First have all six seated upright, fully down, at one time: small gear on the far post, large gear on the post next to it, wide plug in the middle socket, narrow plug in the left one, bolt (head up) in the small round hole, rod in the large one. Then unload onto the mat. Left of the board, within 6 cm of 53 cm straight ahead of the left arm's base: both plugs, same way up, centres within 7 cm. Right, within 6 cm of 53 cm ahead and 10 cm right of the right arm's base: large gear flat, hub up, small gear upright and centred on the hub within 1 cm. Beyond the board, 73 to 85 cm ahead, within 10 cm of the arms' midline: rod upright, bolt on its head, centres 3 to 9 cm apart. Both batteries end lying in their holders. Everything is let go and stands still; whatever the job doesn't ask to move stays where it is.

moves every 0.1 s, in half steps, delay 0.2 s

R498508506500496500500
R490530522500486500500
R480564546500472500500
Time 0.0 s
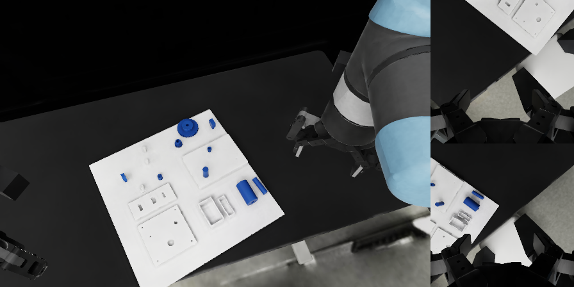C559 R546616311501600499592499460085 L427619273501600496592497460085

R464606568500456500500
R448648584499440502500
R430686588497426501500
R416714579497416501500
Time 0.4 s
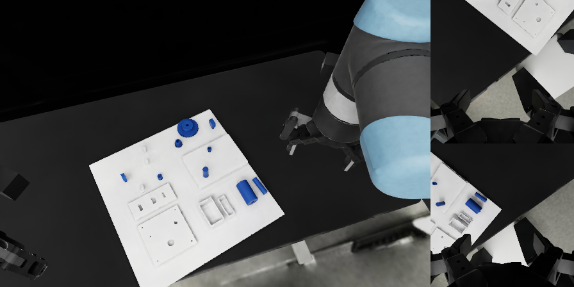C559 R544622316501600500595499469085 L427619273501600496592497460085

R405732562497408501500
R424684537497428501500
R422684518499428502500
R424676499499432502500
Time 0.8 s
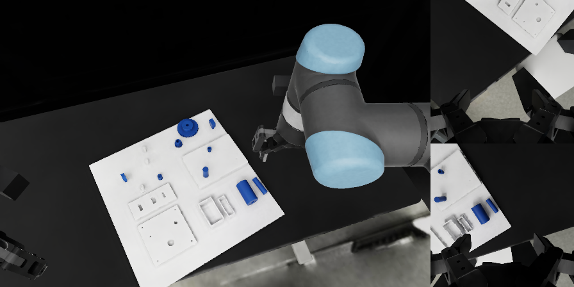C559 R535645327501600500600499501085 L427619274501600496592497460085

R424674487499432502500
R431656479500438500500
R447624476498452499500
R465584478498468499500
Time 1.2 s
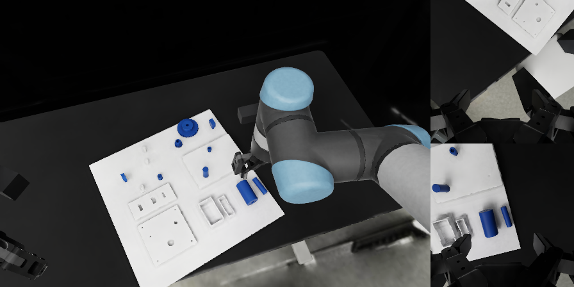C559 R526665329500600501595500530085 L427619274501600496592497460085

R481550483498480499500
R489528488498490499500
R495516490
R498510493
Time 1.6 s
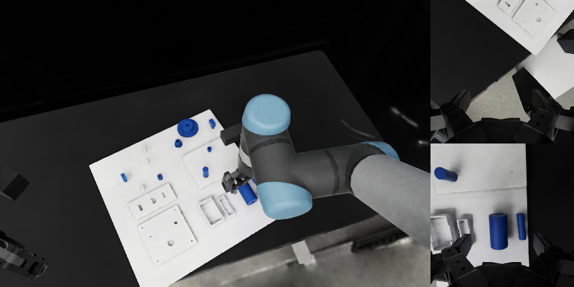C559 R521677327500600501589500545085 L427619274501600496592497460085

R498508493
R500506494
R499504496
hold
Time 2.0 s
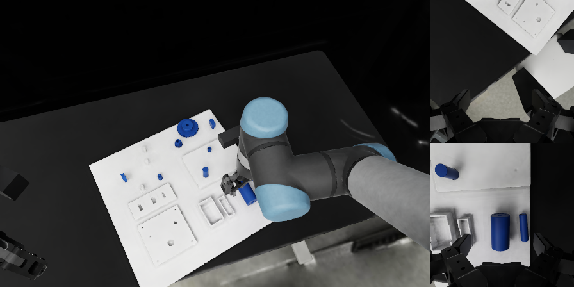C559 R520678326500600500589500546085 L427619274501600496592497460085

hold
hold
hold
R500502500500500500461
R498504499500500500461
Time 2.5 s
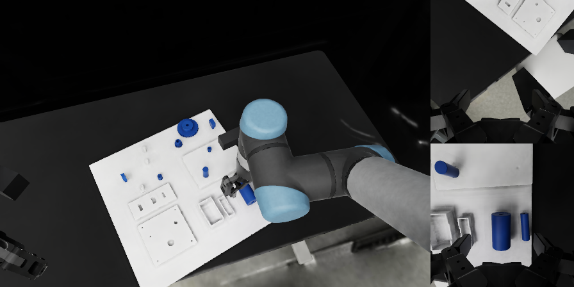C559 R520679326500600500589500546085 L427619274501600496592497460085

R498508499500500500461
R496510499
R497512501500500500473
R497514501500500500489
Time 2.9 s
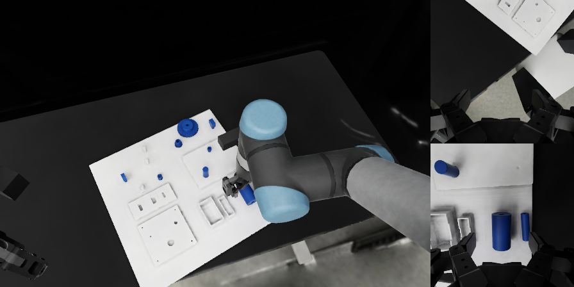C559 R520679326500600500589500546065 L427619274501600496592497460085

R499514502
R500514500
R500514500
R500512500
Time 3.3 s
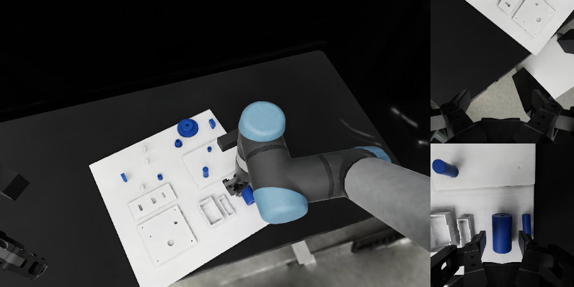C559 R520681326501600500589500546046 L427619274501600496592497460085

R500512500
R500510500
R500510500
R500508500
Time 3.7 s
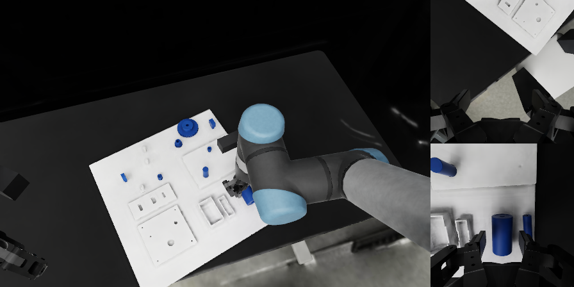C559 R520682326501600500589500546046 L427619274501600496592497460085

R499508502
R499508502
R499508502
R500508500
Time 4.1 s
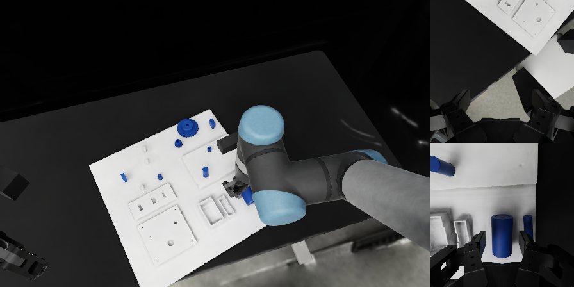C559 R520683326501600500589500546046 L427619274501600496592497460085

R500508500
R500508500
R500508500
R500506500
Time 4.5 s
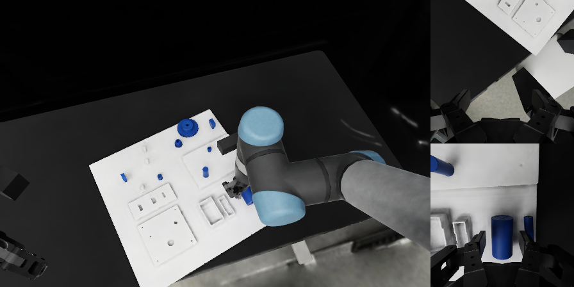C559 R520684326501600500589500546046 L427619274501600496592497460085

R500504500
hold
hold
hold
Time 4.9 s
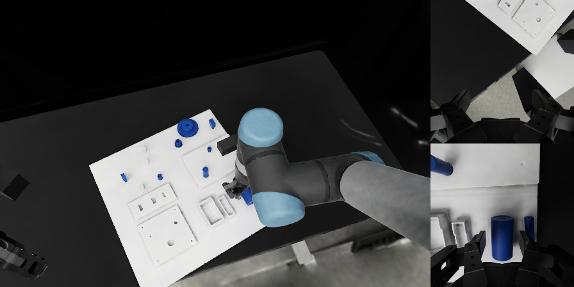C559 R520685326501600500589500546046 L427619274501600496592497460085

hold
R500500500500500500460
R500500500500500500460
R500500500500500500460
hold
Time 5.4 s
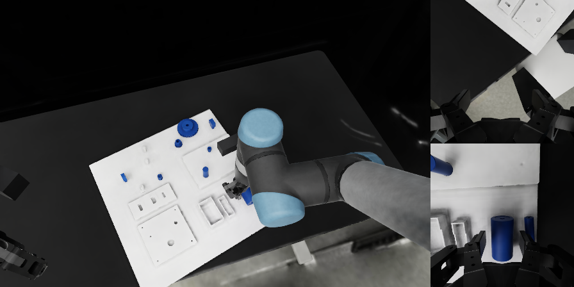C559 R520685326501600500589500546046 L427619274501600496592497460085

R500496500500500500466
R500490500500500500470
R500466500500500500470
R500442500500500500470
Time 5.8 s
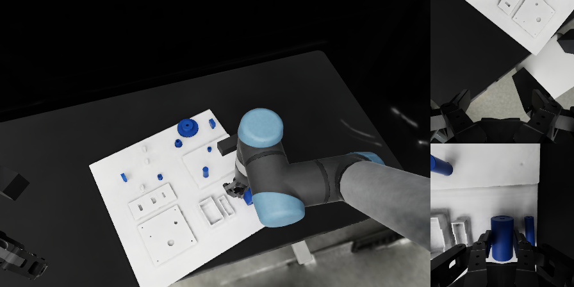C559 R520685326501600500589500546030 L427619274501600496592497460085

R499438502
R499440502
R499456502
R499470502
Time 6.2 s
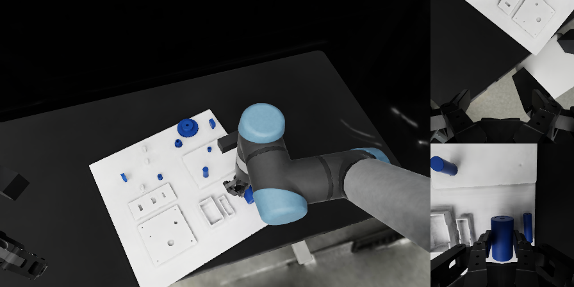C559 R520680325501600499589500546030 L427619274501600496592497460085

R499480502
R499488504
R499492504
R499496504
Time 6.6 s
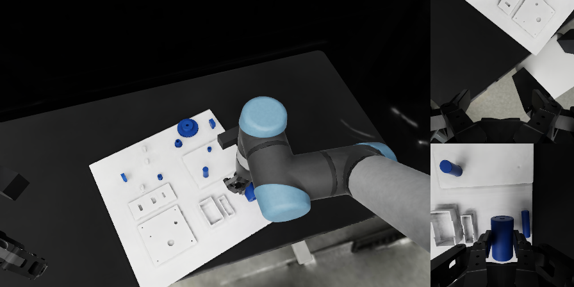C559 R520677325501600499589500546030 L427619274501600496592497460085

hold
hold
hold
hold
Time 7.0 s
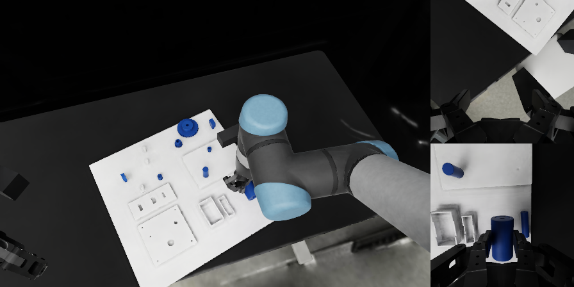C559 R520675326501600500589500546030 L427619274501600496592497460085

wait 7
R471504486
R405514455500494500490
R344522419500490500490
R329524406500488500490
R363518424500490500490
R409510446502494501490
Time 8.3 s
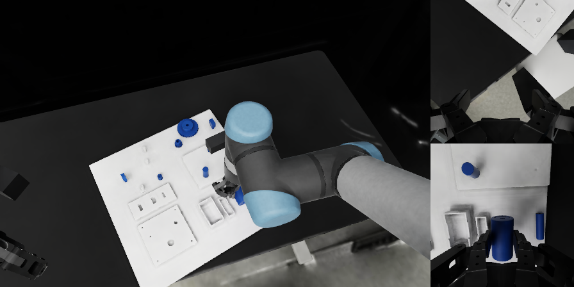C559 R511677321501600499588500548030 L427619274501600496592497460085

R449504470
R475500487
R487500495
R494500500
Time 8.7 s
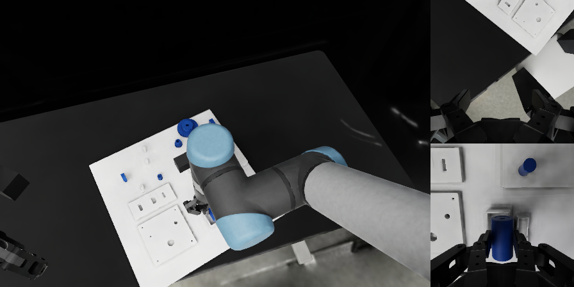C559 R498679313501600500586500551030 L427619274501600496592497460085

hold
hold
hold
hold
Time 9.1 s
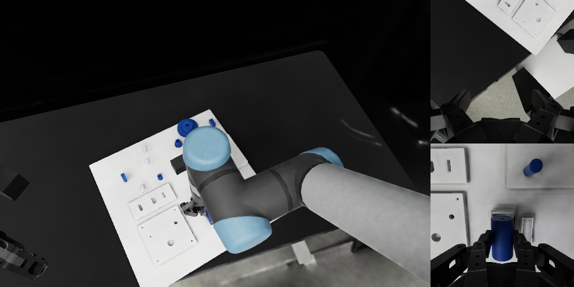C559 R497679313500600500586500551030 L427619274501600496592497460085

hold
R502502501
R502504501
R502504501
R502506501
R502506501
R503506499
R503508499
R503508499
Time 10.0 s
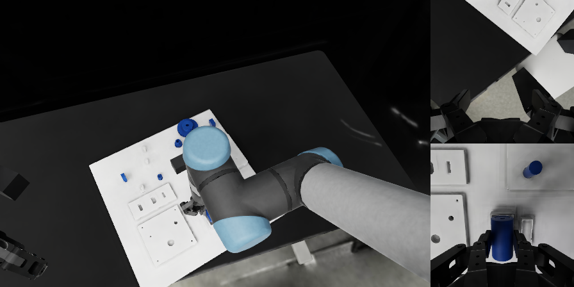C559 R496680313500600500586500551030 L427619274501600496592497460085

R503508497
R503508497
R503508497
R501510496
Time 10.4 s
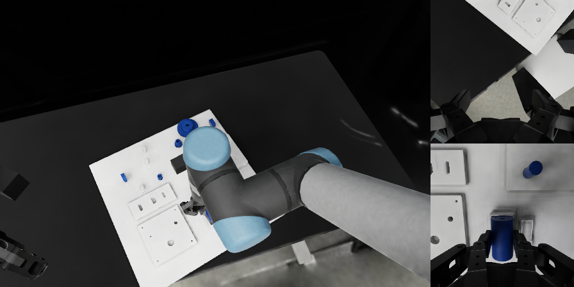C559 R497680314500600501586500551030 L427619274501600496592497460085

R501510496
R501508498
R501508498
R501508498
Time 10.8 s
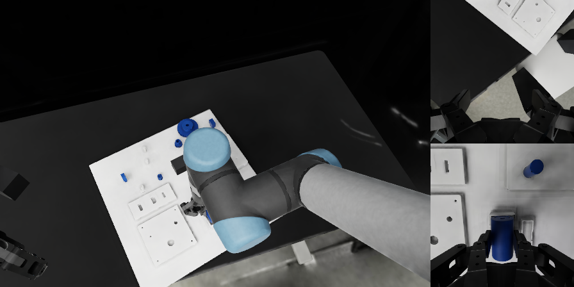C559 R497681313500600500586500551030 L427619274501600496592497460085

R501510498
R501508498
R501508498
R501508496
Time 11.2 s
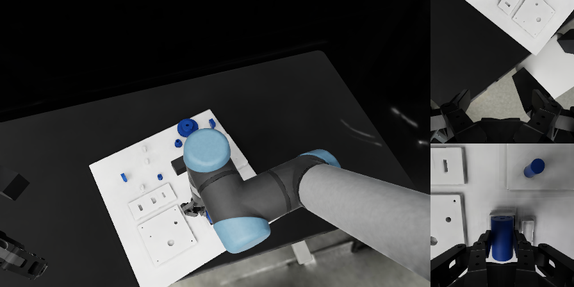C559 R497682313500600500586500551030 L427619274501600496592497460085

R501510496
R501508498
R501508498
R501508498
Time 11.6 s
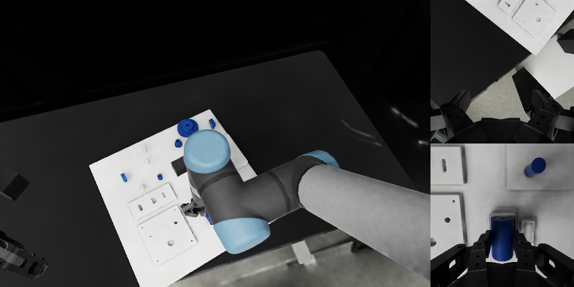C559 R497683313500600500586500551030 L427619274501600496592497460085

R501510498
R501508498
R501506498
R501504498
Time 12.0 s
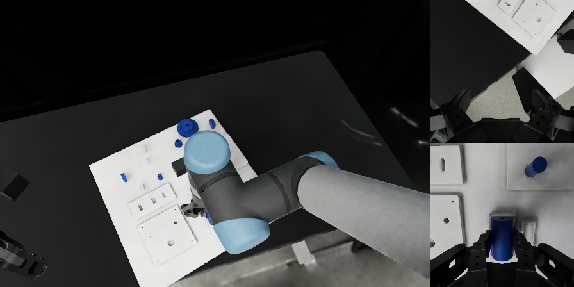C559 R497683313500600500586500551030 L427619274501600496592497460085

hold
hold
hold
hold
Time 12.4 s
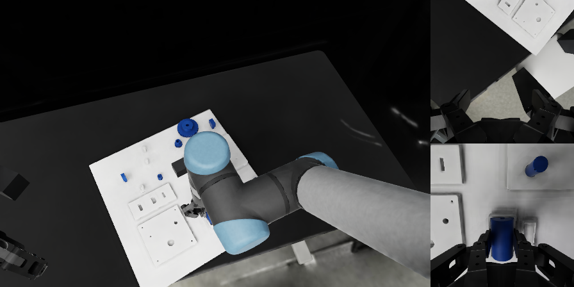C559 R497684313500600500586500551030 L427619273501600496592497460085

R501500498498500499514
R501500498498500499514
R501500498498500499514
R500500500500500500514
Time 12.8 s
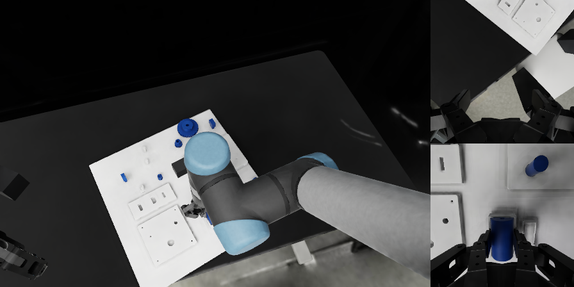C559 R497684313500600500586500551030 L427619273501600496592497460085

R500500500500500500511
hold
hold
hold
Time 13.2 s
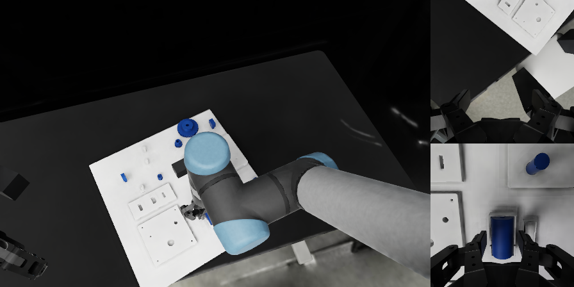C559 R497684313501600500586500551044 L427619273501600496592497460085

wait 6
R500496500
R500492500
R500454500
R500416500
R499412502500500500482
R500418500500500500482
R500444500500500500482
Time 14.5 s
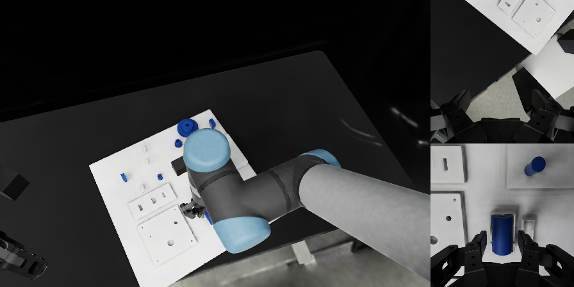C559 R497680313501600500586500551044 L427619273501600496592497460085

R500464500
R500480500500500500494
R500488500
R500492500
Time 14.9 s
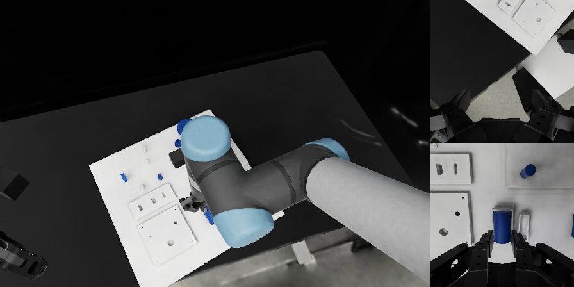C559 R497673313501600499586500551026 L427619273501600496592497460085

R500494500
R500496500
hold
hold
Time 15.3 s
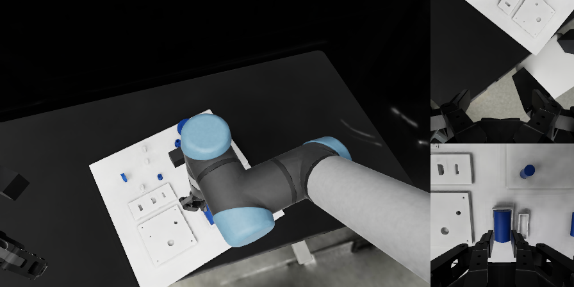C559 R497672313501600499586500551026 L427619273501600496592497460085

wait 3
R513506513
R546520539500498500500
R594540572499496502500
R645560596499492502500
R679572606499492502500
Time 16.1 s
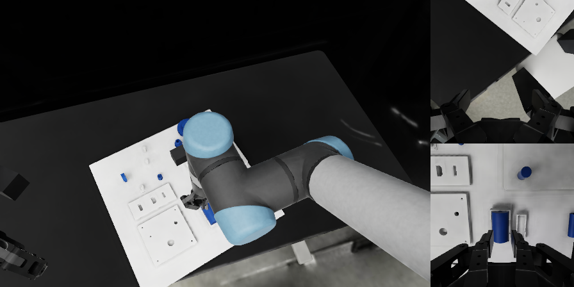C559 R498672315500600500586500551026 L427619273501600496592497460085

R689572596500490500500
R663562575500492500500
R615544546
R572530525
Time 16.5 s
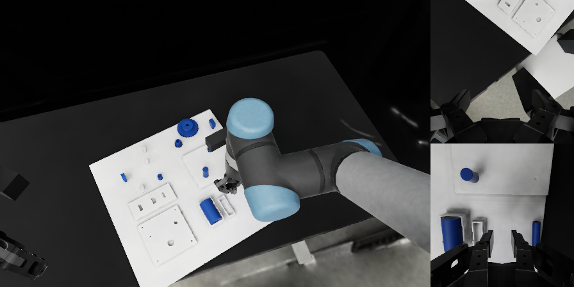C559 R517679327500600500584500554026 L427619273501600496592497460085

R539518509
R520512503
R509508499
R505506498
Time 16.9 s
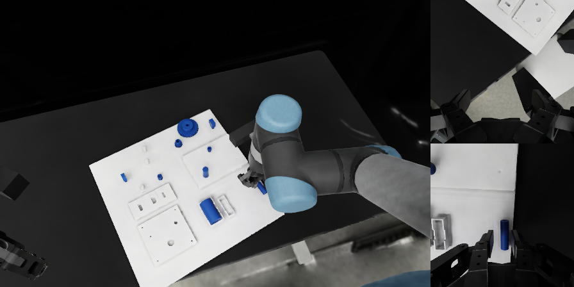C559 R528683332500600500583500555026 L427619273501600496592497460085

R503506497
R501504496
hold
hold
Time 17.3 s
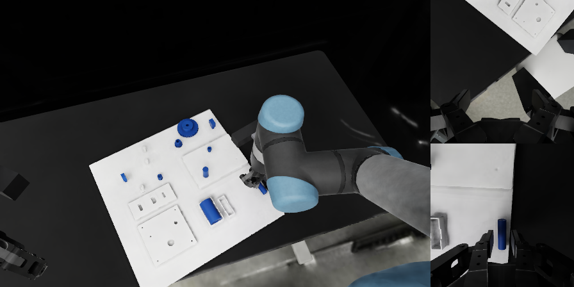C559 R529683332500600500583500555026 L427619273501600496592497460085

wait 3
R499506502
R500520500
R501526498
R501524498
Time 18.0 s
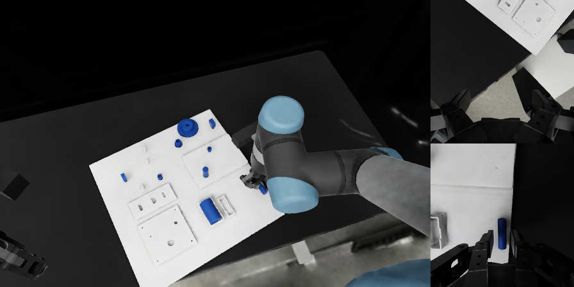C559 R529684332500600500583500555026 L427619273501600496592497460085

R501518498
R500510500
R500506500
hold
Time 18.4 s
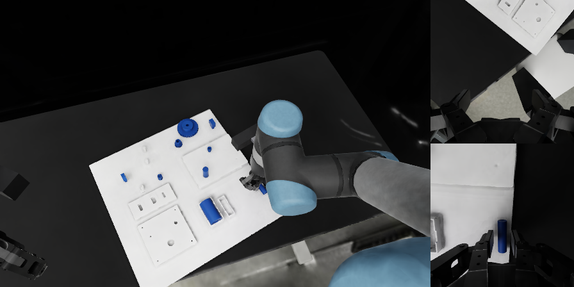C559 R529686331500600500583500555026 L427619273501600496592497460085

hold
hold
hold
hold
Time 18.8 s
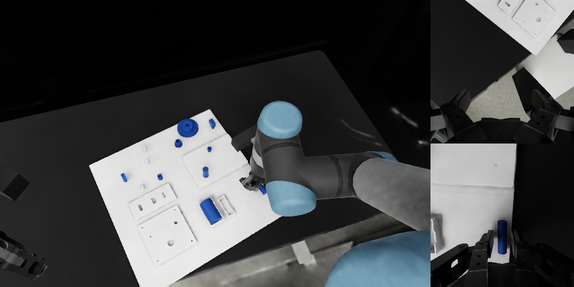C559 R529687331500600500583500555026 L427619273501600496592497460085

R500500500500500500474
R500500500500500500474
R500500500500500500474
hold
R500496500500500500486
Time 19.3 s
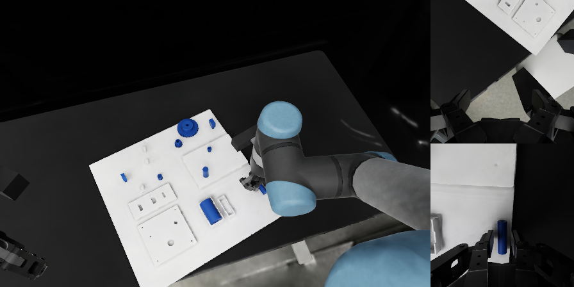C559 R529687331500600500583500555020 L427619273501600496592497460085

R500492500500500500487
R500476500500500500487
R500460500
R499456502
R499458502
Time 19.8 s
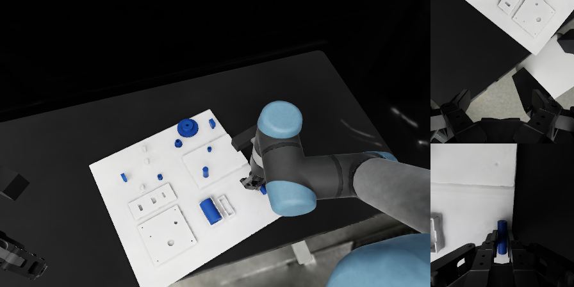C559 R529686331500600499583500555013 L427619273501600496592497460085

R499468504
R499478504
R499486504
R499490504
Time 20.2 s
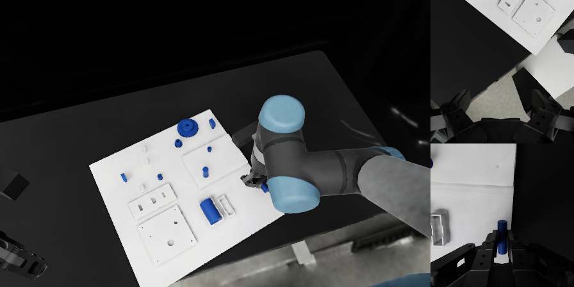C559 R529682331500600499583500555013 L427619273501600496592497460085

R499492504
R499494504
R499496502
hold
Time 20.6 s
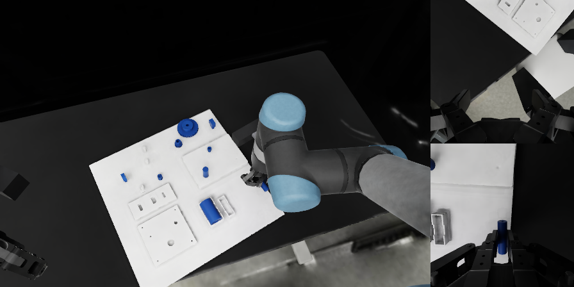C559 R529681331500600500583500555013 L427619273501600496592497460085

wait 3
R486504493
R451506475500504500490
R407510449500506500490
R372514422500508500490
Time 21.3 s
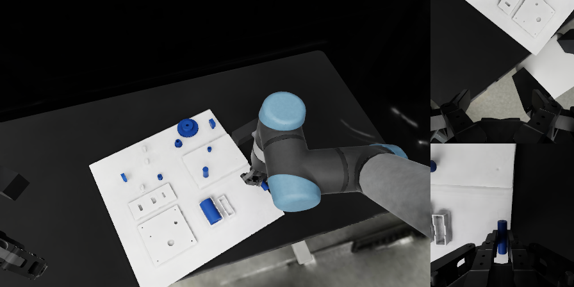C559 R528680331500600500583500555013 L427619273501600496592497460085

R358518407498510499490
R376516411498508499490
R413514432498506499490
R447510457
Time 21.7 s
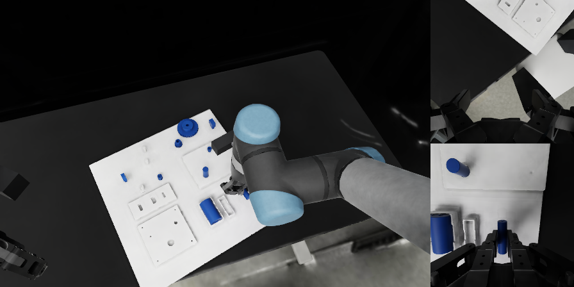C559 R515681324500600500585500553013 L427619273501600496592497460085

R473508474
R488506485
R496506492
R500506494
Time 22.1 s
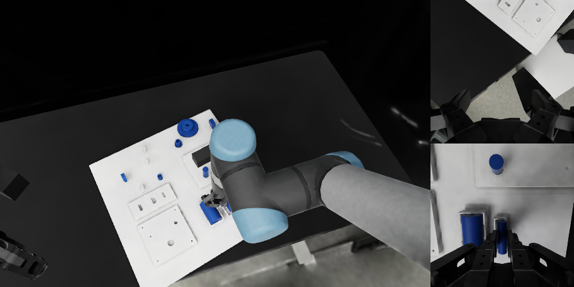C559 R507682318500600500586500551013 L427619273501600496592497460085

R501506496
R501504498
hold
hold
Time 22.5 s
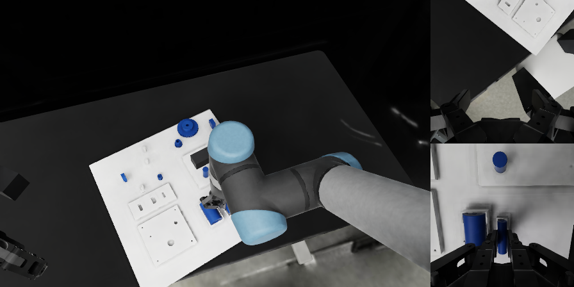C559 R506683317500600500586500551013 L427619273501600496592497460085

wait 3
R502500501
R502502501
R502504501
R502506501
R502506501
R502506501
R502506501
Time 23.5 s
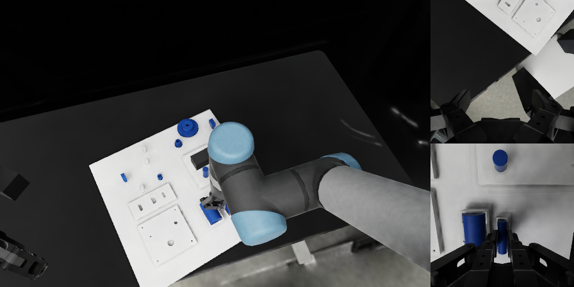C559 R506683317500600500586500551013 L427619273501600496592497460085

R502506501
R502506501
R502506501
R503506499
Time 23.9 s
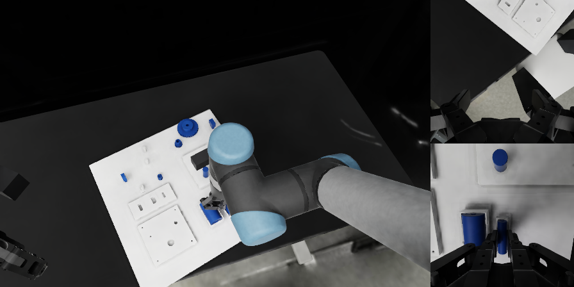C559 R506684317500600500586500551013 L427619273501600496592497460085

R501506498
R500506500
R500504500
hold
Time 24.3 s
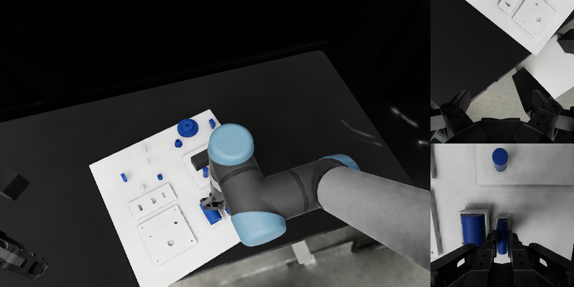C559 R506684317500600500586500551013 L427619273501600496592497460085

hold
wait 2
R502500501500500500514
R502500501500500500509
R500500500500500500509
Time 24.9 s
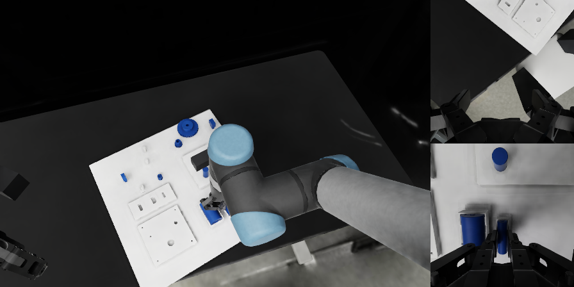C559 R506685317500600500586500551013 L427619273501600496592497460085

R500500500500500500509
R500496500
R500492500
R500464500
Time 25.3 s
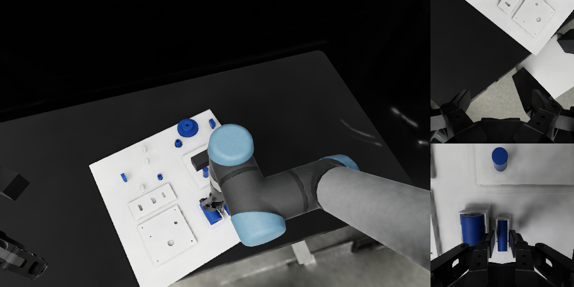C559 R506685317500600500586500551023 L427619273501600496592497460085

R500436500
R499430502500500500508
R499434502500500500508
R499452502502500501508
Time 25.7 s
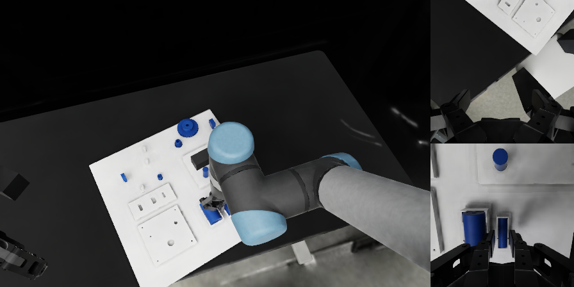C559 R506682317500600499586500551022 L427619273501600496592497460085

R499468502502500501508
R499480502
R499488504
R499492504
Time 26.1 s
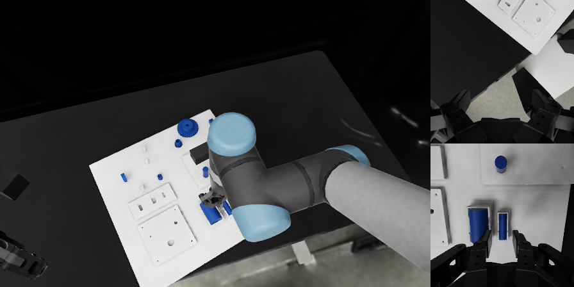C559 R506676317500600499586500551030 L427619273501600496592497460085

R499492504
R499494504
R499496502
hold
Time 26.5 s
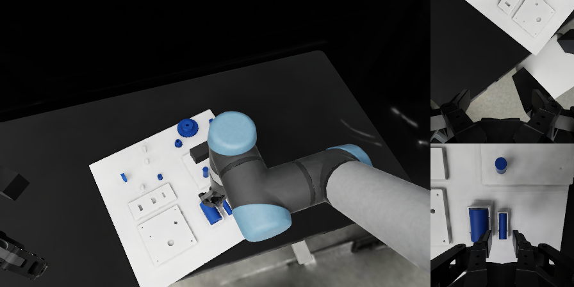C559 R506675317500600500586500551030 L427619273501600496592497460085

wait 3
R485498526
R449496586
R413498642
R403502655
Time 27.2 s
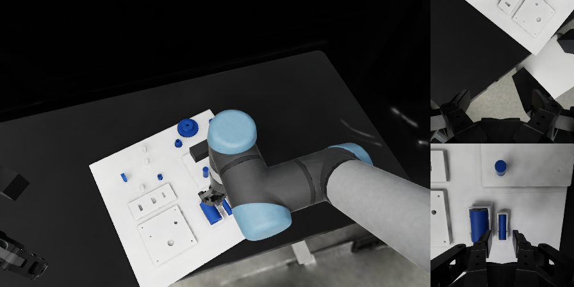C559 R505674319500600500586500551030 L427619273501600496592497460085

R419506625
R444508582
R468508544
R483506519
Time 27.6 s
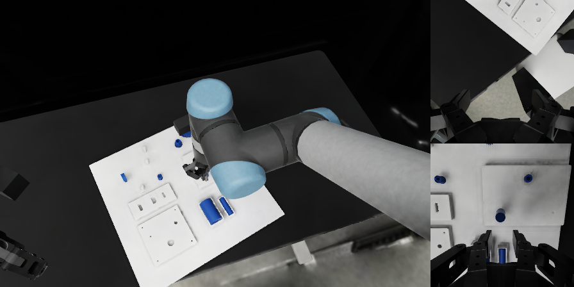C559 R496674334500600500586500551030 L427619273501600496592497460085

R491504508
R496504501
R499502497
R501502496
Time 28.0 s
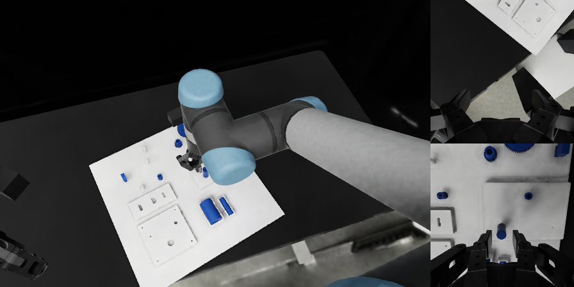C559 R493674339500600500586500551030 L427619273501600496592497460085

R502500494
R504500495
R503500497
hold
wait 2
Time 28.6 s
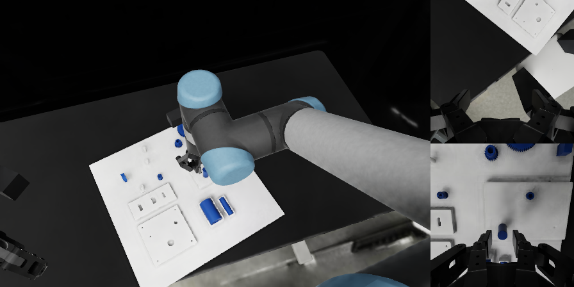C559 R493675338500600500586500551030 L427619273501600496592497460085

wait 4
R500514500
R500538500
R500550500
R500548500
R501536498
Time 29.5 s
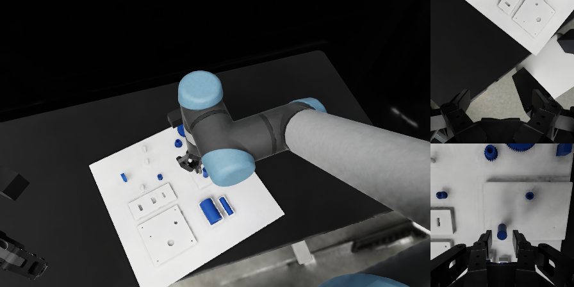C559 R493676339500600500586500551030 L427619273501600496592497460085

R501524498
R501514498
R501510498
R501508498
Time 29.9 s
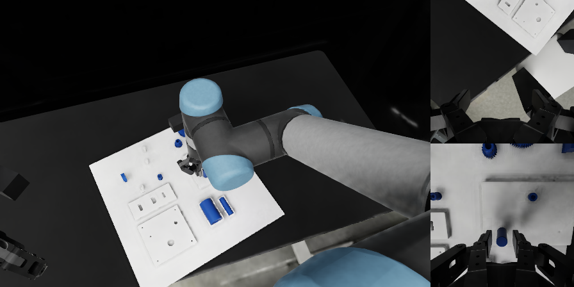C559 R493680339500600501586500551030 L427619273501600496592497460085

R501506498
R501504498
hold
hold
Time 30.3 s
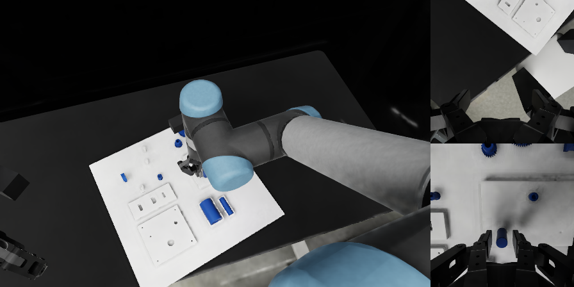C559 R493681339500600500586500551030 L427619273501600496592497460085

hold
hold
R500498500500502500470
R500500500500502500470
R500500500500502500470
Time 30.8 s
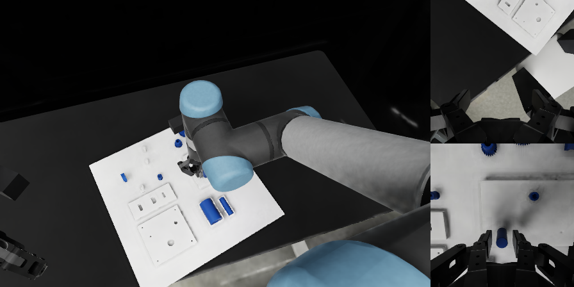C559 R493681338500600500586500551030 L427619273501600496592497460085

hold
R499496502500500500482
R499490502500500500486
R499486502500500500486
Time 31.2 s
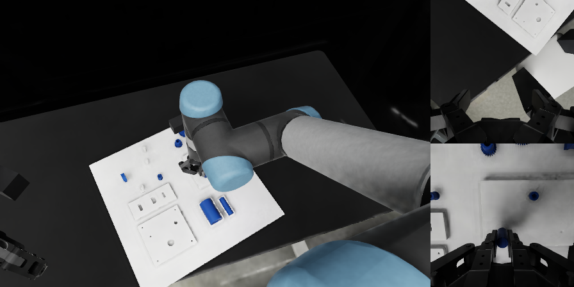C559 R493681338500600500586500551014 L427619273501600496592497460085

R499482504500500500486
R499480504
R499478504
R499478504
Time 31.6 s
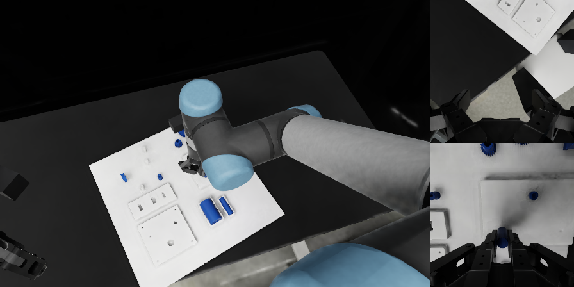C559 R493680338500600499586500551014 L427619273501600496592497460085

R499476504
R499456502
R500436500
R500434500
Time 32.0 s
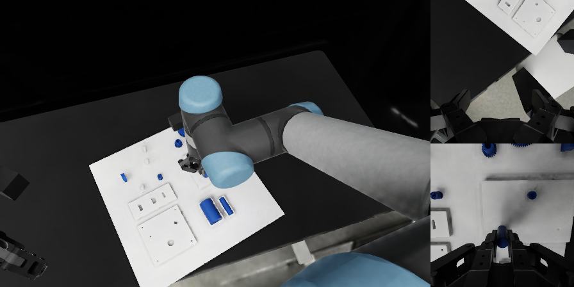C559 R493678338500600499586500550014 L427619273501600496592497460085

R499438502
R499454502
R499470504
R499480504
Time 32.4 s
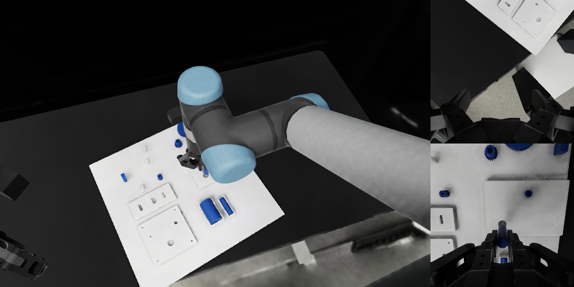C559 R494672338500600499586500550014 L427619273501600496592497460085

R499488504
R499490504
R499492504
R499494504
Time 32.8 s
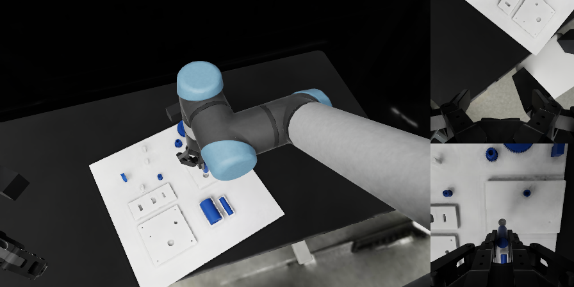C559 R494670338500600499586500550014 L427619273501600496592497460085

R499496502
hold
hold
hold
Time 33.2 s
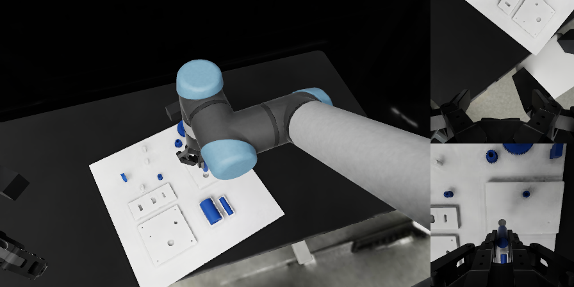C559 R493669338500600500586500550014 L427619273501600496592497460085

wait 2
R482508477498500499490
R442522415491500495490
R398542334480500489490
R369556259475498481490
R391550287478498484490
R403552272477498480490
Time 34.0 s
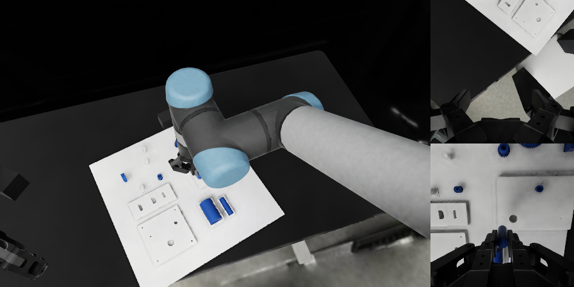C559 R488670330501600497586500550014 L427619273501600496592497460085

R433542308483500482490
R456532358488500485490
R474524404491500489490
R487516445496500494490
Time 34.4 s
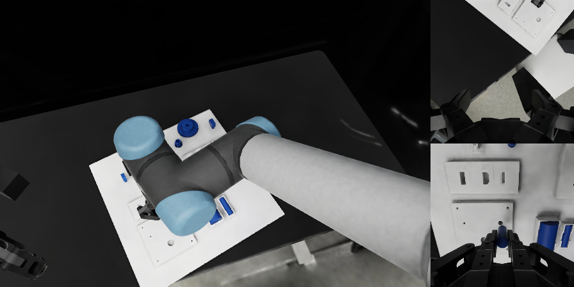C559 R475676305509599488586498551014 L427619273501600496592497460085

R496510469
R500508483
R501506490
R501506492
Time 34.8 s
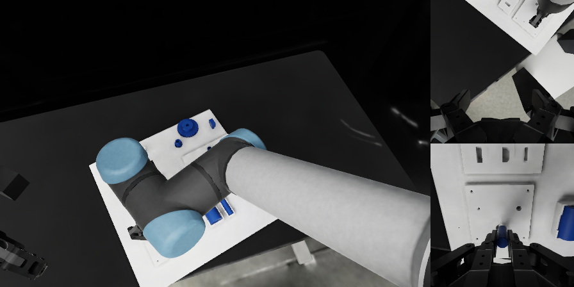C559 R472677297511598486586497551014 L427619273501600496592497460085

R501504496
hold
hold
hold
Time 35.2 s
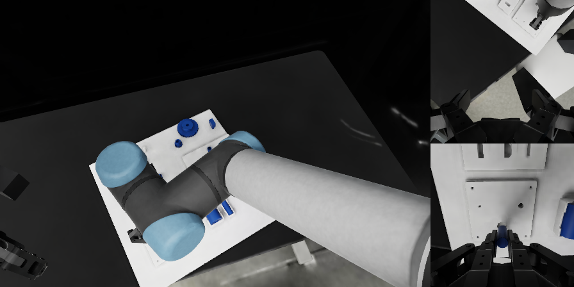C559 R472678295512598486586497551014 L427619273501600496592497460085

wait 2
R499502502
R499504502
R499506502
R499508502
R499508502
R499506502
R499506502
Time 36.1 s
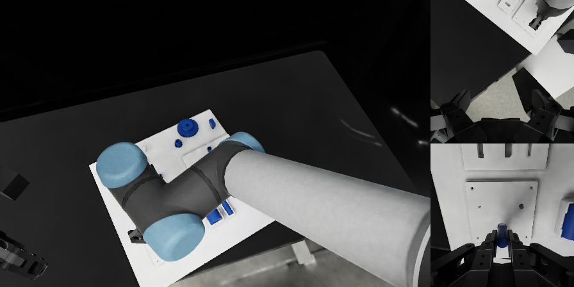C559 R472679295512598486586497551014 L427619273501600496592497460085

R499504502
R499504504
R497504503
R499504502503500503490
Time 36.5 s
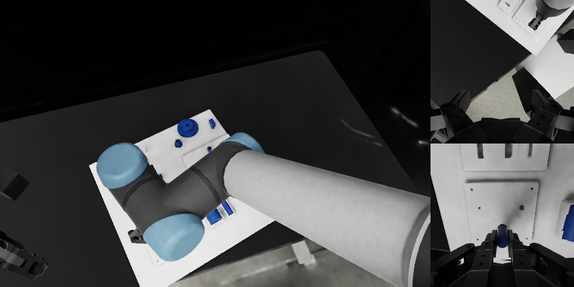C559 R472679296512598486586497551014 L427619273501600496592497460085

R500502500508500507490
R503502499510500508490
R503500497512500508490
R503500497512500508490
R503500497513500511490
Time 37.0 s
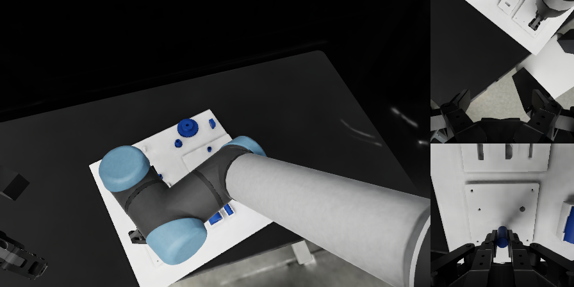C559 R472680296510599488586497551014 L427619273501600496592497460085

R503498497511500510490
R503498497511500510490
R503498497511500510490
R503498497513500511490
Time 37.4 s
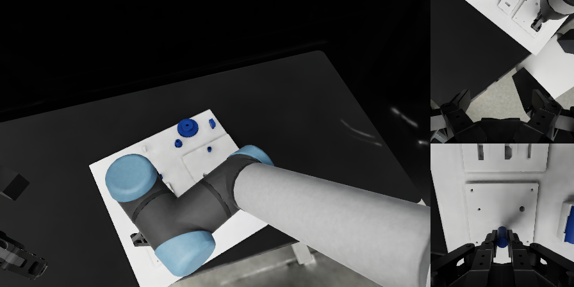C559 R473681295506600493586498551014 L427619273501600496592497460085

R503498497511500510490
R503500497510500508490
R501500498507500504490
hold
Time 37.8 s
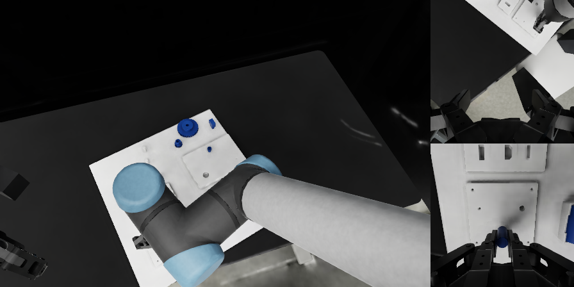C559 R473681295502600497586500551014 L427619273501600496592497460085

hold
hold
hold
hold
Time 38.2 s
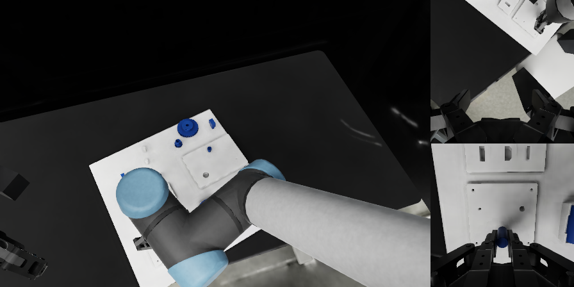C559 R473681295501600500586500551014 L427619273501600496592497460085

R503498499500500500514
R503498499500500500514
R501498498500500500514
R501498498500500500514
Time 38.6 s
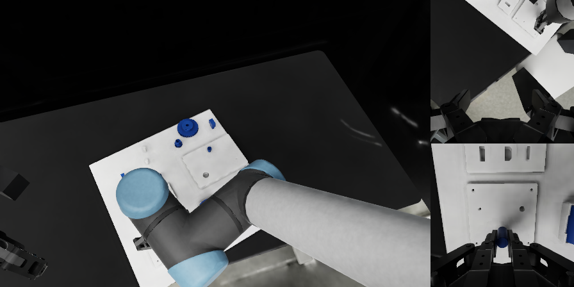C559 R473681295500600500586500551014 L427619273501600496592497460085

R500494500500500500510
R500490500
R500460500
R499432502
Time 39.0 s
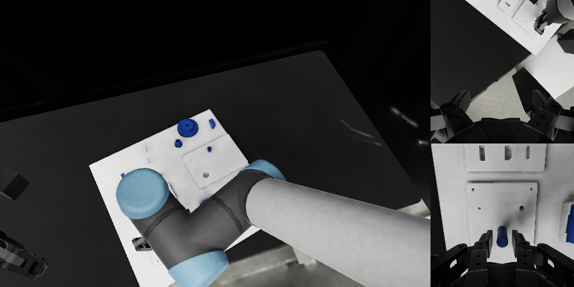C559 R473681294501600500586500551028 L427619273501600496592497460085

R499426502
R497432503
R497450503
R497468503
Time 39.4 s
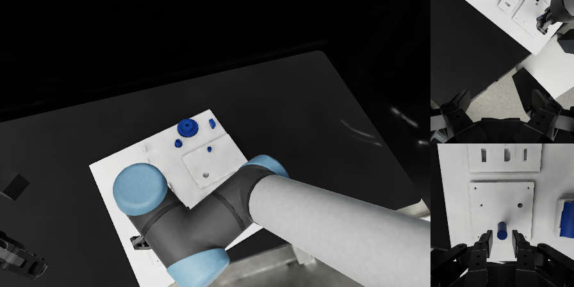C559 R473675294501600499586500551028 L427619273501600496592497460085

R497480503
R497488503
R497492503
R497496503
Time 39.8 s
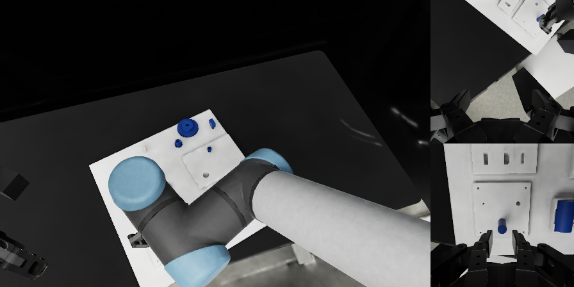C559 R473671294501600499586500551028 L427619273501600496592497460085

R499498504
hold
hold
hold
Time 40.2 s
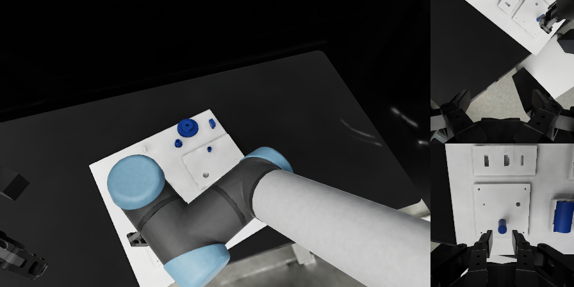C559 R473670295500600500586500551028 L427619273501600496592497460085

R503504528
R512510599
R536522698
R573538793
R569536756
R559530691
R587538709
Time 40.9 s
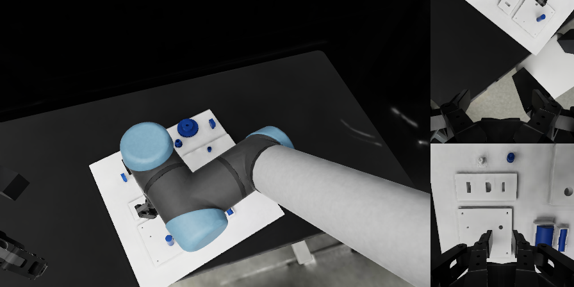C559 R476672314500600500586500551028 L427619273501600496592497460085

R613546720
R597540681
R589536649
R557524587
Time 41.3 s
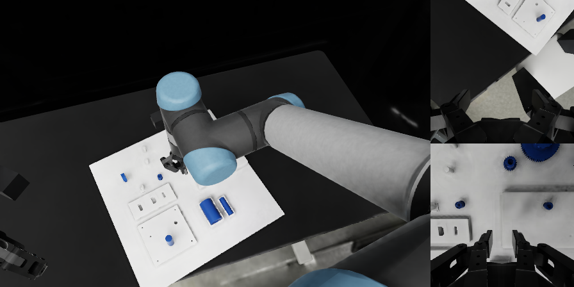C559 R486676342500600500586500551028 L427619273501600496592497460085

R531514545
R510506514
R499502496
R492498487
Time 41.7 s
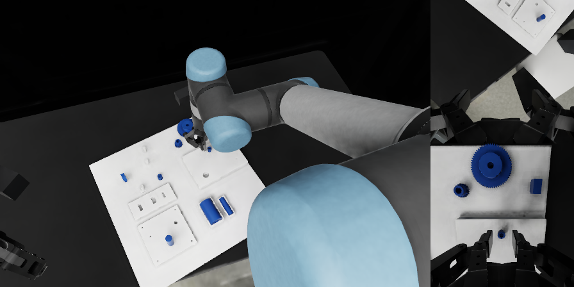C559 R496680358500600500586500551028 L427619273501600496592497460085

R491498484
R491498484
R492498487
R494496492
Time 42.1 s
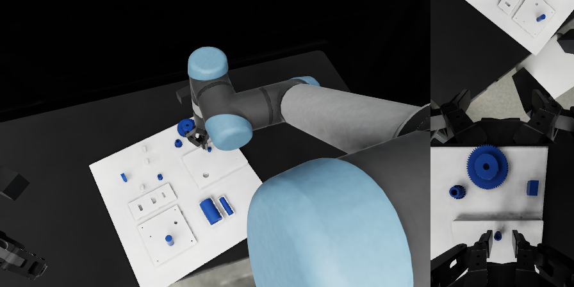C559 R496680358500600500586500551028 L427619273501600496592497460085

R498498495
hold
hold
hold
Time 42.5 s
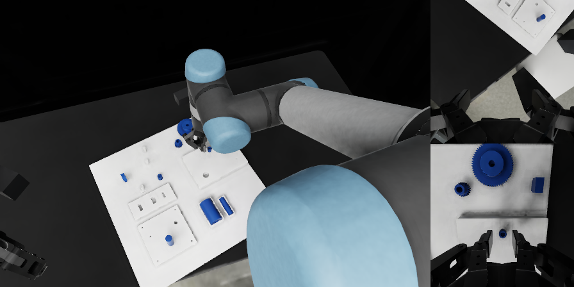C559 R495680357501600500586500551028 L427619273501600496592497460085

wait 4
R501506503
R501520503
R499526502
R500526500
R500520500
R501514498
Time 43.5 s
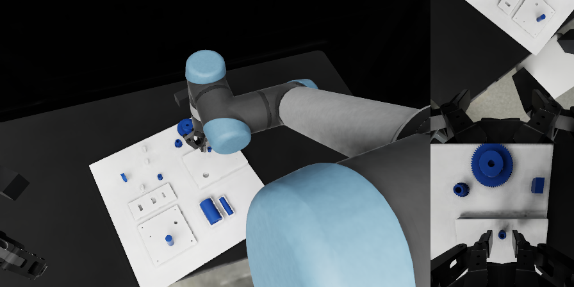C559 R495681357500600500586500551028 L427619273501600496592497460085

R501510498
R501508498
R501506498
R501504498
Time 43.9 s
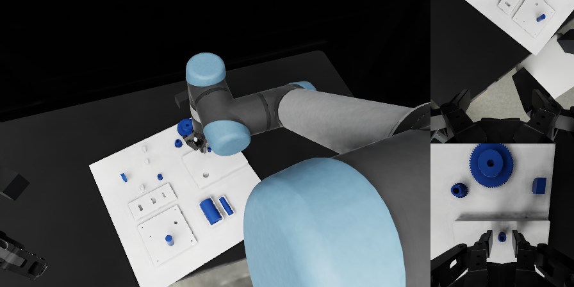C559 R495682357500600500586500551028 L427619273501600496592497460085

hold
hold
hold
hold
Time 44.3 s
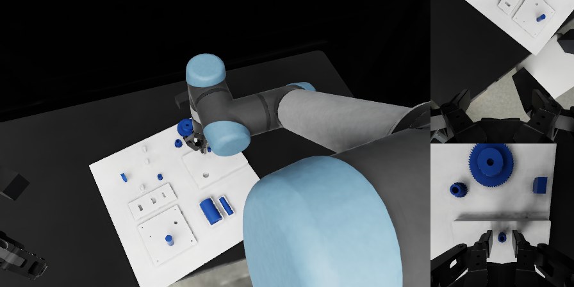C559 R495683357500600500586500551028 L427619273501600496592497460085

hold
R500500500501500503472
R500500500501500503472
R500500500501500503472
hold
R499492502500500500484
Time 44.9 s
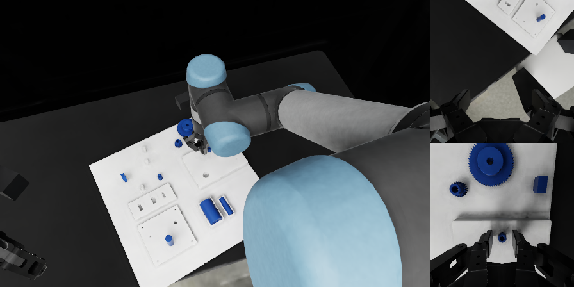C559 R496683357500600500586500551022 L427619273501600496592497460085

R499488504500500500489
R499484504500500500489
R499480504500500500489
R499478504
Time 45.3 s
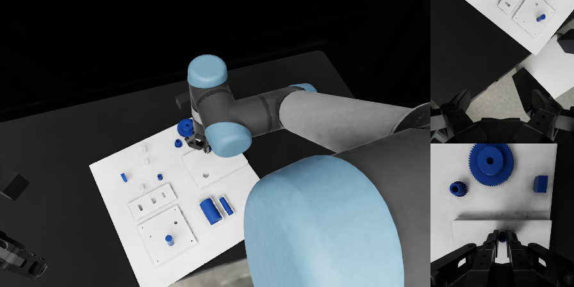C559 R496683357500600500586501551011 L427619273501600496592497460085

R499476504
R499476504
R499476504
R499456502
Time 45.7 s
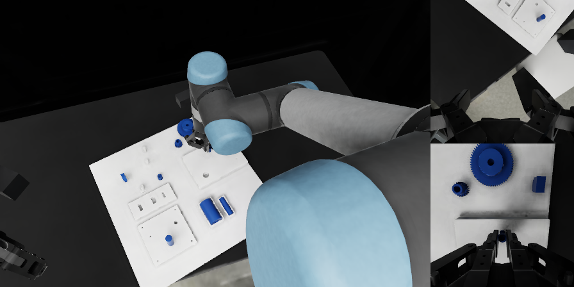C559 R496681357500600499586501551011 L427619273501600496592497460085

R499436502
R499434502
R499438502
R499454502
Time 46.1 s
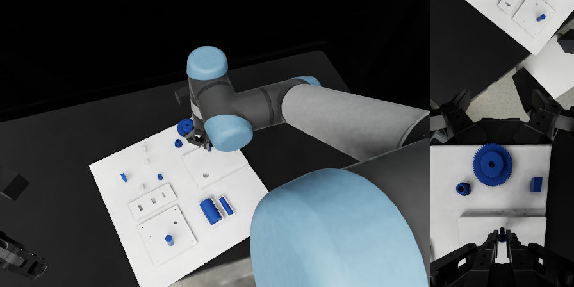C559 R496677357500600499586501551011 L427619273501600496592497460085

R499470502
R499482502
R499488504
R499492504
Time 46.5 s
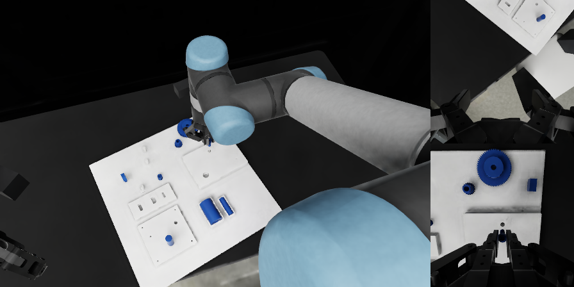C559 R496672356499600499586501551011 L427619273501600496592497460085

R499492504
R499494504
R499496502
hold
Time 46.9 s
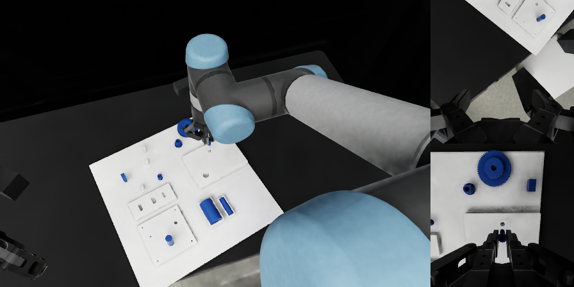C559 R496671357499600499586501551011 L427619273501600496592497460085

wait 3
R480508472496500499490
R439524401489500494490
R395542308480500489490
R403540319482500490490
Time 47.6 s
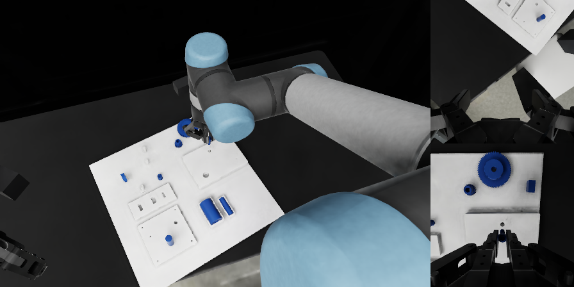C559 R495671356500600499586501551011 L427619273501600496592497460085

R391548258476500483490
R423538311481500487490
R428540285481500483490
R445534308484500484490
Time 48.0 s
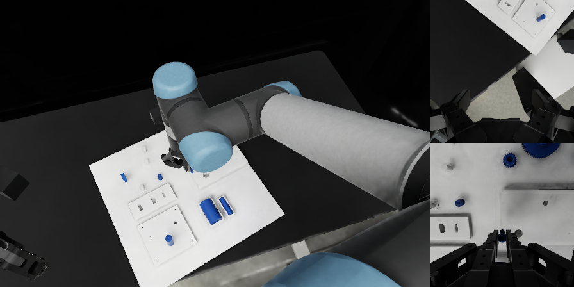C559 R483675335504600492586501551011 L427619273501600496592497460085

R461526354487500487490
R477518401492500491490
R490512444496500494490
R496508469
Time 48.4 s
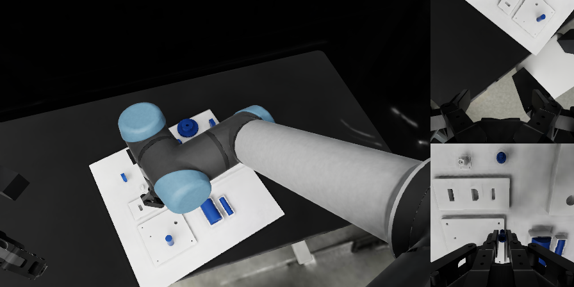C559 R476679313510598485586499551011 L427619273501600496592497460085

R500506483
R501504490
R502502494
hold
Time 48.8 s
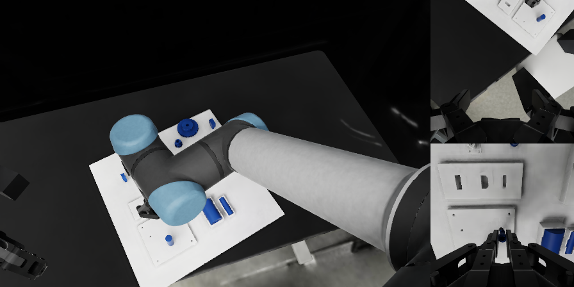C559 R474680308511598484586498551011 L427619273501600496592497460085

hold
hold
hold
hold
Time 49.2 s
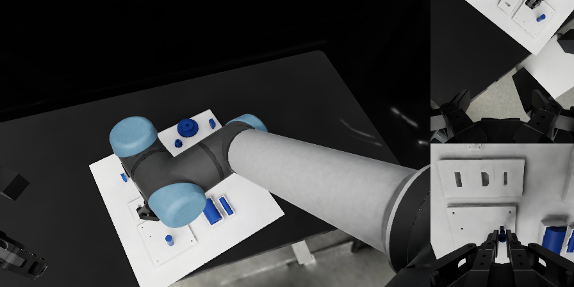C559 R475680308512598484586498551011 L427619273501600496592497460085

R499502502
R499504502
R499506502
R499510502
R499510502
R499510502
R499510502
R499508502
R499508502499500502490
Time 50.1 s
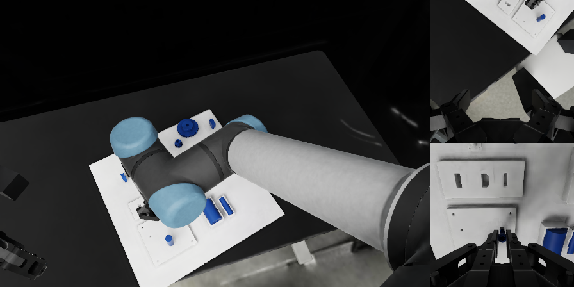C559 R474681308512598484586498551011 L427619273501600496592497460085

R499508502501498503490
R500508500506498506490
R501506498512500508490
R503504497513500511490
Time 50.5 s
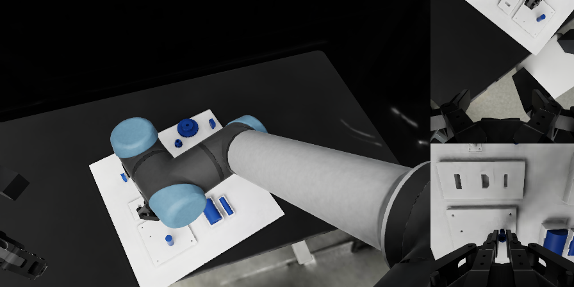C559 R474681308511598485586498551011 L427619273501600496592497460085

R503502497515500512490
R503500497517500512490
R501498498514500509490
R501498496514500509490
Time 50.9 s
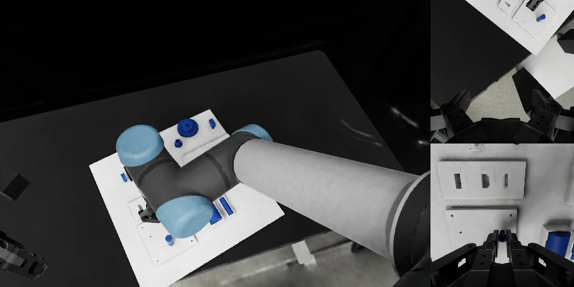C559 R475683308507599489586499551011 L427619273501600496592497460085

R501498496514500509490
R503498497515500512490
R501498496512500508490
R501498498508500507490
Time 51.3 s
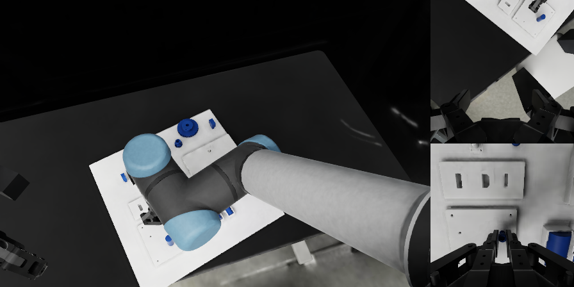C559 R475683307504600495586500551011 L427619273501600496592497460085

R500500500505500504490
hold
hold
hold
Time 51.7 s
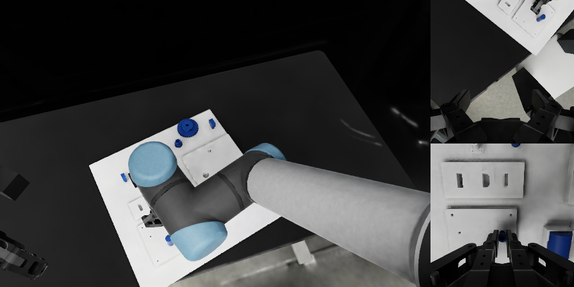C559 R475683307501600499586500551011 L427619273501600496592497460085

hold
hold
R500496500500502500514
R500496500500502500514
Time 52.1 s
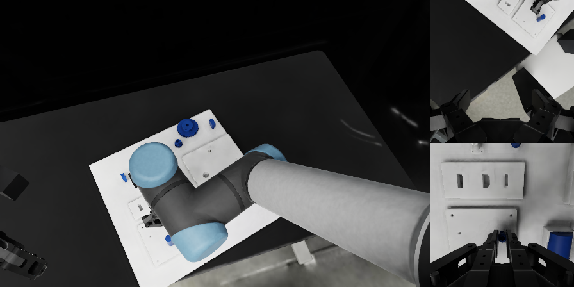C559 R475683307500600499586500551011 L427619273501600496592497460085

R500496500500500500514
R500498500500500500514
R500494500500500500508
R500492500
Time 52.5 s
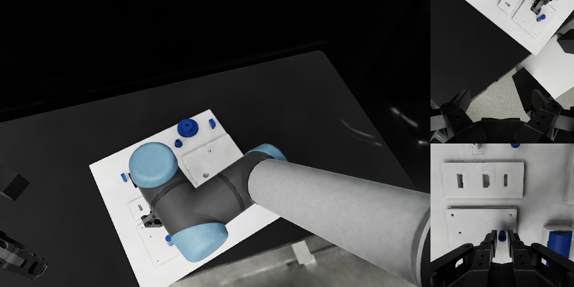C559 R475683307500600499586500551021 L427619273501600496592497460085

R500474500
R499456502
R499454502
R499456502
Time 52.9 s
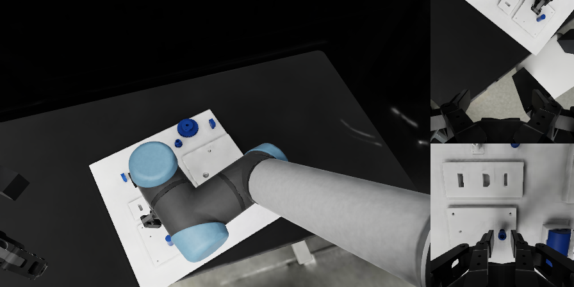C559 R475682307500600499586500551025 L427619273501600496592497460085

R499468502
R497480501
R497488501
R497494501
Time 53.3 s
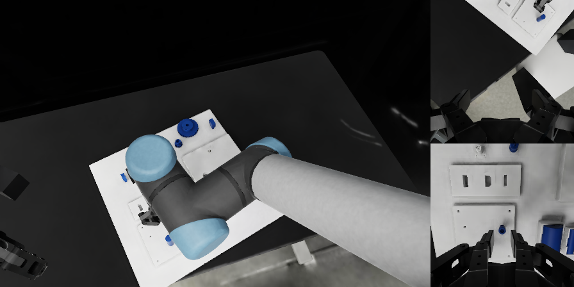C559 R475677307500600499586500551025 L427619273501600496592497460085

R497496501
hold
hold
hold
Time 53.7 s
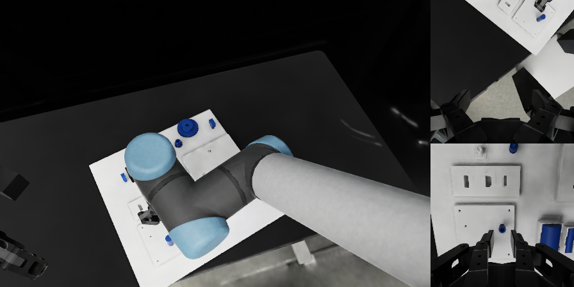C559 R475676307500600499586500551025 L427619273501600496592497460085

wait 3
R500500532
R507500616
R527504731
R529506717
R567514800
R559514734
R599524785
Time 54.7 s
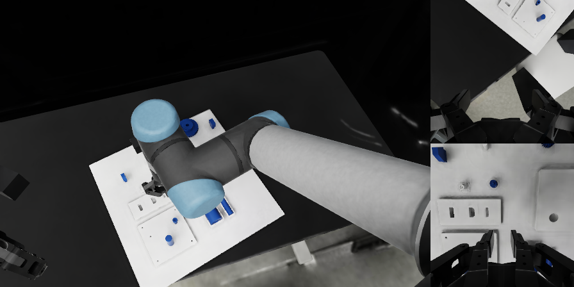C559 R476675326500600499586500551025 L427619273501600496592497460085

R584522717
R613528737500500500500
R610528705
R587524652
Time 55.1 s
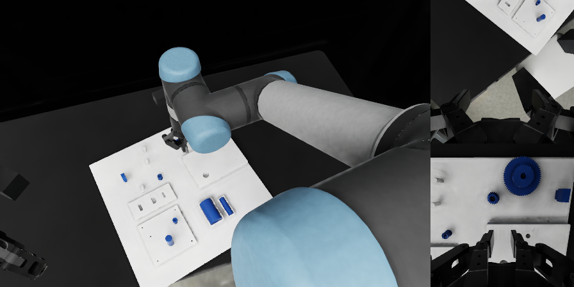C559 R485677357500600500586500551025 L427619273501600496592497460085

R563520600
R539514553
R521510526
R513508511
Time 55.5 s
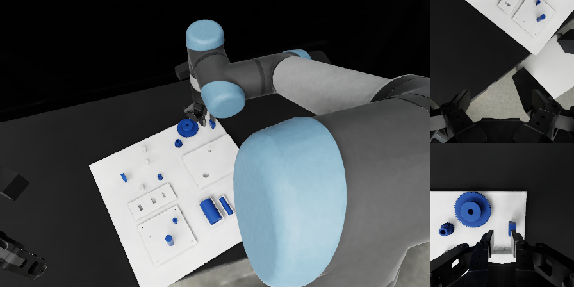C559 R495679377500600500586500551025 L427619273501600496592497460085

R509508505
R506506502
R504504501
R501502498
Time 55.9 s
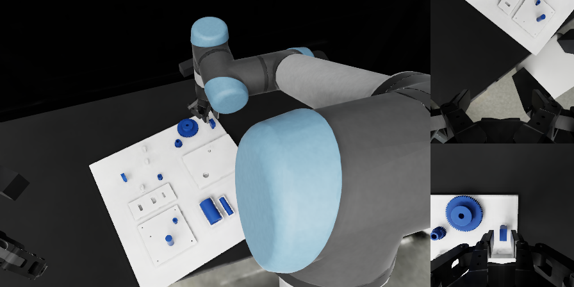C559 R497680379500600500586500551025 L427619273501600496592497460085

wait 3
R499508497502502501500
R499526497502506501500
R499534497502506501500
R499532497500506500500
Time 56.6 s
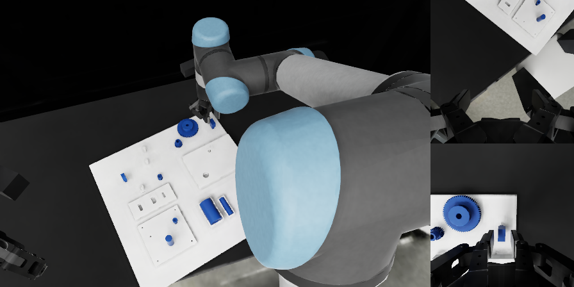C559 R497680380500600500586500551025 L427619273501600496592497460085

R499524497
R499514497
R499508497
R499504497
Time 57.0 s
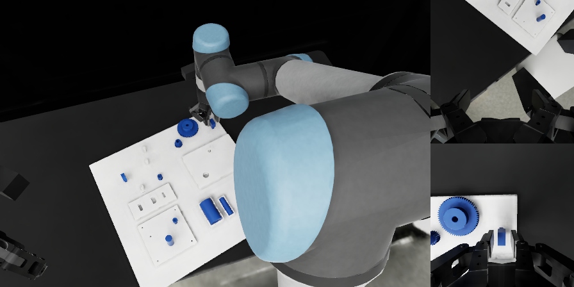C559 R497684380500600500587500549025 L427619273501600496592497460085

hold
hold
hold
hold
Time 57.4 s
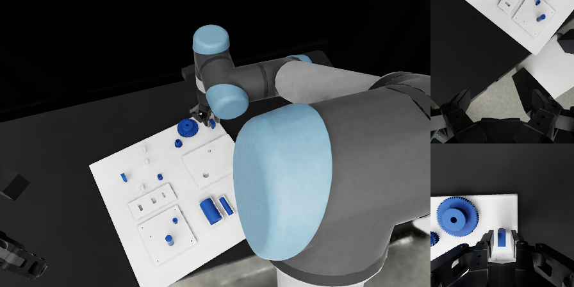C559 R497685379500600500588500548025 L427619273501600496592497460085

hold
R500500500500500500475
R500500500500500500475
R500500500500500500475
hold
R500496500500500500488
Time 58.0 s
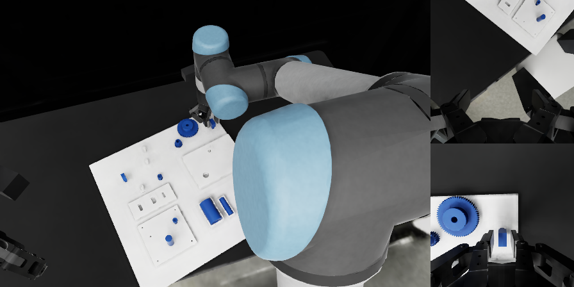C559 R497685379500600500587500548019 L427619273501600496592497460085

R499494502500500500489
R500448500500500500489
R500400500500500500489
R500356500
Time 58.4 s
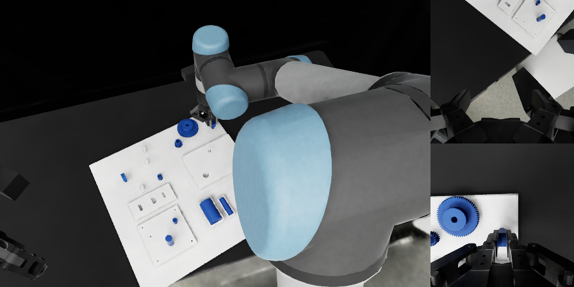C559 R497685379500600500587500548011 L427619273501600496592497460085

R499324502
R499354502
R499386502
R499418502
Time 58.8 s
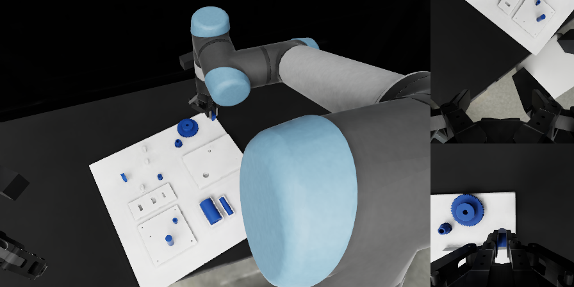C559 R497671379500600499587500548011 L427619273501600496592497460085

R499448502
R501466503
R501476503
R501484503
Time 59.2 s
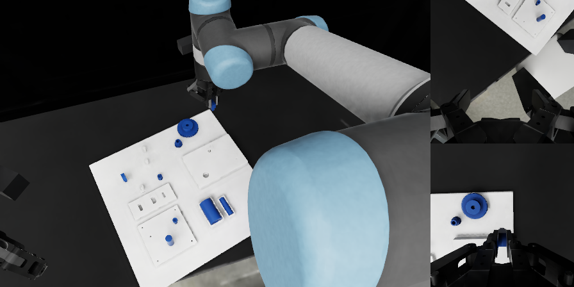C559 R497661379500600499587500548011 L427619273501600496592497460085

R501486504
R501488504
R501490504
R499492502
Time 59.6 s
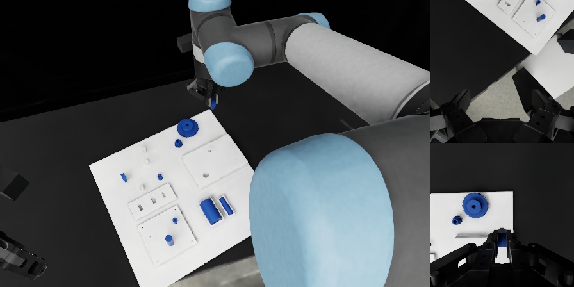C559 R497660379500600499587500548011 L427619273501600496592497460085

R499496502
hold
hold
hold
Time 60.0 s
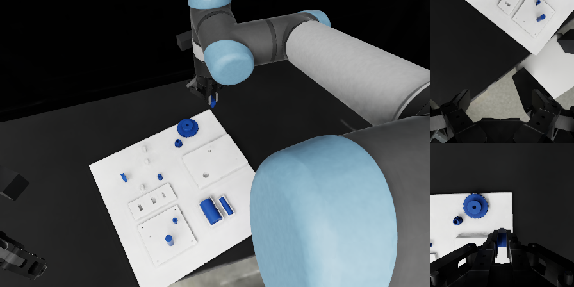C559 R497658379500600500587500548011 L427619273501600496592497460085

hold
R476514477499500497490
R418544417499498491490
R351582331498498482490
R360576340499498485490
R327602270499498478490
R371578316500498483490
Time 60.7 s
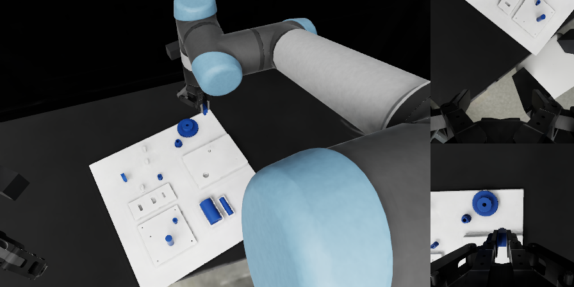C559 R489662371503600499587498549011 L427619273501600496592497460085

R361592264503496478490
R400572316503498484490
R404578292506496481490
R426568316507498486490
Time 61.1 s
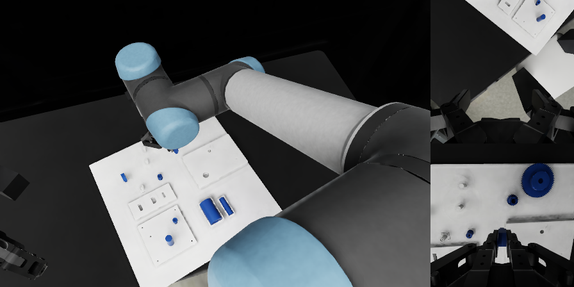C559 R471672347511599500586491550011 L427619273501600496592497460085

R449552360506498489490
R469536405503498492490
R485522444
R493514470
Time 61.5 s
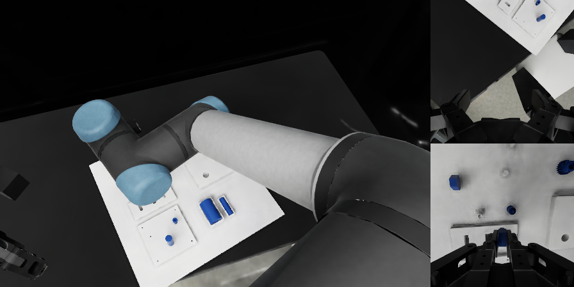C559 R461679326517599503585484550011 L427619273501600496592497460085

R499510485
R501508492
R502506494
R501506496
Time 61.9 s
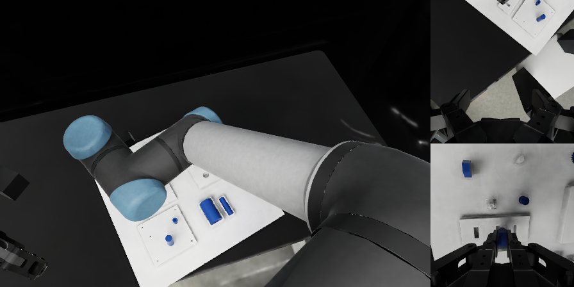C559 R460681322518598503585483551011 L427619273501600496592497460085

hold
hold
hold
hold
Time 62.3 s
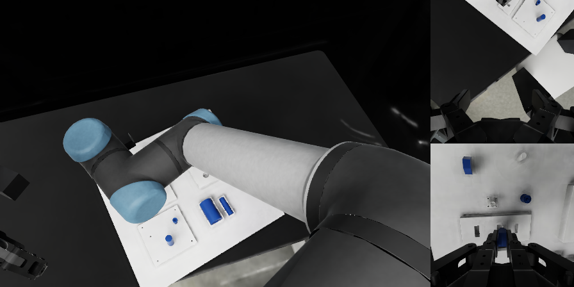C559 R460682321518598503584483551011 L427619273501600496592497460085

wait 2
R499500502
R499502502
R499504502
R499506502
R497508501
R497506501
R496506501
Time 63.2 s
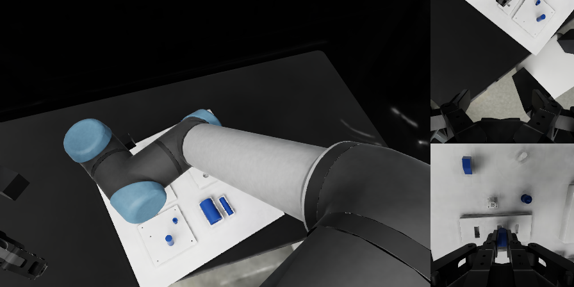C559 R460682321518598503584483551011 L427619273501600496592497460085

R495506502
R500500500
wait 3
R501498498
R503494499
R503492499
R503492499
R503492499
R502494501
R502494501
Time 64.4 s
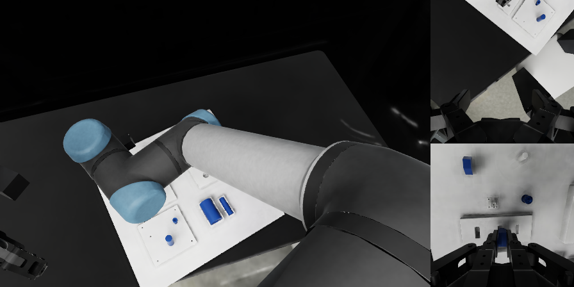C559 R460682321518598503584483551011 L427619273501600496592497460085

R500496500
hold
hold
hold
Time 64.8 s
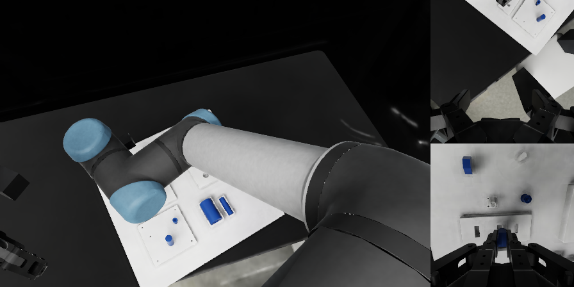C559 R460682321518598503584483551011 L427619273501600496592497460085

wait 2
R500504500
R500506500
R500508500
R500510500
R499510502
R497510501
R497510501
R495508502
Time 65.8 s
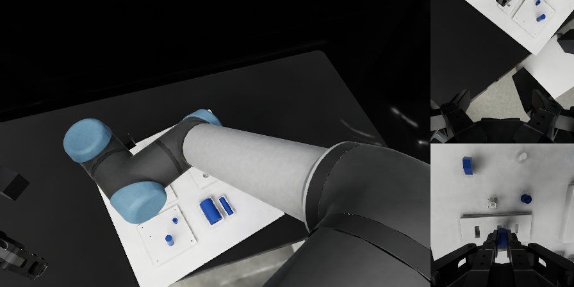C559 R460682321518598503585483551011 L427619273501600496592497460085

R495508502
R492508504499500502490
R495508502499500508490
R497508503497500514490
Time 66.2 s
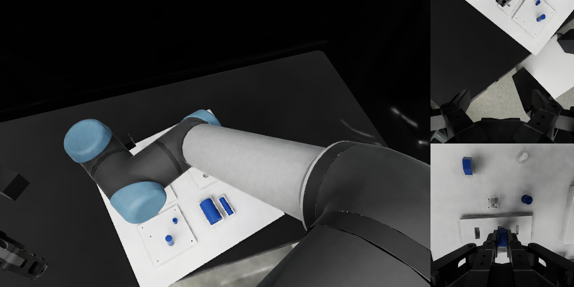C559 R460683321518598503585483551011 L427619273501600496592497460085

R499508502499500516490
R504506501498500518490
R504504499498500518490
R504504499497500516490
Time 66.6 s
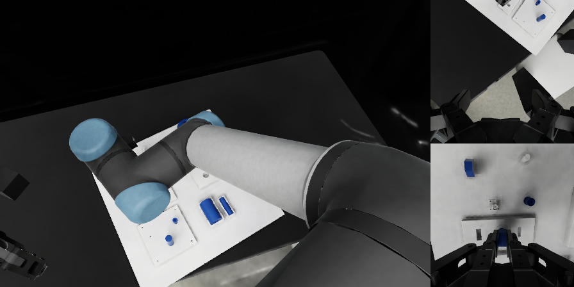C559 R459683321514599502585487551011 L427619273501600496592497460085

R504502499497500516490
R504504499497500516490
R504504499499500516490
R504504501498500512490
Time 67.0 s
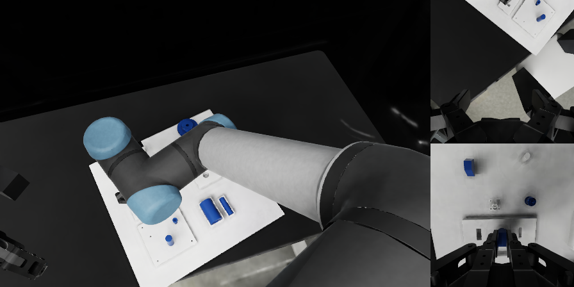C559 R460684321506600501586495551011 L427619273501600496592497460085

R504506501499500508490
R502506501
R502508501
R502508501
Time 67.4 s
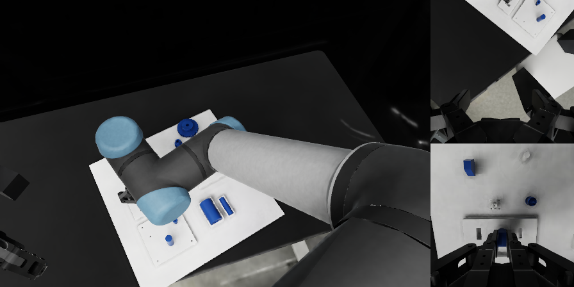C559 R460684321501600500586499551011 L427619273501600496592497460085

R502506501
R502506501
R502506501
R502506501
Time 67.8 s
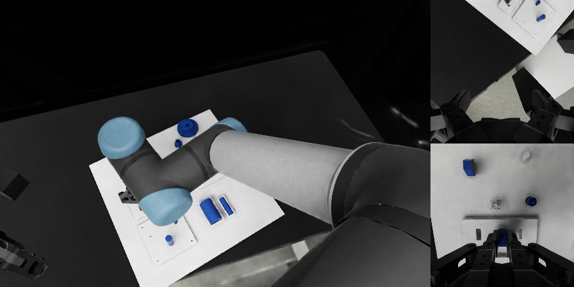C559 R460685321500600500586500551011 L427619273501600496592497460085

R502506501
R502504501
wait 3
R500500500500500500514
R500500500500500500514
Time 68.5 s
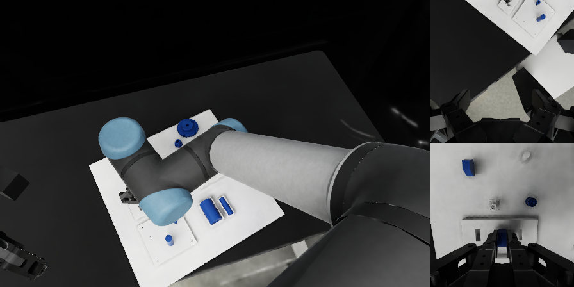C559 R460685321500600500586500551011 L427619273501600496592497460085

R500500500500500500514
R500500500500500500514
R500496500500500500508
R500492500
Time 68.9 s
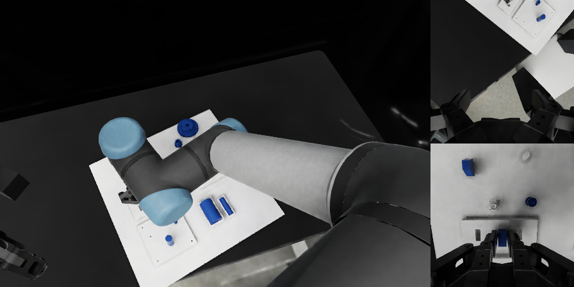C559 R460685321500600500586500551021 L427619273501600496592497460085

R500468500
R500444500
R497438501
R497438501
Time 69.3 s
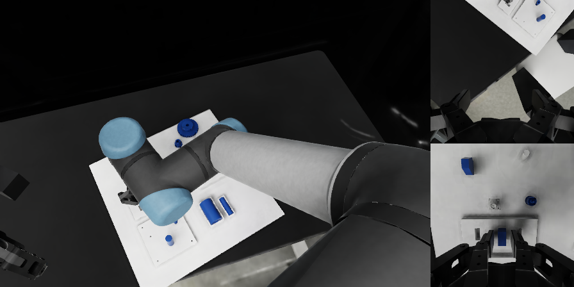C559 R460684321501600500586500551025 L427619273501600496592497460085

R497454503
R497468503
R497478503
R497484503
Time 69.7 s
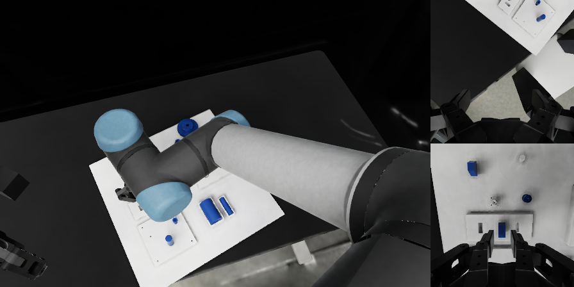C559 R461679321501600500586500551025 L427619273501600496592497460085

R497488503
R497490503
R497492503
R497496501
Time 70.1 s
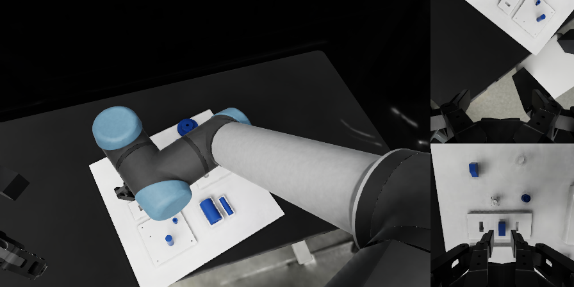C559 R460677321500600500586500551025 L427619273501600496592497460085

hold
hold
hold
hold
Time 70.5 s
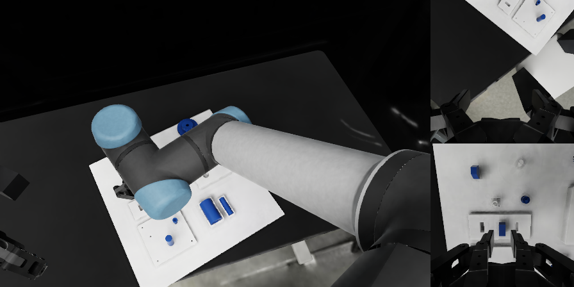C559 R460676321500600500586500551025 L427619273501600496592497460085

R489504509
R455506533500504500500
R415512564500506500500
R379522588498508499500
R364528595498510499500
R379530583498508499500
R413524557498506499500
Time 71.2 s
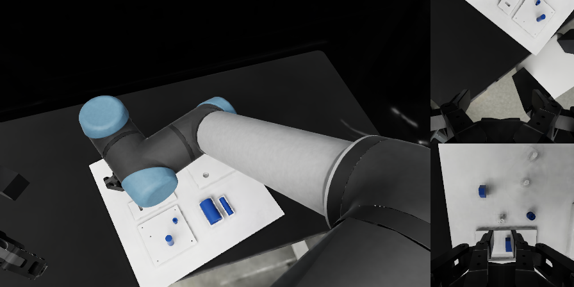C559 R452677328500600501587500549025 L427619273501600496592497460085

R446518534
R471514516
R485510506
R494508500
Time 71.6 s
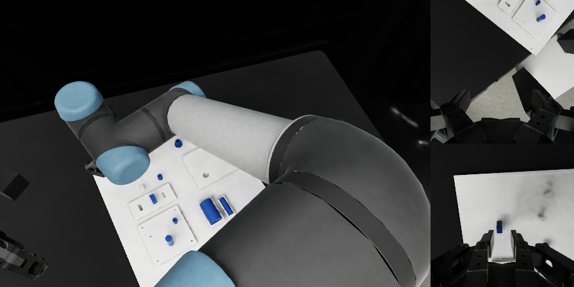C559 R440679336500600500588500547025 L427619273501600496592497460085

R496508499
R499506497
R499504497
hold
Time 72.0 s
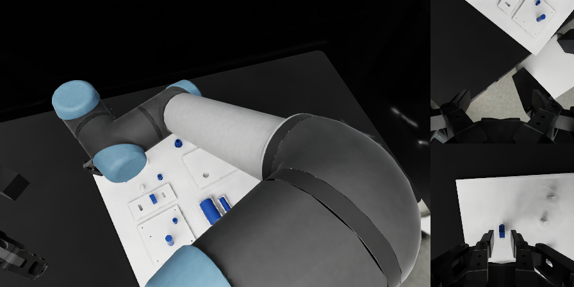C559 R439680337500600500589500546025 L427619273501600496592497460085

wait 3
R502508501500498500500
R502526501500492500500
R502536501500490500500
R502534501500492500500
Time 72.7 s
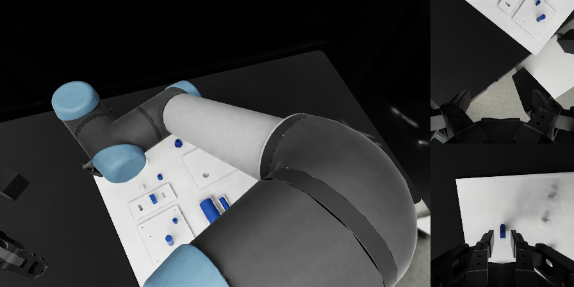C559 R439680337500600500588500547025 L427619273501600496592497460085

R503526499500494500500
R503516499
R503510499
R503506499
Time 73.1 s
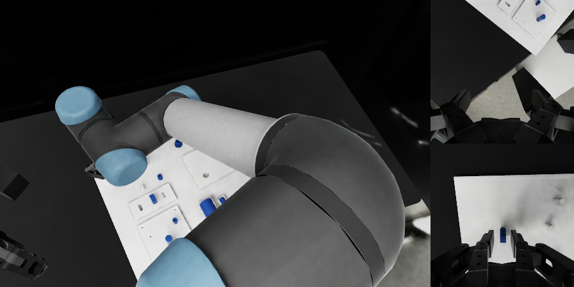C559 R439684337500600500587500549025 L427619273501600496592497460085

R502504501
hold
hold
hold
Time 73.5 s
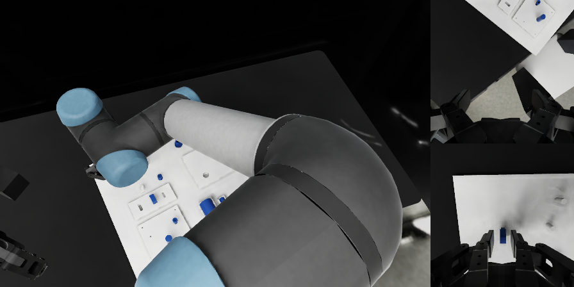C559 R439685337500600500587500550025 L427619273501600496592497460085

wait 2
R500500500500500500475
R500500500500500500475
R500500500500500500475
hold
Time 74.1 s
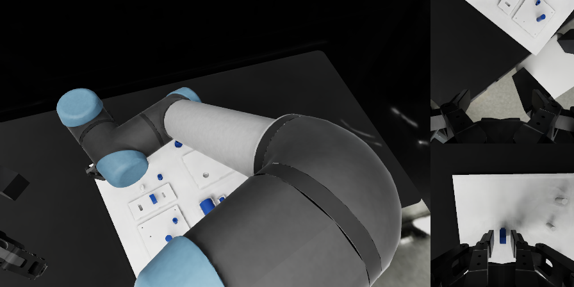C559 R439685337500600500586500550025 L427619273501600496592497460085

R500496500500500500488
R499494502500500500491
R500470500500500500491
R500446500500500500491
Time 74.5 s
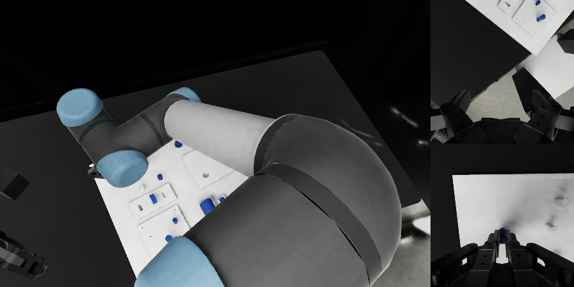C559 R439685337500600500586500550008 L427619273501600496592497460085

R500438500
R499438502
R497452501
R497466503
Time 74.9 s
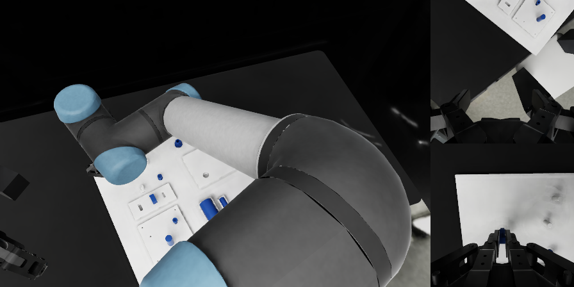C559 R439681336501600499586500550008 L427619273501600496592497460085

R497476503
R497484503
R497486503
R497488503
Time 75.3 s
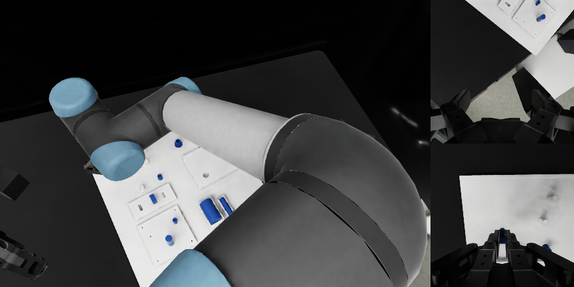C559 R439678336501600499586500550008 L427619273501600496592497460085

R497490503
R497492501
R499496502
hold
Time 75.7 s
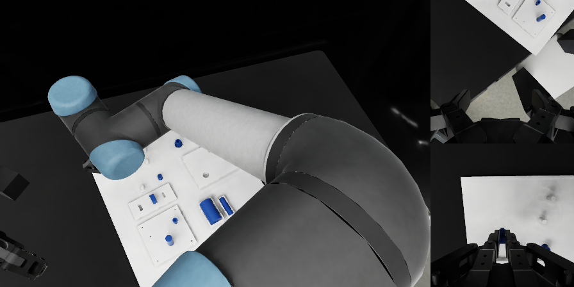C559 R439677337500600499586500550008 L427619273501600496592497460085

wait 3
R526516456501500490491
R576536378505500468491
R604546339506498458491
R593538357507498462491
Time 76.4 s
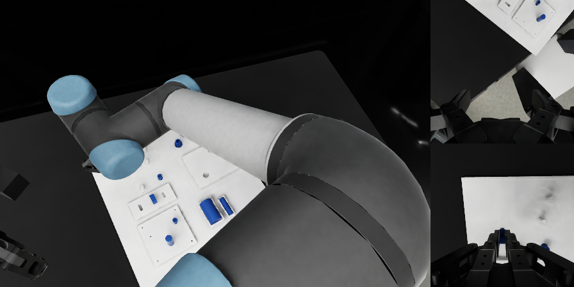C559 R439676335501600500587499550008 L427619273501600496592497460085

R570528395505498472491
R542516438503498484491
R522508467501500492491
R510506482
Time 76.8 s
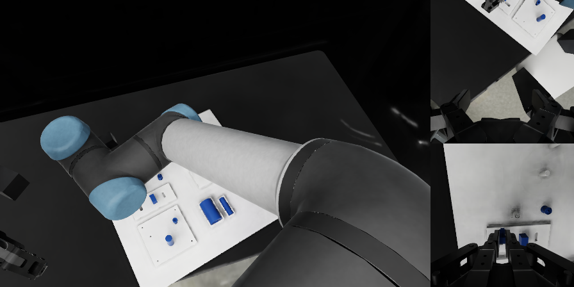C559 R450681320516599502585485550008 L427619273501600496592497460085

R506504489
R503502492
R501502496
hold
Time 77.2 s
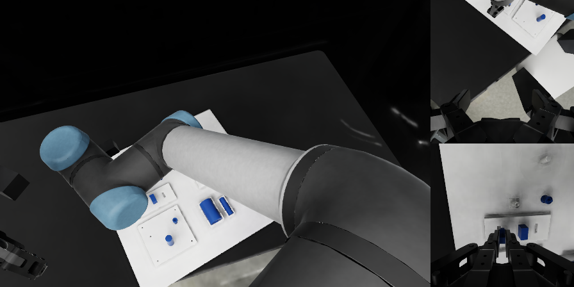C559 R452682317518598503585483550008 L427619273501600496592497460085

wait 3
R497502503
R497504503
R497506503
R497510503
R497510503
R497510503
R495508502
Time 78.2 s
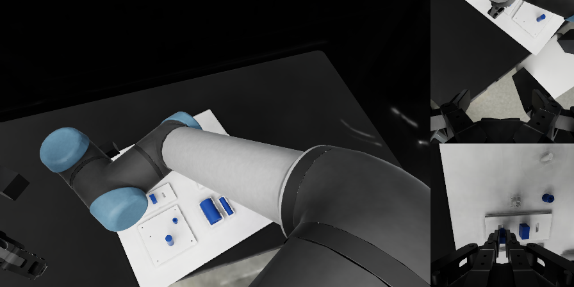C559 R452682316519598502585483550008 L427619273501600496592497460085

R495508502
R495506502499498502491
R495506502499498504491
R495506502499498510491
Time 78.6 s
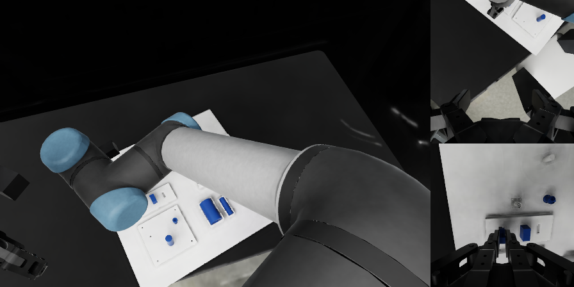C559 R451683316518598502585483550008 L427619273501600496592497460085

R499506502497498514491
R501506503498500518491
R504504501497500520491
R504504501497500520491
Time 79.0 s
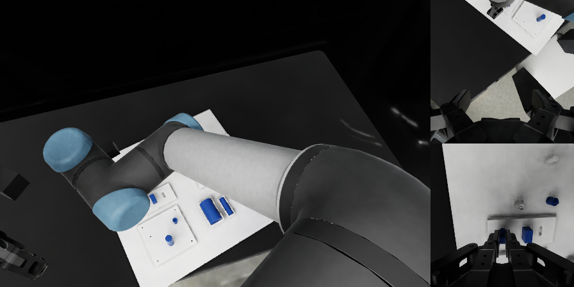C559 R451683317515599502585486551008 L427619273501600496592497460085

R504502501499500516491
R504502501499500516491
R504502501499500516491
R504502499497500516491
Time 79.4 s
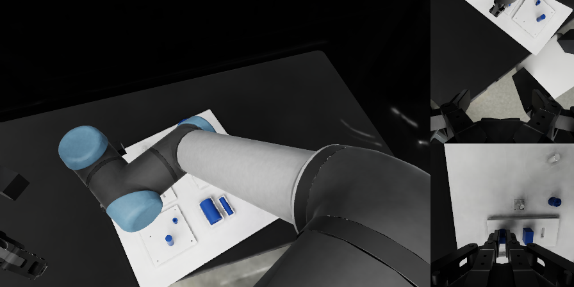C559 R451684317508600501586493551008 L427619273501600496592497460085

R504502499497500514491
R504504499499500510491
R502504501
R502506501
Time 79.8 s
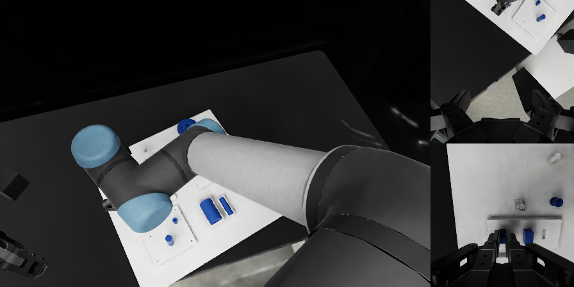C559 R452684317502600500586499551008 L427619273501600496592497460085

R502506501
R502504501
R502504501
hold
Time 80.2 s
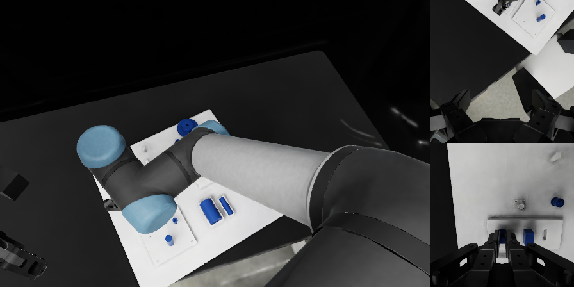C559 R452685317500600500586500551008 L427619273501600496592497460085

hold
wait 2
R502502501498500499514
R500500500500500500514
R500500500500500500514
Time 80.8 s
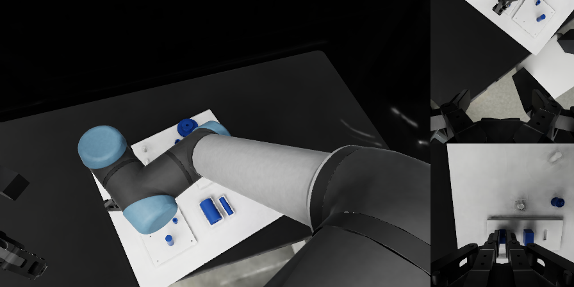C559 R452685317499600500586501551008 L427619273501600496592497460085

R500498500500500500514
R500494500500500500508
R500492500
R500458500
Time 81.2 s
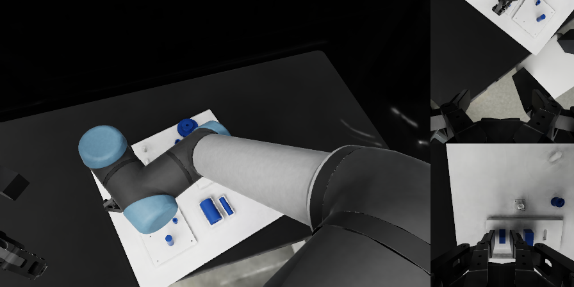C559 R452685317499600500586501551022 L427619273501600496592497460085

R500424500
R497418501500500500523
R497424501500500500523
R497444501502500501523
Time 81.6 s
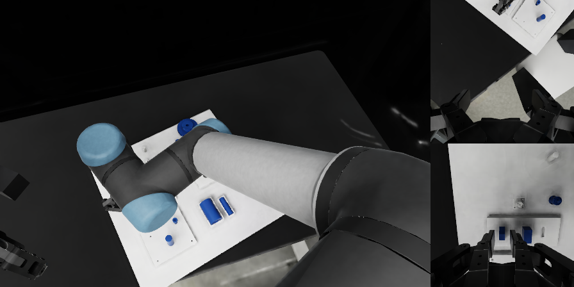C559 R452682316500600499586501551023 L427619273501600496592497460085

R497462501502500501523
R497476503502500501511
R497484503
R497488503
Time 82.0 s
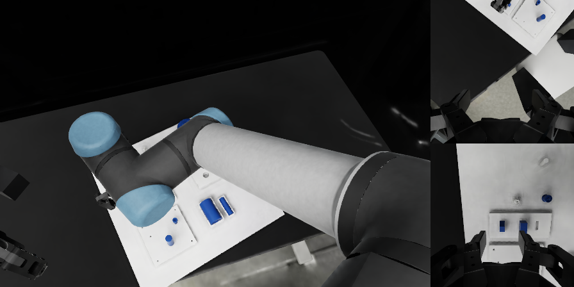C559 R452675316500600499586501551046 L427619273501600496592497460085

R497490501
R497492501
R497494501
hold
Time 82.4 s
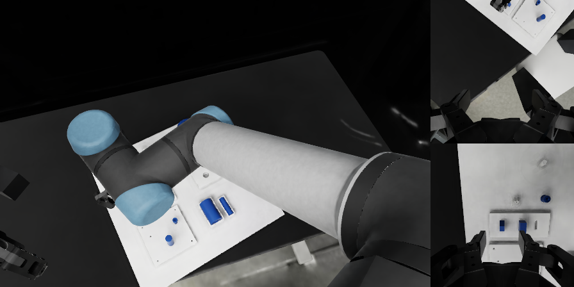C559 R452674317500600499586500551046 L427619273501600496592497460085

hold
hold
hold
hold
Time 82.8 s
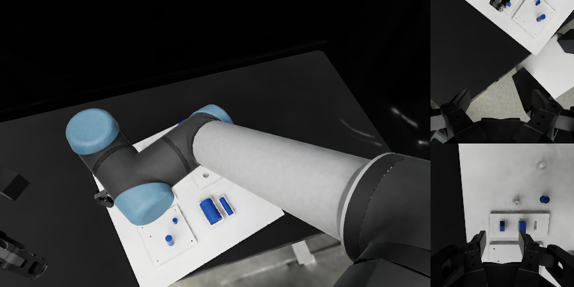C559 R452673317500600500586500551046 L427619273501600496592497460085

R509506537500504500500
R532516629500516500500
R578530749500530500500
R575530733500528500500
R625542803498538499500
R605536730498528499500
R639544755498532499500
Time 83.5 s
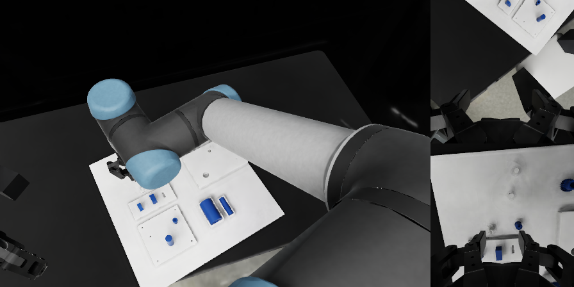C559 R457675338499600500590500544046 L427619273501600496592497460085

R610536686498524499500
R609534664500522500500
R578526611500516500500
R554520571500510500500
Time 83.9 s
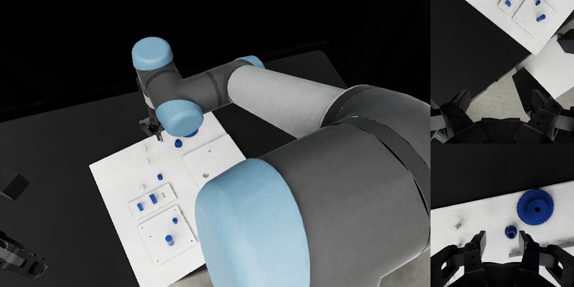C559 R471679366499600500595500532046 L427619273501600496592497460085

R533514539
R519512519
R511508510
R507508504
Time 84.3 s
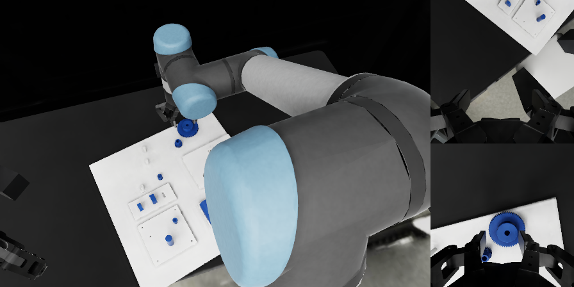C559 R478681377499600501596500527046 L427619273501600496592497460085

R505506504
R502504501
hold
hold
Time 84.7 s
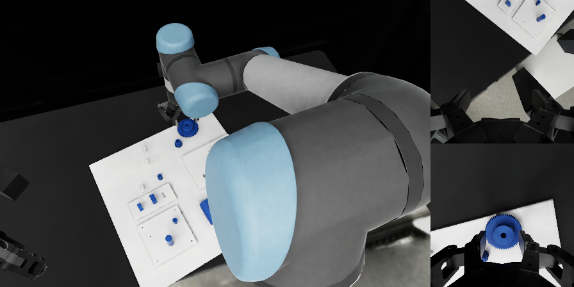C559 R479682377499600500596500527046 L427619273501600496592497460085

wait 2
R501506498
R501518498
R501524496
R501522496
R501518496
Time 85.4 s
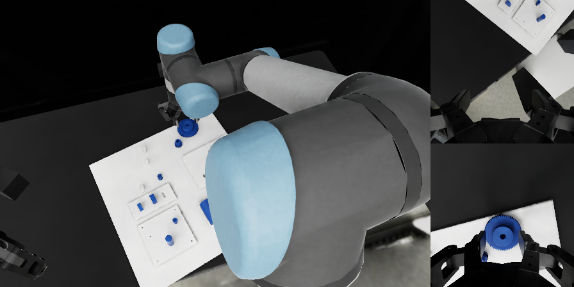C559 R479683378499600500596500527046 L427619273501600496592497460085

R501512496
R501508496
R501506496
R501504496
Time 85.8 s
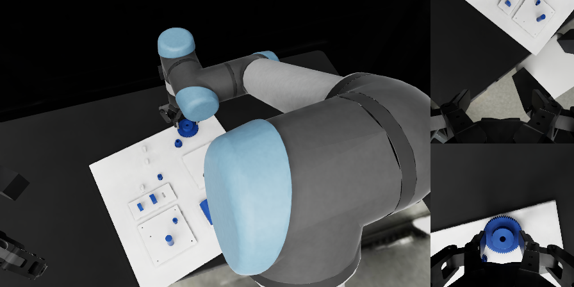C559 R479685378499600500596500527046 L427619273501600496592497460085

hold
hold
hold
hold
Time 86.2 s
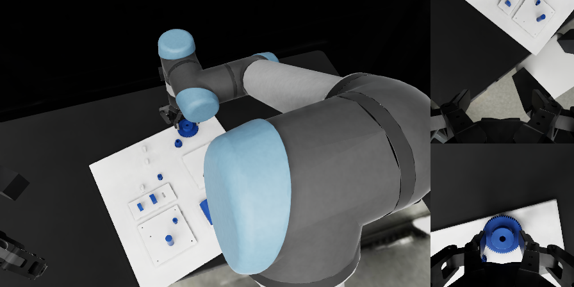C559 R479685377499600500596500527046 L427619273501600496592497460085

hold
R500498500500500500460
R500500500500500500460
R500500500500500500460
hold
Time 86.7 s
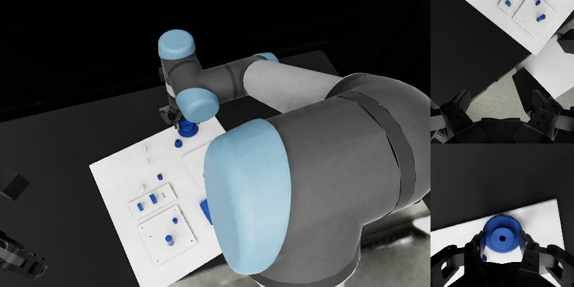C559 R479685377500600500596500527046 L427619273501600496592497460085

R500496500500500500467
R500494500500500500469
R500468500500500500469
R500440500500500500469
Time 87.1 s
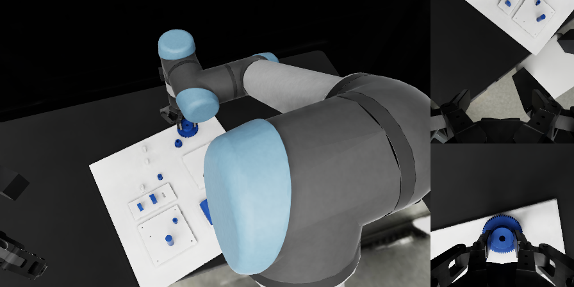C559 R479685377500600500596500527031 L427619273501600496592497460085

R499414502
R499396502
R499406504
R499420504
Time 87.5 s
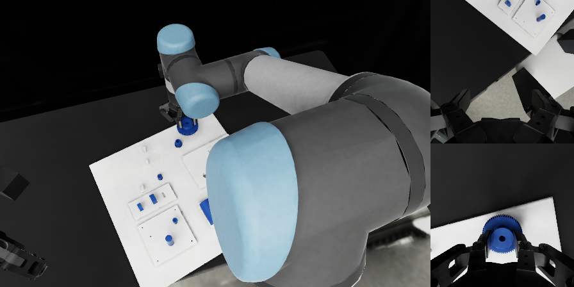C559 R479681377500600499596500527031 L427619273501600496592497460085

R499444504
R499462504
R499476504
R499484504
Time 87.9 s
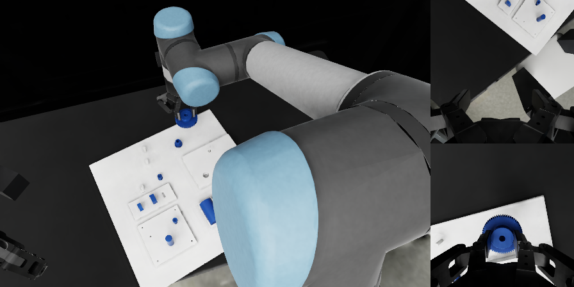C559 R479672377500600499596500527031 L427619273501600496592497460085

R499488504
R499494502
hold
hold
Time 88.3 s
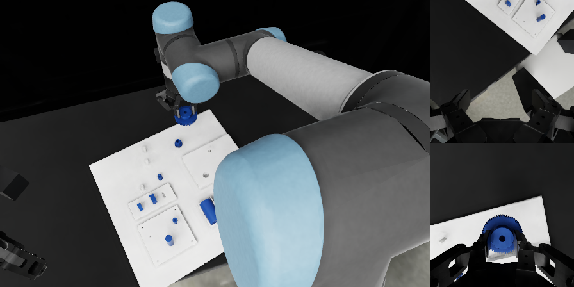C559 R479669377500600500596500527031 L427619273501600496592497460085

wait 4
R501504498
hold
hold
R482510483502500501490
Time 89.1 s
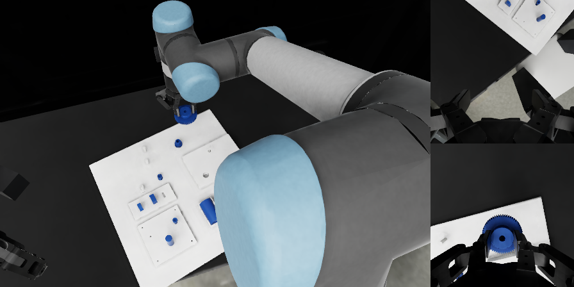C559 R479669377499600500596500527031 L427619273501600496592497460085

R438526445508500503490
R388546390514500507490
R348558338521500512490
R337560309524500517490
R372544342519500513490
R402532367515500512490
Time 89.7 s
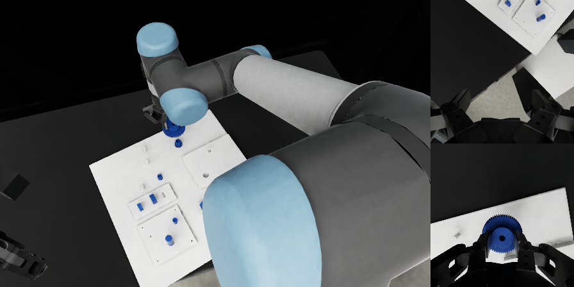C559 R469674367497600505596501527031 L427619273501600496592497460085

R439518413510500508490
R465508448506500506490
R480502472
R490498486
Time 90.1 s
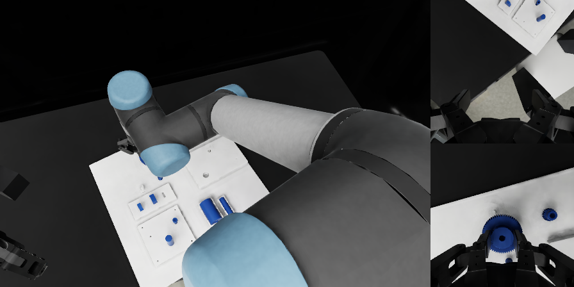C559 R456679350493599512596504527031 L427619273501600496592497460085

R494496494
R495496496
R496496499
R496496499
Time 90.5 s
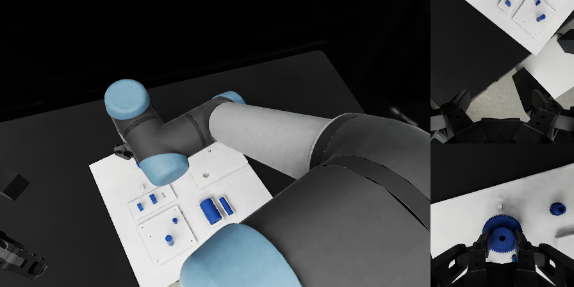C559 R454680348491599513596505527031 L427619273501600496592497460085

hold
hold
hold
hold
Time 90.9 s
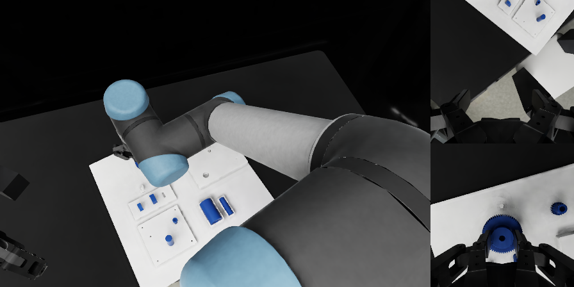C559 R454679347491599513596505527031 L427619273501600496592497460085

hold
R500502500
R500506500
R500508500
R500510500
R500512500
R500512500
R500512500
R502512501
R500510500497500497490
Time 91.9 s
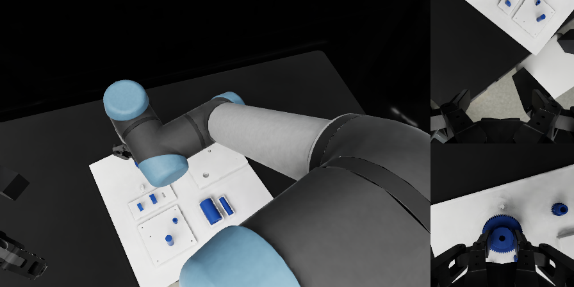C559 R453680347491599513596505527031 L427619273501600496592497460085

R499510502495500496490
R499510502492500493490
R499510502488500492490
R499510504485500488490
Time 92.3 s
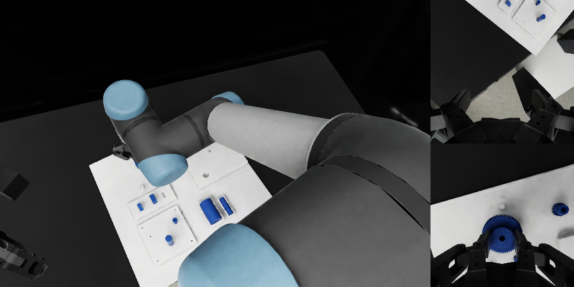C559 R453680348491599512596505527031 L427619273501600496592497460085

R499510504483500488490
R499512504481500487490
R499512502479500487490
R499514502485500488490
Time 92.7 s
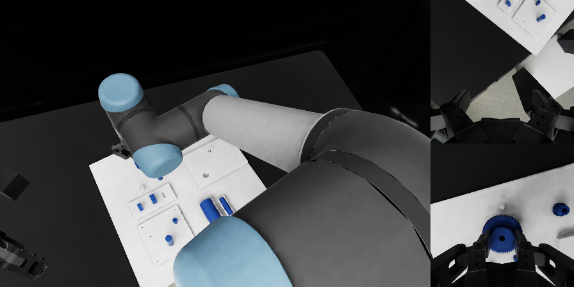C559 R453680348495600507596503527031 L427619273501600496592497460085

R500516500488500492490
R500514500493500496490
R500516500
R501516498
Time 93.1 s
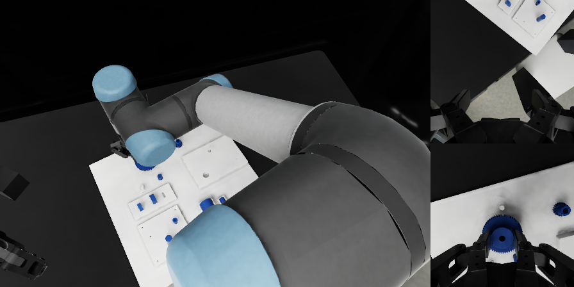C559 R453681348500600501596500527031 L427619273501600496592497460085

R503516499
R503516499
R503516499
R503516499
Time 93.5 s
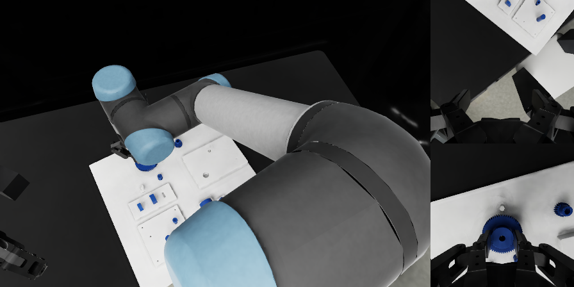C559 R453682348500600500596500527031 L427619273501600496592497460085

R503516499
R503516499
R503516499
R503518499
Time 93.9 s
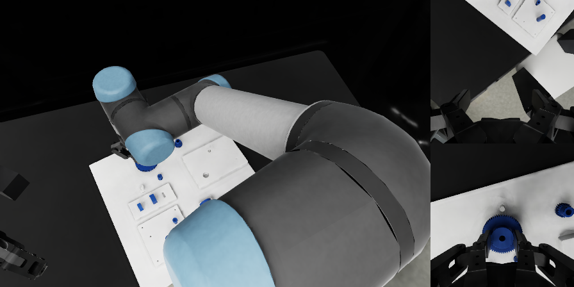C559 R453683348500600500596500527031 L427619273501600496592497460085

R503516499
R503516499
R503516499
R503516497
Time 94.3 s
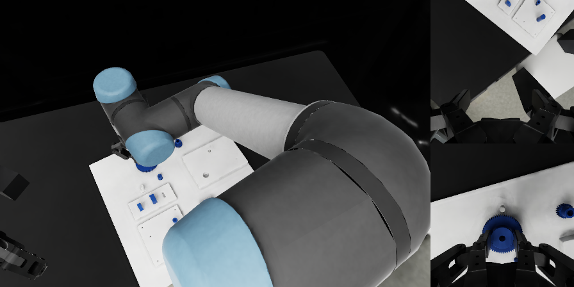C559 R453684349500600500596500527031 L427619273501600496592497460085

R503516497
R503514497
R503512499
R503512499
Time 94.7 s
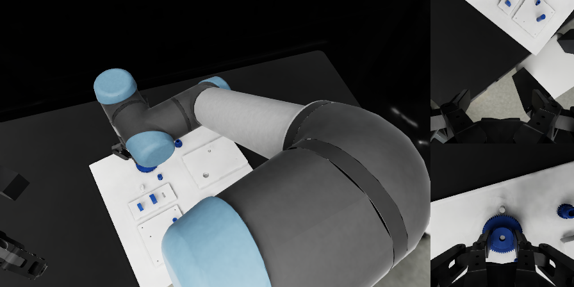C559 R453685348500600500596500527031 L427619273501600496592497460085

R503510499
R503510499
R503508499
R503508499
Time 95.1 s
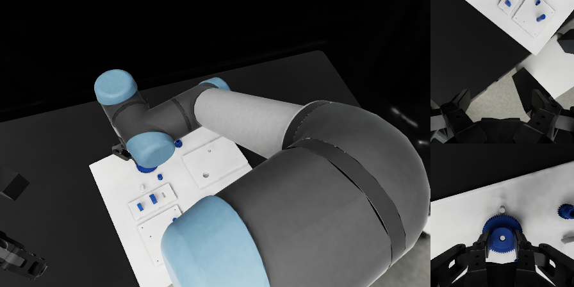C559 R453685348500600500596500527031 L427619273501600496592497460085

R500500500
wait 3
R500500500500500500514
R500500500500500500514
R500500500500500500514
R500500500500500500514
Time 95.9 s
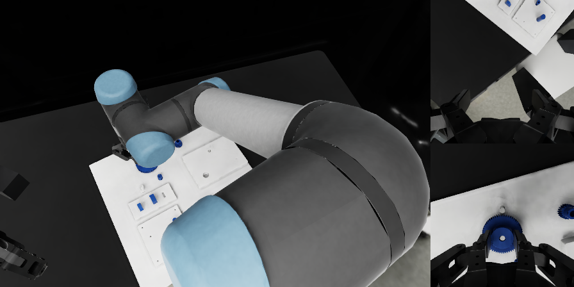C559 R453685349500600500596500527031 L427619273501600496592497460085

R500496500500500500512
R500492500
R500474500
R500458500
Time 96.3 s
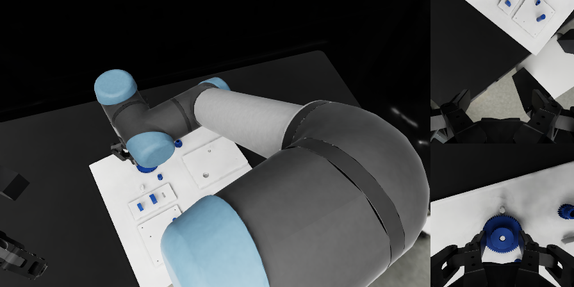C559 R453685349500600500596500527045 L427619273501600496592497460085

R499450502502500501483
R499448502502500501483
R499458504502500501483
R499468504
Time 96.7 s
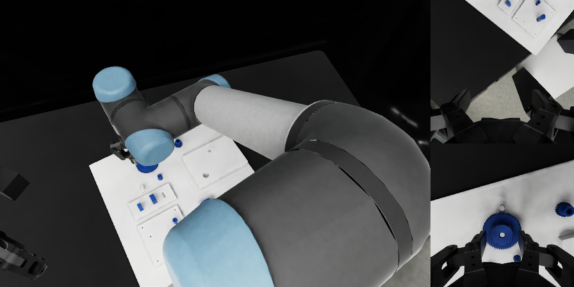C559 R453683348500600499596500527045 L427619273501600496592497460085

R499476504502500501495
R499482504
R499486504
R497488503
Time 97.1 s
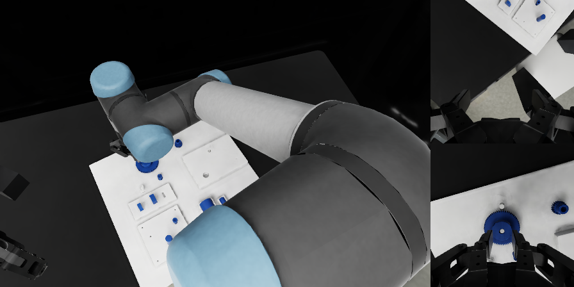C559 R453680348500600499596500527028 L427619273501600496592497460085

R497492501
R497496501
hold
hold
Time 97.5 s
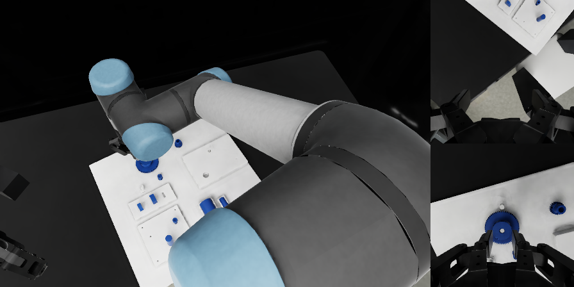C559 R453678349500600500596500527028 L427619273501600496592497460085

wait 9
R541510533
R621524592
R662532619
R647528607
R609520576
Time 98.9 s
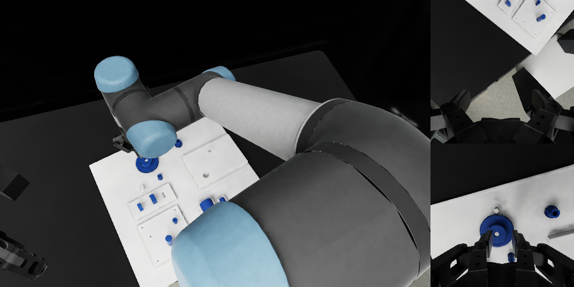C559 R457679352500600500596500527028 L427619273501600496592497460085

R565512544
R535506521
R518504510
R509502503
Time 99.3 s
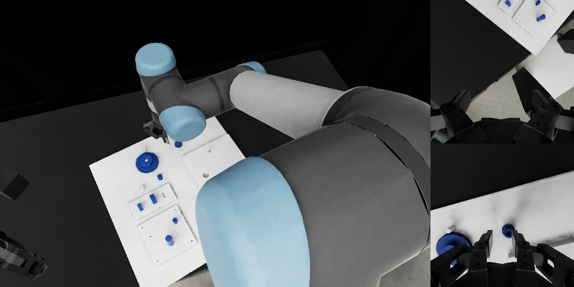C559 R471681363500600500596500527028 L427619273501600496592497460085

R506502502
hold
hold
hold
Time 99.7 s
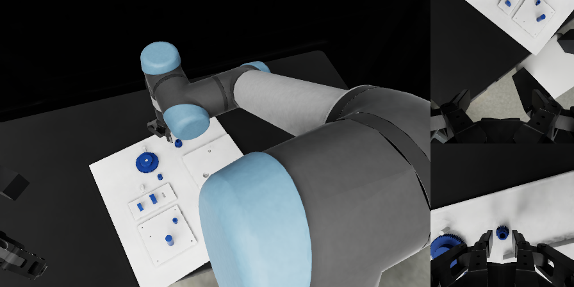C559 R473682364500600500596500527028 L427619273501600496592497460085

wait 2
R499506497
R499518497
R499524496
R499522497
R499516497
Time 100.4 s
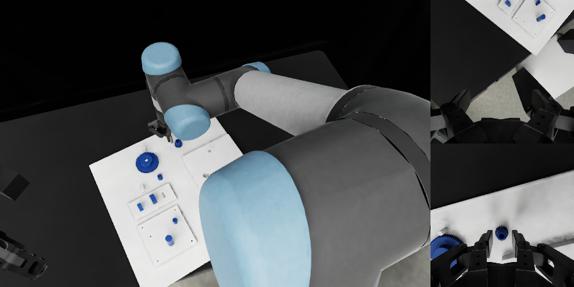C559 R473683364500600500596500527028 L427619273501600496592497460085

R499510497
R499506497
hold
hold
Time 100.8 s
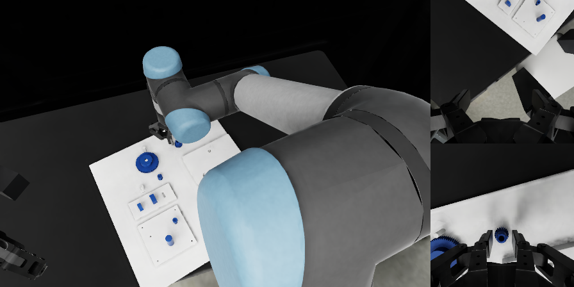C559 R473685364500600500596500527028 L427619273501600496592497460085

hold
hold
hold
R500500500500500500472
R500500500500500500472
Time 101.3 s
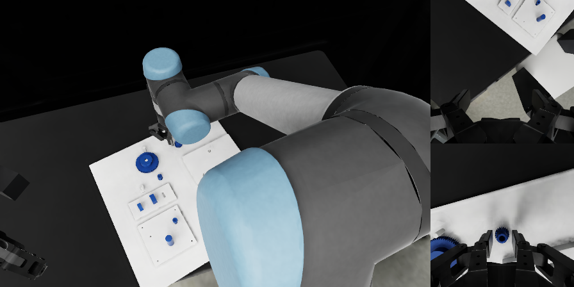C559 R473685363500600500596500527028 L427619273501600496592497460085

R500500500500500500472
hold
R500496500500500500484
R499494502500500500486
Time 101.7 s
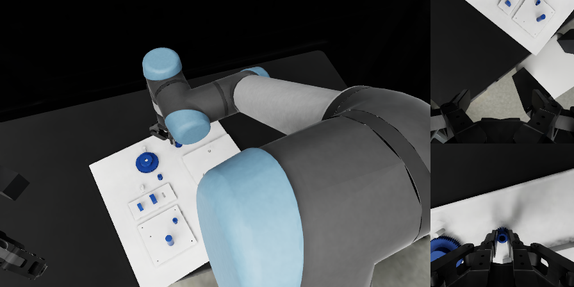C559 R473685363500600500596500527015 L427619273501600496592497460085

R500470500500500500486
R500446500500500500486
R499440502
R499438502
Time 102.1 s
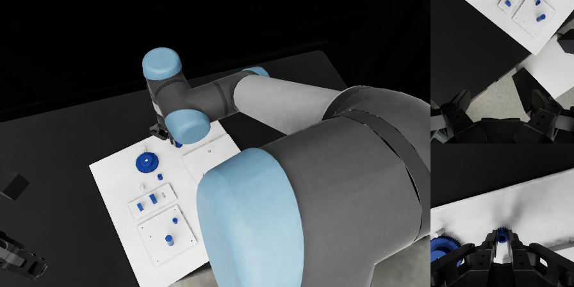C559 R473685363500600500596500527014 L427619273501600496592497460085

R499452504
R499466504
R499478504
R499484504
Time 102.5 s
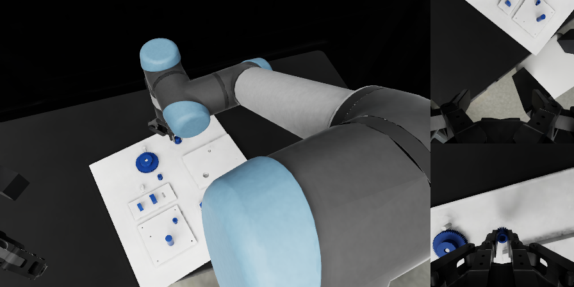C559 R473679363500600499596500527014 L427619273501600496592497460085

R499488504
R499490504
R499492502
R499496502
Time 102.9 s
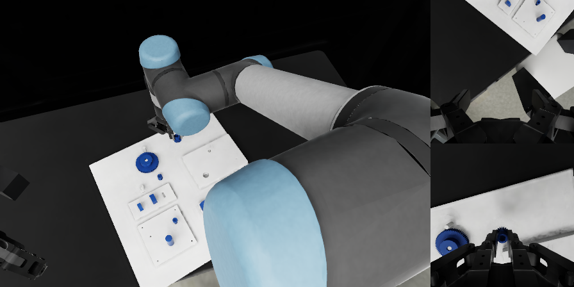C559 R473677363500600500596500527014 L427619273501600496592497460085

hold
hold
hold
hold
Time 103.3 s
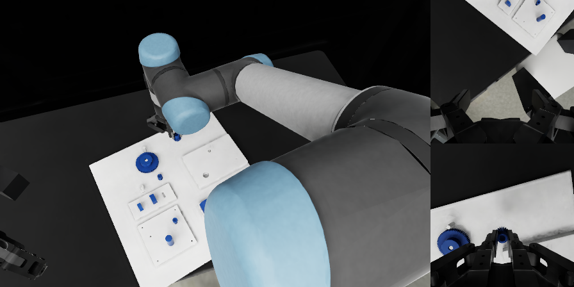C559 R473676363500600500596500527014 L427619273501600496592497460085

R472506495504500501490
R410514478514500509490
R351520460525500515490
R335522452528500518490
R367520457522500516490
R410516467513500511490
R453512477506500506490
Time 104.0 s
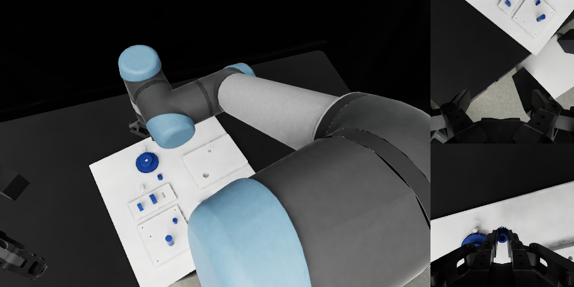C559 R459677361495600509596502527014 L427619273501600496592497460085

R477512486
R491510490
R496510492
R499510496
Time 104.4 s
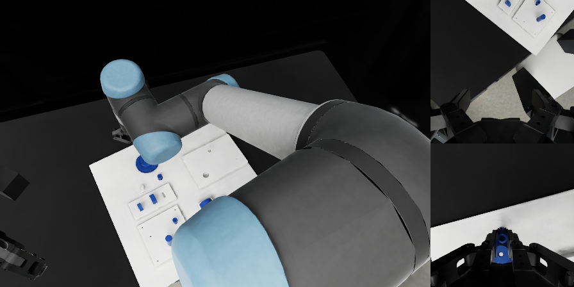C559 R451678358491599513596505527014 L427619273501600496592497460085

R501508496
R503504499
hold
hold
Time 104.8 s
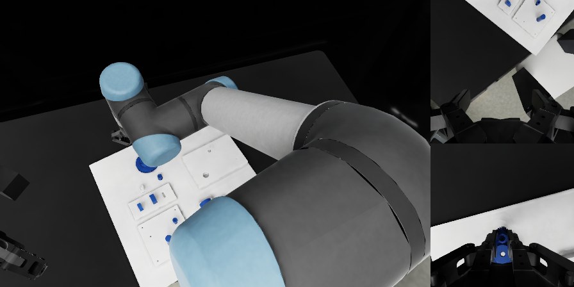C559 R451679357491599513596505527014 L427619273501600496592497460085

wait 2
R501502503
R501504503
R501506503
R501508503
R501508504
R501506504
R501506504
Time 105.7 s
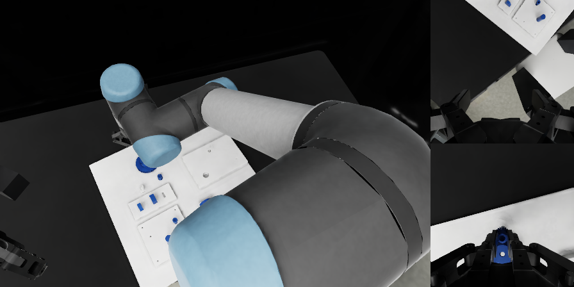C559 R451680357491599513596505527014 L427619273501600496592497460085

R501504504
R501504504
R501504504
R500504506495500496490
R498506506490500492490
R498506506487500489490
R498506506483500488490
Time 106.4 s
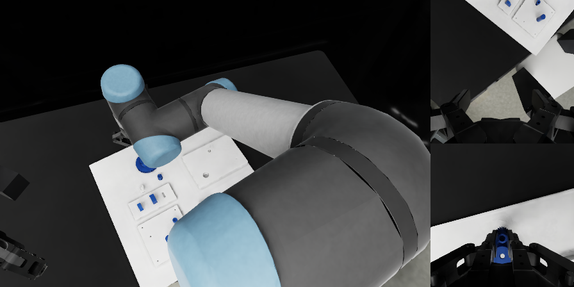C559 R451680357492599512596505527014 L427619273501600496592497460085

R498506506481500487490
R499508504479500487490
R499510504485500488490
R499510502490500492490
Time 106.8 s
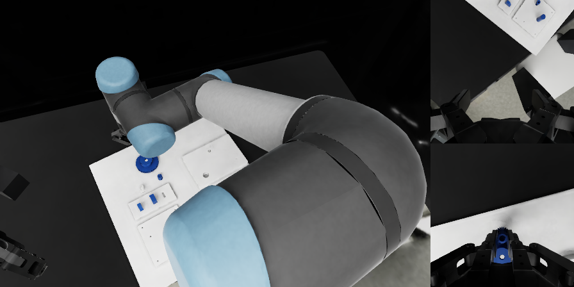C559 R450681358496600506596502527014 L427619273501600496592497460085

R499510502493500496490
R500510500
R500510500
R500510500
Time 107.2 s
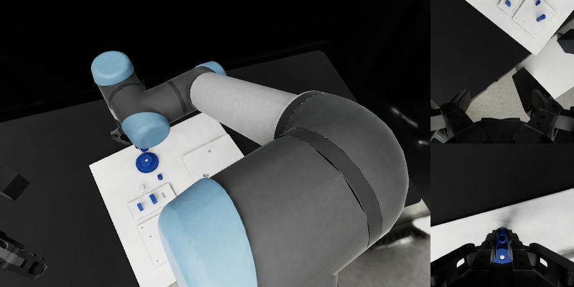C559 R450682358500600501596500527014 L427619273501600496592497460085

R500510500
R500510500
R500510500
R500508500
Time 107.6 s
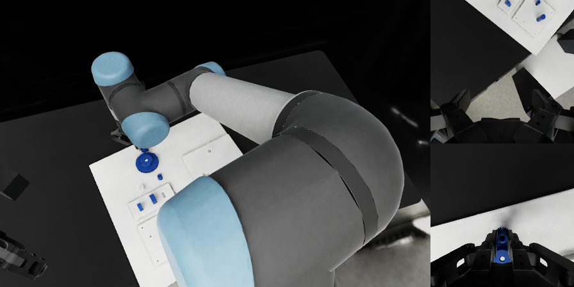C559 R450683358500600500596500527014 L427619273501600496592497460085

R500508500
R500508500
R500510500
R500508500
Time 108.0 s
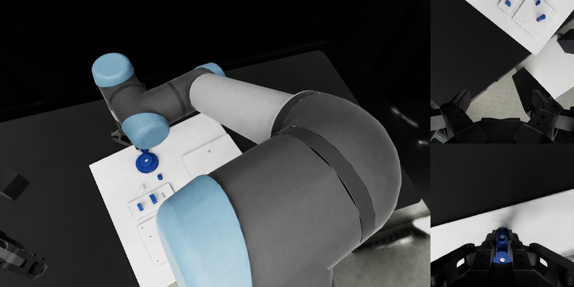C559 R450684358500600500596500527014 L427619273501600496592497460085

R500508500
R500508500
R500510500
R500510500
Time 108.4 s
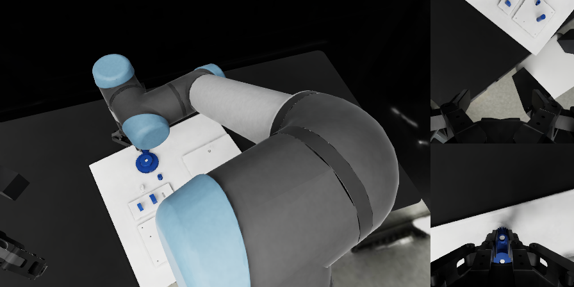C559 R450685358500600500596500527014 L427619273501600496592497460085

R500508500
R500506500
R500506500
R500506500
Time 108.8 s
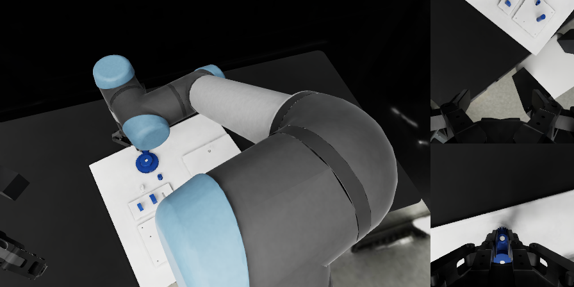C559 R450685358500600500596500527014 L427619273501600496592497460085

R501506498
R501506498
R501506498
R500506500
R500502500501500498514
R501498498501500498514
R501498498501500498514
R501498498500500500514
R500494500500500500510
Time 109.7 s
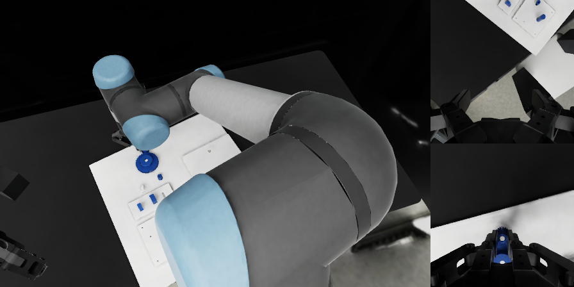C559 R450685358500600500596500527016 L427619273501600496592497460085

R500490500
R500484500
R499476502
R499468502500500500518
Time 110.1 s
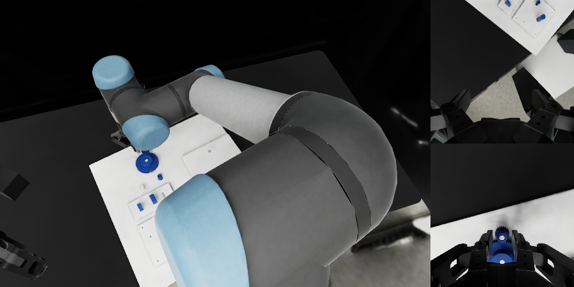C559 R450685358501600500596500527028 L427619273501600496592497460085

R497462503502500501518
R497468503502500501518
R496474505502500501518
R496480505502500501506
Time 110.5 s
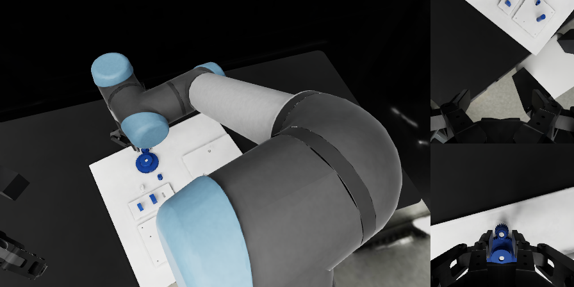C559 R451683358501600499596499527034 L427619273501600496592497460085

R497484503
R497486503
R497488503
R497490503
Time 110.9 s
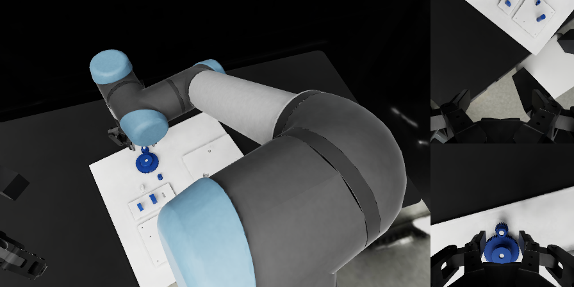C559 R451682358501600499596499527046 L427619273501600496592497460085

R497492503
R499496502
hold
hold
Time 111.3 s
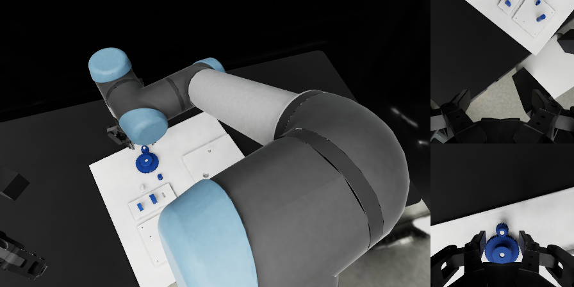C559 R450680358501600500596499527046 L427619273501600496592497460085

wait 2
R505506479
R516514442
R520518422
R520516431
R515512450
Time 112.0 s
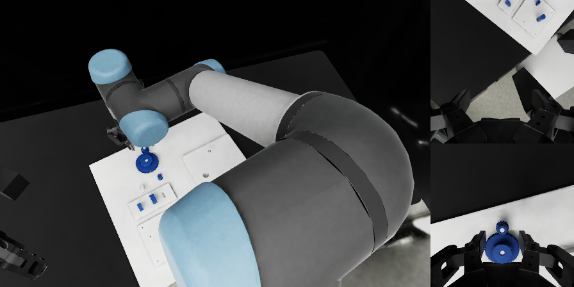C559 R451680356500600500596499527046 L427619273501600496592497460085

R508506469
R506504483
R503502491
R502502494
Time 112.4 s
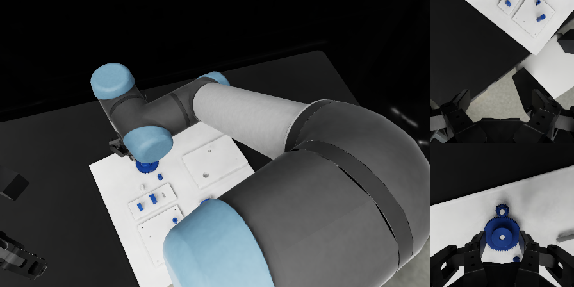C559 R453682349500600500596499527046 L427619273501600496592497460085

R501502496
hold
hold
hold
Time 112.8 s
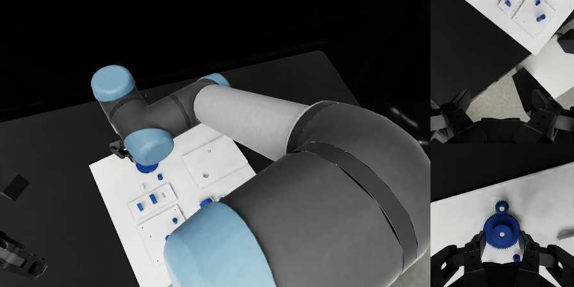C559 R453682349501600500596499527046 L427619273501600496592497460085

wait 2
R499506502
R499518502
R497524501
R500524500
R500520500
R501516498
R501512498
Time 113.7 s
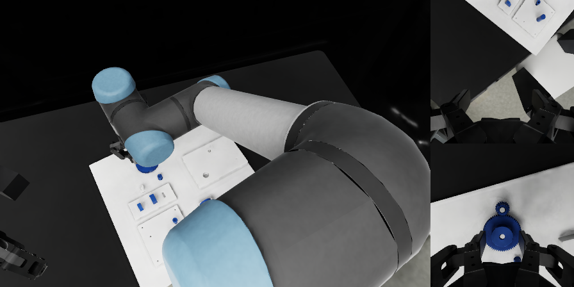C559 R453683349500600501596500527046 L427619273501600496592497460085

R501510498
R501508498
R501508498
R501506498
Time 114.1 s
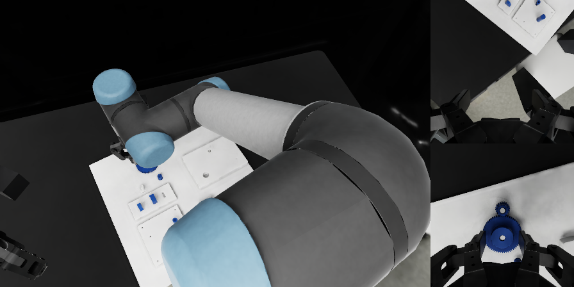C559 R453684349500600501596500527046 L427619273501600496592497460085

hold
hold
hold
hold
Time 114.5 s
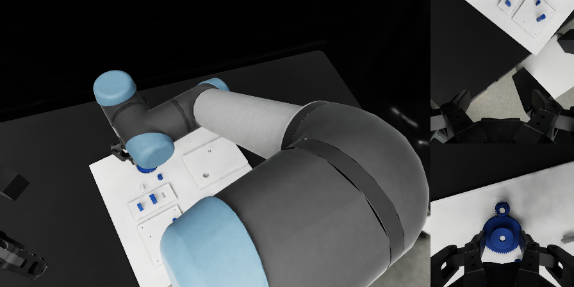C559 R453685348501600500596499527046 L427619273501600496592497460085

hold
R500498500499500502460
R500500500499500502460
R500500500499500502460
hold
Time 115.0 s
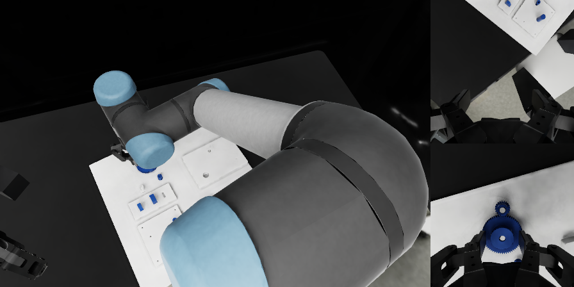C559 R453686348500600500596500527046 L427619273501600496592497460085

R501494504500500500467
R499488504500500500469
R499484504500500500469
R499480504500500500469
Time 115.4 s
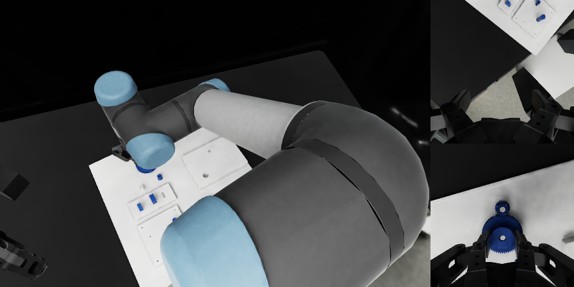C559 R453686348500600500596500527031 L427619273501600496592497460085

R499476504
R499474504
R499472504
R499472504
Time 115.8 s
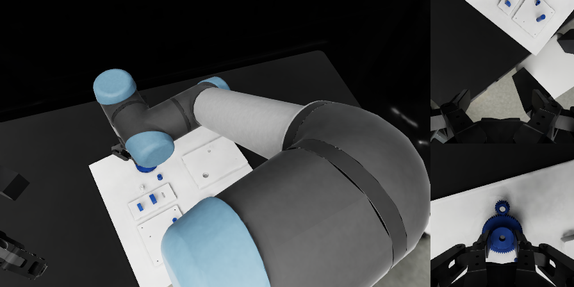C559 R453684348500600499596500527031 L427619273501600496592497460085

R499472504
R499472504
R501444504
R501416503
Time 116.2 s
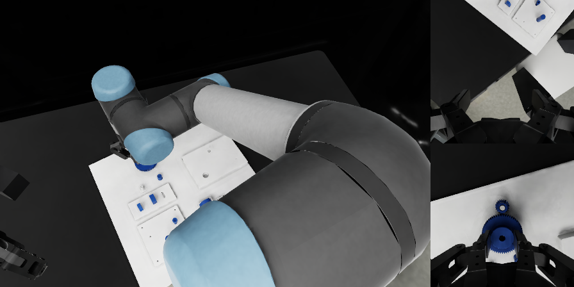C559 R453682348500600499596500527031 L427619273501600496592497460085

R501392503
R501374503
R501390504
R501408504
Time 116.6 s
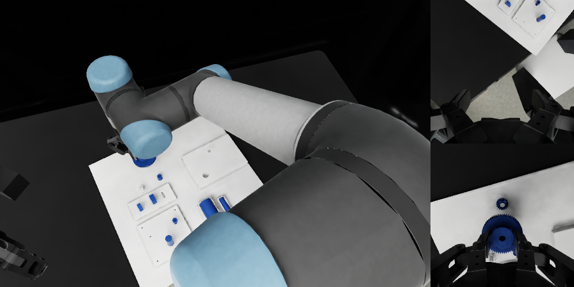C559 R453675348500600499596500527031 L427619273501600496592497460085

R501438504
R501460504
R501476504
R501484504
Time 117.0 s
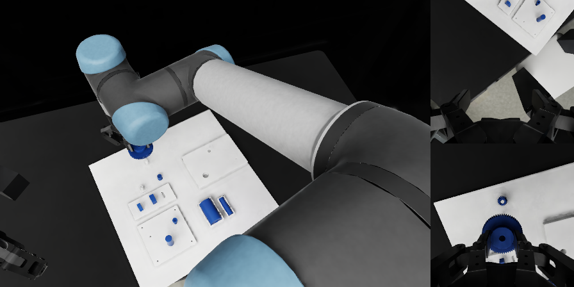C559 R453664348500600499596500527031 L427619273501600496592497460085

R501488504
R501490504
R501494503
R501496503
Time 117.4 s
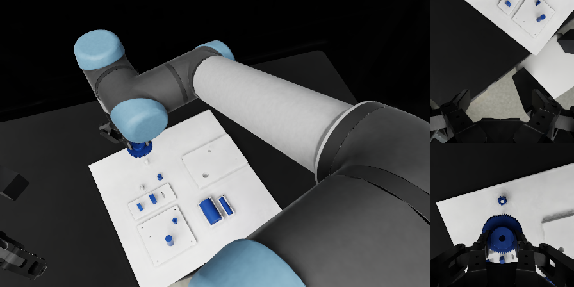C559 R453662348500600499596500527031 L427619273501600496592497460085

hold
hold
hold
hold
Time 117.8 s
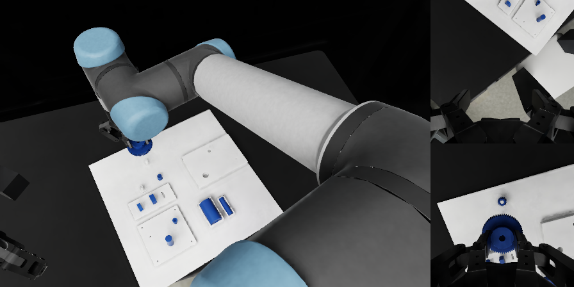C559 R453661348500600500596500527031 L427619273501600496592497460085

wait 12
R516506510
R558518535500506500490
R623536572500510500490
R701554605500518500490
R678544591500516500490
R734554599502520501490
R784564595502524501490
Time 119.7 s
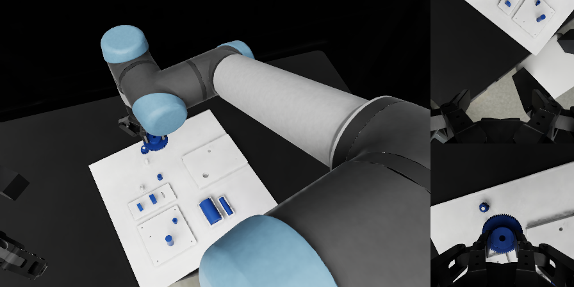C559 R465665356500600499597500523031 L427619273501600496592497460085

R739552573502520501490
R783560563502524501490
R710542540502518501490
R746548527502522501490
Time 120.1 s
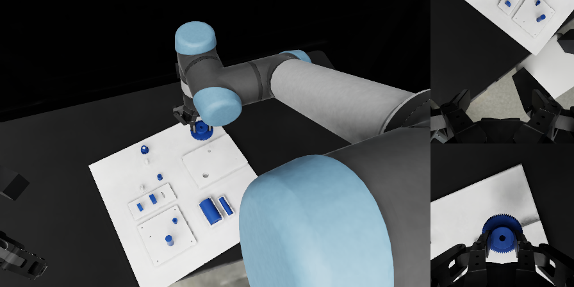C559 R494673367500600500599500515031 L427619273501600496592497460085

R767552509502524501490
R717542502502520501490
R721542489500520500490
R696538478500518500490
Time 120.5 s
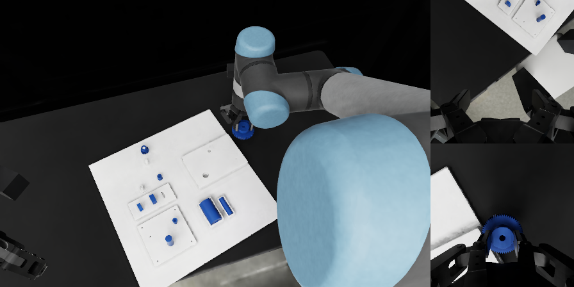C559 R523679371500600500600500506031 L427619273501600496592497460085

R660530477500516500490
R614520482502510501490
R570510488502506501490
R538502494
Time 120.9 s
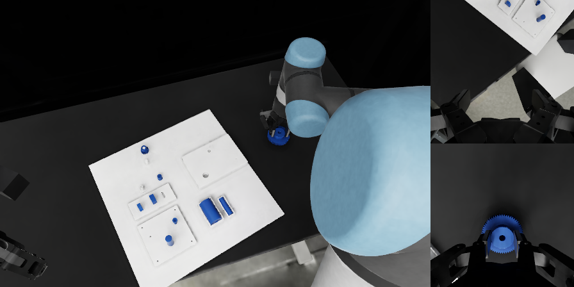C559 R547685369500600499600500498031 L427619273501600496592497460085

R518498498
R508496501
R504494501
R502494501
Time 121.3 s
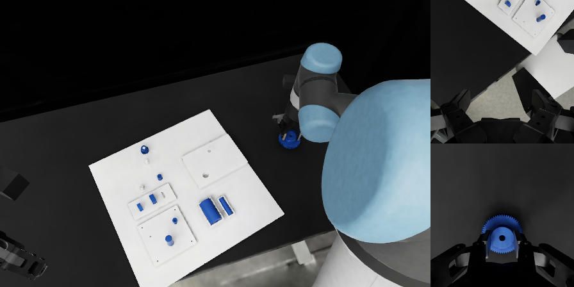C559 R553686368500600500600500496031 L427619273501600496592497460085

R501496503
hold
hold
hold
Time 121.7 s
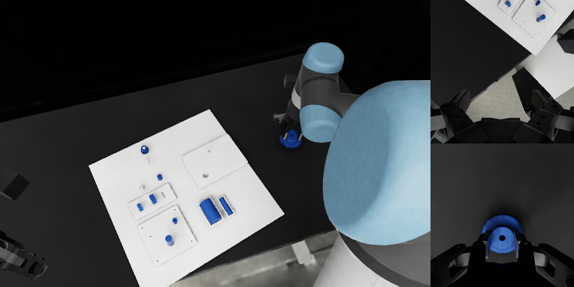C559 R554685368500600500600500496031 L427619273501600496592497460085

hold
R500504500
R499510497
R498510499
R499512497
R499512497
R499510497
R499510497498500499514
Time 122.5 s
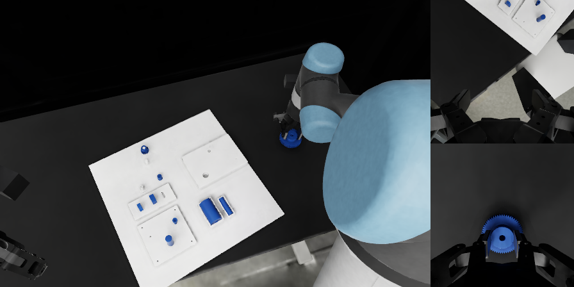C559 R554686368500600501600500496031 L427619273501600496592497460085

R499508497498500499514
R499508497498500499514
R499506497498500499514
R499500497500500500512
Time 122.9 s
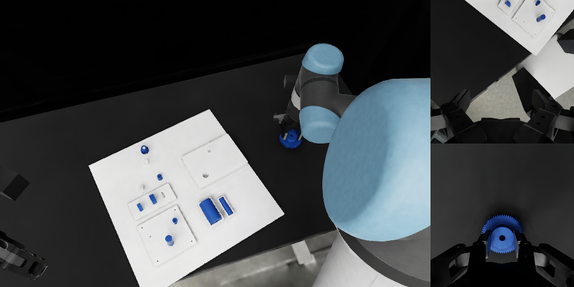C559 R554686368500600501600500496032 L427619273501600496592497460085

R498494499
R498476499
R498458499
R500452500500500500483
R499450502500500500483
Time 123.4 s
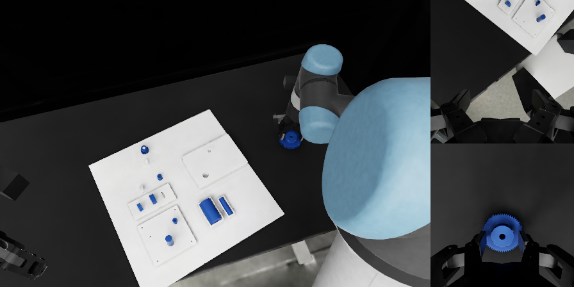C559 R554686368500600500600500496045 L427619273501600496592497460085

R499460502500500500483
R499470502
R499480502502500501495
R499486502
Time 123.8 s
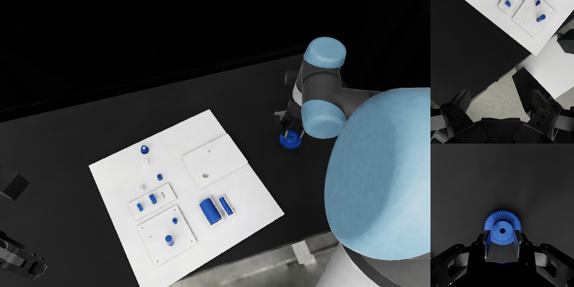C559 R554682367500600499600500496031 L427619273501600496592497460085

R499488504
R499492502
R501494503
hold
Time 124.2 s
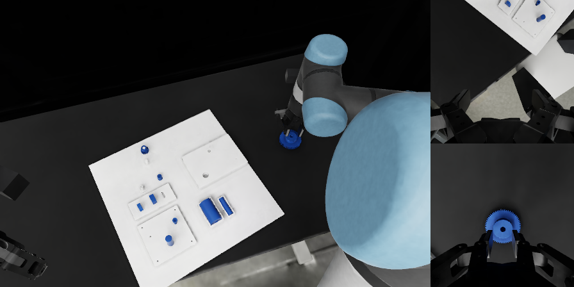C559 R554680367500600500600500496028 L427619273501600496592497460085

hold
hold
hold
hold
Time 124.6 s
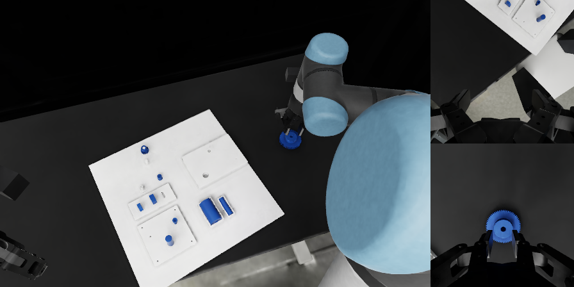C559 R554679368499600501600501496028 L427619273501600496592497460085

R488502504
R446502515500496500500
R386500531498490499500
R308500542498482499500
R232500542498476499500
R270502531498478499500
R222504515498476499500
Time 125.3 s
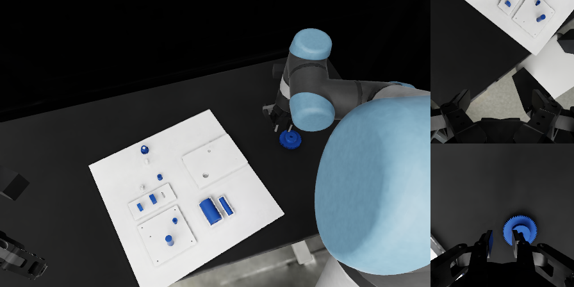C559 R543679371499600501600501500028 L427619273501600496592497460085

R290506502500482500500
R240508483500478500500
R300508480500484500500
R248510458498478499500
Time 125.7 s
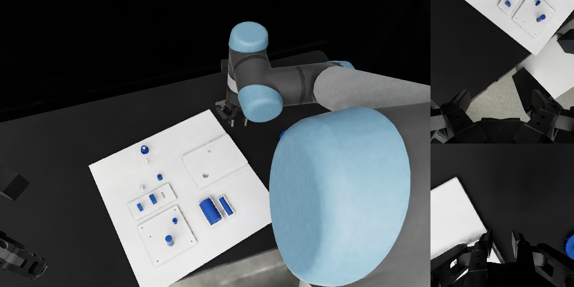C559 R513679375499600500600501509028 L427619273501600496592497460085

R217510433498476499500
R265510439499480497500
R255512420499480497500
R278512413499482497500
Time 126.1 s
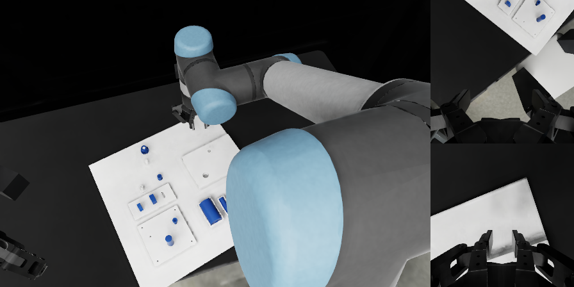C559 R484679371499600500598501517028 L427619273501600496592497460085

R315512422498486499500
R369510438500490500500
R419510460500494500500
R458508475
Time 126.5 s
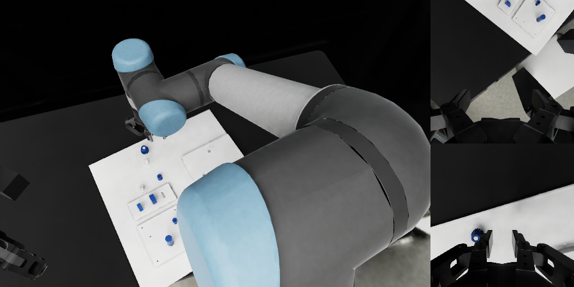C559 R458680362500600500597500525028 L427619273501600496592497460085

R477508486
R488506492
R494506494
R497506497
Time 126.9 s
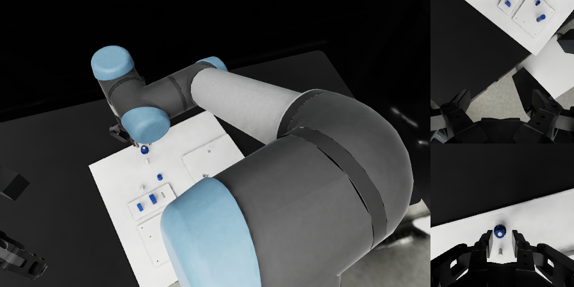C559 R451680359500600500596500527028 L427619273501600496592497460085

R499504497
hold
hold
hold
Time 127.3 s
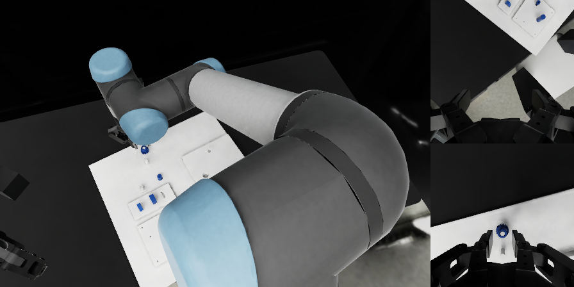C559 R450681358500600500596500527028 L427619273501600496592497460085

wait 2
R502508501
R500526500
R500534500
R500532500
R503524499
R503516499
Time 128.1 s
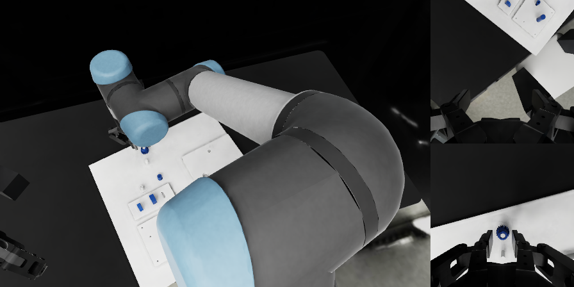C559 R450682359500600500596500527028 L427619273501600496592497460085

R503510497
R503506497
R503504497
R503504499
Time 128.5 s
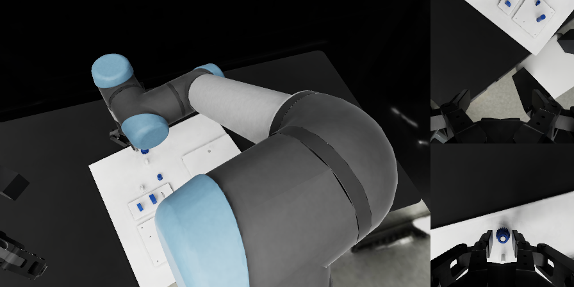C559 R450684359500600501596500527028 L427619273501600496592497460085

hold
hold
hold
hold
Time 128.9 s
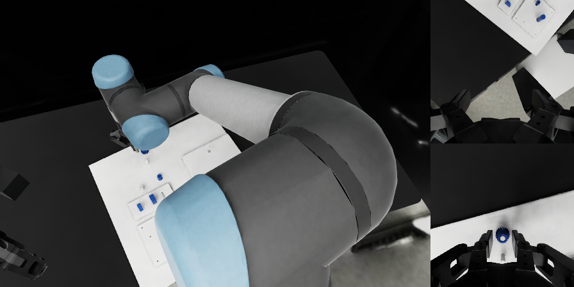C559 R450685358500600500596500527028 L427619273501600496592497460085

hold
R500500500500500500472
R500500500500500500472
R500500500500500500472
hold
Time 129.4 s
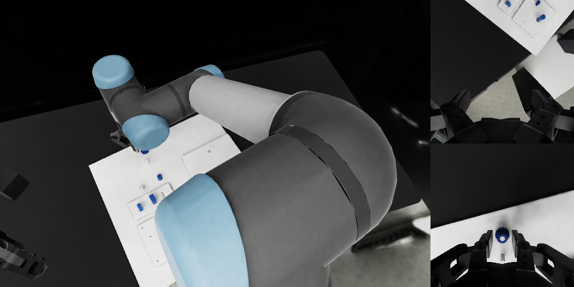C559 R450685358500600500596500527028 L427619273501600496592497460085

R497494501500500500484
R497490501500500500486
R497486501500500500486
R497480501500500500486
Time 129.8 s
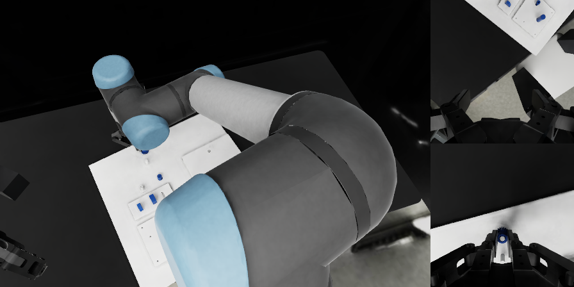C559 R450685358500600500596500527014 L427619273501600496592497460085

R497476501
R497474503
R497472503
R497470501
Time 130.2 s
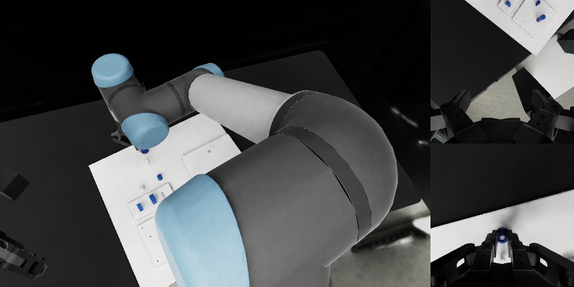C559 R450684358500600500596500527014 L427619273501600496592497460085

R497470501
R497468501
R497450501
R500430500
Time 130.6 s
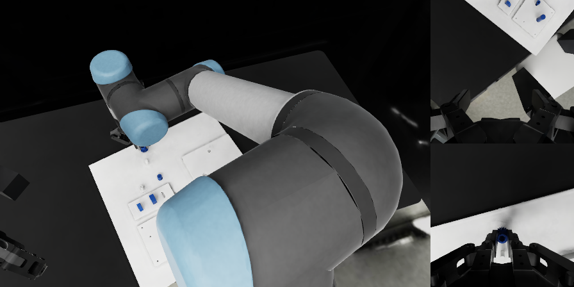C559 R450682358500600499596500527014 L427619273501600496592497460085

R500428500
R497432501
R497448501
R497464503
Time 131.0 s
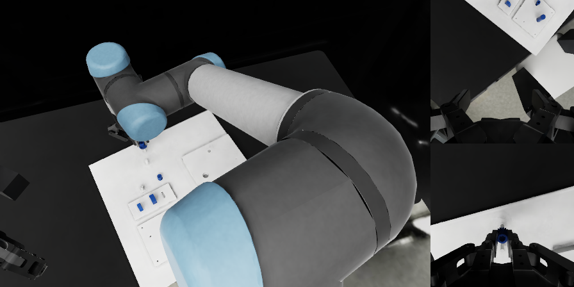C559 R450677358500600499596500527014 L427619273501600496592497460085

R497474503
R497482501
R497486501
R497488501
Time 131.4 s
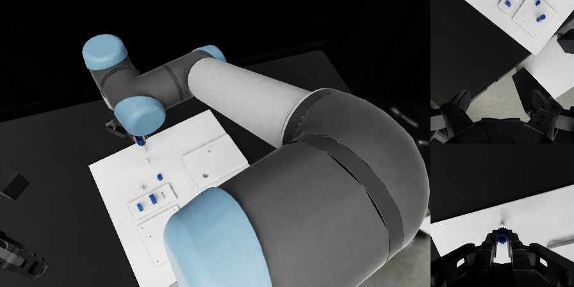C559 R450673358500600499596500527014 L427619273501600496592497460085

R497488501
R497492501
R499494502
hold
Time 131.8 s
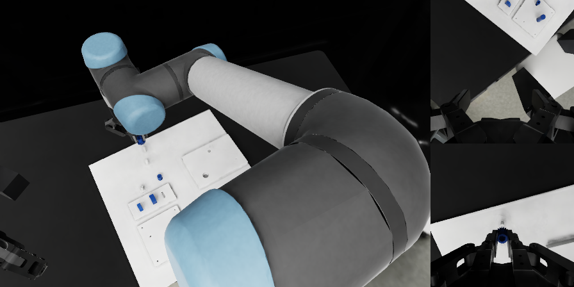C559 R450671358500600500596500527014 L427619273501600496592497460085

hold
hold
hold
hold
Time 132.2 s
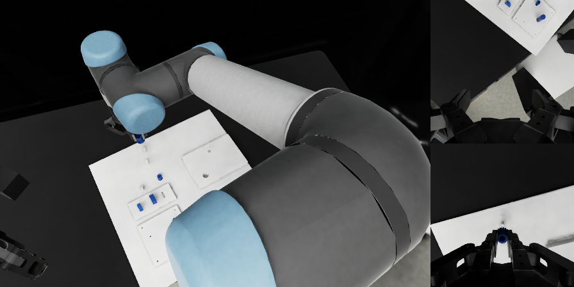C559 R450671358500600500596500527014 L427619273501600496592497460085

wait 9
R516504508
R564508530
R634512559
R716516585500502500490
R693512572
R750514577500504500490
R799518566
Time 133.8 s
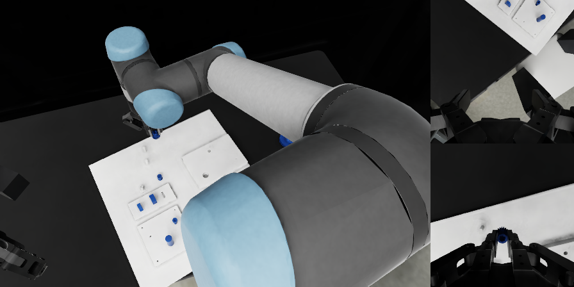C559 R463673364500600500596500527014 L427619273501600496592497460085

R749514549
R791518534500504500490
R716512519
R749516501502504501490
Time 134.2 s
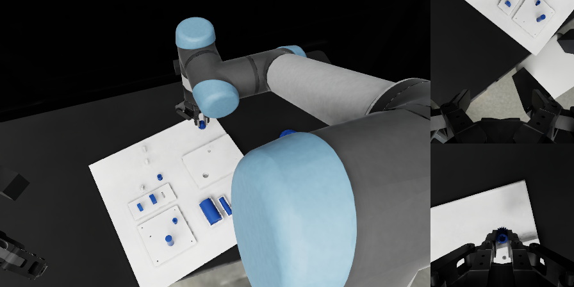C559 R494675373500600499597500525014 L427619273501600496592497460085

R768520482502506501490
R716514479
R719516465
R692514458
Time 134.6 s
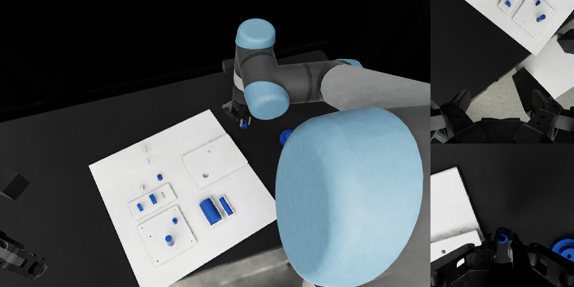C559 R524678374500600499597500524014 L427619273501600496592497460085

R657512461
R610506470
R566502480
R536500489
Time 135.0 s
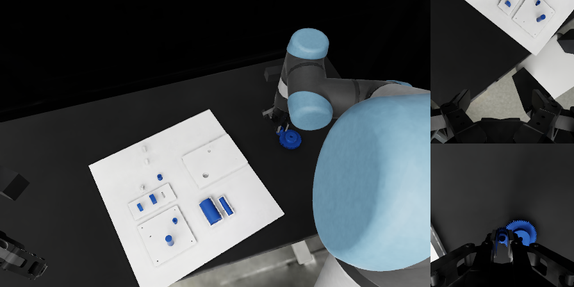C559 R548680370500600499597500522014 L427619273501600496592497460085

R516498495
R507496498
R503496499
hold
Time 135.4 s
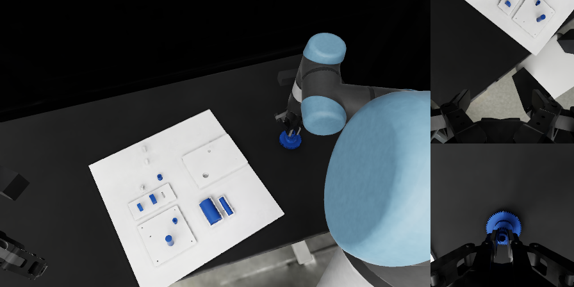C559 R554680368500600500598500522014 L427619273501600496592497460085

hold
hold
hold
hold
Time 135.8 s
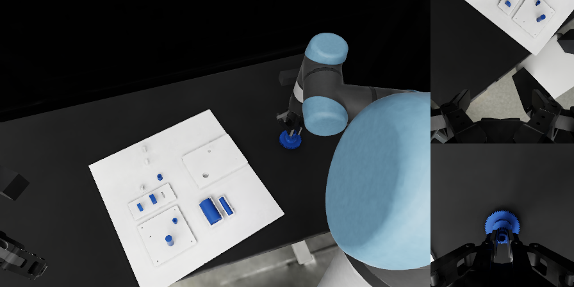C559 R554680368500600500598500522014 L427619273501600496592497460085

hold
R499506502
R499510504
R499512504
R499512502
R499510502
R499508502
R500506500498502499514
R500506500498502499514
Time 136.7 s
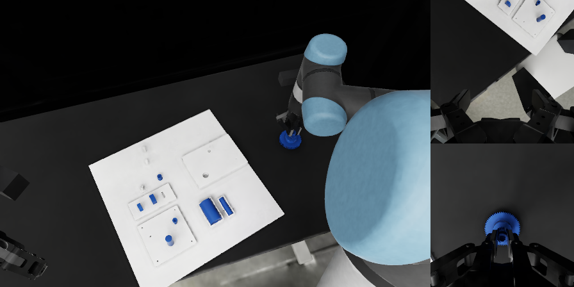C559 R554681368500600500598500522014 L427619273501600496592497460085

R500504500498500499514
R500502500500500500514
R500498500500500500510
R500492500
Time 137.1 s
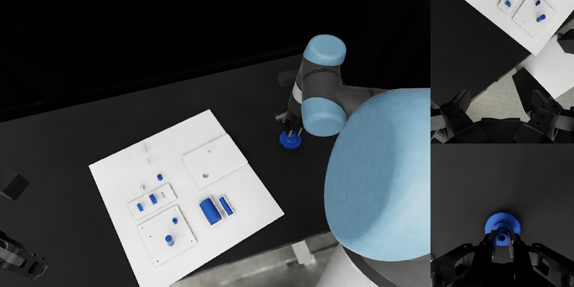C559 R554681368500600500598500522023 L427619273501600496592497460085

R500474500
R500454500
R501450503
R501450503
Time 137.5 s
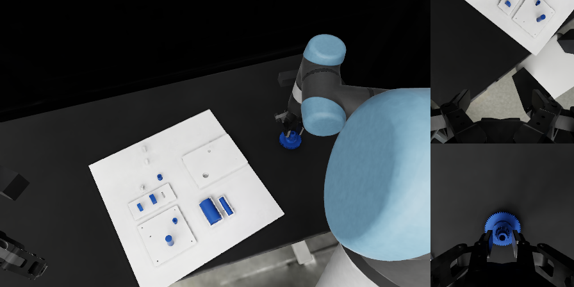C559 R554681368500600499598500522028 L427619273501600496592497460085

R501462503
R501474503
R499482502
R500488500
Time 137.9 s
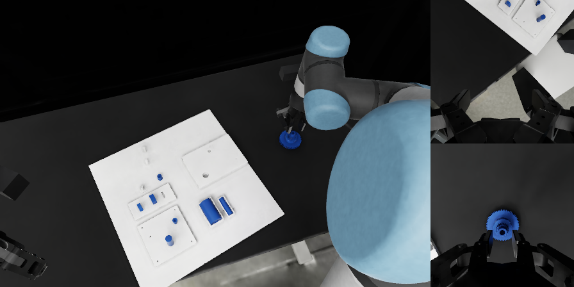C559 R554676368500600499598500522028 L427619273501600496592497460085

R500492500
R500494500
hold
hold
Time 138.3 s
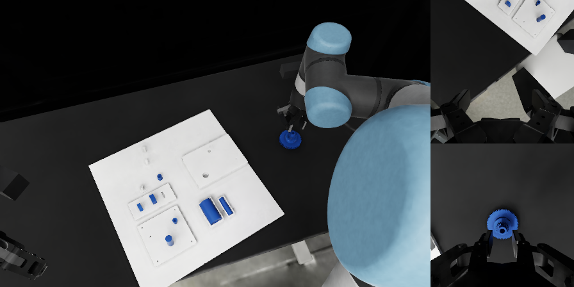C559 R554674368500600500598500522028 L427619273501600496592497460085

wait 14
L501504504
L506512519500492500500
L512528540500484500500
L522548565501474503500
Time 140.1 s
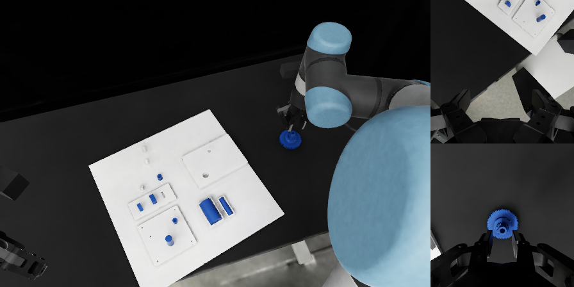C559 R554674368500600500598500522028 L427620274501600496592497461085

L531568589501462503500
L542590607501454503500
L550610621501444503500
L558630628501438503500
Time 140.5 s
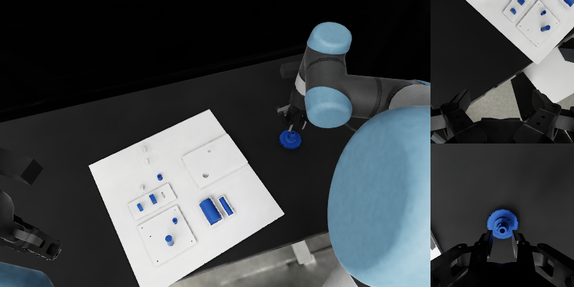C559 R554674368500600500598500522028 L429624280501600497595498470085

L565646630501432503500
L569658625503430503500
L572666618503428503500
L574670606504428501500
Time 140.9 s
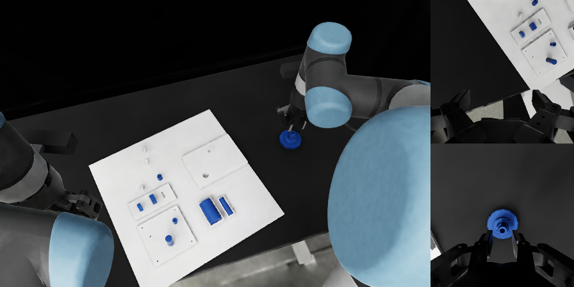C559 R554674368500600500598500522028 L435638296501600497600499494085

L573670590504430501500
L568662574502434501500
L562650559502440501500
L552632545502448501500
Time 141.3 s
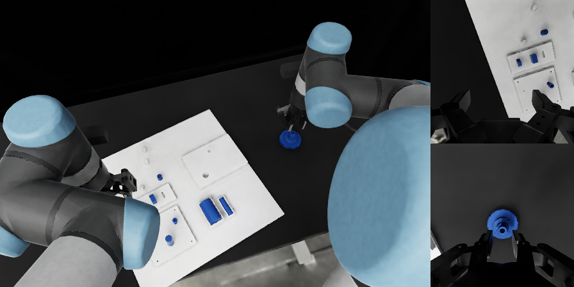C559 R554674368500600500598500522028 L444658309500600499597500524085

L544610532502458501500
L531582521500470500500
L521554512500480500500
L513532506500490500500
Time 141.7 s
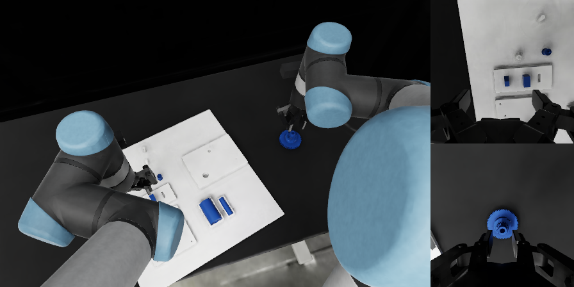C559 R554674368500600500598500522028 L450674315500600500589500545085

L506518502
L504510499
L503506499
L501504498
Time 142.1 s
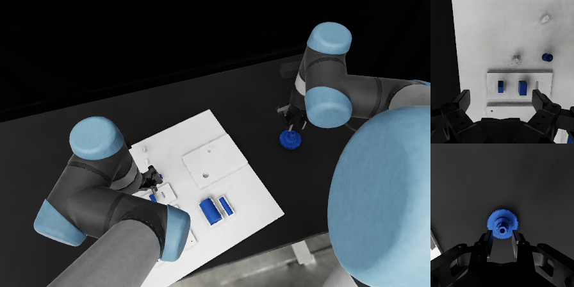C559 R554674368500600500598500522028 L452678317500600501586499550085

L501504498
hold
hold
hold
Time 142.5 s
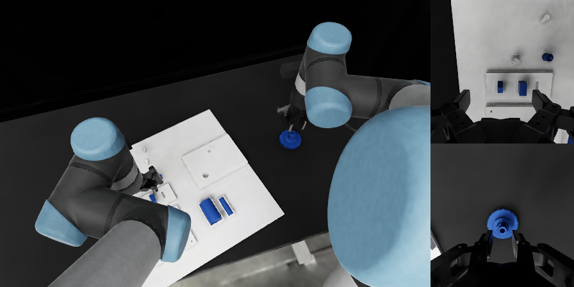C559 R554674368500600500598500522028 L452679317500600501586500551085

hold
hold
L500502500500498500460
L500504500500498500460
L498508499500498500460
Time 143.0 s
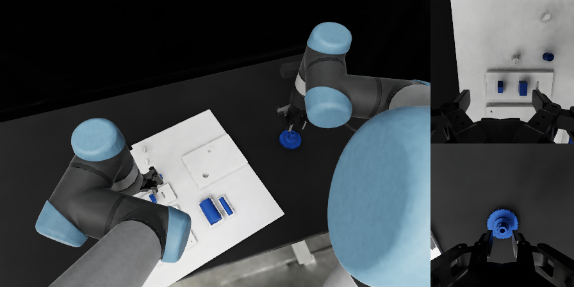C559 R554674368500600500598500522028 L452679317500600500586500550085

L498510499
L498510499500498500460
L498510499500498500460
L498510499500498500474
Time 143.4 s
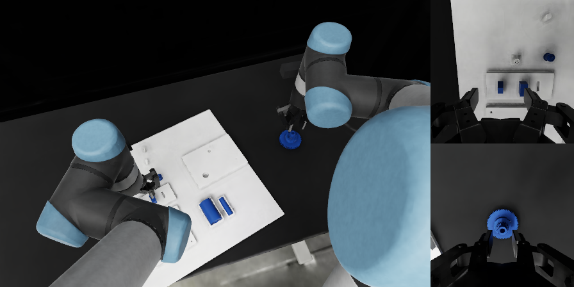C559 R554674368500600500598500522028 L452680316500600500586500551056

L498512499500498500478
L498512499500498500481
L498512499500500500491
L498510499
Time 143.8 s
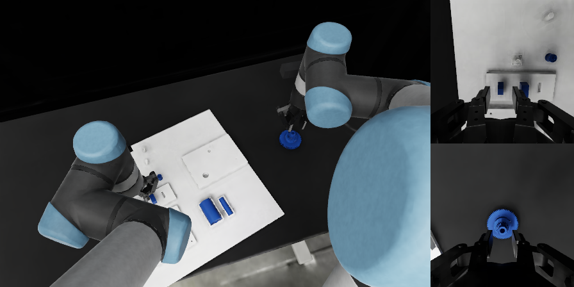C559 R554674368500600500598500522028 L452681316500600500586500552028

L498510499
L498508499
L498508499
L498508499
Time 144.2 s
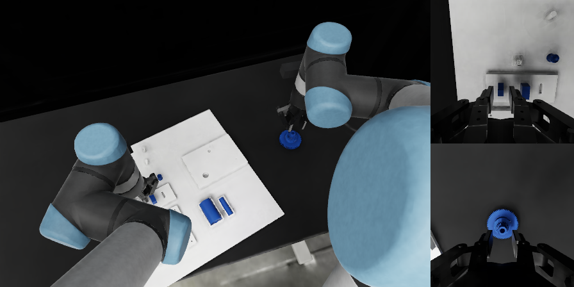C559 R554674368500600500598500522028 L452682316500600500586500552023

L497508501
L497508501
L499508502
L498508499
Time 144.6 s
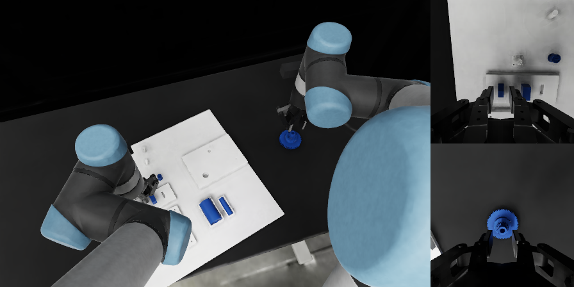C559 R554674368500600500598500522028 L452683316500600500586500552023

L498508499
L498508499
L498506499
hold
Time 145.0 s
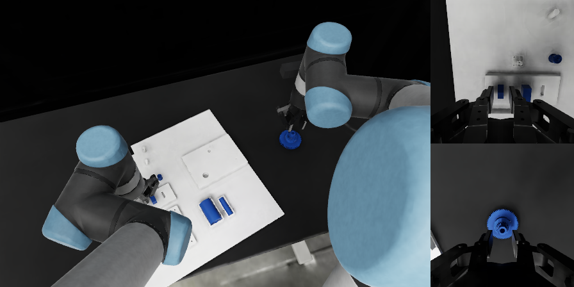C559 R554674368500600500598500522028 L452684316500600500586500552023

hold
hold
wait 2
L500500500500498500477
L500500500500498500477
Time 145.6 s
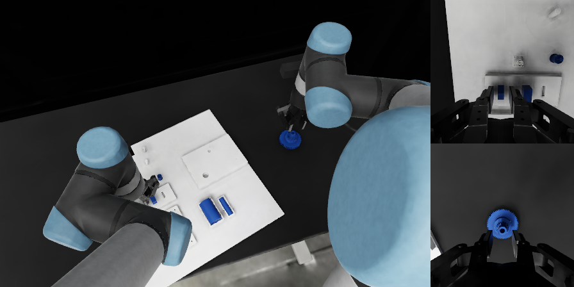C559 R554674368500600500598500522028 L452685316500600500586500552023

L500500500500498500477
hold
L500494500500500500484
L501490503500500500492
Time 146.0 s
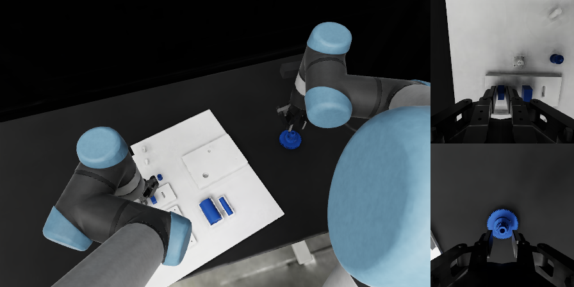C559 R554674368500600500598500522028 L452685316500600500585500552012

L501486503500500500492
L501482503500500500492
L501478503
L501476503
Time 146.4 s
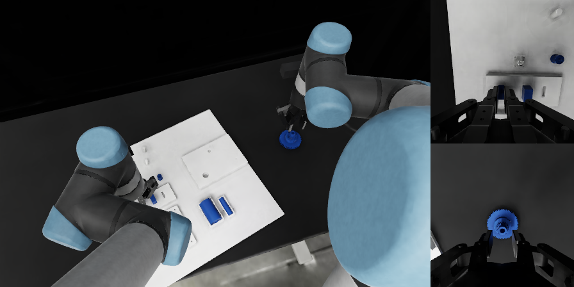C559 R554674368500600500598500522028 L452685316500600500585500552008

L501454503
L502434501
L502432501
L504436501
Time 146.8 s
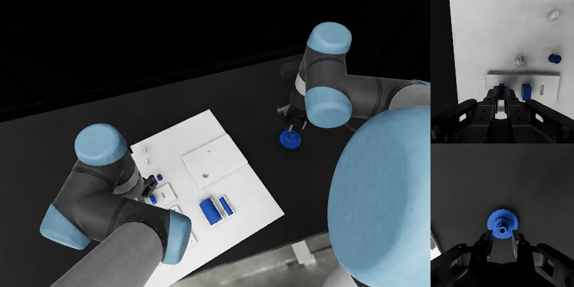C559 R554674368500600500598500522028 L452682316500600500585500552008

L503452503
L503468503
L502478505
L502486505
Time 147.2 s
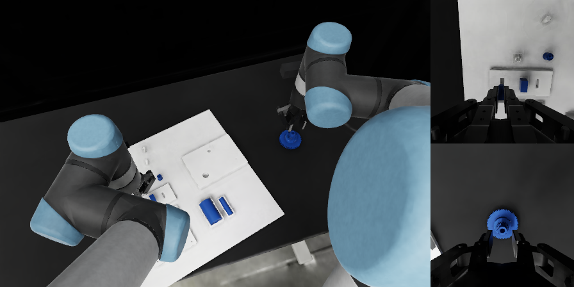C559 R554674368500600500598500522028 L452676316500600500585500552008

L502488505
L502490505
L503492503
L503494503
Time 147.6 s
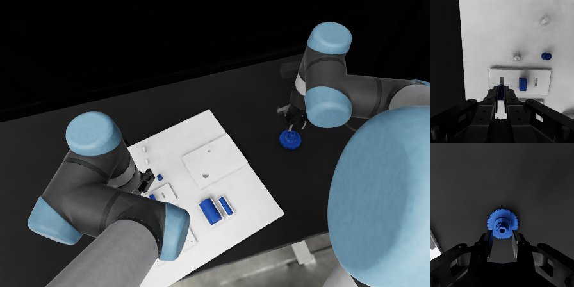C559 R554674368500600500598500522028 L452674316500600500585500552008

hold
hold
hold
hold
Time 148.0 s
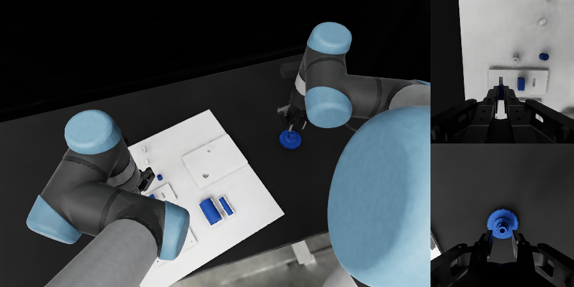C559 R554674368500600500598500522028 L452673316500600500585500552008

hold
L478508509
L419522532
L337542556500502500492
L261562568
L288554557
L271560544
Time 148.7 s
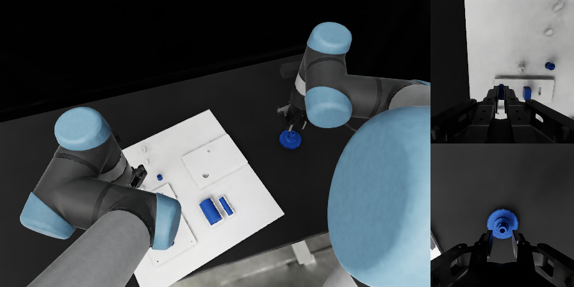C559 R554674368500600500598500522028 L444675320500600500586500552008

L305552526
L356540514
L404528507
L446518503
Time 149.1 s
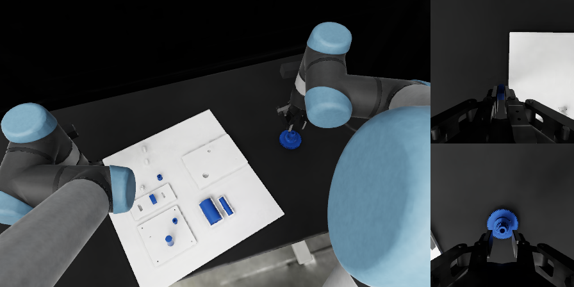C559 R554674368500600500598500522028 L418681326500600501586500551008

L472512501
L485508499
L492506499
L496504499
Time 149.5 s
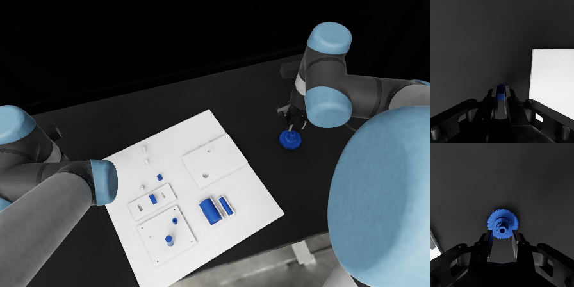C559 R554674368500600500598500522028 L410684327500600501586500551008

hold
hold
hold
hold
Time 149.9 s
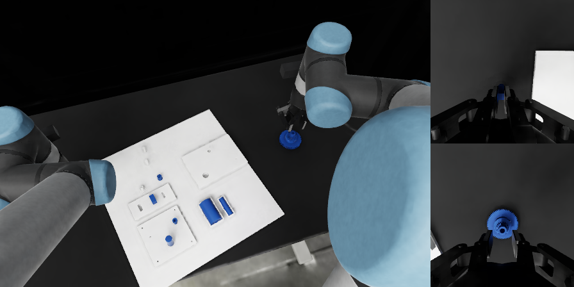C559 R554674368500600500598500522028 L409684327500600501586500551008

L503504499
L503510499
L501510498
L501512498
L501510496
L501508496
L501506496498502499514
L501504496498502499514
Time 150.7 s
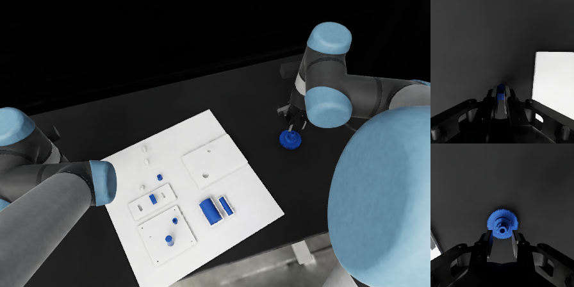C559 R554674368500600500598500522028 L409685327500600501586499552008

L501504496498502499514
L501502496500502500514
L501502498500500500512
hold
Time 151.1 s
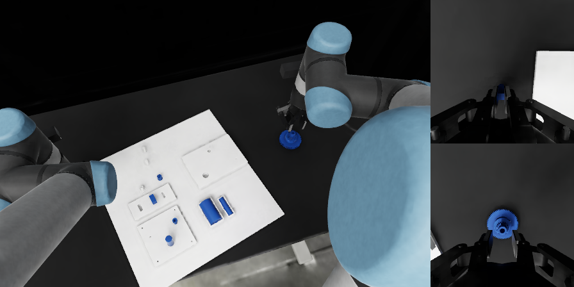C559 R554674368500600500598500522028 L409686327500600500586499551016

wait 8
L500494500
L500492500
L500458500
L500426500
L499420502
L501424503
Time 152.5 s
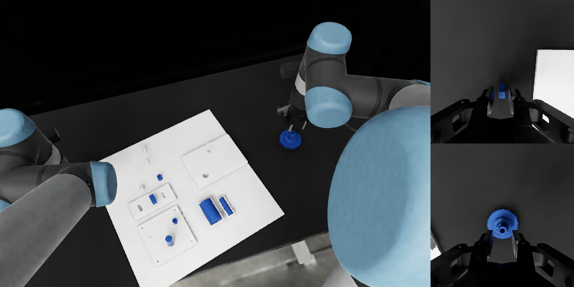C559 R554674368500600500598500522028 L409685326500600500586500551022

L501444504
L501464504
L501476504
L501486504
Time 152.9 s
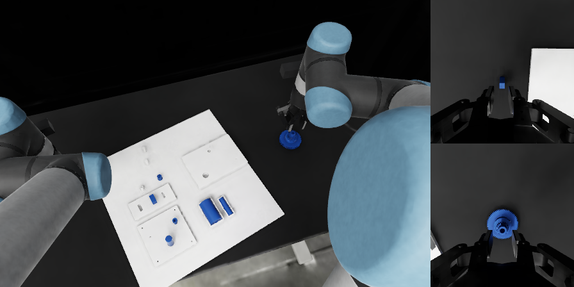C559 R554674368500600500598500522028 L409677326500600500586500551022

L501488504
L501490504
L501492504
L501494504
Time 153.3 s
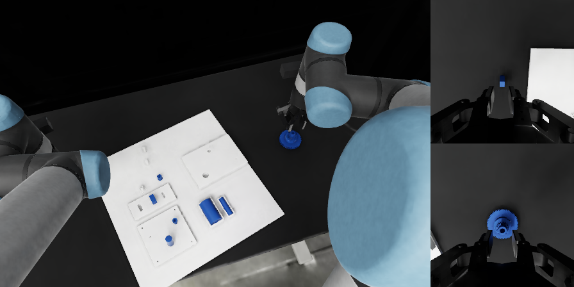C559 R554674368500600500598500522028 L409676326500600500586500551022

hold
hold
hold
hold
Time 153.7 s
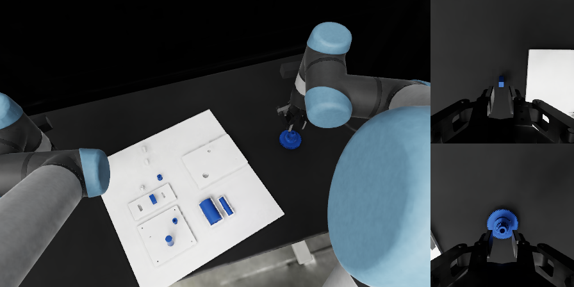C559 R554674368500600500598500522028 L409674327500600501586499551022

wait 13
L523504500
L583510503
L666518502
L744526492
L713520490
L735522473
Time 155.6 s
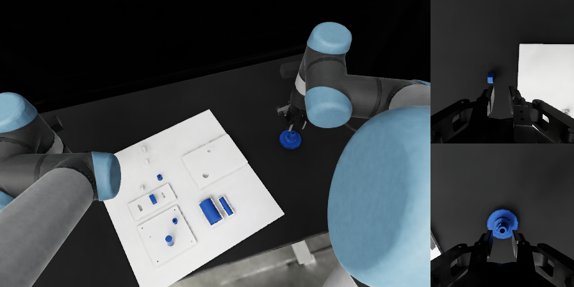C559 R554674368500600500598500522028 L418676327500600500586500551022

L727520461
L696516459
L643510466
L589504475
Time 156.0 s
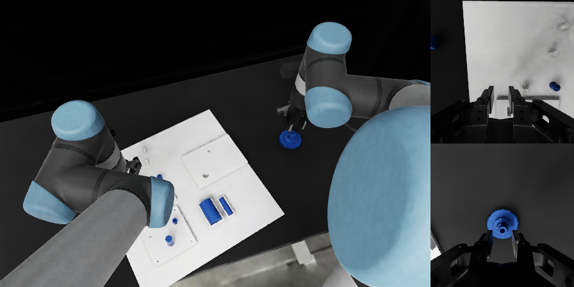C559 R554674368500600500598500522028 L446679325500600500586500551022

L547500486
L523498493
L511496498
L504496499
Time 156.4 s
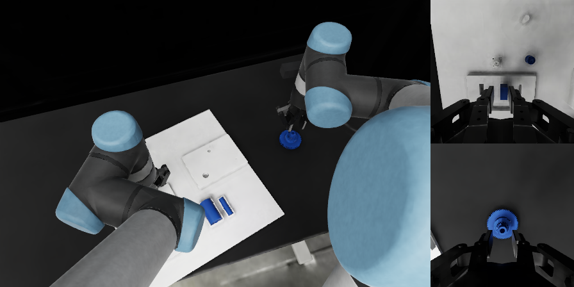C559 R554674368500600500598500522028 L459681321500600500586500551022

L502496501
L499496502
hold
hold
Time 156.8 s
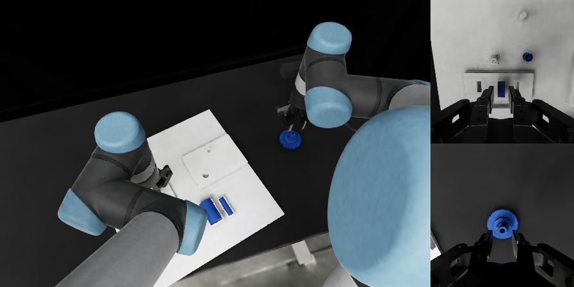C559 R554674368500600500598500522028 L460681321500600500586500551022

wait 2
L499510502
L499526502
L499536502
L498534499
L499526497
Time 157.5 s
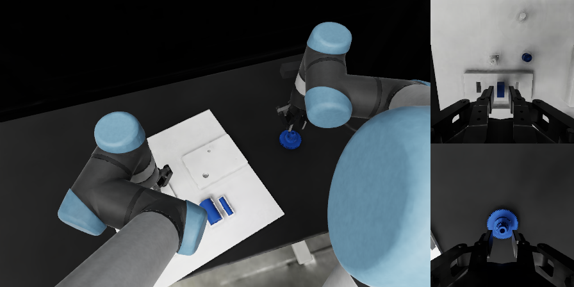C559 R554674368500600500598500522028 L460681321500600501586499551022

L499518497
L499512497
L499510497
L499508497
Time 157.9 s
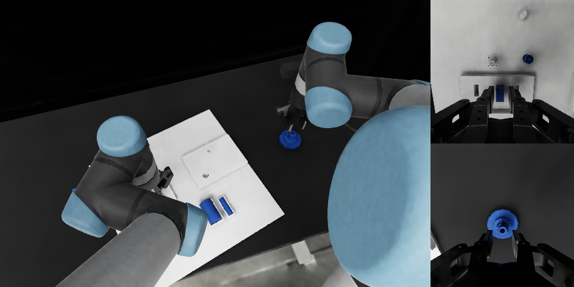C559 R554674368500600500598500522028 L460684321501600501586499551022

L499506497
L499504497
hold
hold
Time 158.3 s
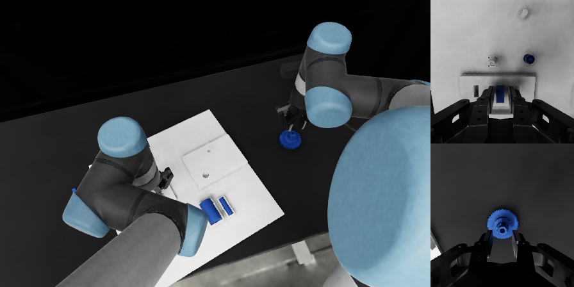C559 R554674368500600500598500522028 L460684321500600501586499551022

hold
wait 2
L500500500500502500478
L500500500500502500478
L500500500500502500478
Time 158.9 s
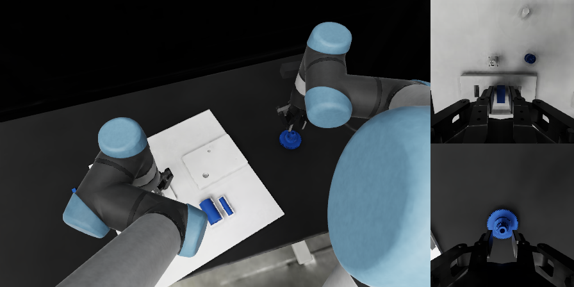C559 R554674368500600500598500522028 L460685321500600500586500551022

hold
L499494502500500500485
L501490503500500500489
L501484503500500500489
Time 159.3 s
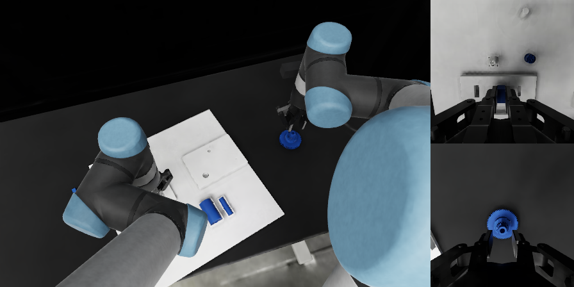C559 R554674368500600500598500522028 L460685321500600500586500550011

L501480503500500500489
L501476504
L501474504
L501444503
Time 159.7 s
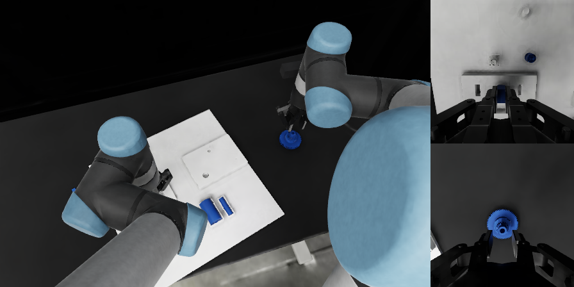C559 R554674368500600500598500522028 L460684321500600500586500550011

L501416503
L501414503
L501420503
L503444503
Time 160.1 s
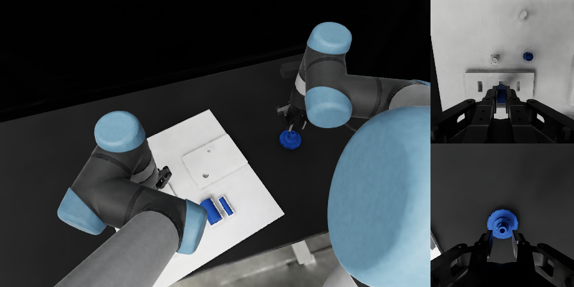C559 R554674368500600500598500522028 L460679321500600500586500550011

L503462503
L502476505
L502486505
L502490505
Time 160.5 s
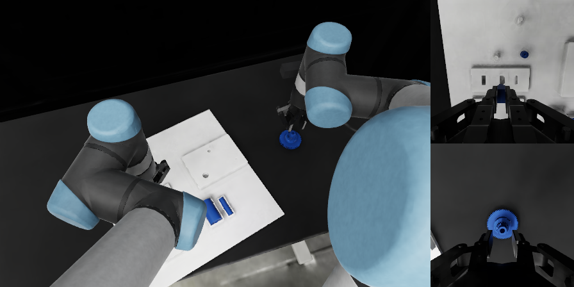C559 R554674368500600500598500522028 L460672320500600500586500550011

L502492505
L502492505
L501494503
L501496503
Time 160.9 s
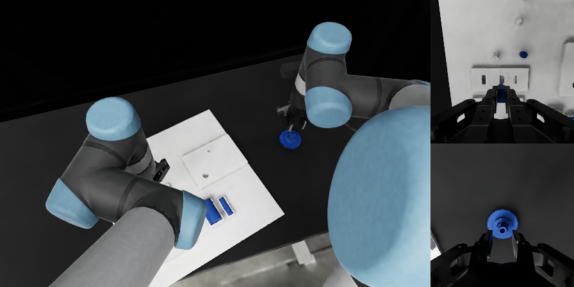C559 R554674368500600500598500522028 L460671321500600500586500550011

hold
hold
hold
hold
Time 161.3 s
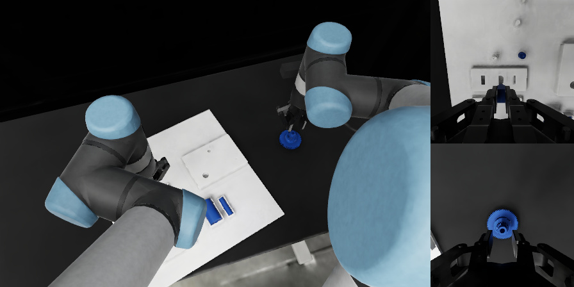C559 R554674368500600500598500522028 L460670321500600500586500550011

L474510502
L405530506
L317556505
L238580493
L272572487
L261576469
L304564462
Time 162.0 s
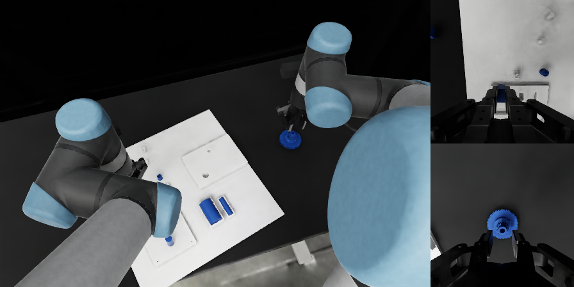C559 R554674368500600500598500522028 L443675323500600501586499550011

L357548466
L407534475
L449522483
L475516487
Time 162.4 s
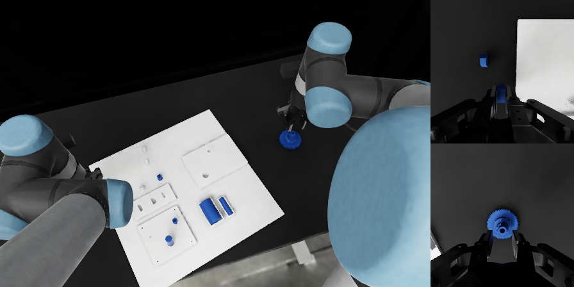C559 R554674368500600500598500522028 L419682320500600501586499550011

L488512492
L494510492
L498508493
L499506496
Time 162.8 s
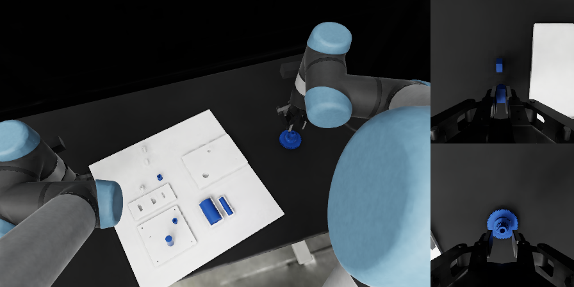C559 R554674368500600500598500522028 L414683319500600501586499550011

hold
hold
hold
hold
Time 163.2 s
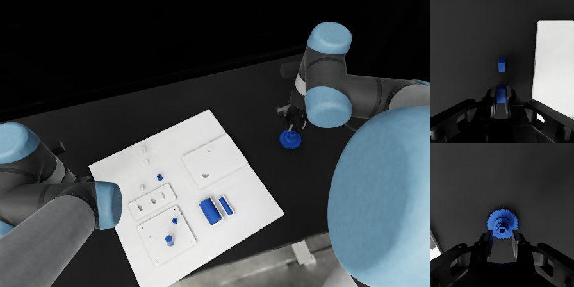C559 R554674368500600500598500522028 L414684318500600500586500550011

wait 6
L502502501
L502506501
L500508500
L500510500
L500510500
L501508498
L501506498498498499514
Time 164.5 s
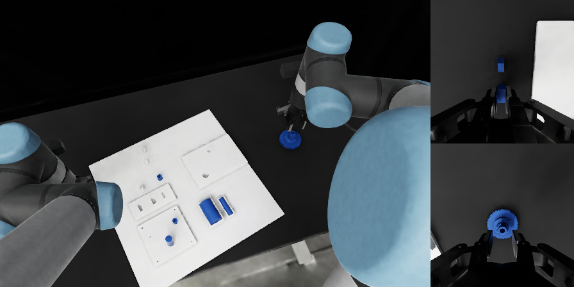C559 R554674368500600500598500522028 L414685318500600500586499550011

L499506497498498499514
L499504497498498499514
L499504497500500500514
L498498499500500500514
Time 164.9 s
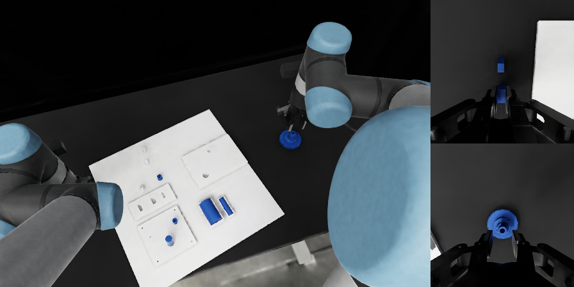C559 R554674368500600500598500522028 L414685318500600500586500551011

L498492499
L498470499
L498448499
L499440502500500500505
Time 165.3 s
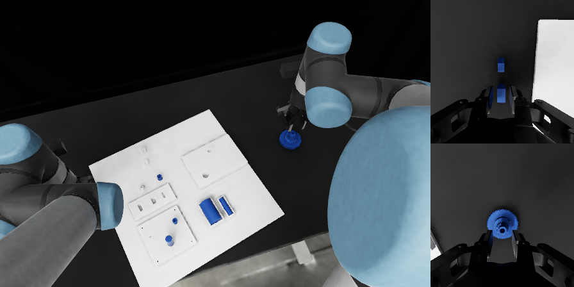C559 R554674368500600500598500522028 L414685318500600500586500551025

L499440502502500501505
L499454504502500501505
L499468504502500501505
L499480504
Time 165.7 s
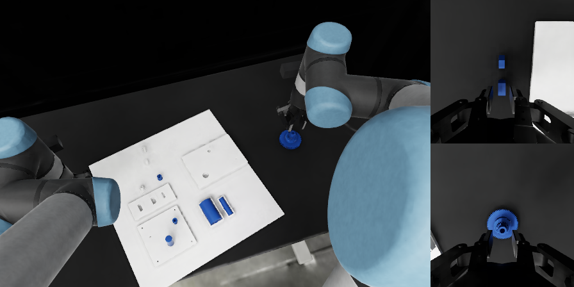C559 R554674368500600500598500522028 L414680317500600499586500551026

L499486504
L499490504
L499490504
L499492504
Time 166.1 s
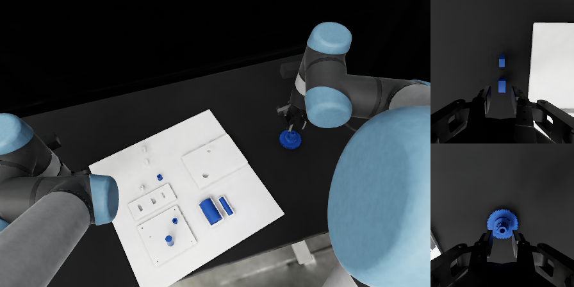C559 R554674368500600500598500522028 L414678317500600499586500551030

L499494502
hold
hold
hold
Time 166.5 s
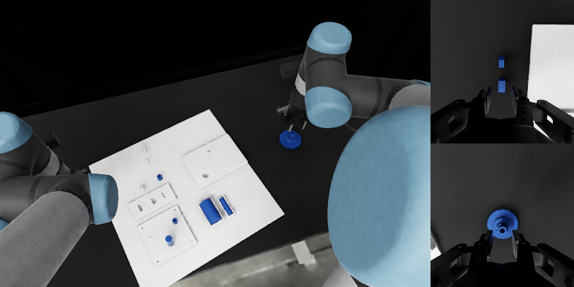C559 R554674368500600500598500522028 L414677318500600500586500551030

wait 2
L520500498500504500500
L573494491500516500500
L643488477500532500500
L717482454500548500500
L768480422500562500500
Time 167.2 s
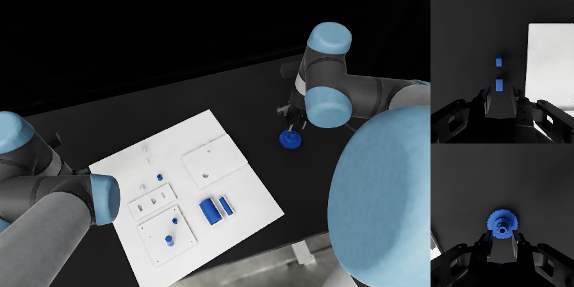C559 R554674368500600500598500522028 L417676318500600500587500549030

L721486428500552500500
L725488404500556500500
L712492388499558502500
L695494381499556502500
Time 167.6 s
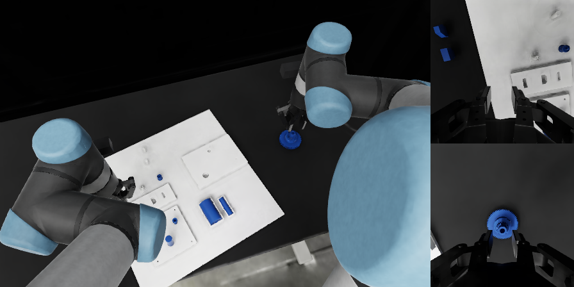C559 R554674368500600500598500522028 L444674312500600501596499529030

L657498393499548502500
L603500421500532500500
L560502449500520500500
L529504470500510500500
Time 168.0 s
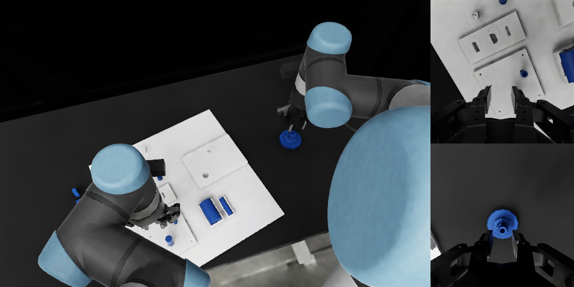C559 R554674368500600500598500522028 L467672299500600501600500507030

L514504484
L505504491
L502504494
L499504496
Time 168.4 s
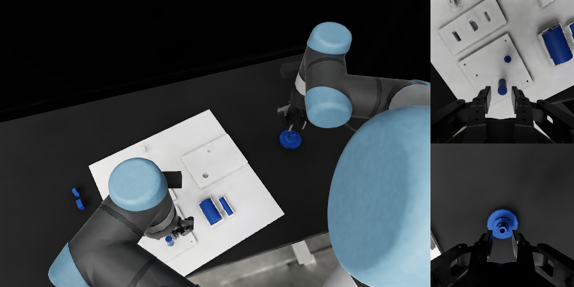C559 R554674368500600500598500522028 L473672295500600501600500501030

hold
hold
hold
hold
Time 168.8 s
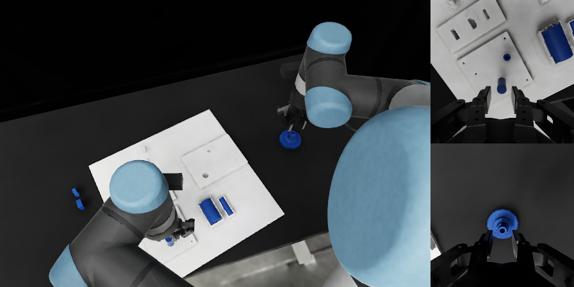C559 R554674368500600500598500522028 L473673294500600501600500501030

hold
L501514503
L503544503
L501558503
L502554501
L500540500
L500524500
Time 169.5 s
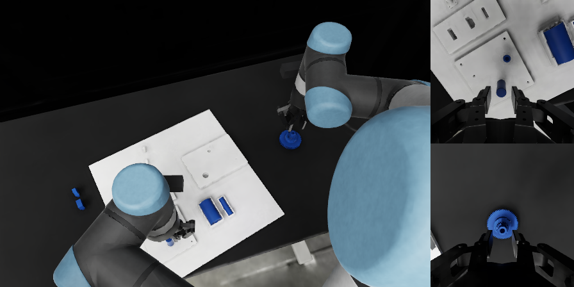C559 R554674368500600500598500522028 L473676295500600501600500501030

L500512500
L500508500
L501504498
hold
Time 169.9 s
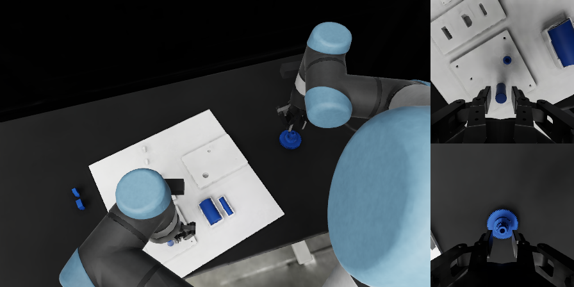C559 R554674368500600500598500522028 L473680295500600501600500501030

hold
hold
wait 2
L500500500500500500470
L500500500500500500470
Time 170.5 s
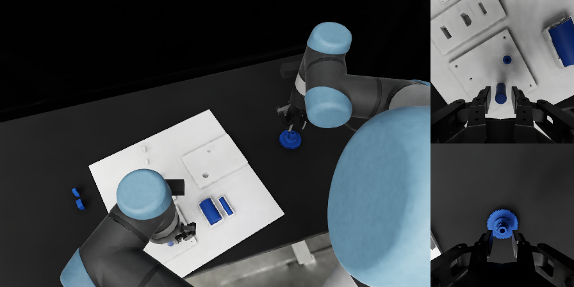C559 R554674368500600500598500522028 L473680295500600501600500501030

L500500500500500500470
hold
L499496502500500500477
L501492503500500500486
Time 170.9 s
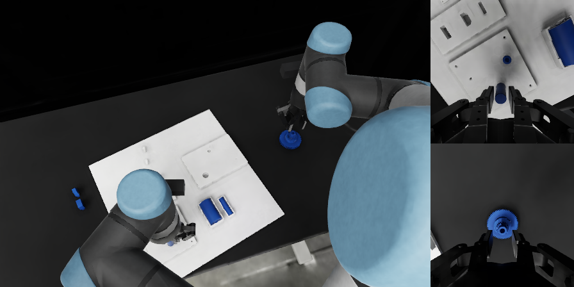C559 R554674368500600500598500522028 L473680295500600501600500501019

L501488503500500500486
L501484503500500500486
L501480504
L501478504
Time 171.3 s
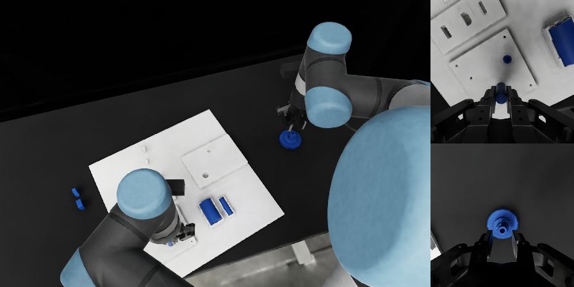C559 R554674368500600500598500522028 L473680294500600501600500501014

L501458503
L501438503
L501436503
L501438503
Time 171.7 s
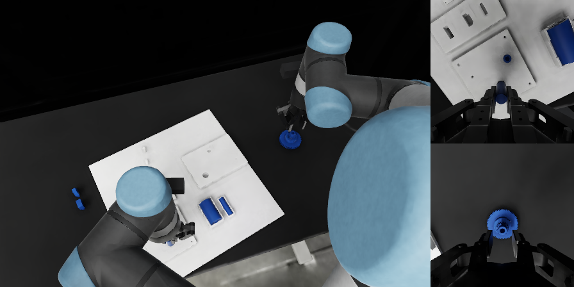C559 R554674368500600500598500522028 L473678294500600500600500501014

L501454503
L501468503
L502480505
L502486505
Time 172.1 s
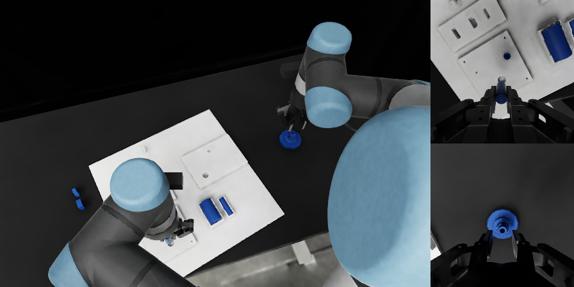C559 R554674368500600500598500522028 L473671294500600500600500501014

L502492505
L502496505
hold
hold
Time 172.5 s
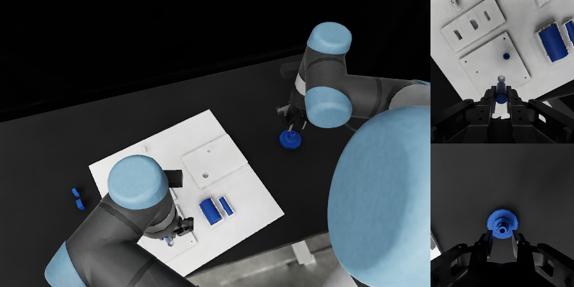C559 R554674368500600500598500522028 L473669294500600501600500501014

hold
hold
hold
hold
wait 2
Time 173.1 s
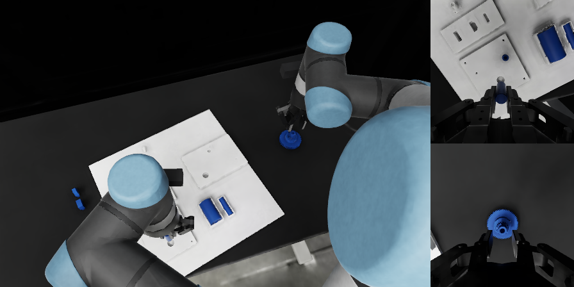C559 R554674368500600500598500522028 L473669295500600501600500501014

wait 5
L501498504
L504492525500504500490
L508486556500508500490
L515478598500512500490
L517472641500518500490
L514470680500522500490
L507472714500526500490
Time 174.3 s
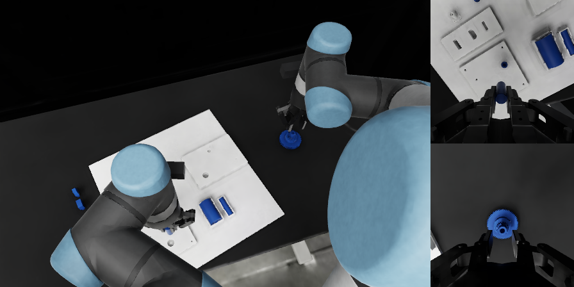C559 R554674368500600500598500522028 L474668300500600501600500498014

L496480742500530500490
L480490764500532500490
L479496709500526500490
L463508713500526500490
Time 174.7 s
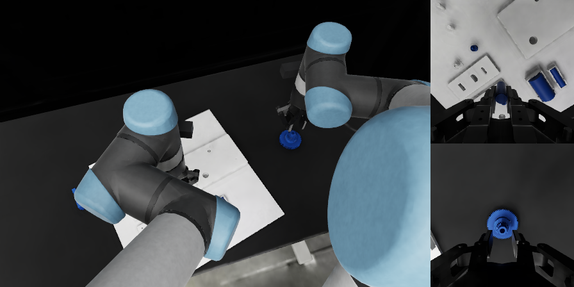C559 R554674368500600500598500522028 L475665324500600500599500488014

L446520718500528500490
L427532733500530500490
L408546739500534500490
L423538683500526500490
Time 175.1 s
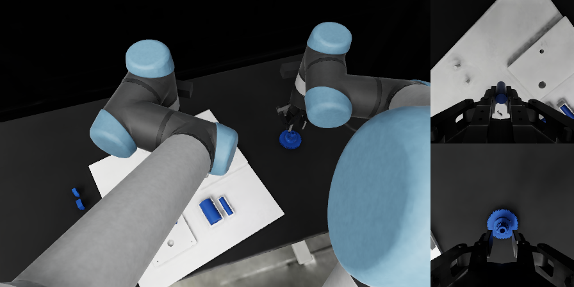C559 R554674368500600500598500522028 L471666350500600500597500477014

L414546671500526500490
L408552657500524500490
L401556648500524500490
L401558635500522500490
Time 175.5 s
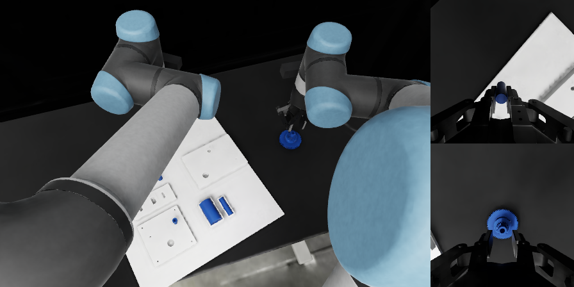C559 R554674368500600500598500522028 L461671375500600500594500465014

L411552611500518500490
L430540582500514500490
L454526554500510500490
L473516531
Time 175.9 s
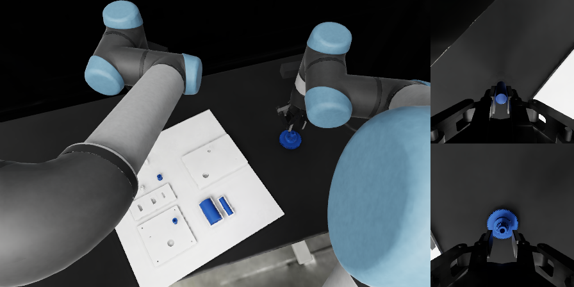C559 R554674368500600500598500522028 L450678391500600500590500457014

L486508516
L494502511
L498500506
L501500504
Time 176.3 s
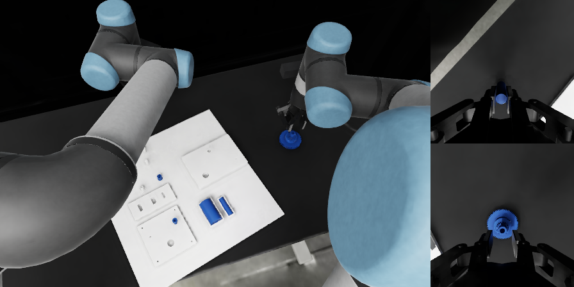C559 R554674368500600500598500522028 L446680396500600500589500454014

L501498504
hold
hold
hold
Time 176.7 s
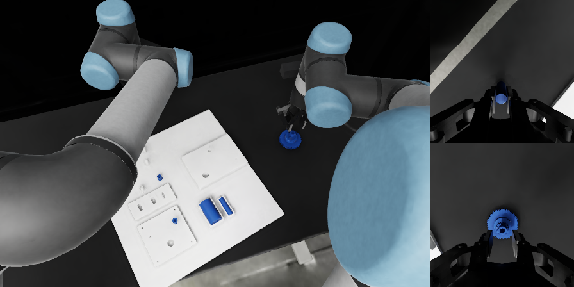C559 R554674368500600500598500522028 L445681396500600500588500453014

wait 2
L501506498
L501510498
L501512498
L501512498
L501512498
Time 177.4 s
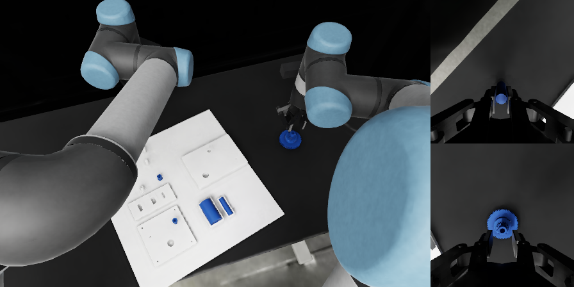C559 R554674368500600500598500522028 L446680396500600500588500453014

L501510498
L501508498500500500514
L501506496500500500514
L501506496500500500514
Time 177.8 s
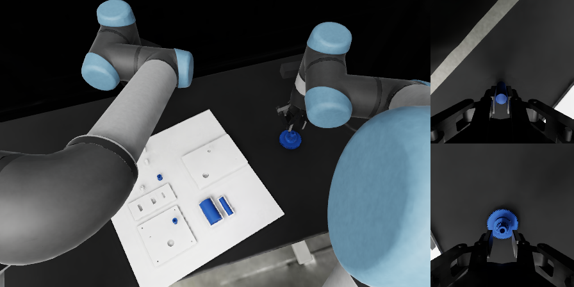C559 R554674368500600500598500522028 L446681397500600500588500453014

L501504496500500500514
L501498498500500500514
L501492498
L500460500
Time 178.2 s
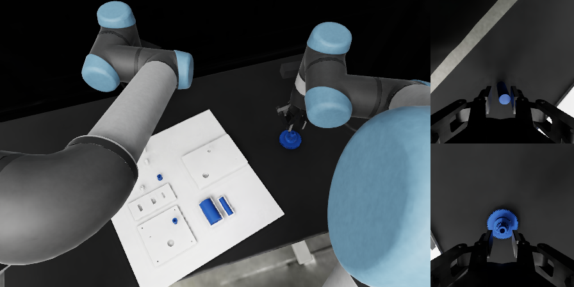C559 R554674368500600500598500522028 L446682396500600500588500453028

L500430500
L502422501
L501424503
L501440504
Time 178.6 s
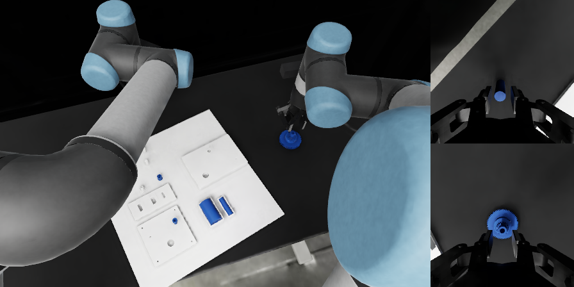C559 R554674368500600500598500522028 L445680396500600499589500453028

L501456504
L501468504
L501476504
L501480504
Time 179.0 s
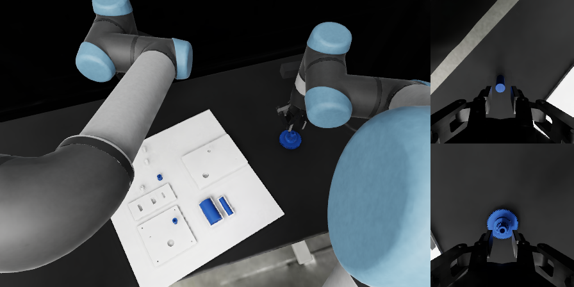C559 R554674368500600500598500522028 L445674396500600499589500453028

L501482504
L501484504
L501488504
L501492503
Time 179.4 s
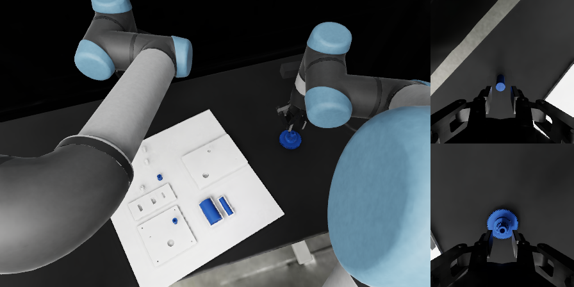C559 R554674368500600500598500522028 L445673396500600499589500453028

hold
hold
hold
L501504498
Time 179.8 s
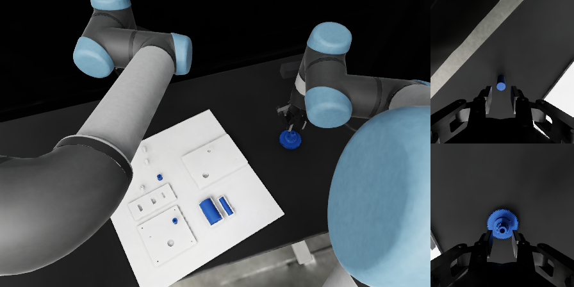C559 R554674368500600500598500522028 L446671396500600500589500453028

L501504498
L501504498
L501504498
L501504498
L500504500
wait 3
L506502496
L516502484
L535500465
L555496443500502500500
L575494416
L591492388500506500500
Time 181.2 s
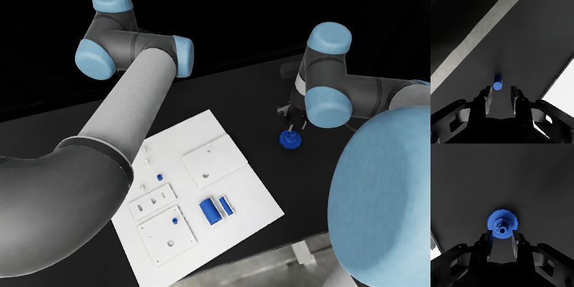C559 R554674368500600500598500522028 L447672395500600500588500453028

L604494358500506500500
L608498332500508500500
L607502306500508500500
L598508286503508499500
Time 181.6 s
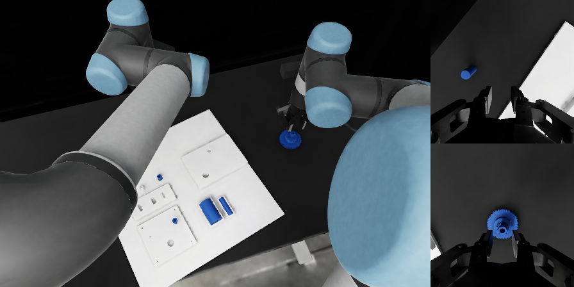C559 R554674368500600500598500522028 L458672382500600500588500452028

L587512270503508499500
L571518260503508499500
L556524257502508501500
L540528260500508500500
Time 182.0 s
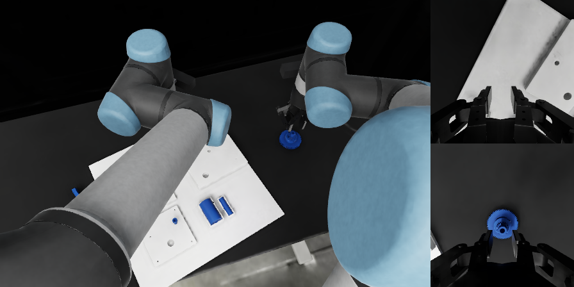C559 R554674368500600500598500522028 L470672358500600500586500449028

L523532271500508500500
L511532290500508500500
L501530317500506500500
L494526350
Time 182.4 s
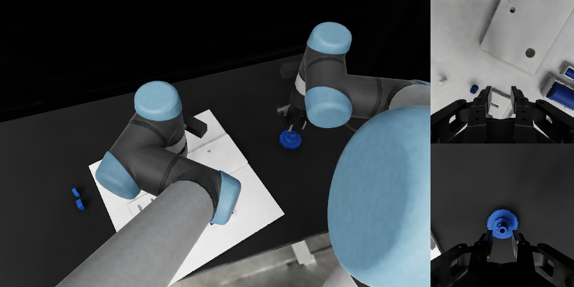C559 R554674368500600500598500522028 L476676330500600500584500446028

L493520390
L494512430
L497506461
L498502480
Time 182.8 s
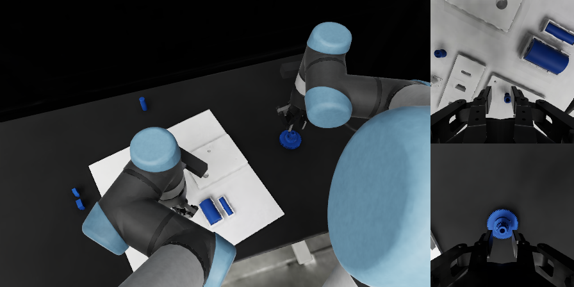C559 R554674368500600500598500522028 L476679310500600500583500444028

L499500491
L499500496
hold
hold
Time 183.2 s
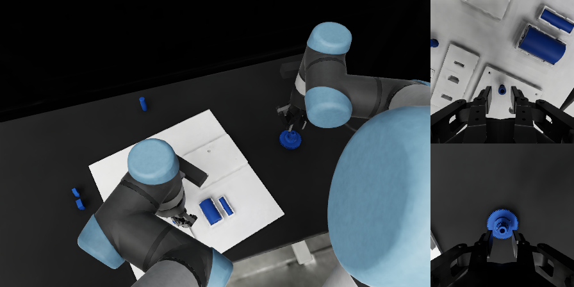C559 R554674368500600500598500522028 L475680307500600500583500444028

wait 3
L501506503
L502518501
L502524501
L502522501
L503518499
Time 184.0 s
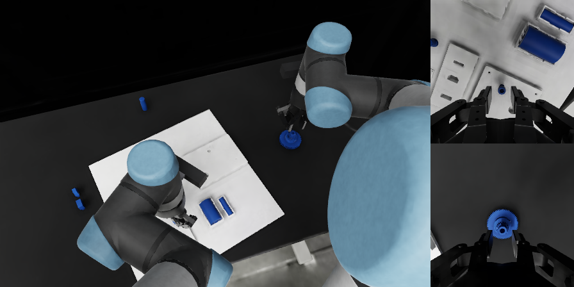C559 R554674368500600500598500522028 L475680307500600500583500444028

L501512498
L501508498
L499506497
L499506497
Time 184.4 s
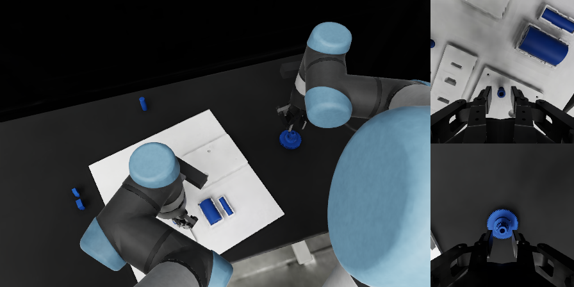C559 R554674368500600500598500522028 L476682307500600501583500444028

L498504499
L500504500
hold
hold
hold
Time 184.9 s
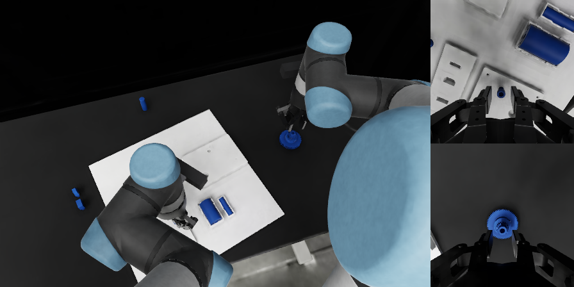C559 R554674368500600500598500522028 L475683307500600500583500444028

hold
hold
L500498500501502498472
L500500500501502498472
L500500500501500498472
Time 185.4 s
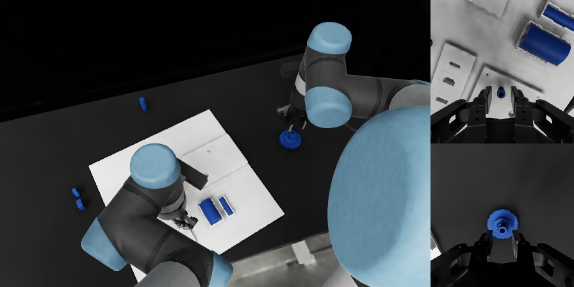C559 R554674368500600500598500522028 L475683307500600500583500444028

hold
L498496499500500500479
L497492501500500500489
L497488501500500500489
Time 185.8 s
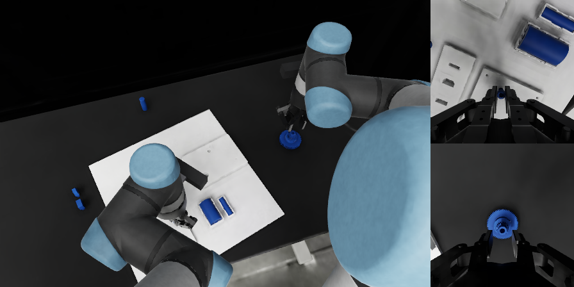C559 R554674368500600500598500522028 L476683307501600500582500443011

L497484501500500500489
L499480502
L499480502
L500466500
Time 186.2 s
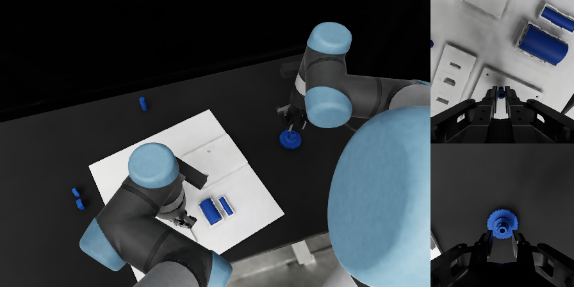C559 R554674368500600500598500522028 L475682307501600500582500443011

L500454500
L500454500
L500456500
L500468500
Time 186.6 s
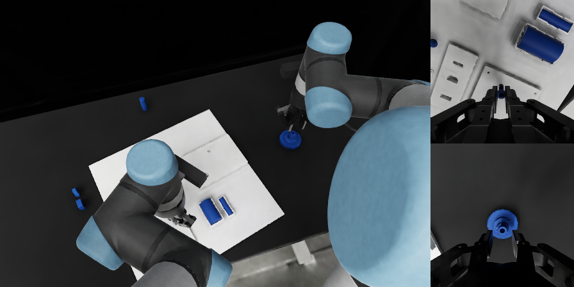C559 R554674368500600500598500522028 L475679307501600500582500443011

L500478500
L501486503
L501490503
L501494503
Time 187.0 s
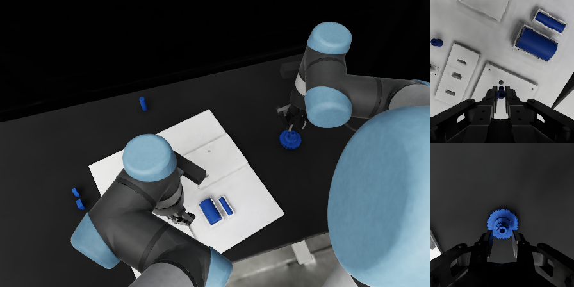C559 R554674368500600500598500522028 L475675306501600500582500443011

hold
hold
hold
hold
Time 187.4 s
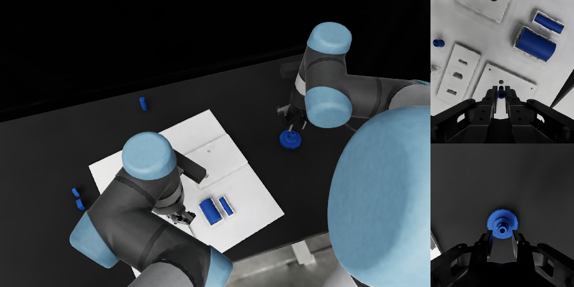C559 R554674368500600500598500522028 L475674307501600500582500443011

hold
L503502503501500498490
L512498515499502489490
L524492529501504479490
L535482552502508465490
L546470577505514449490
L552454602509518436490
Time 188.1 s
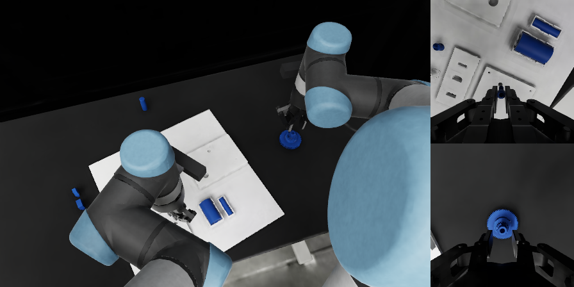C559 R554674368500600500598500522028 L477673308504600501582497443011

L550434625518524424490
L539414645528528417490
L522392658541530412490
L499372664554534411490
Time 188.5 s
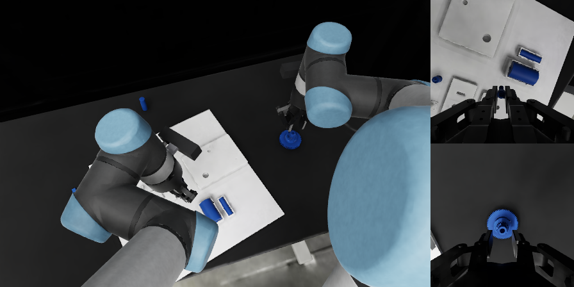C559 R554674368500600500598500522028 L483668319529596502575479437011

L474358662563534414490
L446348653572534419490
L422344636578532425490
L404350613580530434490
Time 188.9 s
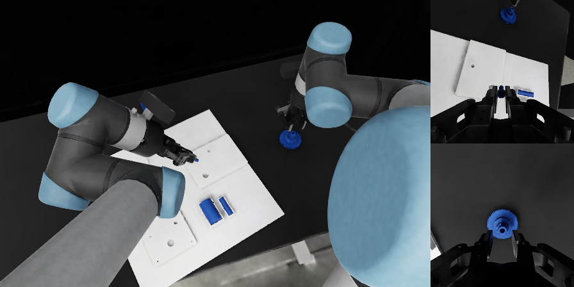C559 R554674368500600500598500522028 L485654338562577513556468423011

L396360589578526444490
L397378566573522453490
L407402544561516464490
L427430528547512474490
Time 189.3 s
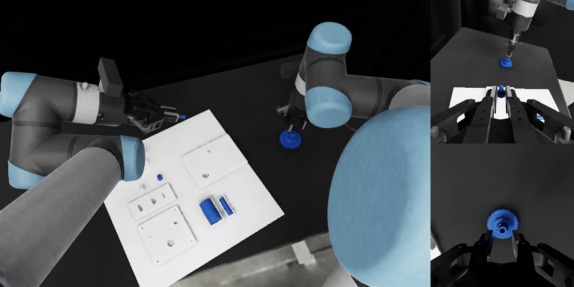C559 R554674368500600500598500522028 L475636353583549524537482409011

L451456515530508485490
L470478509518504491490
L484490505508502496490
L491498501
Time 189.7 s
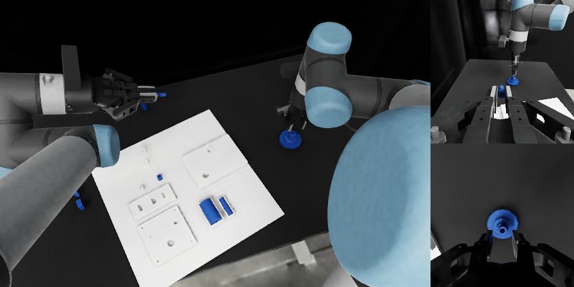C559 R554674368500600500598500522028 L466626357590533528531498405011

L496502501
L497504501
L497504501
hold
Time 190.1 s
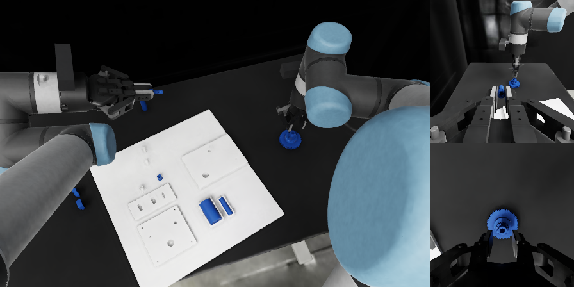C559 R554674368500600500598500522028 L465625358591531529530500405011

hold
hold
hold
hold
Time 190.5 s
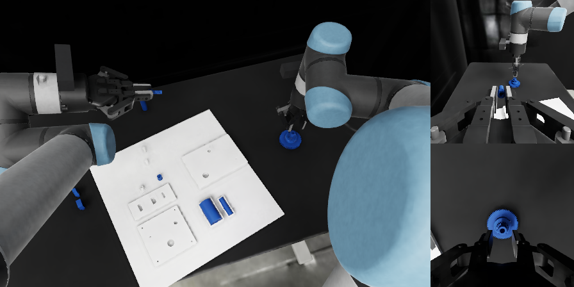C559 R554674368500600500598500522028 L464625358591531529530500405011

hold
R497500501499498502500
R489500501499492504500
R475498500497484509500
R458496498497474514500
R440492496495464521500
R421488496495454528500
R403482494495444534500
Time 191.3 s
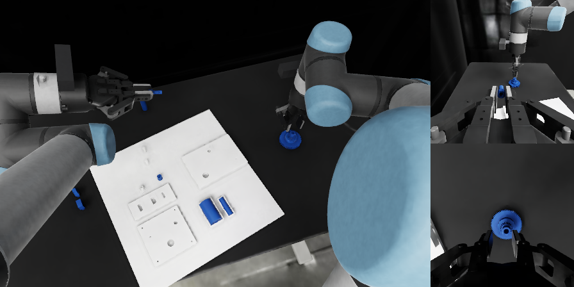C559 R552674368497600499596503527028 L464625358591531528530499405011

R389474492497436541500
R375468489499428546500
R365458486501424551500
R355450484504420556500
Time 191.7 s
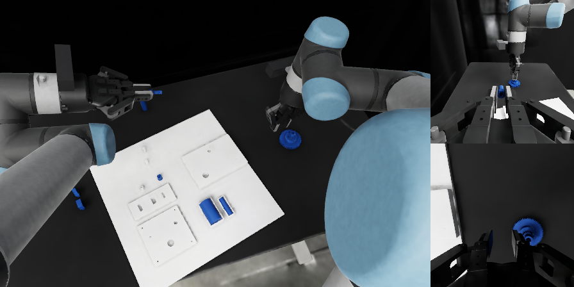C559 R541672368484599495587516547028 L464625358591531528530499405011

R350440482508420562500
R346430481513420566500
R346420481517420567500
R348412482522424571500
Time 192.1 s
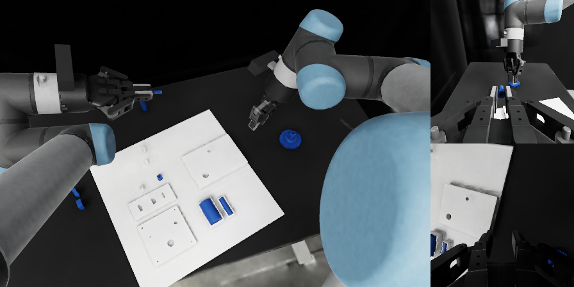C559 R524666366465593488562533572028 L464625358591531529530499405011

R350404482527428570500
R355398484530432572500
R362394484533438570500
R371394488534444569500
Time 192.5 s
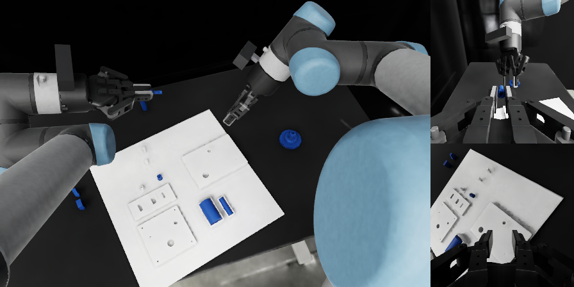C559 R506656364445581480525539589028 L464625358591531529530499405011

R381394491534452567500
R390398494536458563500
R402402496535466558500
R414410498532472553500
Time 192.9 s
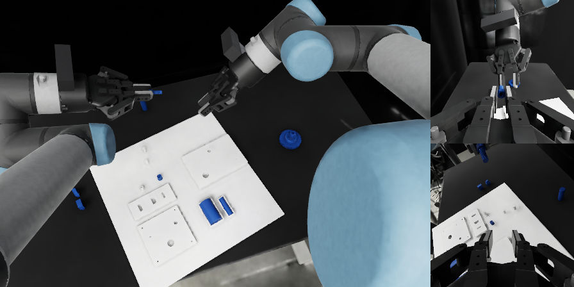C559 R491643362429566475492528596028 L464625358591531529530499405011

R426418500531478546500
R438430502524482540500
R451444502521486532500
R463460502516490522500
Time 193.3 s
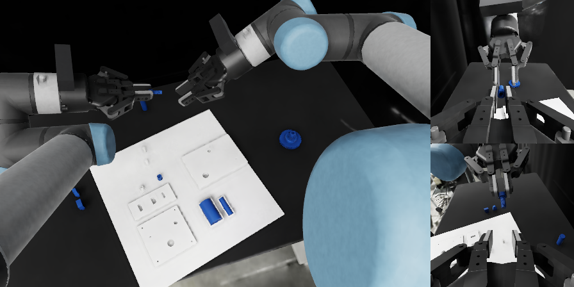C559 R480632362419552473475511596028 L464625358591531529530499405011

R477474500510494514500
R485486499506496508500
R492494499
R496498501
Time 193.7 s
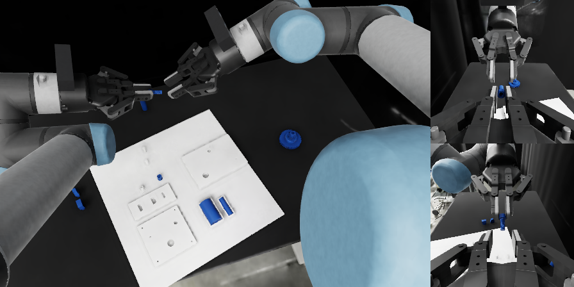C559 R475627362415545473470501596028 L464625358591531529530500405011

hold
hold
hold
hold
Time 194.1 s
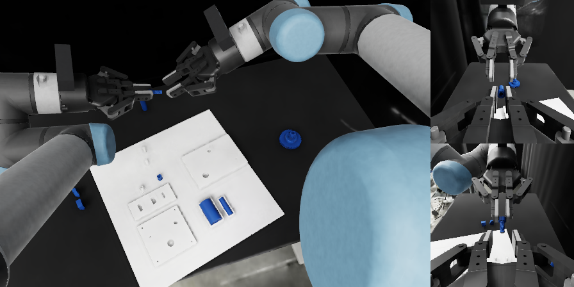C559 R475626362414544473470500595028 L464625358591531529530500405011

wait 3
R498500499500500500494
R496500499500500500494
R494502498500500500494
R494502498
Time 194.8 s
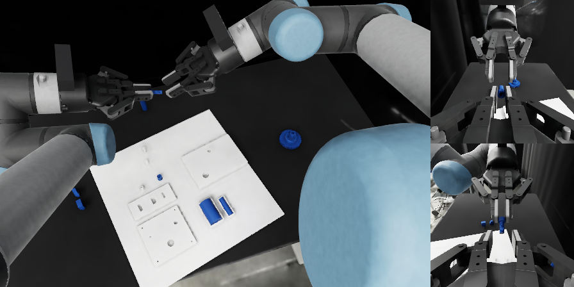C559 R475626362414544473469500595028 L464625358591531529530500405011

R495504496
R493506496
R493506496
R495506496
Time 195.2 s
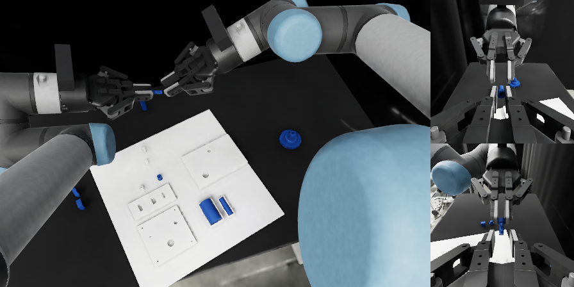C559 R474626362414544473469500595022 L464625358591531529530500405011

R495506496
R495506496
R493506496
R493506496
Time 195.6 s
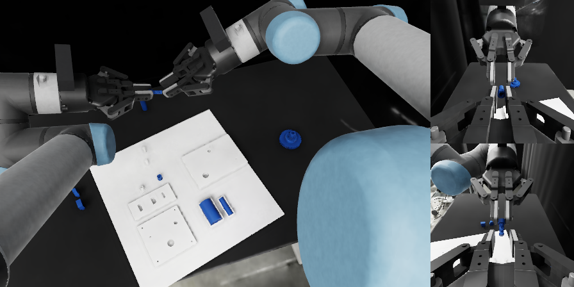C559 R473627362414544473469500595022 L464625358591531529530500405011

R493506496
R493506496
R493506496
R495506496
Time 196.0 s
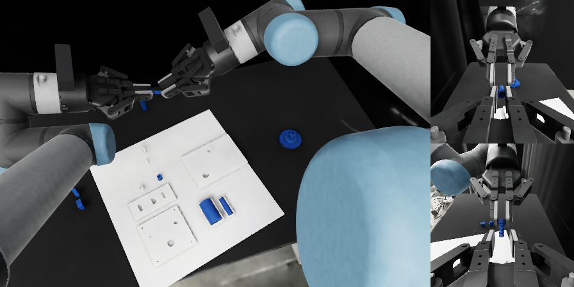C559 R472627361414544473469500595022 L464625358591531529530500405011

R495506496
R495506496
R493506496
R493506496
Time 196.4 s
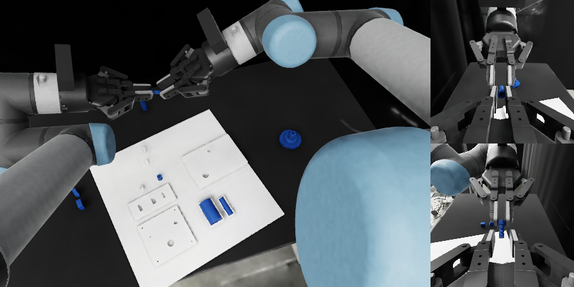C559 R472627361414544473469500595022 L464625358591531529530500405011

R493508496
R493508496
R493508496
R495506496
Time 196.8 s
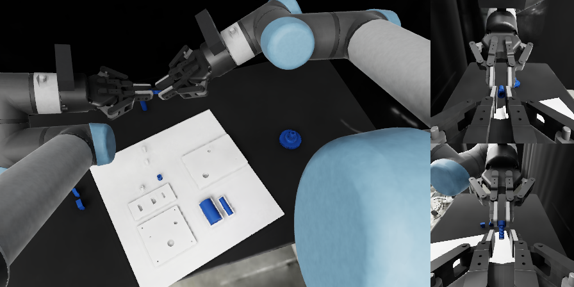C559 R471628361414544473469500595022 L464625358591531529530500405011

R497506497
R499504497
R499504497
R499504497
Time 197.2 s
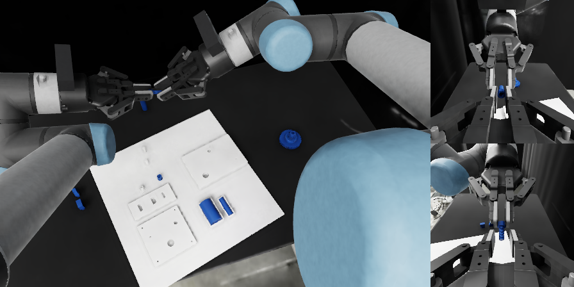C559 R470628361414544473469500595022 L464625358591531529530500405011

hold
hold
hold
hold
hold
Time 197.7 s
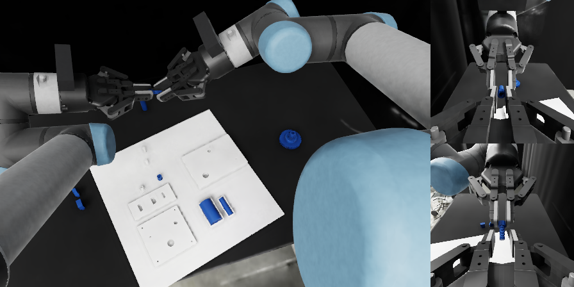C559 R470629360414544473469500595022 L464625358591531529530500405011

hold
R502498501500500500478
R502498501500500500478
R502498501500500500478
hold
R500498500500500500490
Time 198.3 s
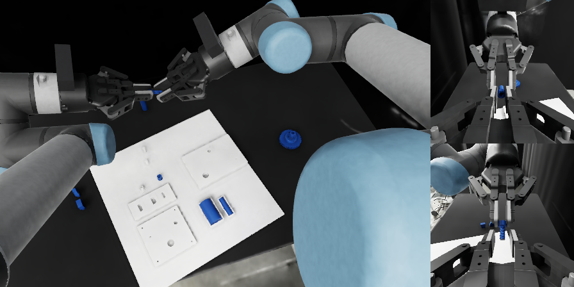C559 R470629360414544472470500595016 L464625358591531529530500405011

R500498500500500500493
R500498500500500500493
R500498500500500500493
L500500500500500500517
L500500500500500500517
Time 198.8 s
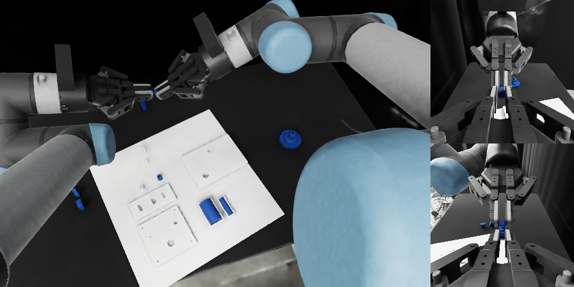C559 R470629360414544472470500595007 L464625358591531528530499405011

L500500500500500500517
L500500500500500500517
L496494499500500500517
L492490497
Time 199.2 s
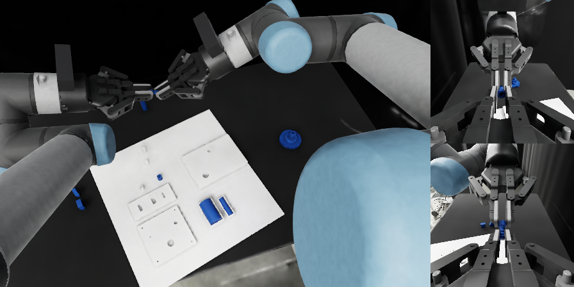C559 R470629360414544472470500595007 L464625358591531528530499405019

L470456490
L444422483
L424392476
L410370473
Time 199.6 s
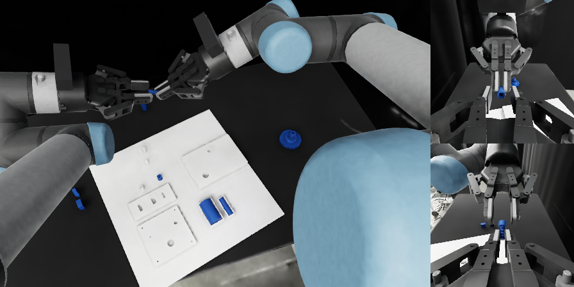C559 R470629360414544472470501595007 L463624357591531528530499405028

L421386477
L439408481
L460440488
L475464493
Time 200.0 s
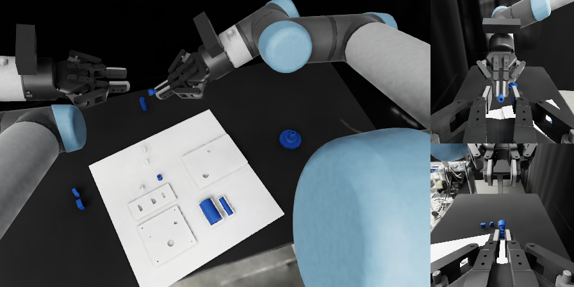C559 R470629360414544472470500595007 L454611355591531528530499405028

L486478497
L492488499
L494490500
L496492501
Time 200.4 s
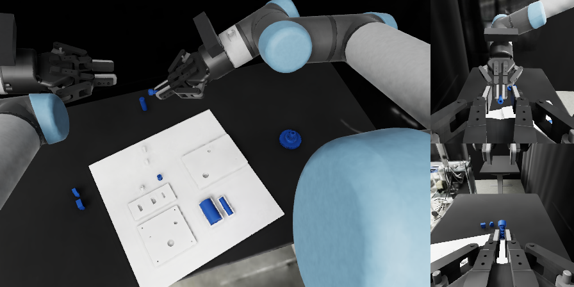C559 R470629360414544472470500595007 L451606353591531528530499405028

L496494501
L497496501
hold
hold
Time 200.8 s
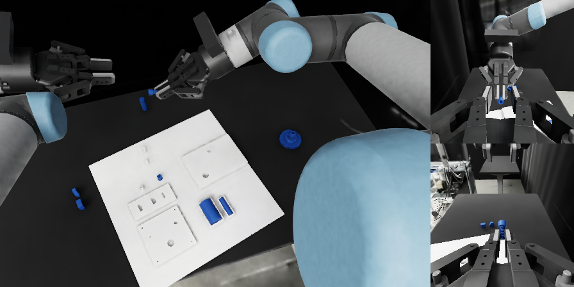C559 R470629360414544472470500595007 L450605353591531528530499405028

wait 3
R499504502503500499493
R499516502510496497493
R496534505519490494493
R493558508531480489493
R491584514546472484493
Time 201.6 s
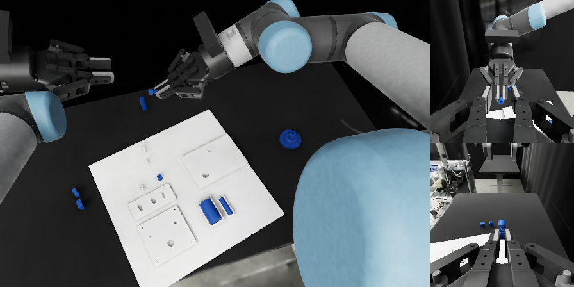C559 R470629360415544473469499595007 L450605353591531529530500405028

R489608520558464480493
R488628530570456475493
R488644542582450471493
R486656554589446467493
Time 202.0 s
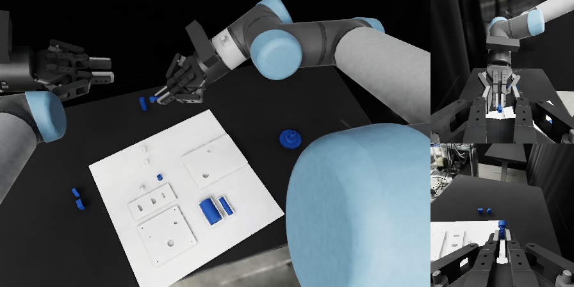C559 R469637362420554473459485590007 L450604353591531529530500405028

R485660569596442465493
R484660579602438461493
R483656592605438458493
R481646599606438456493
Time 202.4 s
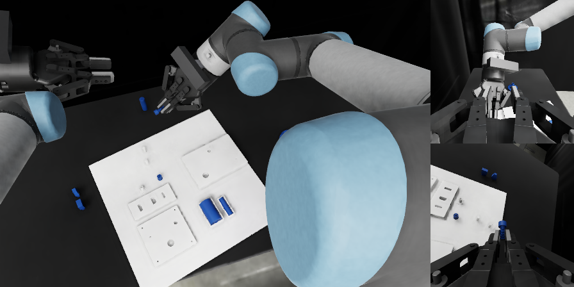C559 R467654368434572480438462568007 L450604353591531529530500405028

R481632605607440454493
R478614607605444452493
R479594605603448451493
R476574600602452450493
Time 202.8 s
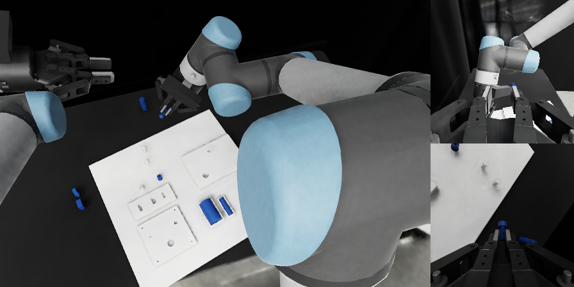C559 R465673382453588505415453524007 L450605353591531529530500405028

R477556592595458452493
R479540580590464453493
R482526566581470456493
R484516554573476459493
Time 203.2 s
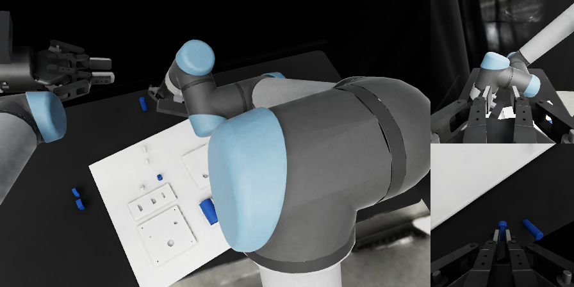C559 R463680393465588531406466493007 L450605353591531528530500405028

R486508540563482464493
R490504528553486469493
R494502519542490476493
R494504511529494483493
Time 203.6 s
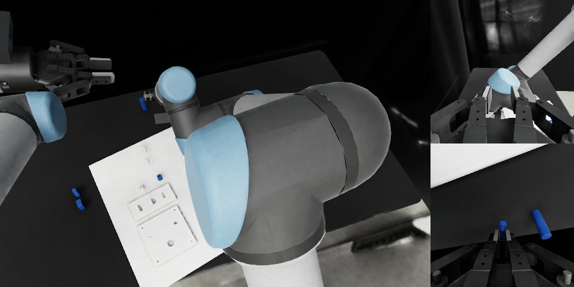C559 R460681400475579555404487474007 L450605353591531528530499405028

R496506505518496489493
R498508499511498493493
R501510498504498495493
R501510498
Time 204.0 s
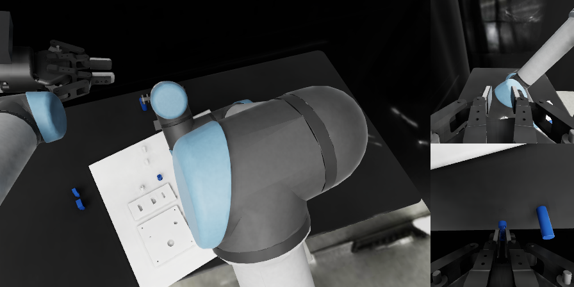C559 R460680402479572566404499470007 L450605353591531528530499405028

R501512496
R501512496
R501510496
R501506498
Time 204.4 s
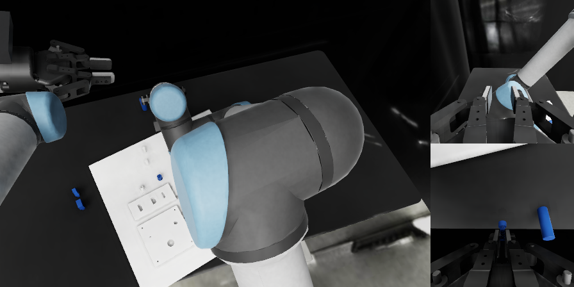C559 R460681402479571567405501470007 L450605353591531528530499405028

hold
hold
hold
hold
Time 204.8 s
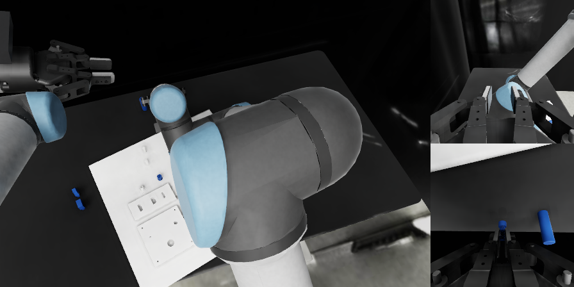C559 R460682402480572567405501470007 L450605353591531528530499405028

hold
R500500500
hold
R500502500
R500504500
R500506500
R500508500
R500508500
R501508498
R501508498
R501508498
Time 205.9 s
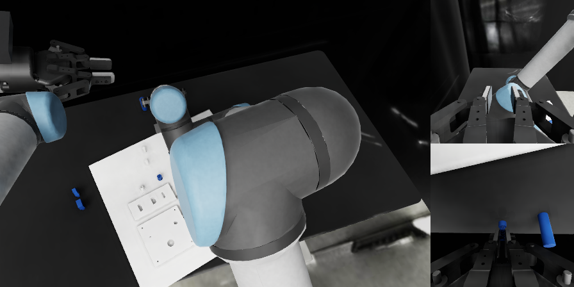C559 R460683402480572566405501470007 L450605353591531528530499405028

R501510498
R501510498
R500510500
R500508500
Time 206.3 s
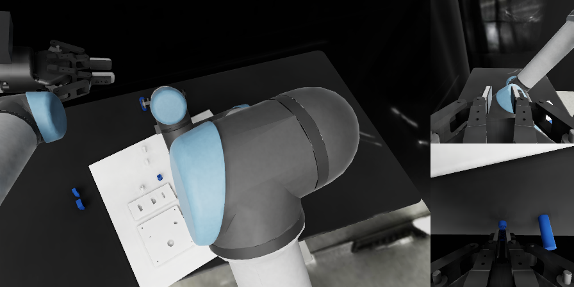C559 R460684402480572566405501470007 L450605353591531528530499405028

R500508500
R500506500
R500506500
R500506500
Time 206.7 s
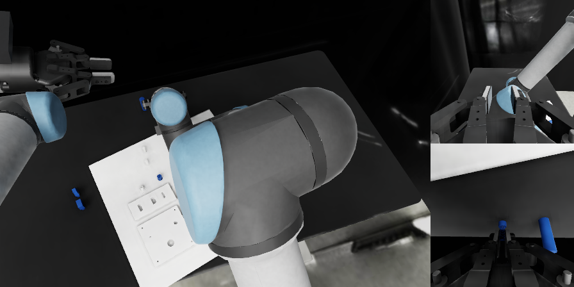C559 R460685402480572566405501470007 L450605353591531528530499405028

R500506500
R500506500
R500506500
R500506500
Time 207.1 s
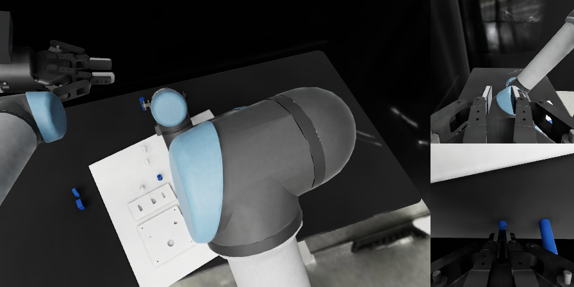C559 R460686402480572566405501470007 L450605353591531528530499405028

R500506500
R500506500
R500500500
hold
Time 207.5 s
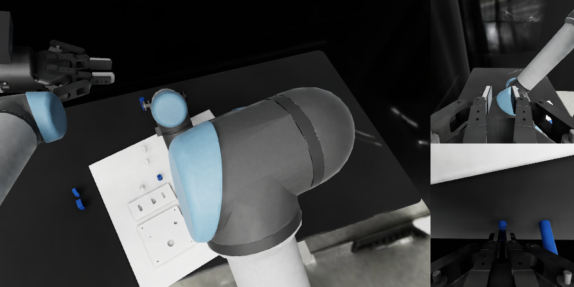C559 R460686402480572567405501470007 L450605353591531528530499405028

R500498500
hold
R500498500500500500514
R500498500500500500514
R500498500500500500514
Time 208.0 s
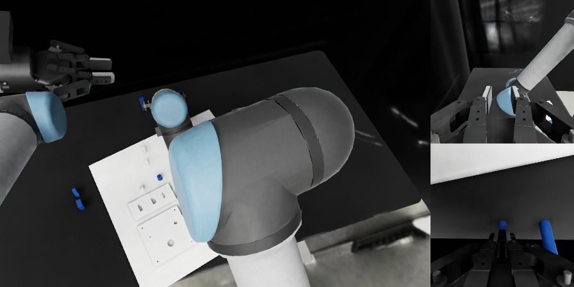C559 R460686402480572567405501470007 L450605353591531528530499405028

R500498500500500500514
R500494500500500500507
R500490500
R500450500
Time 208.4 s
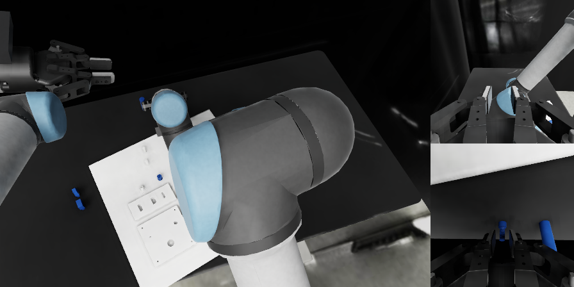C559 R460686402480572566405501470021 L450605353591531528530499405028

R500412500
R500376500
R500354500
R500372500
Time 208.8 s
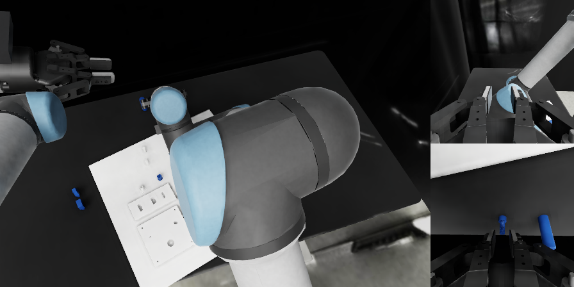C559 R460682402480572566405501470021 L450605353591531528530499405028

R500398500
R500432500
R499456502
R499474502
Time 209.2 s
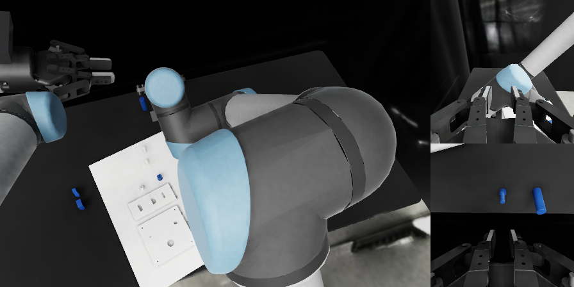C559 R460668401480572566405501470021 L450605353591531528530499405028

R499482504
R499486504
R499488504
R499490504
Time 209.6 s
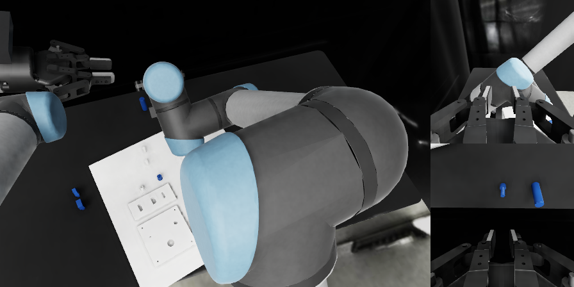C559 R460665401480572566405501470021 L450605353591531528530499405028

R499494502
hold
hold
hold
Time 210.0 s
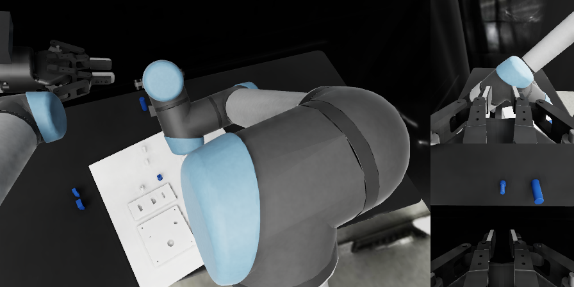C559 R460663402480572566405501470021 L450605353591531528530499405028

hold
hold
hold
hold
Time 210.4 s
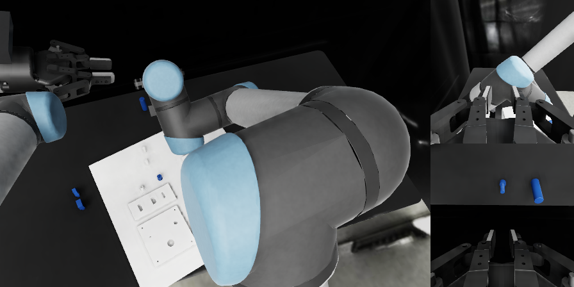C559 R460663402479572567405501470021 L450605353591531528530499405028

hold
hold
hold
hold
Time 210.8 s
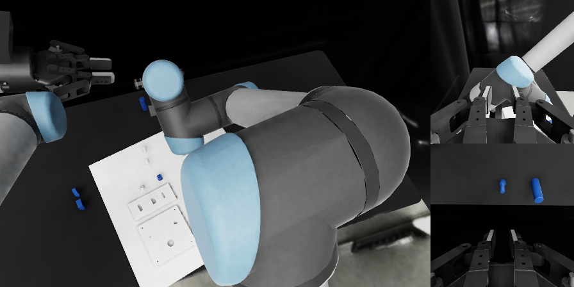C559 R460663402479572567405501470021 L450605353591531528530499405028

hold
hold
hold
hold
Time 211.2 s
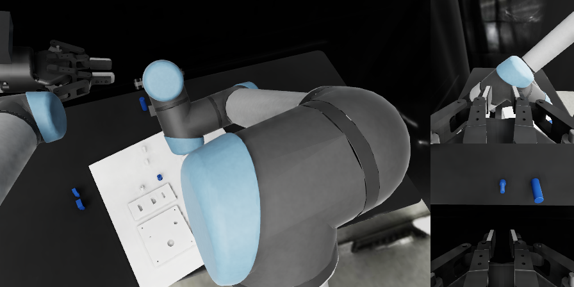C559 R460663402479572567405501470021 L450605353591531528530499405028

done
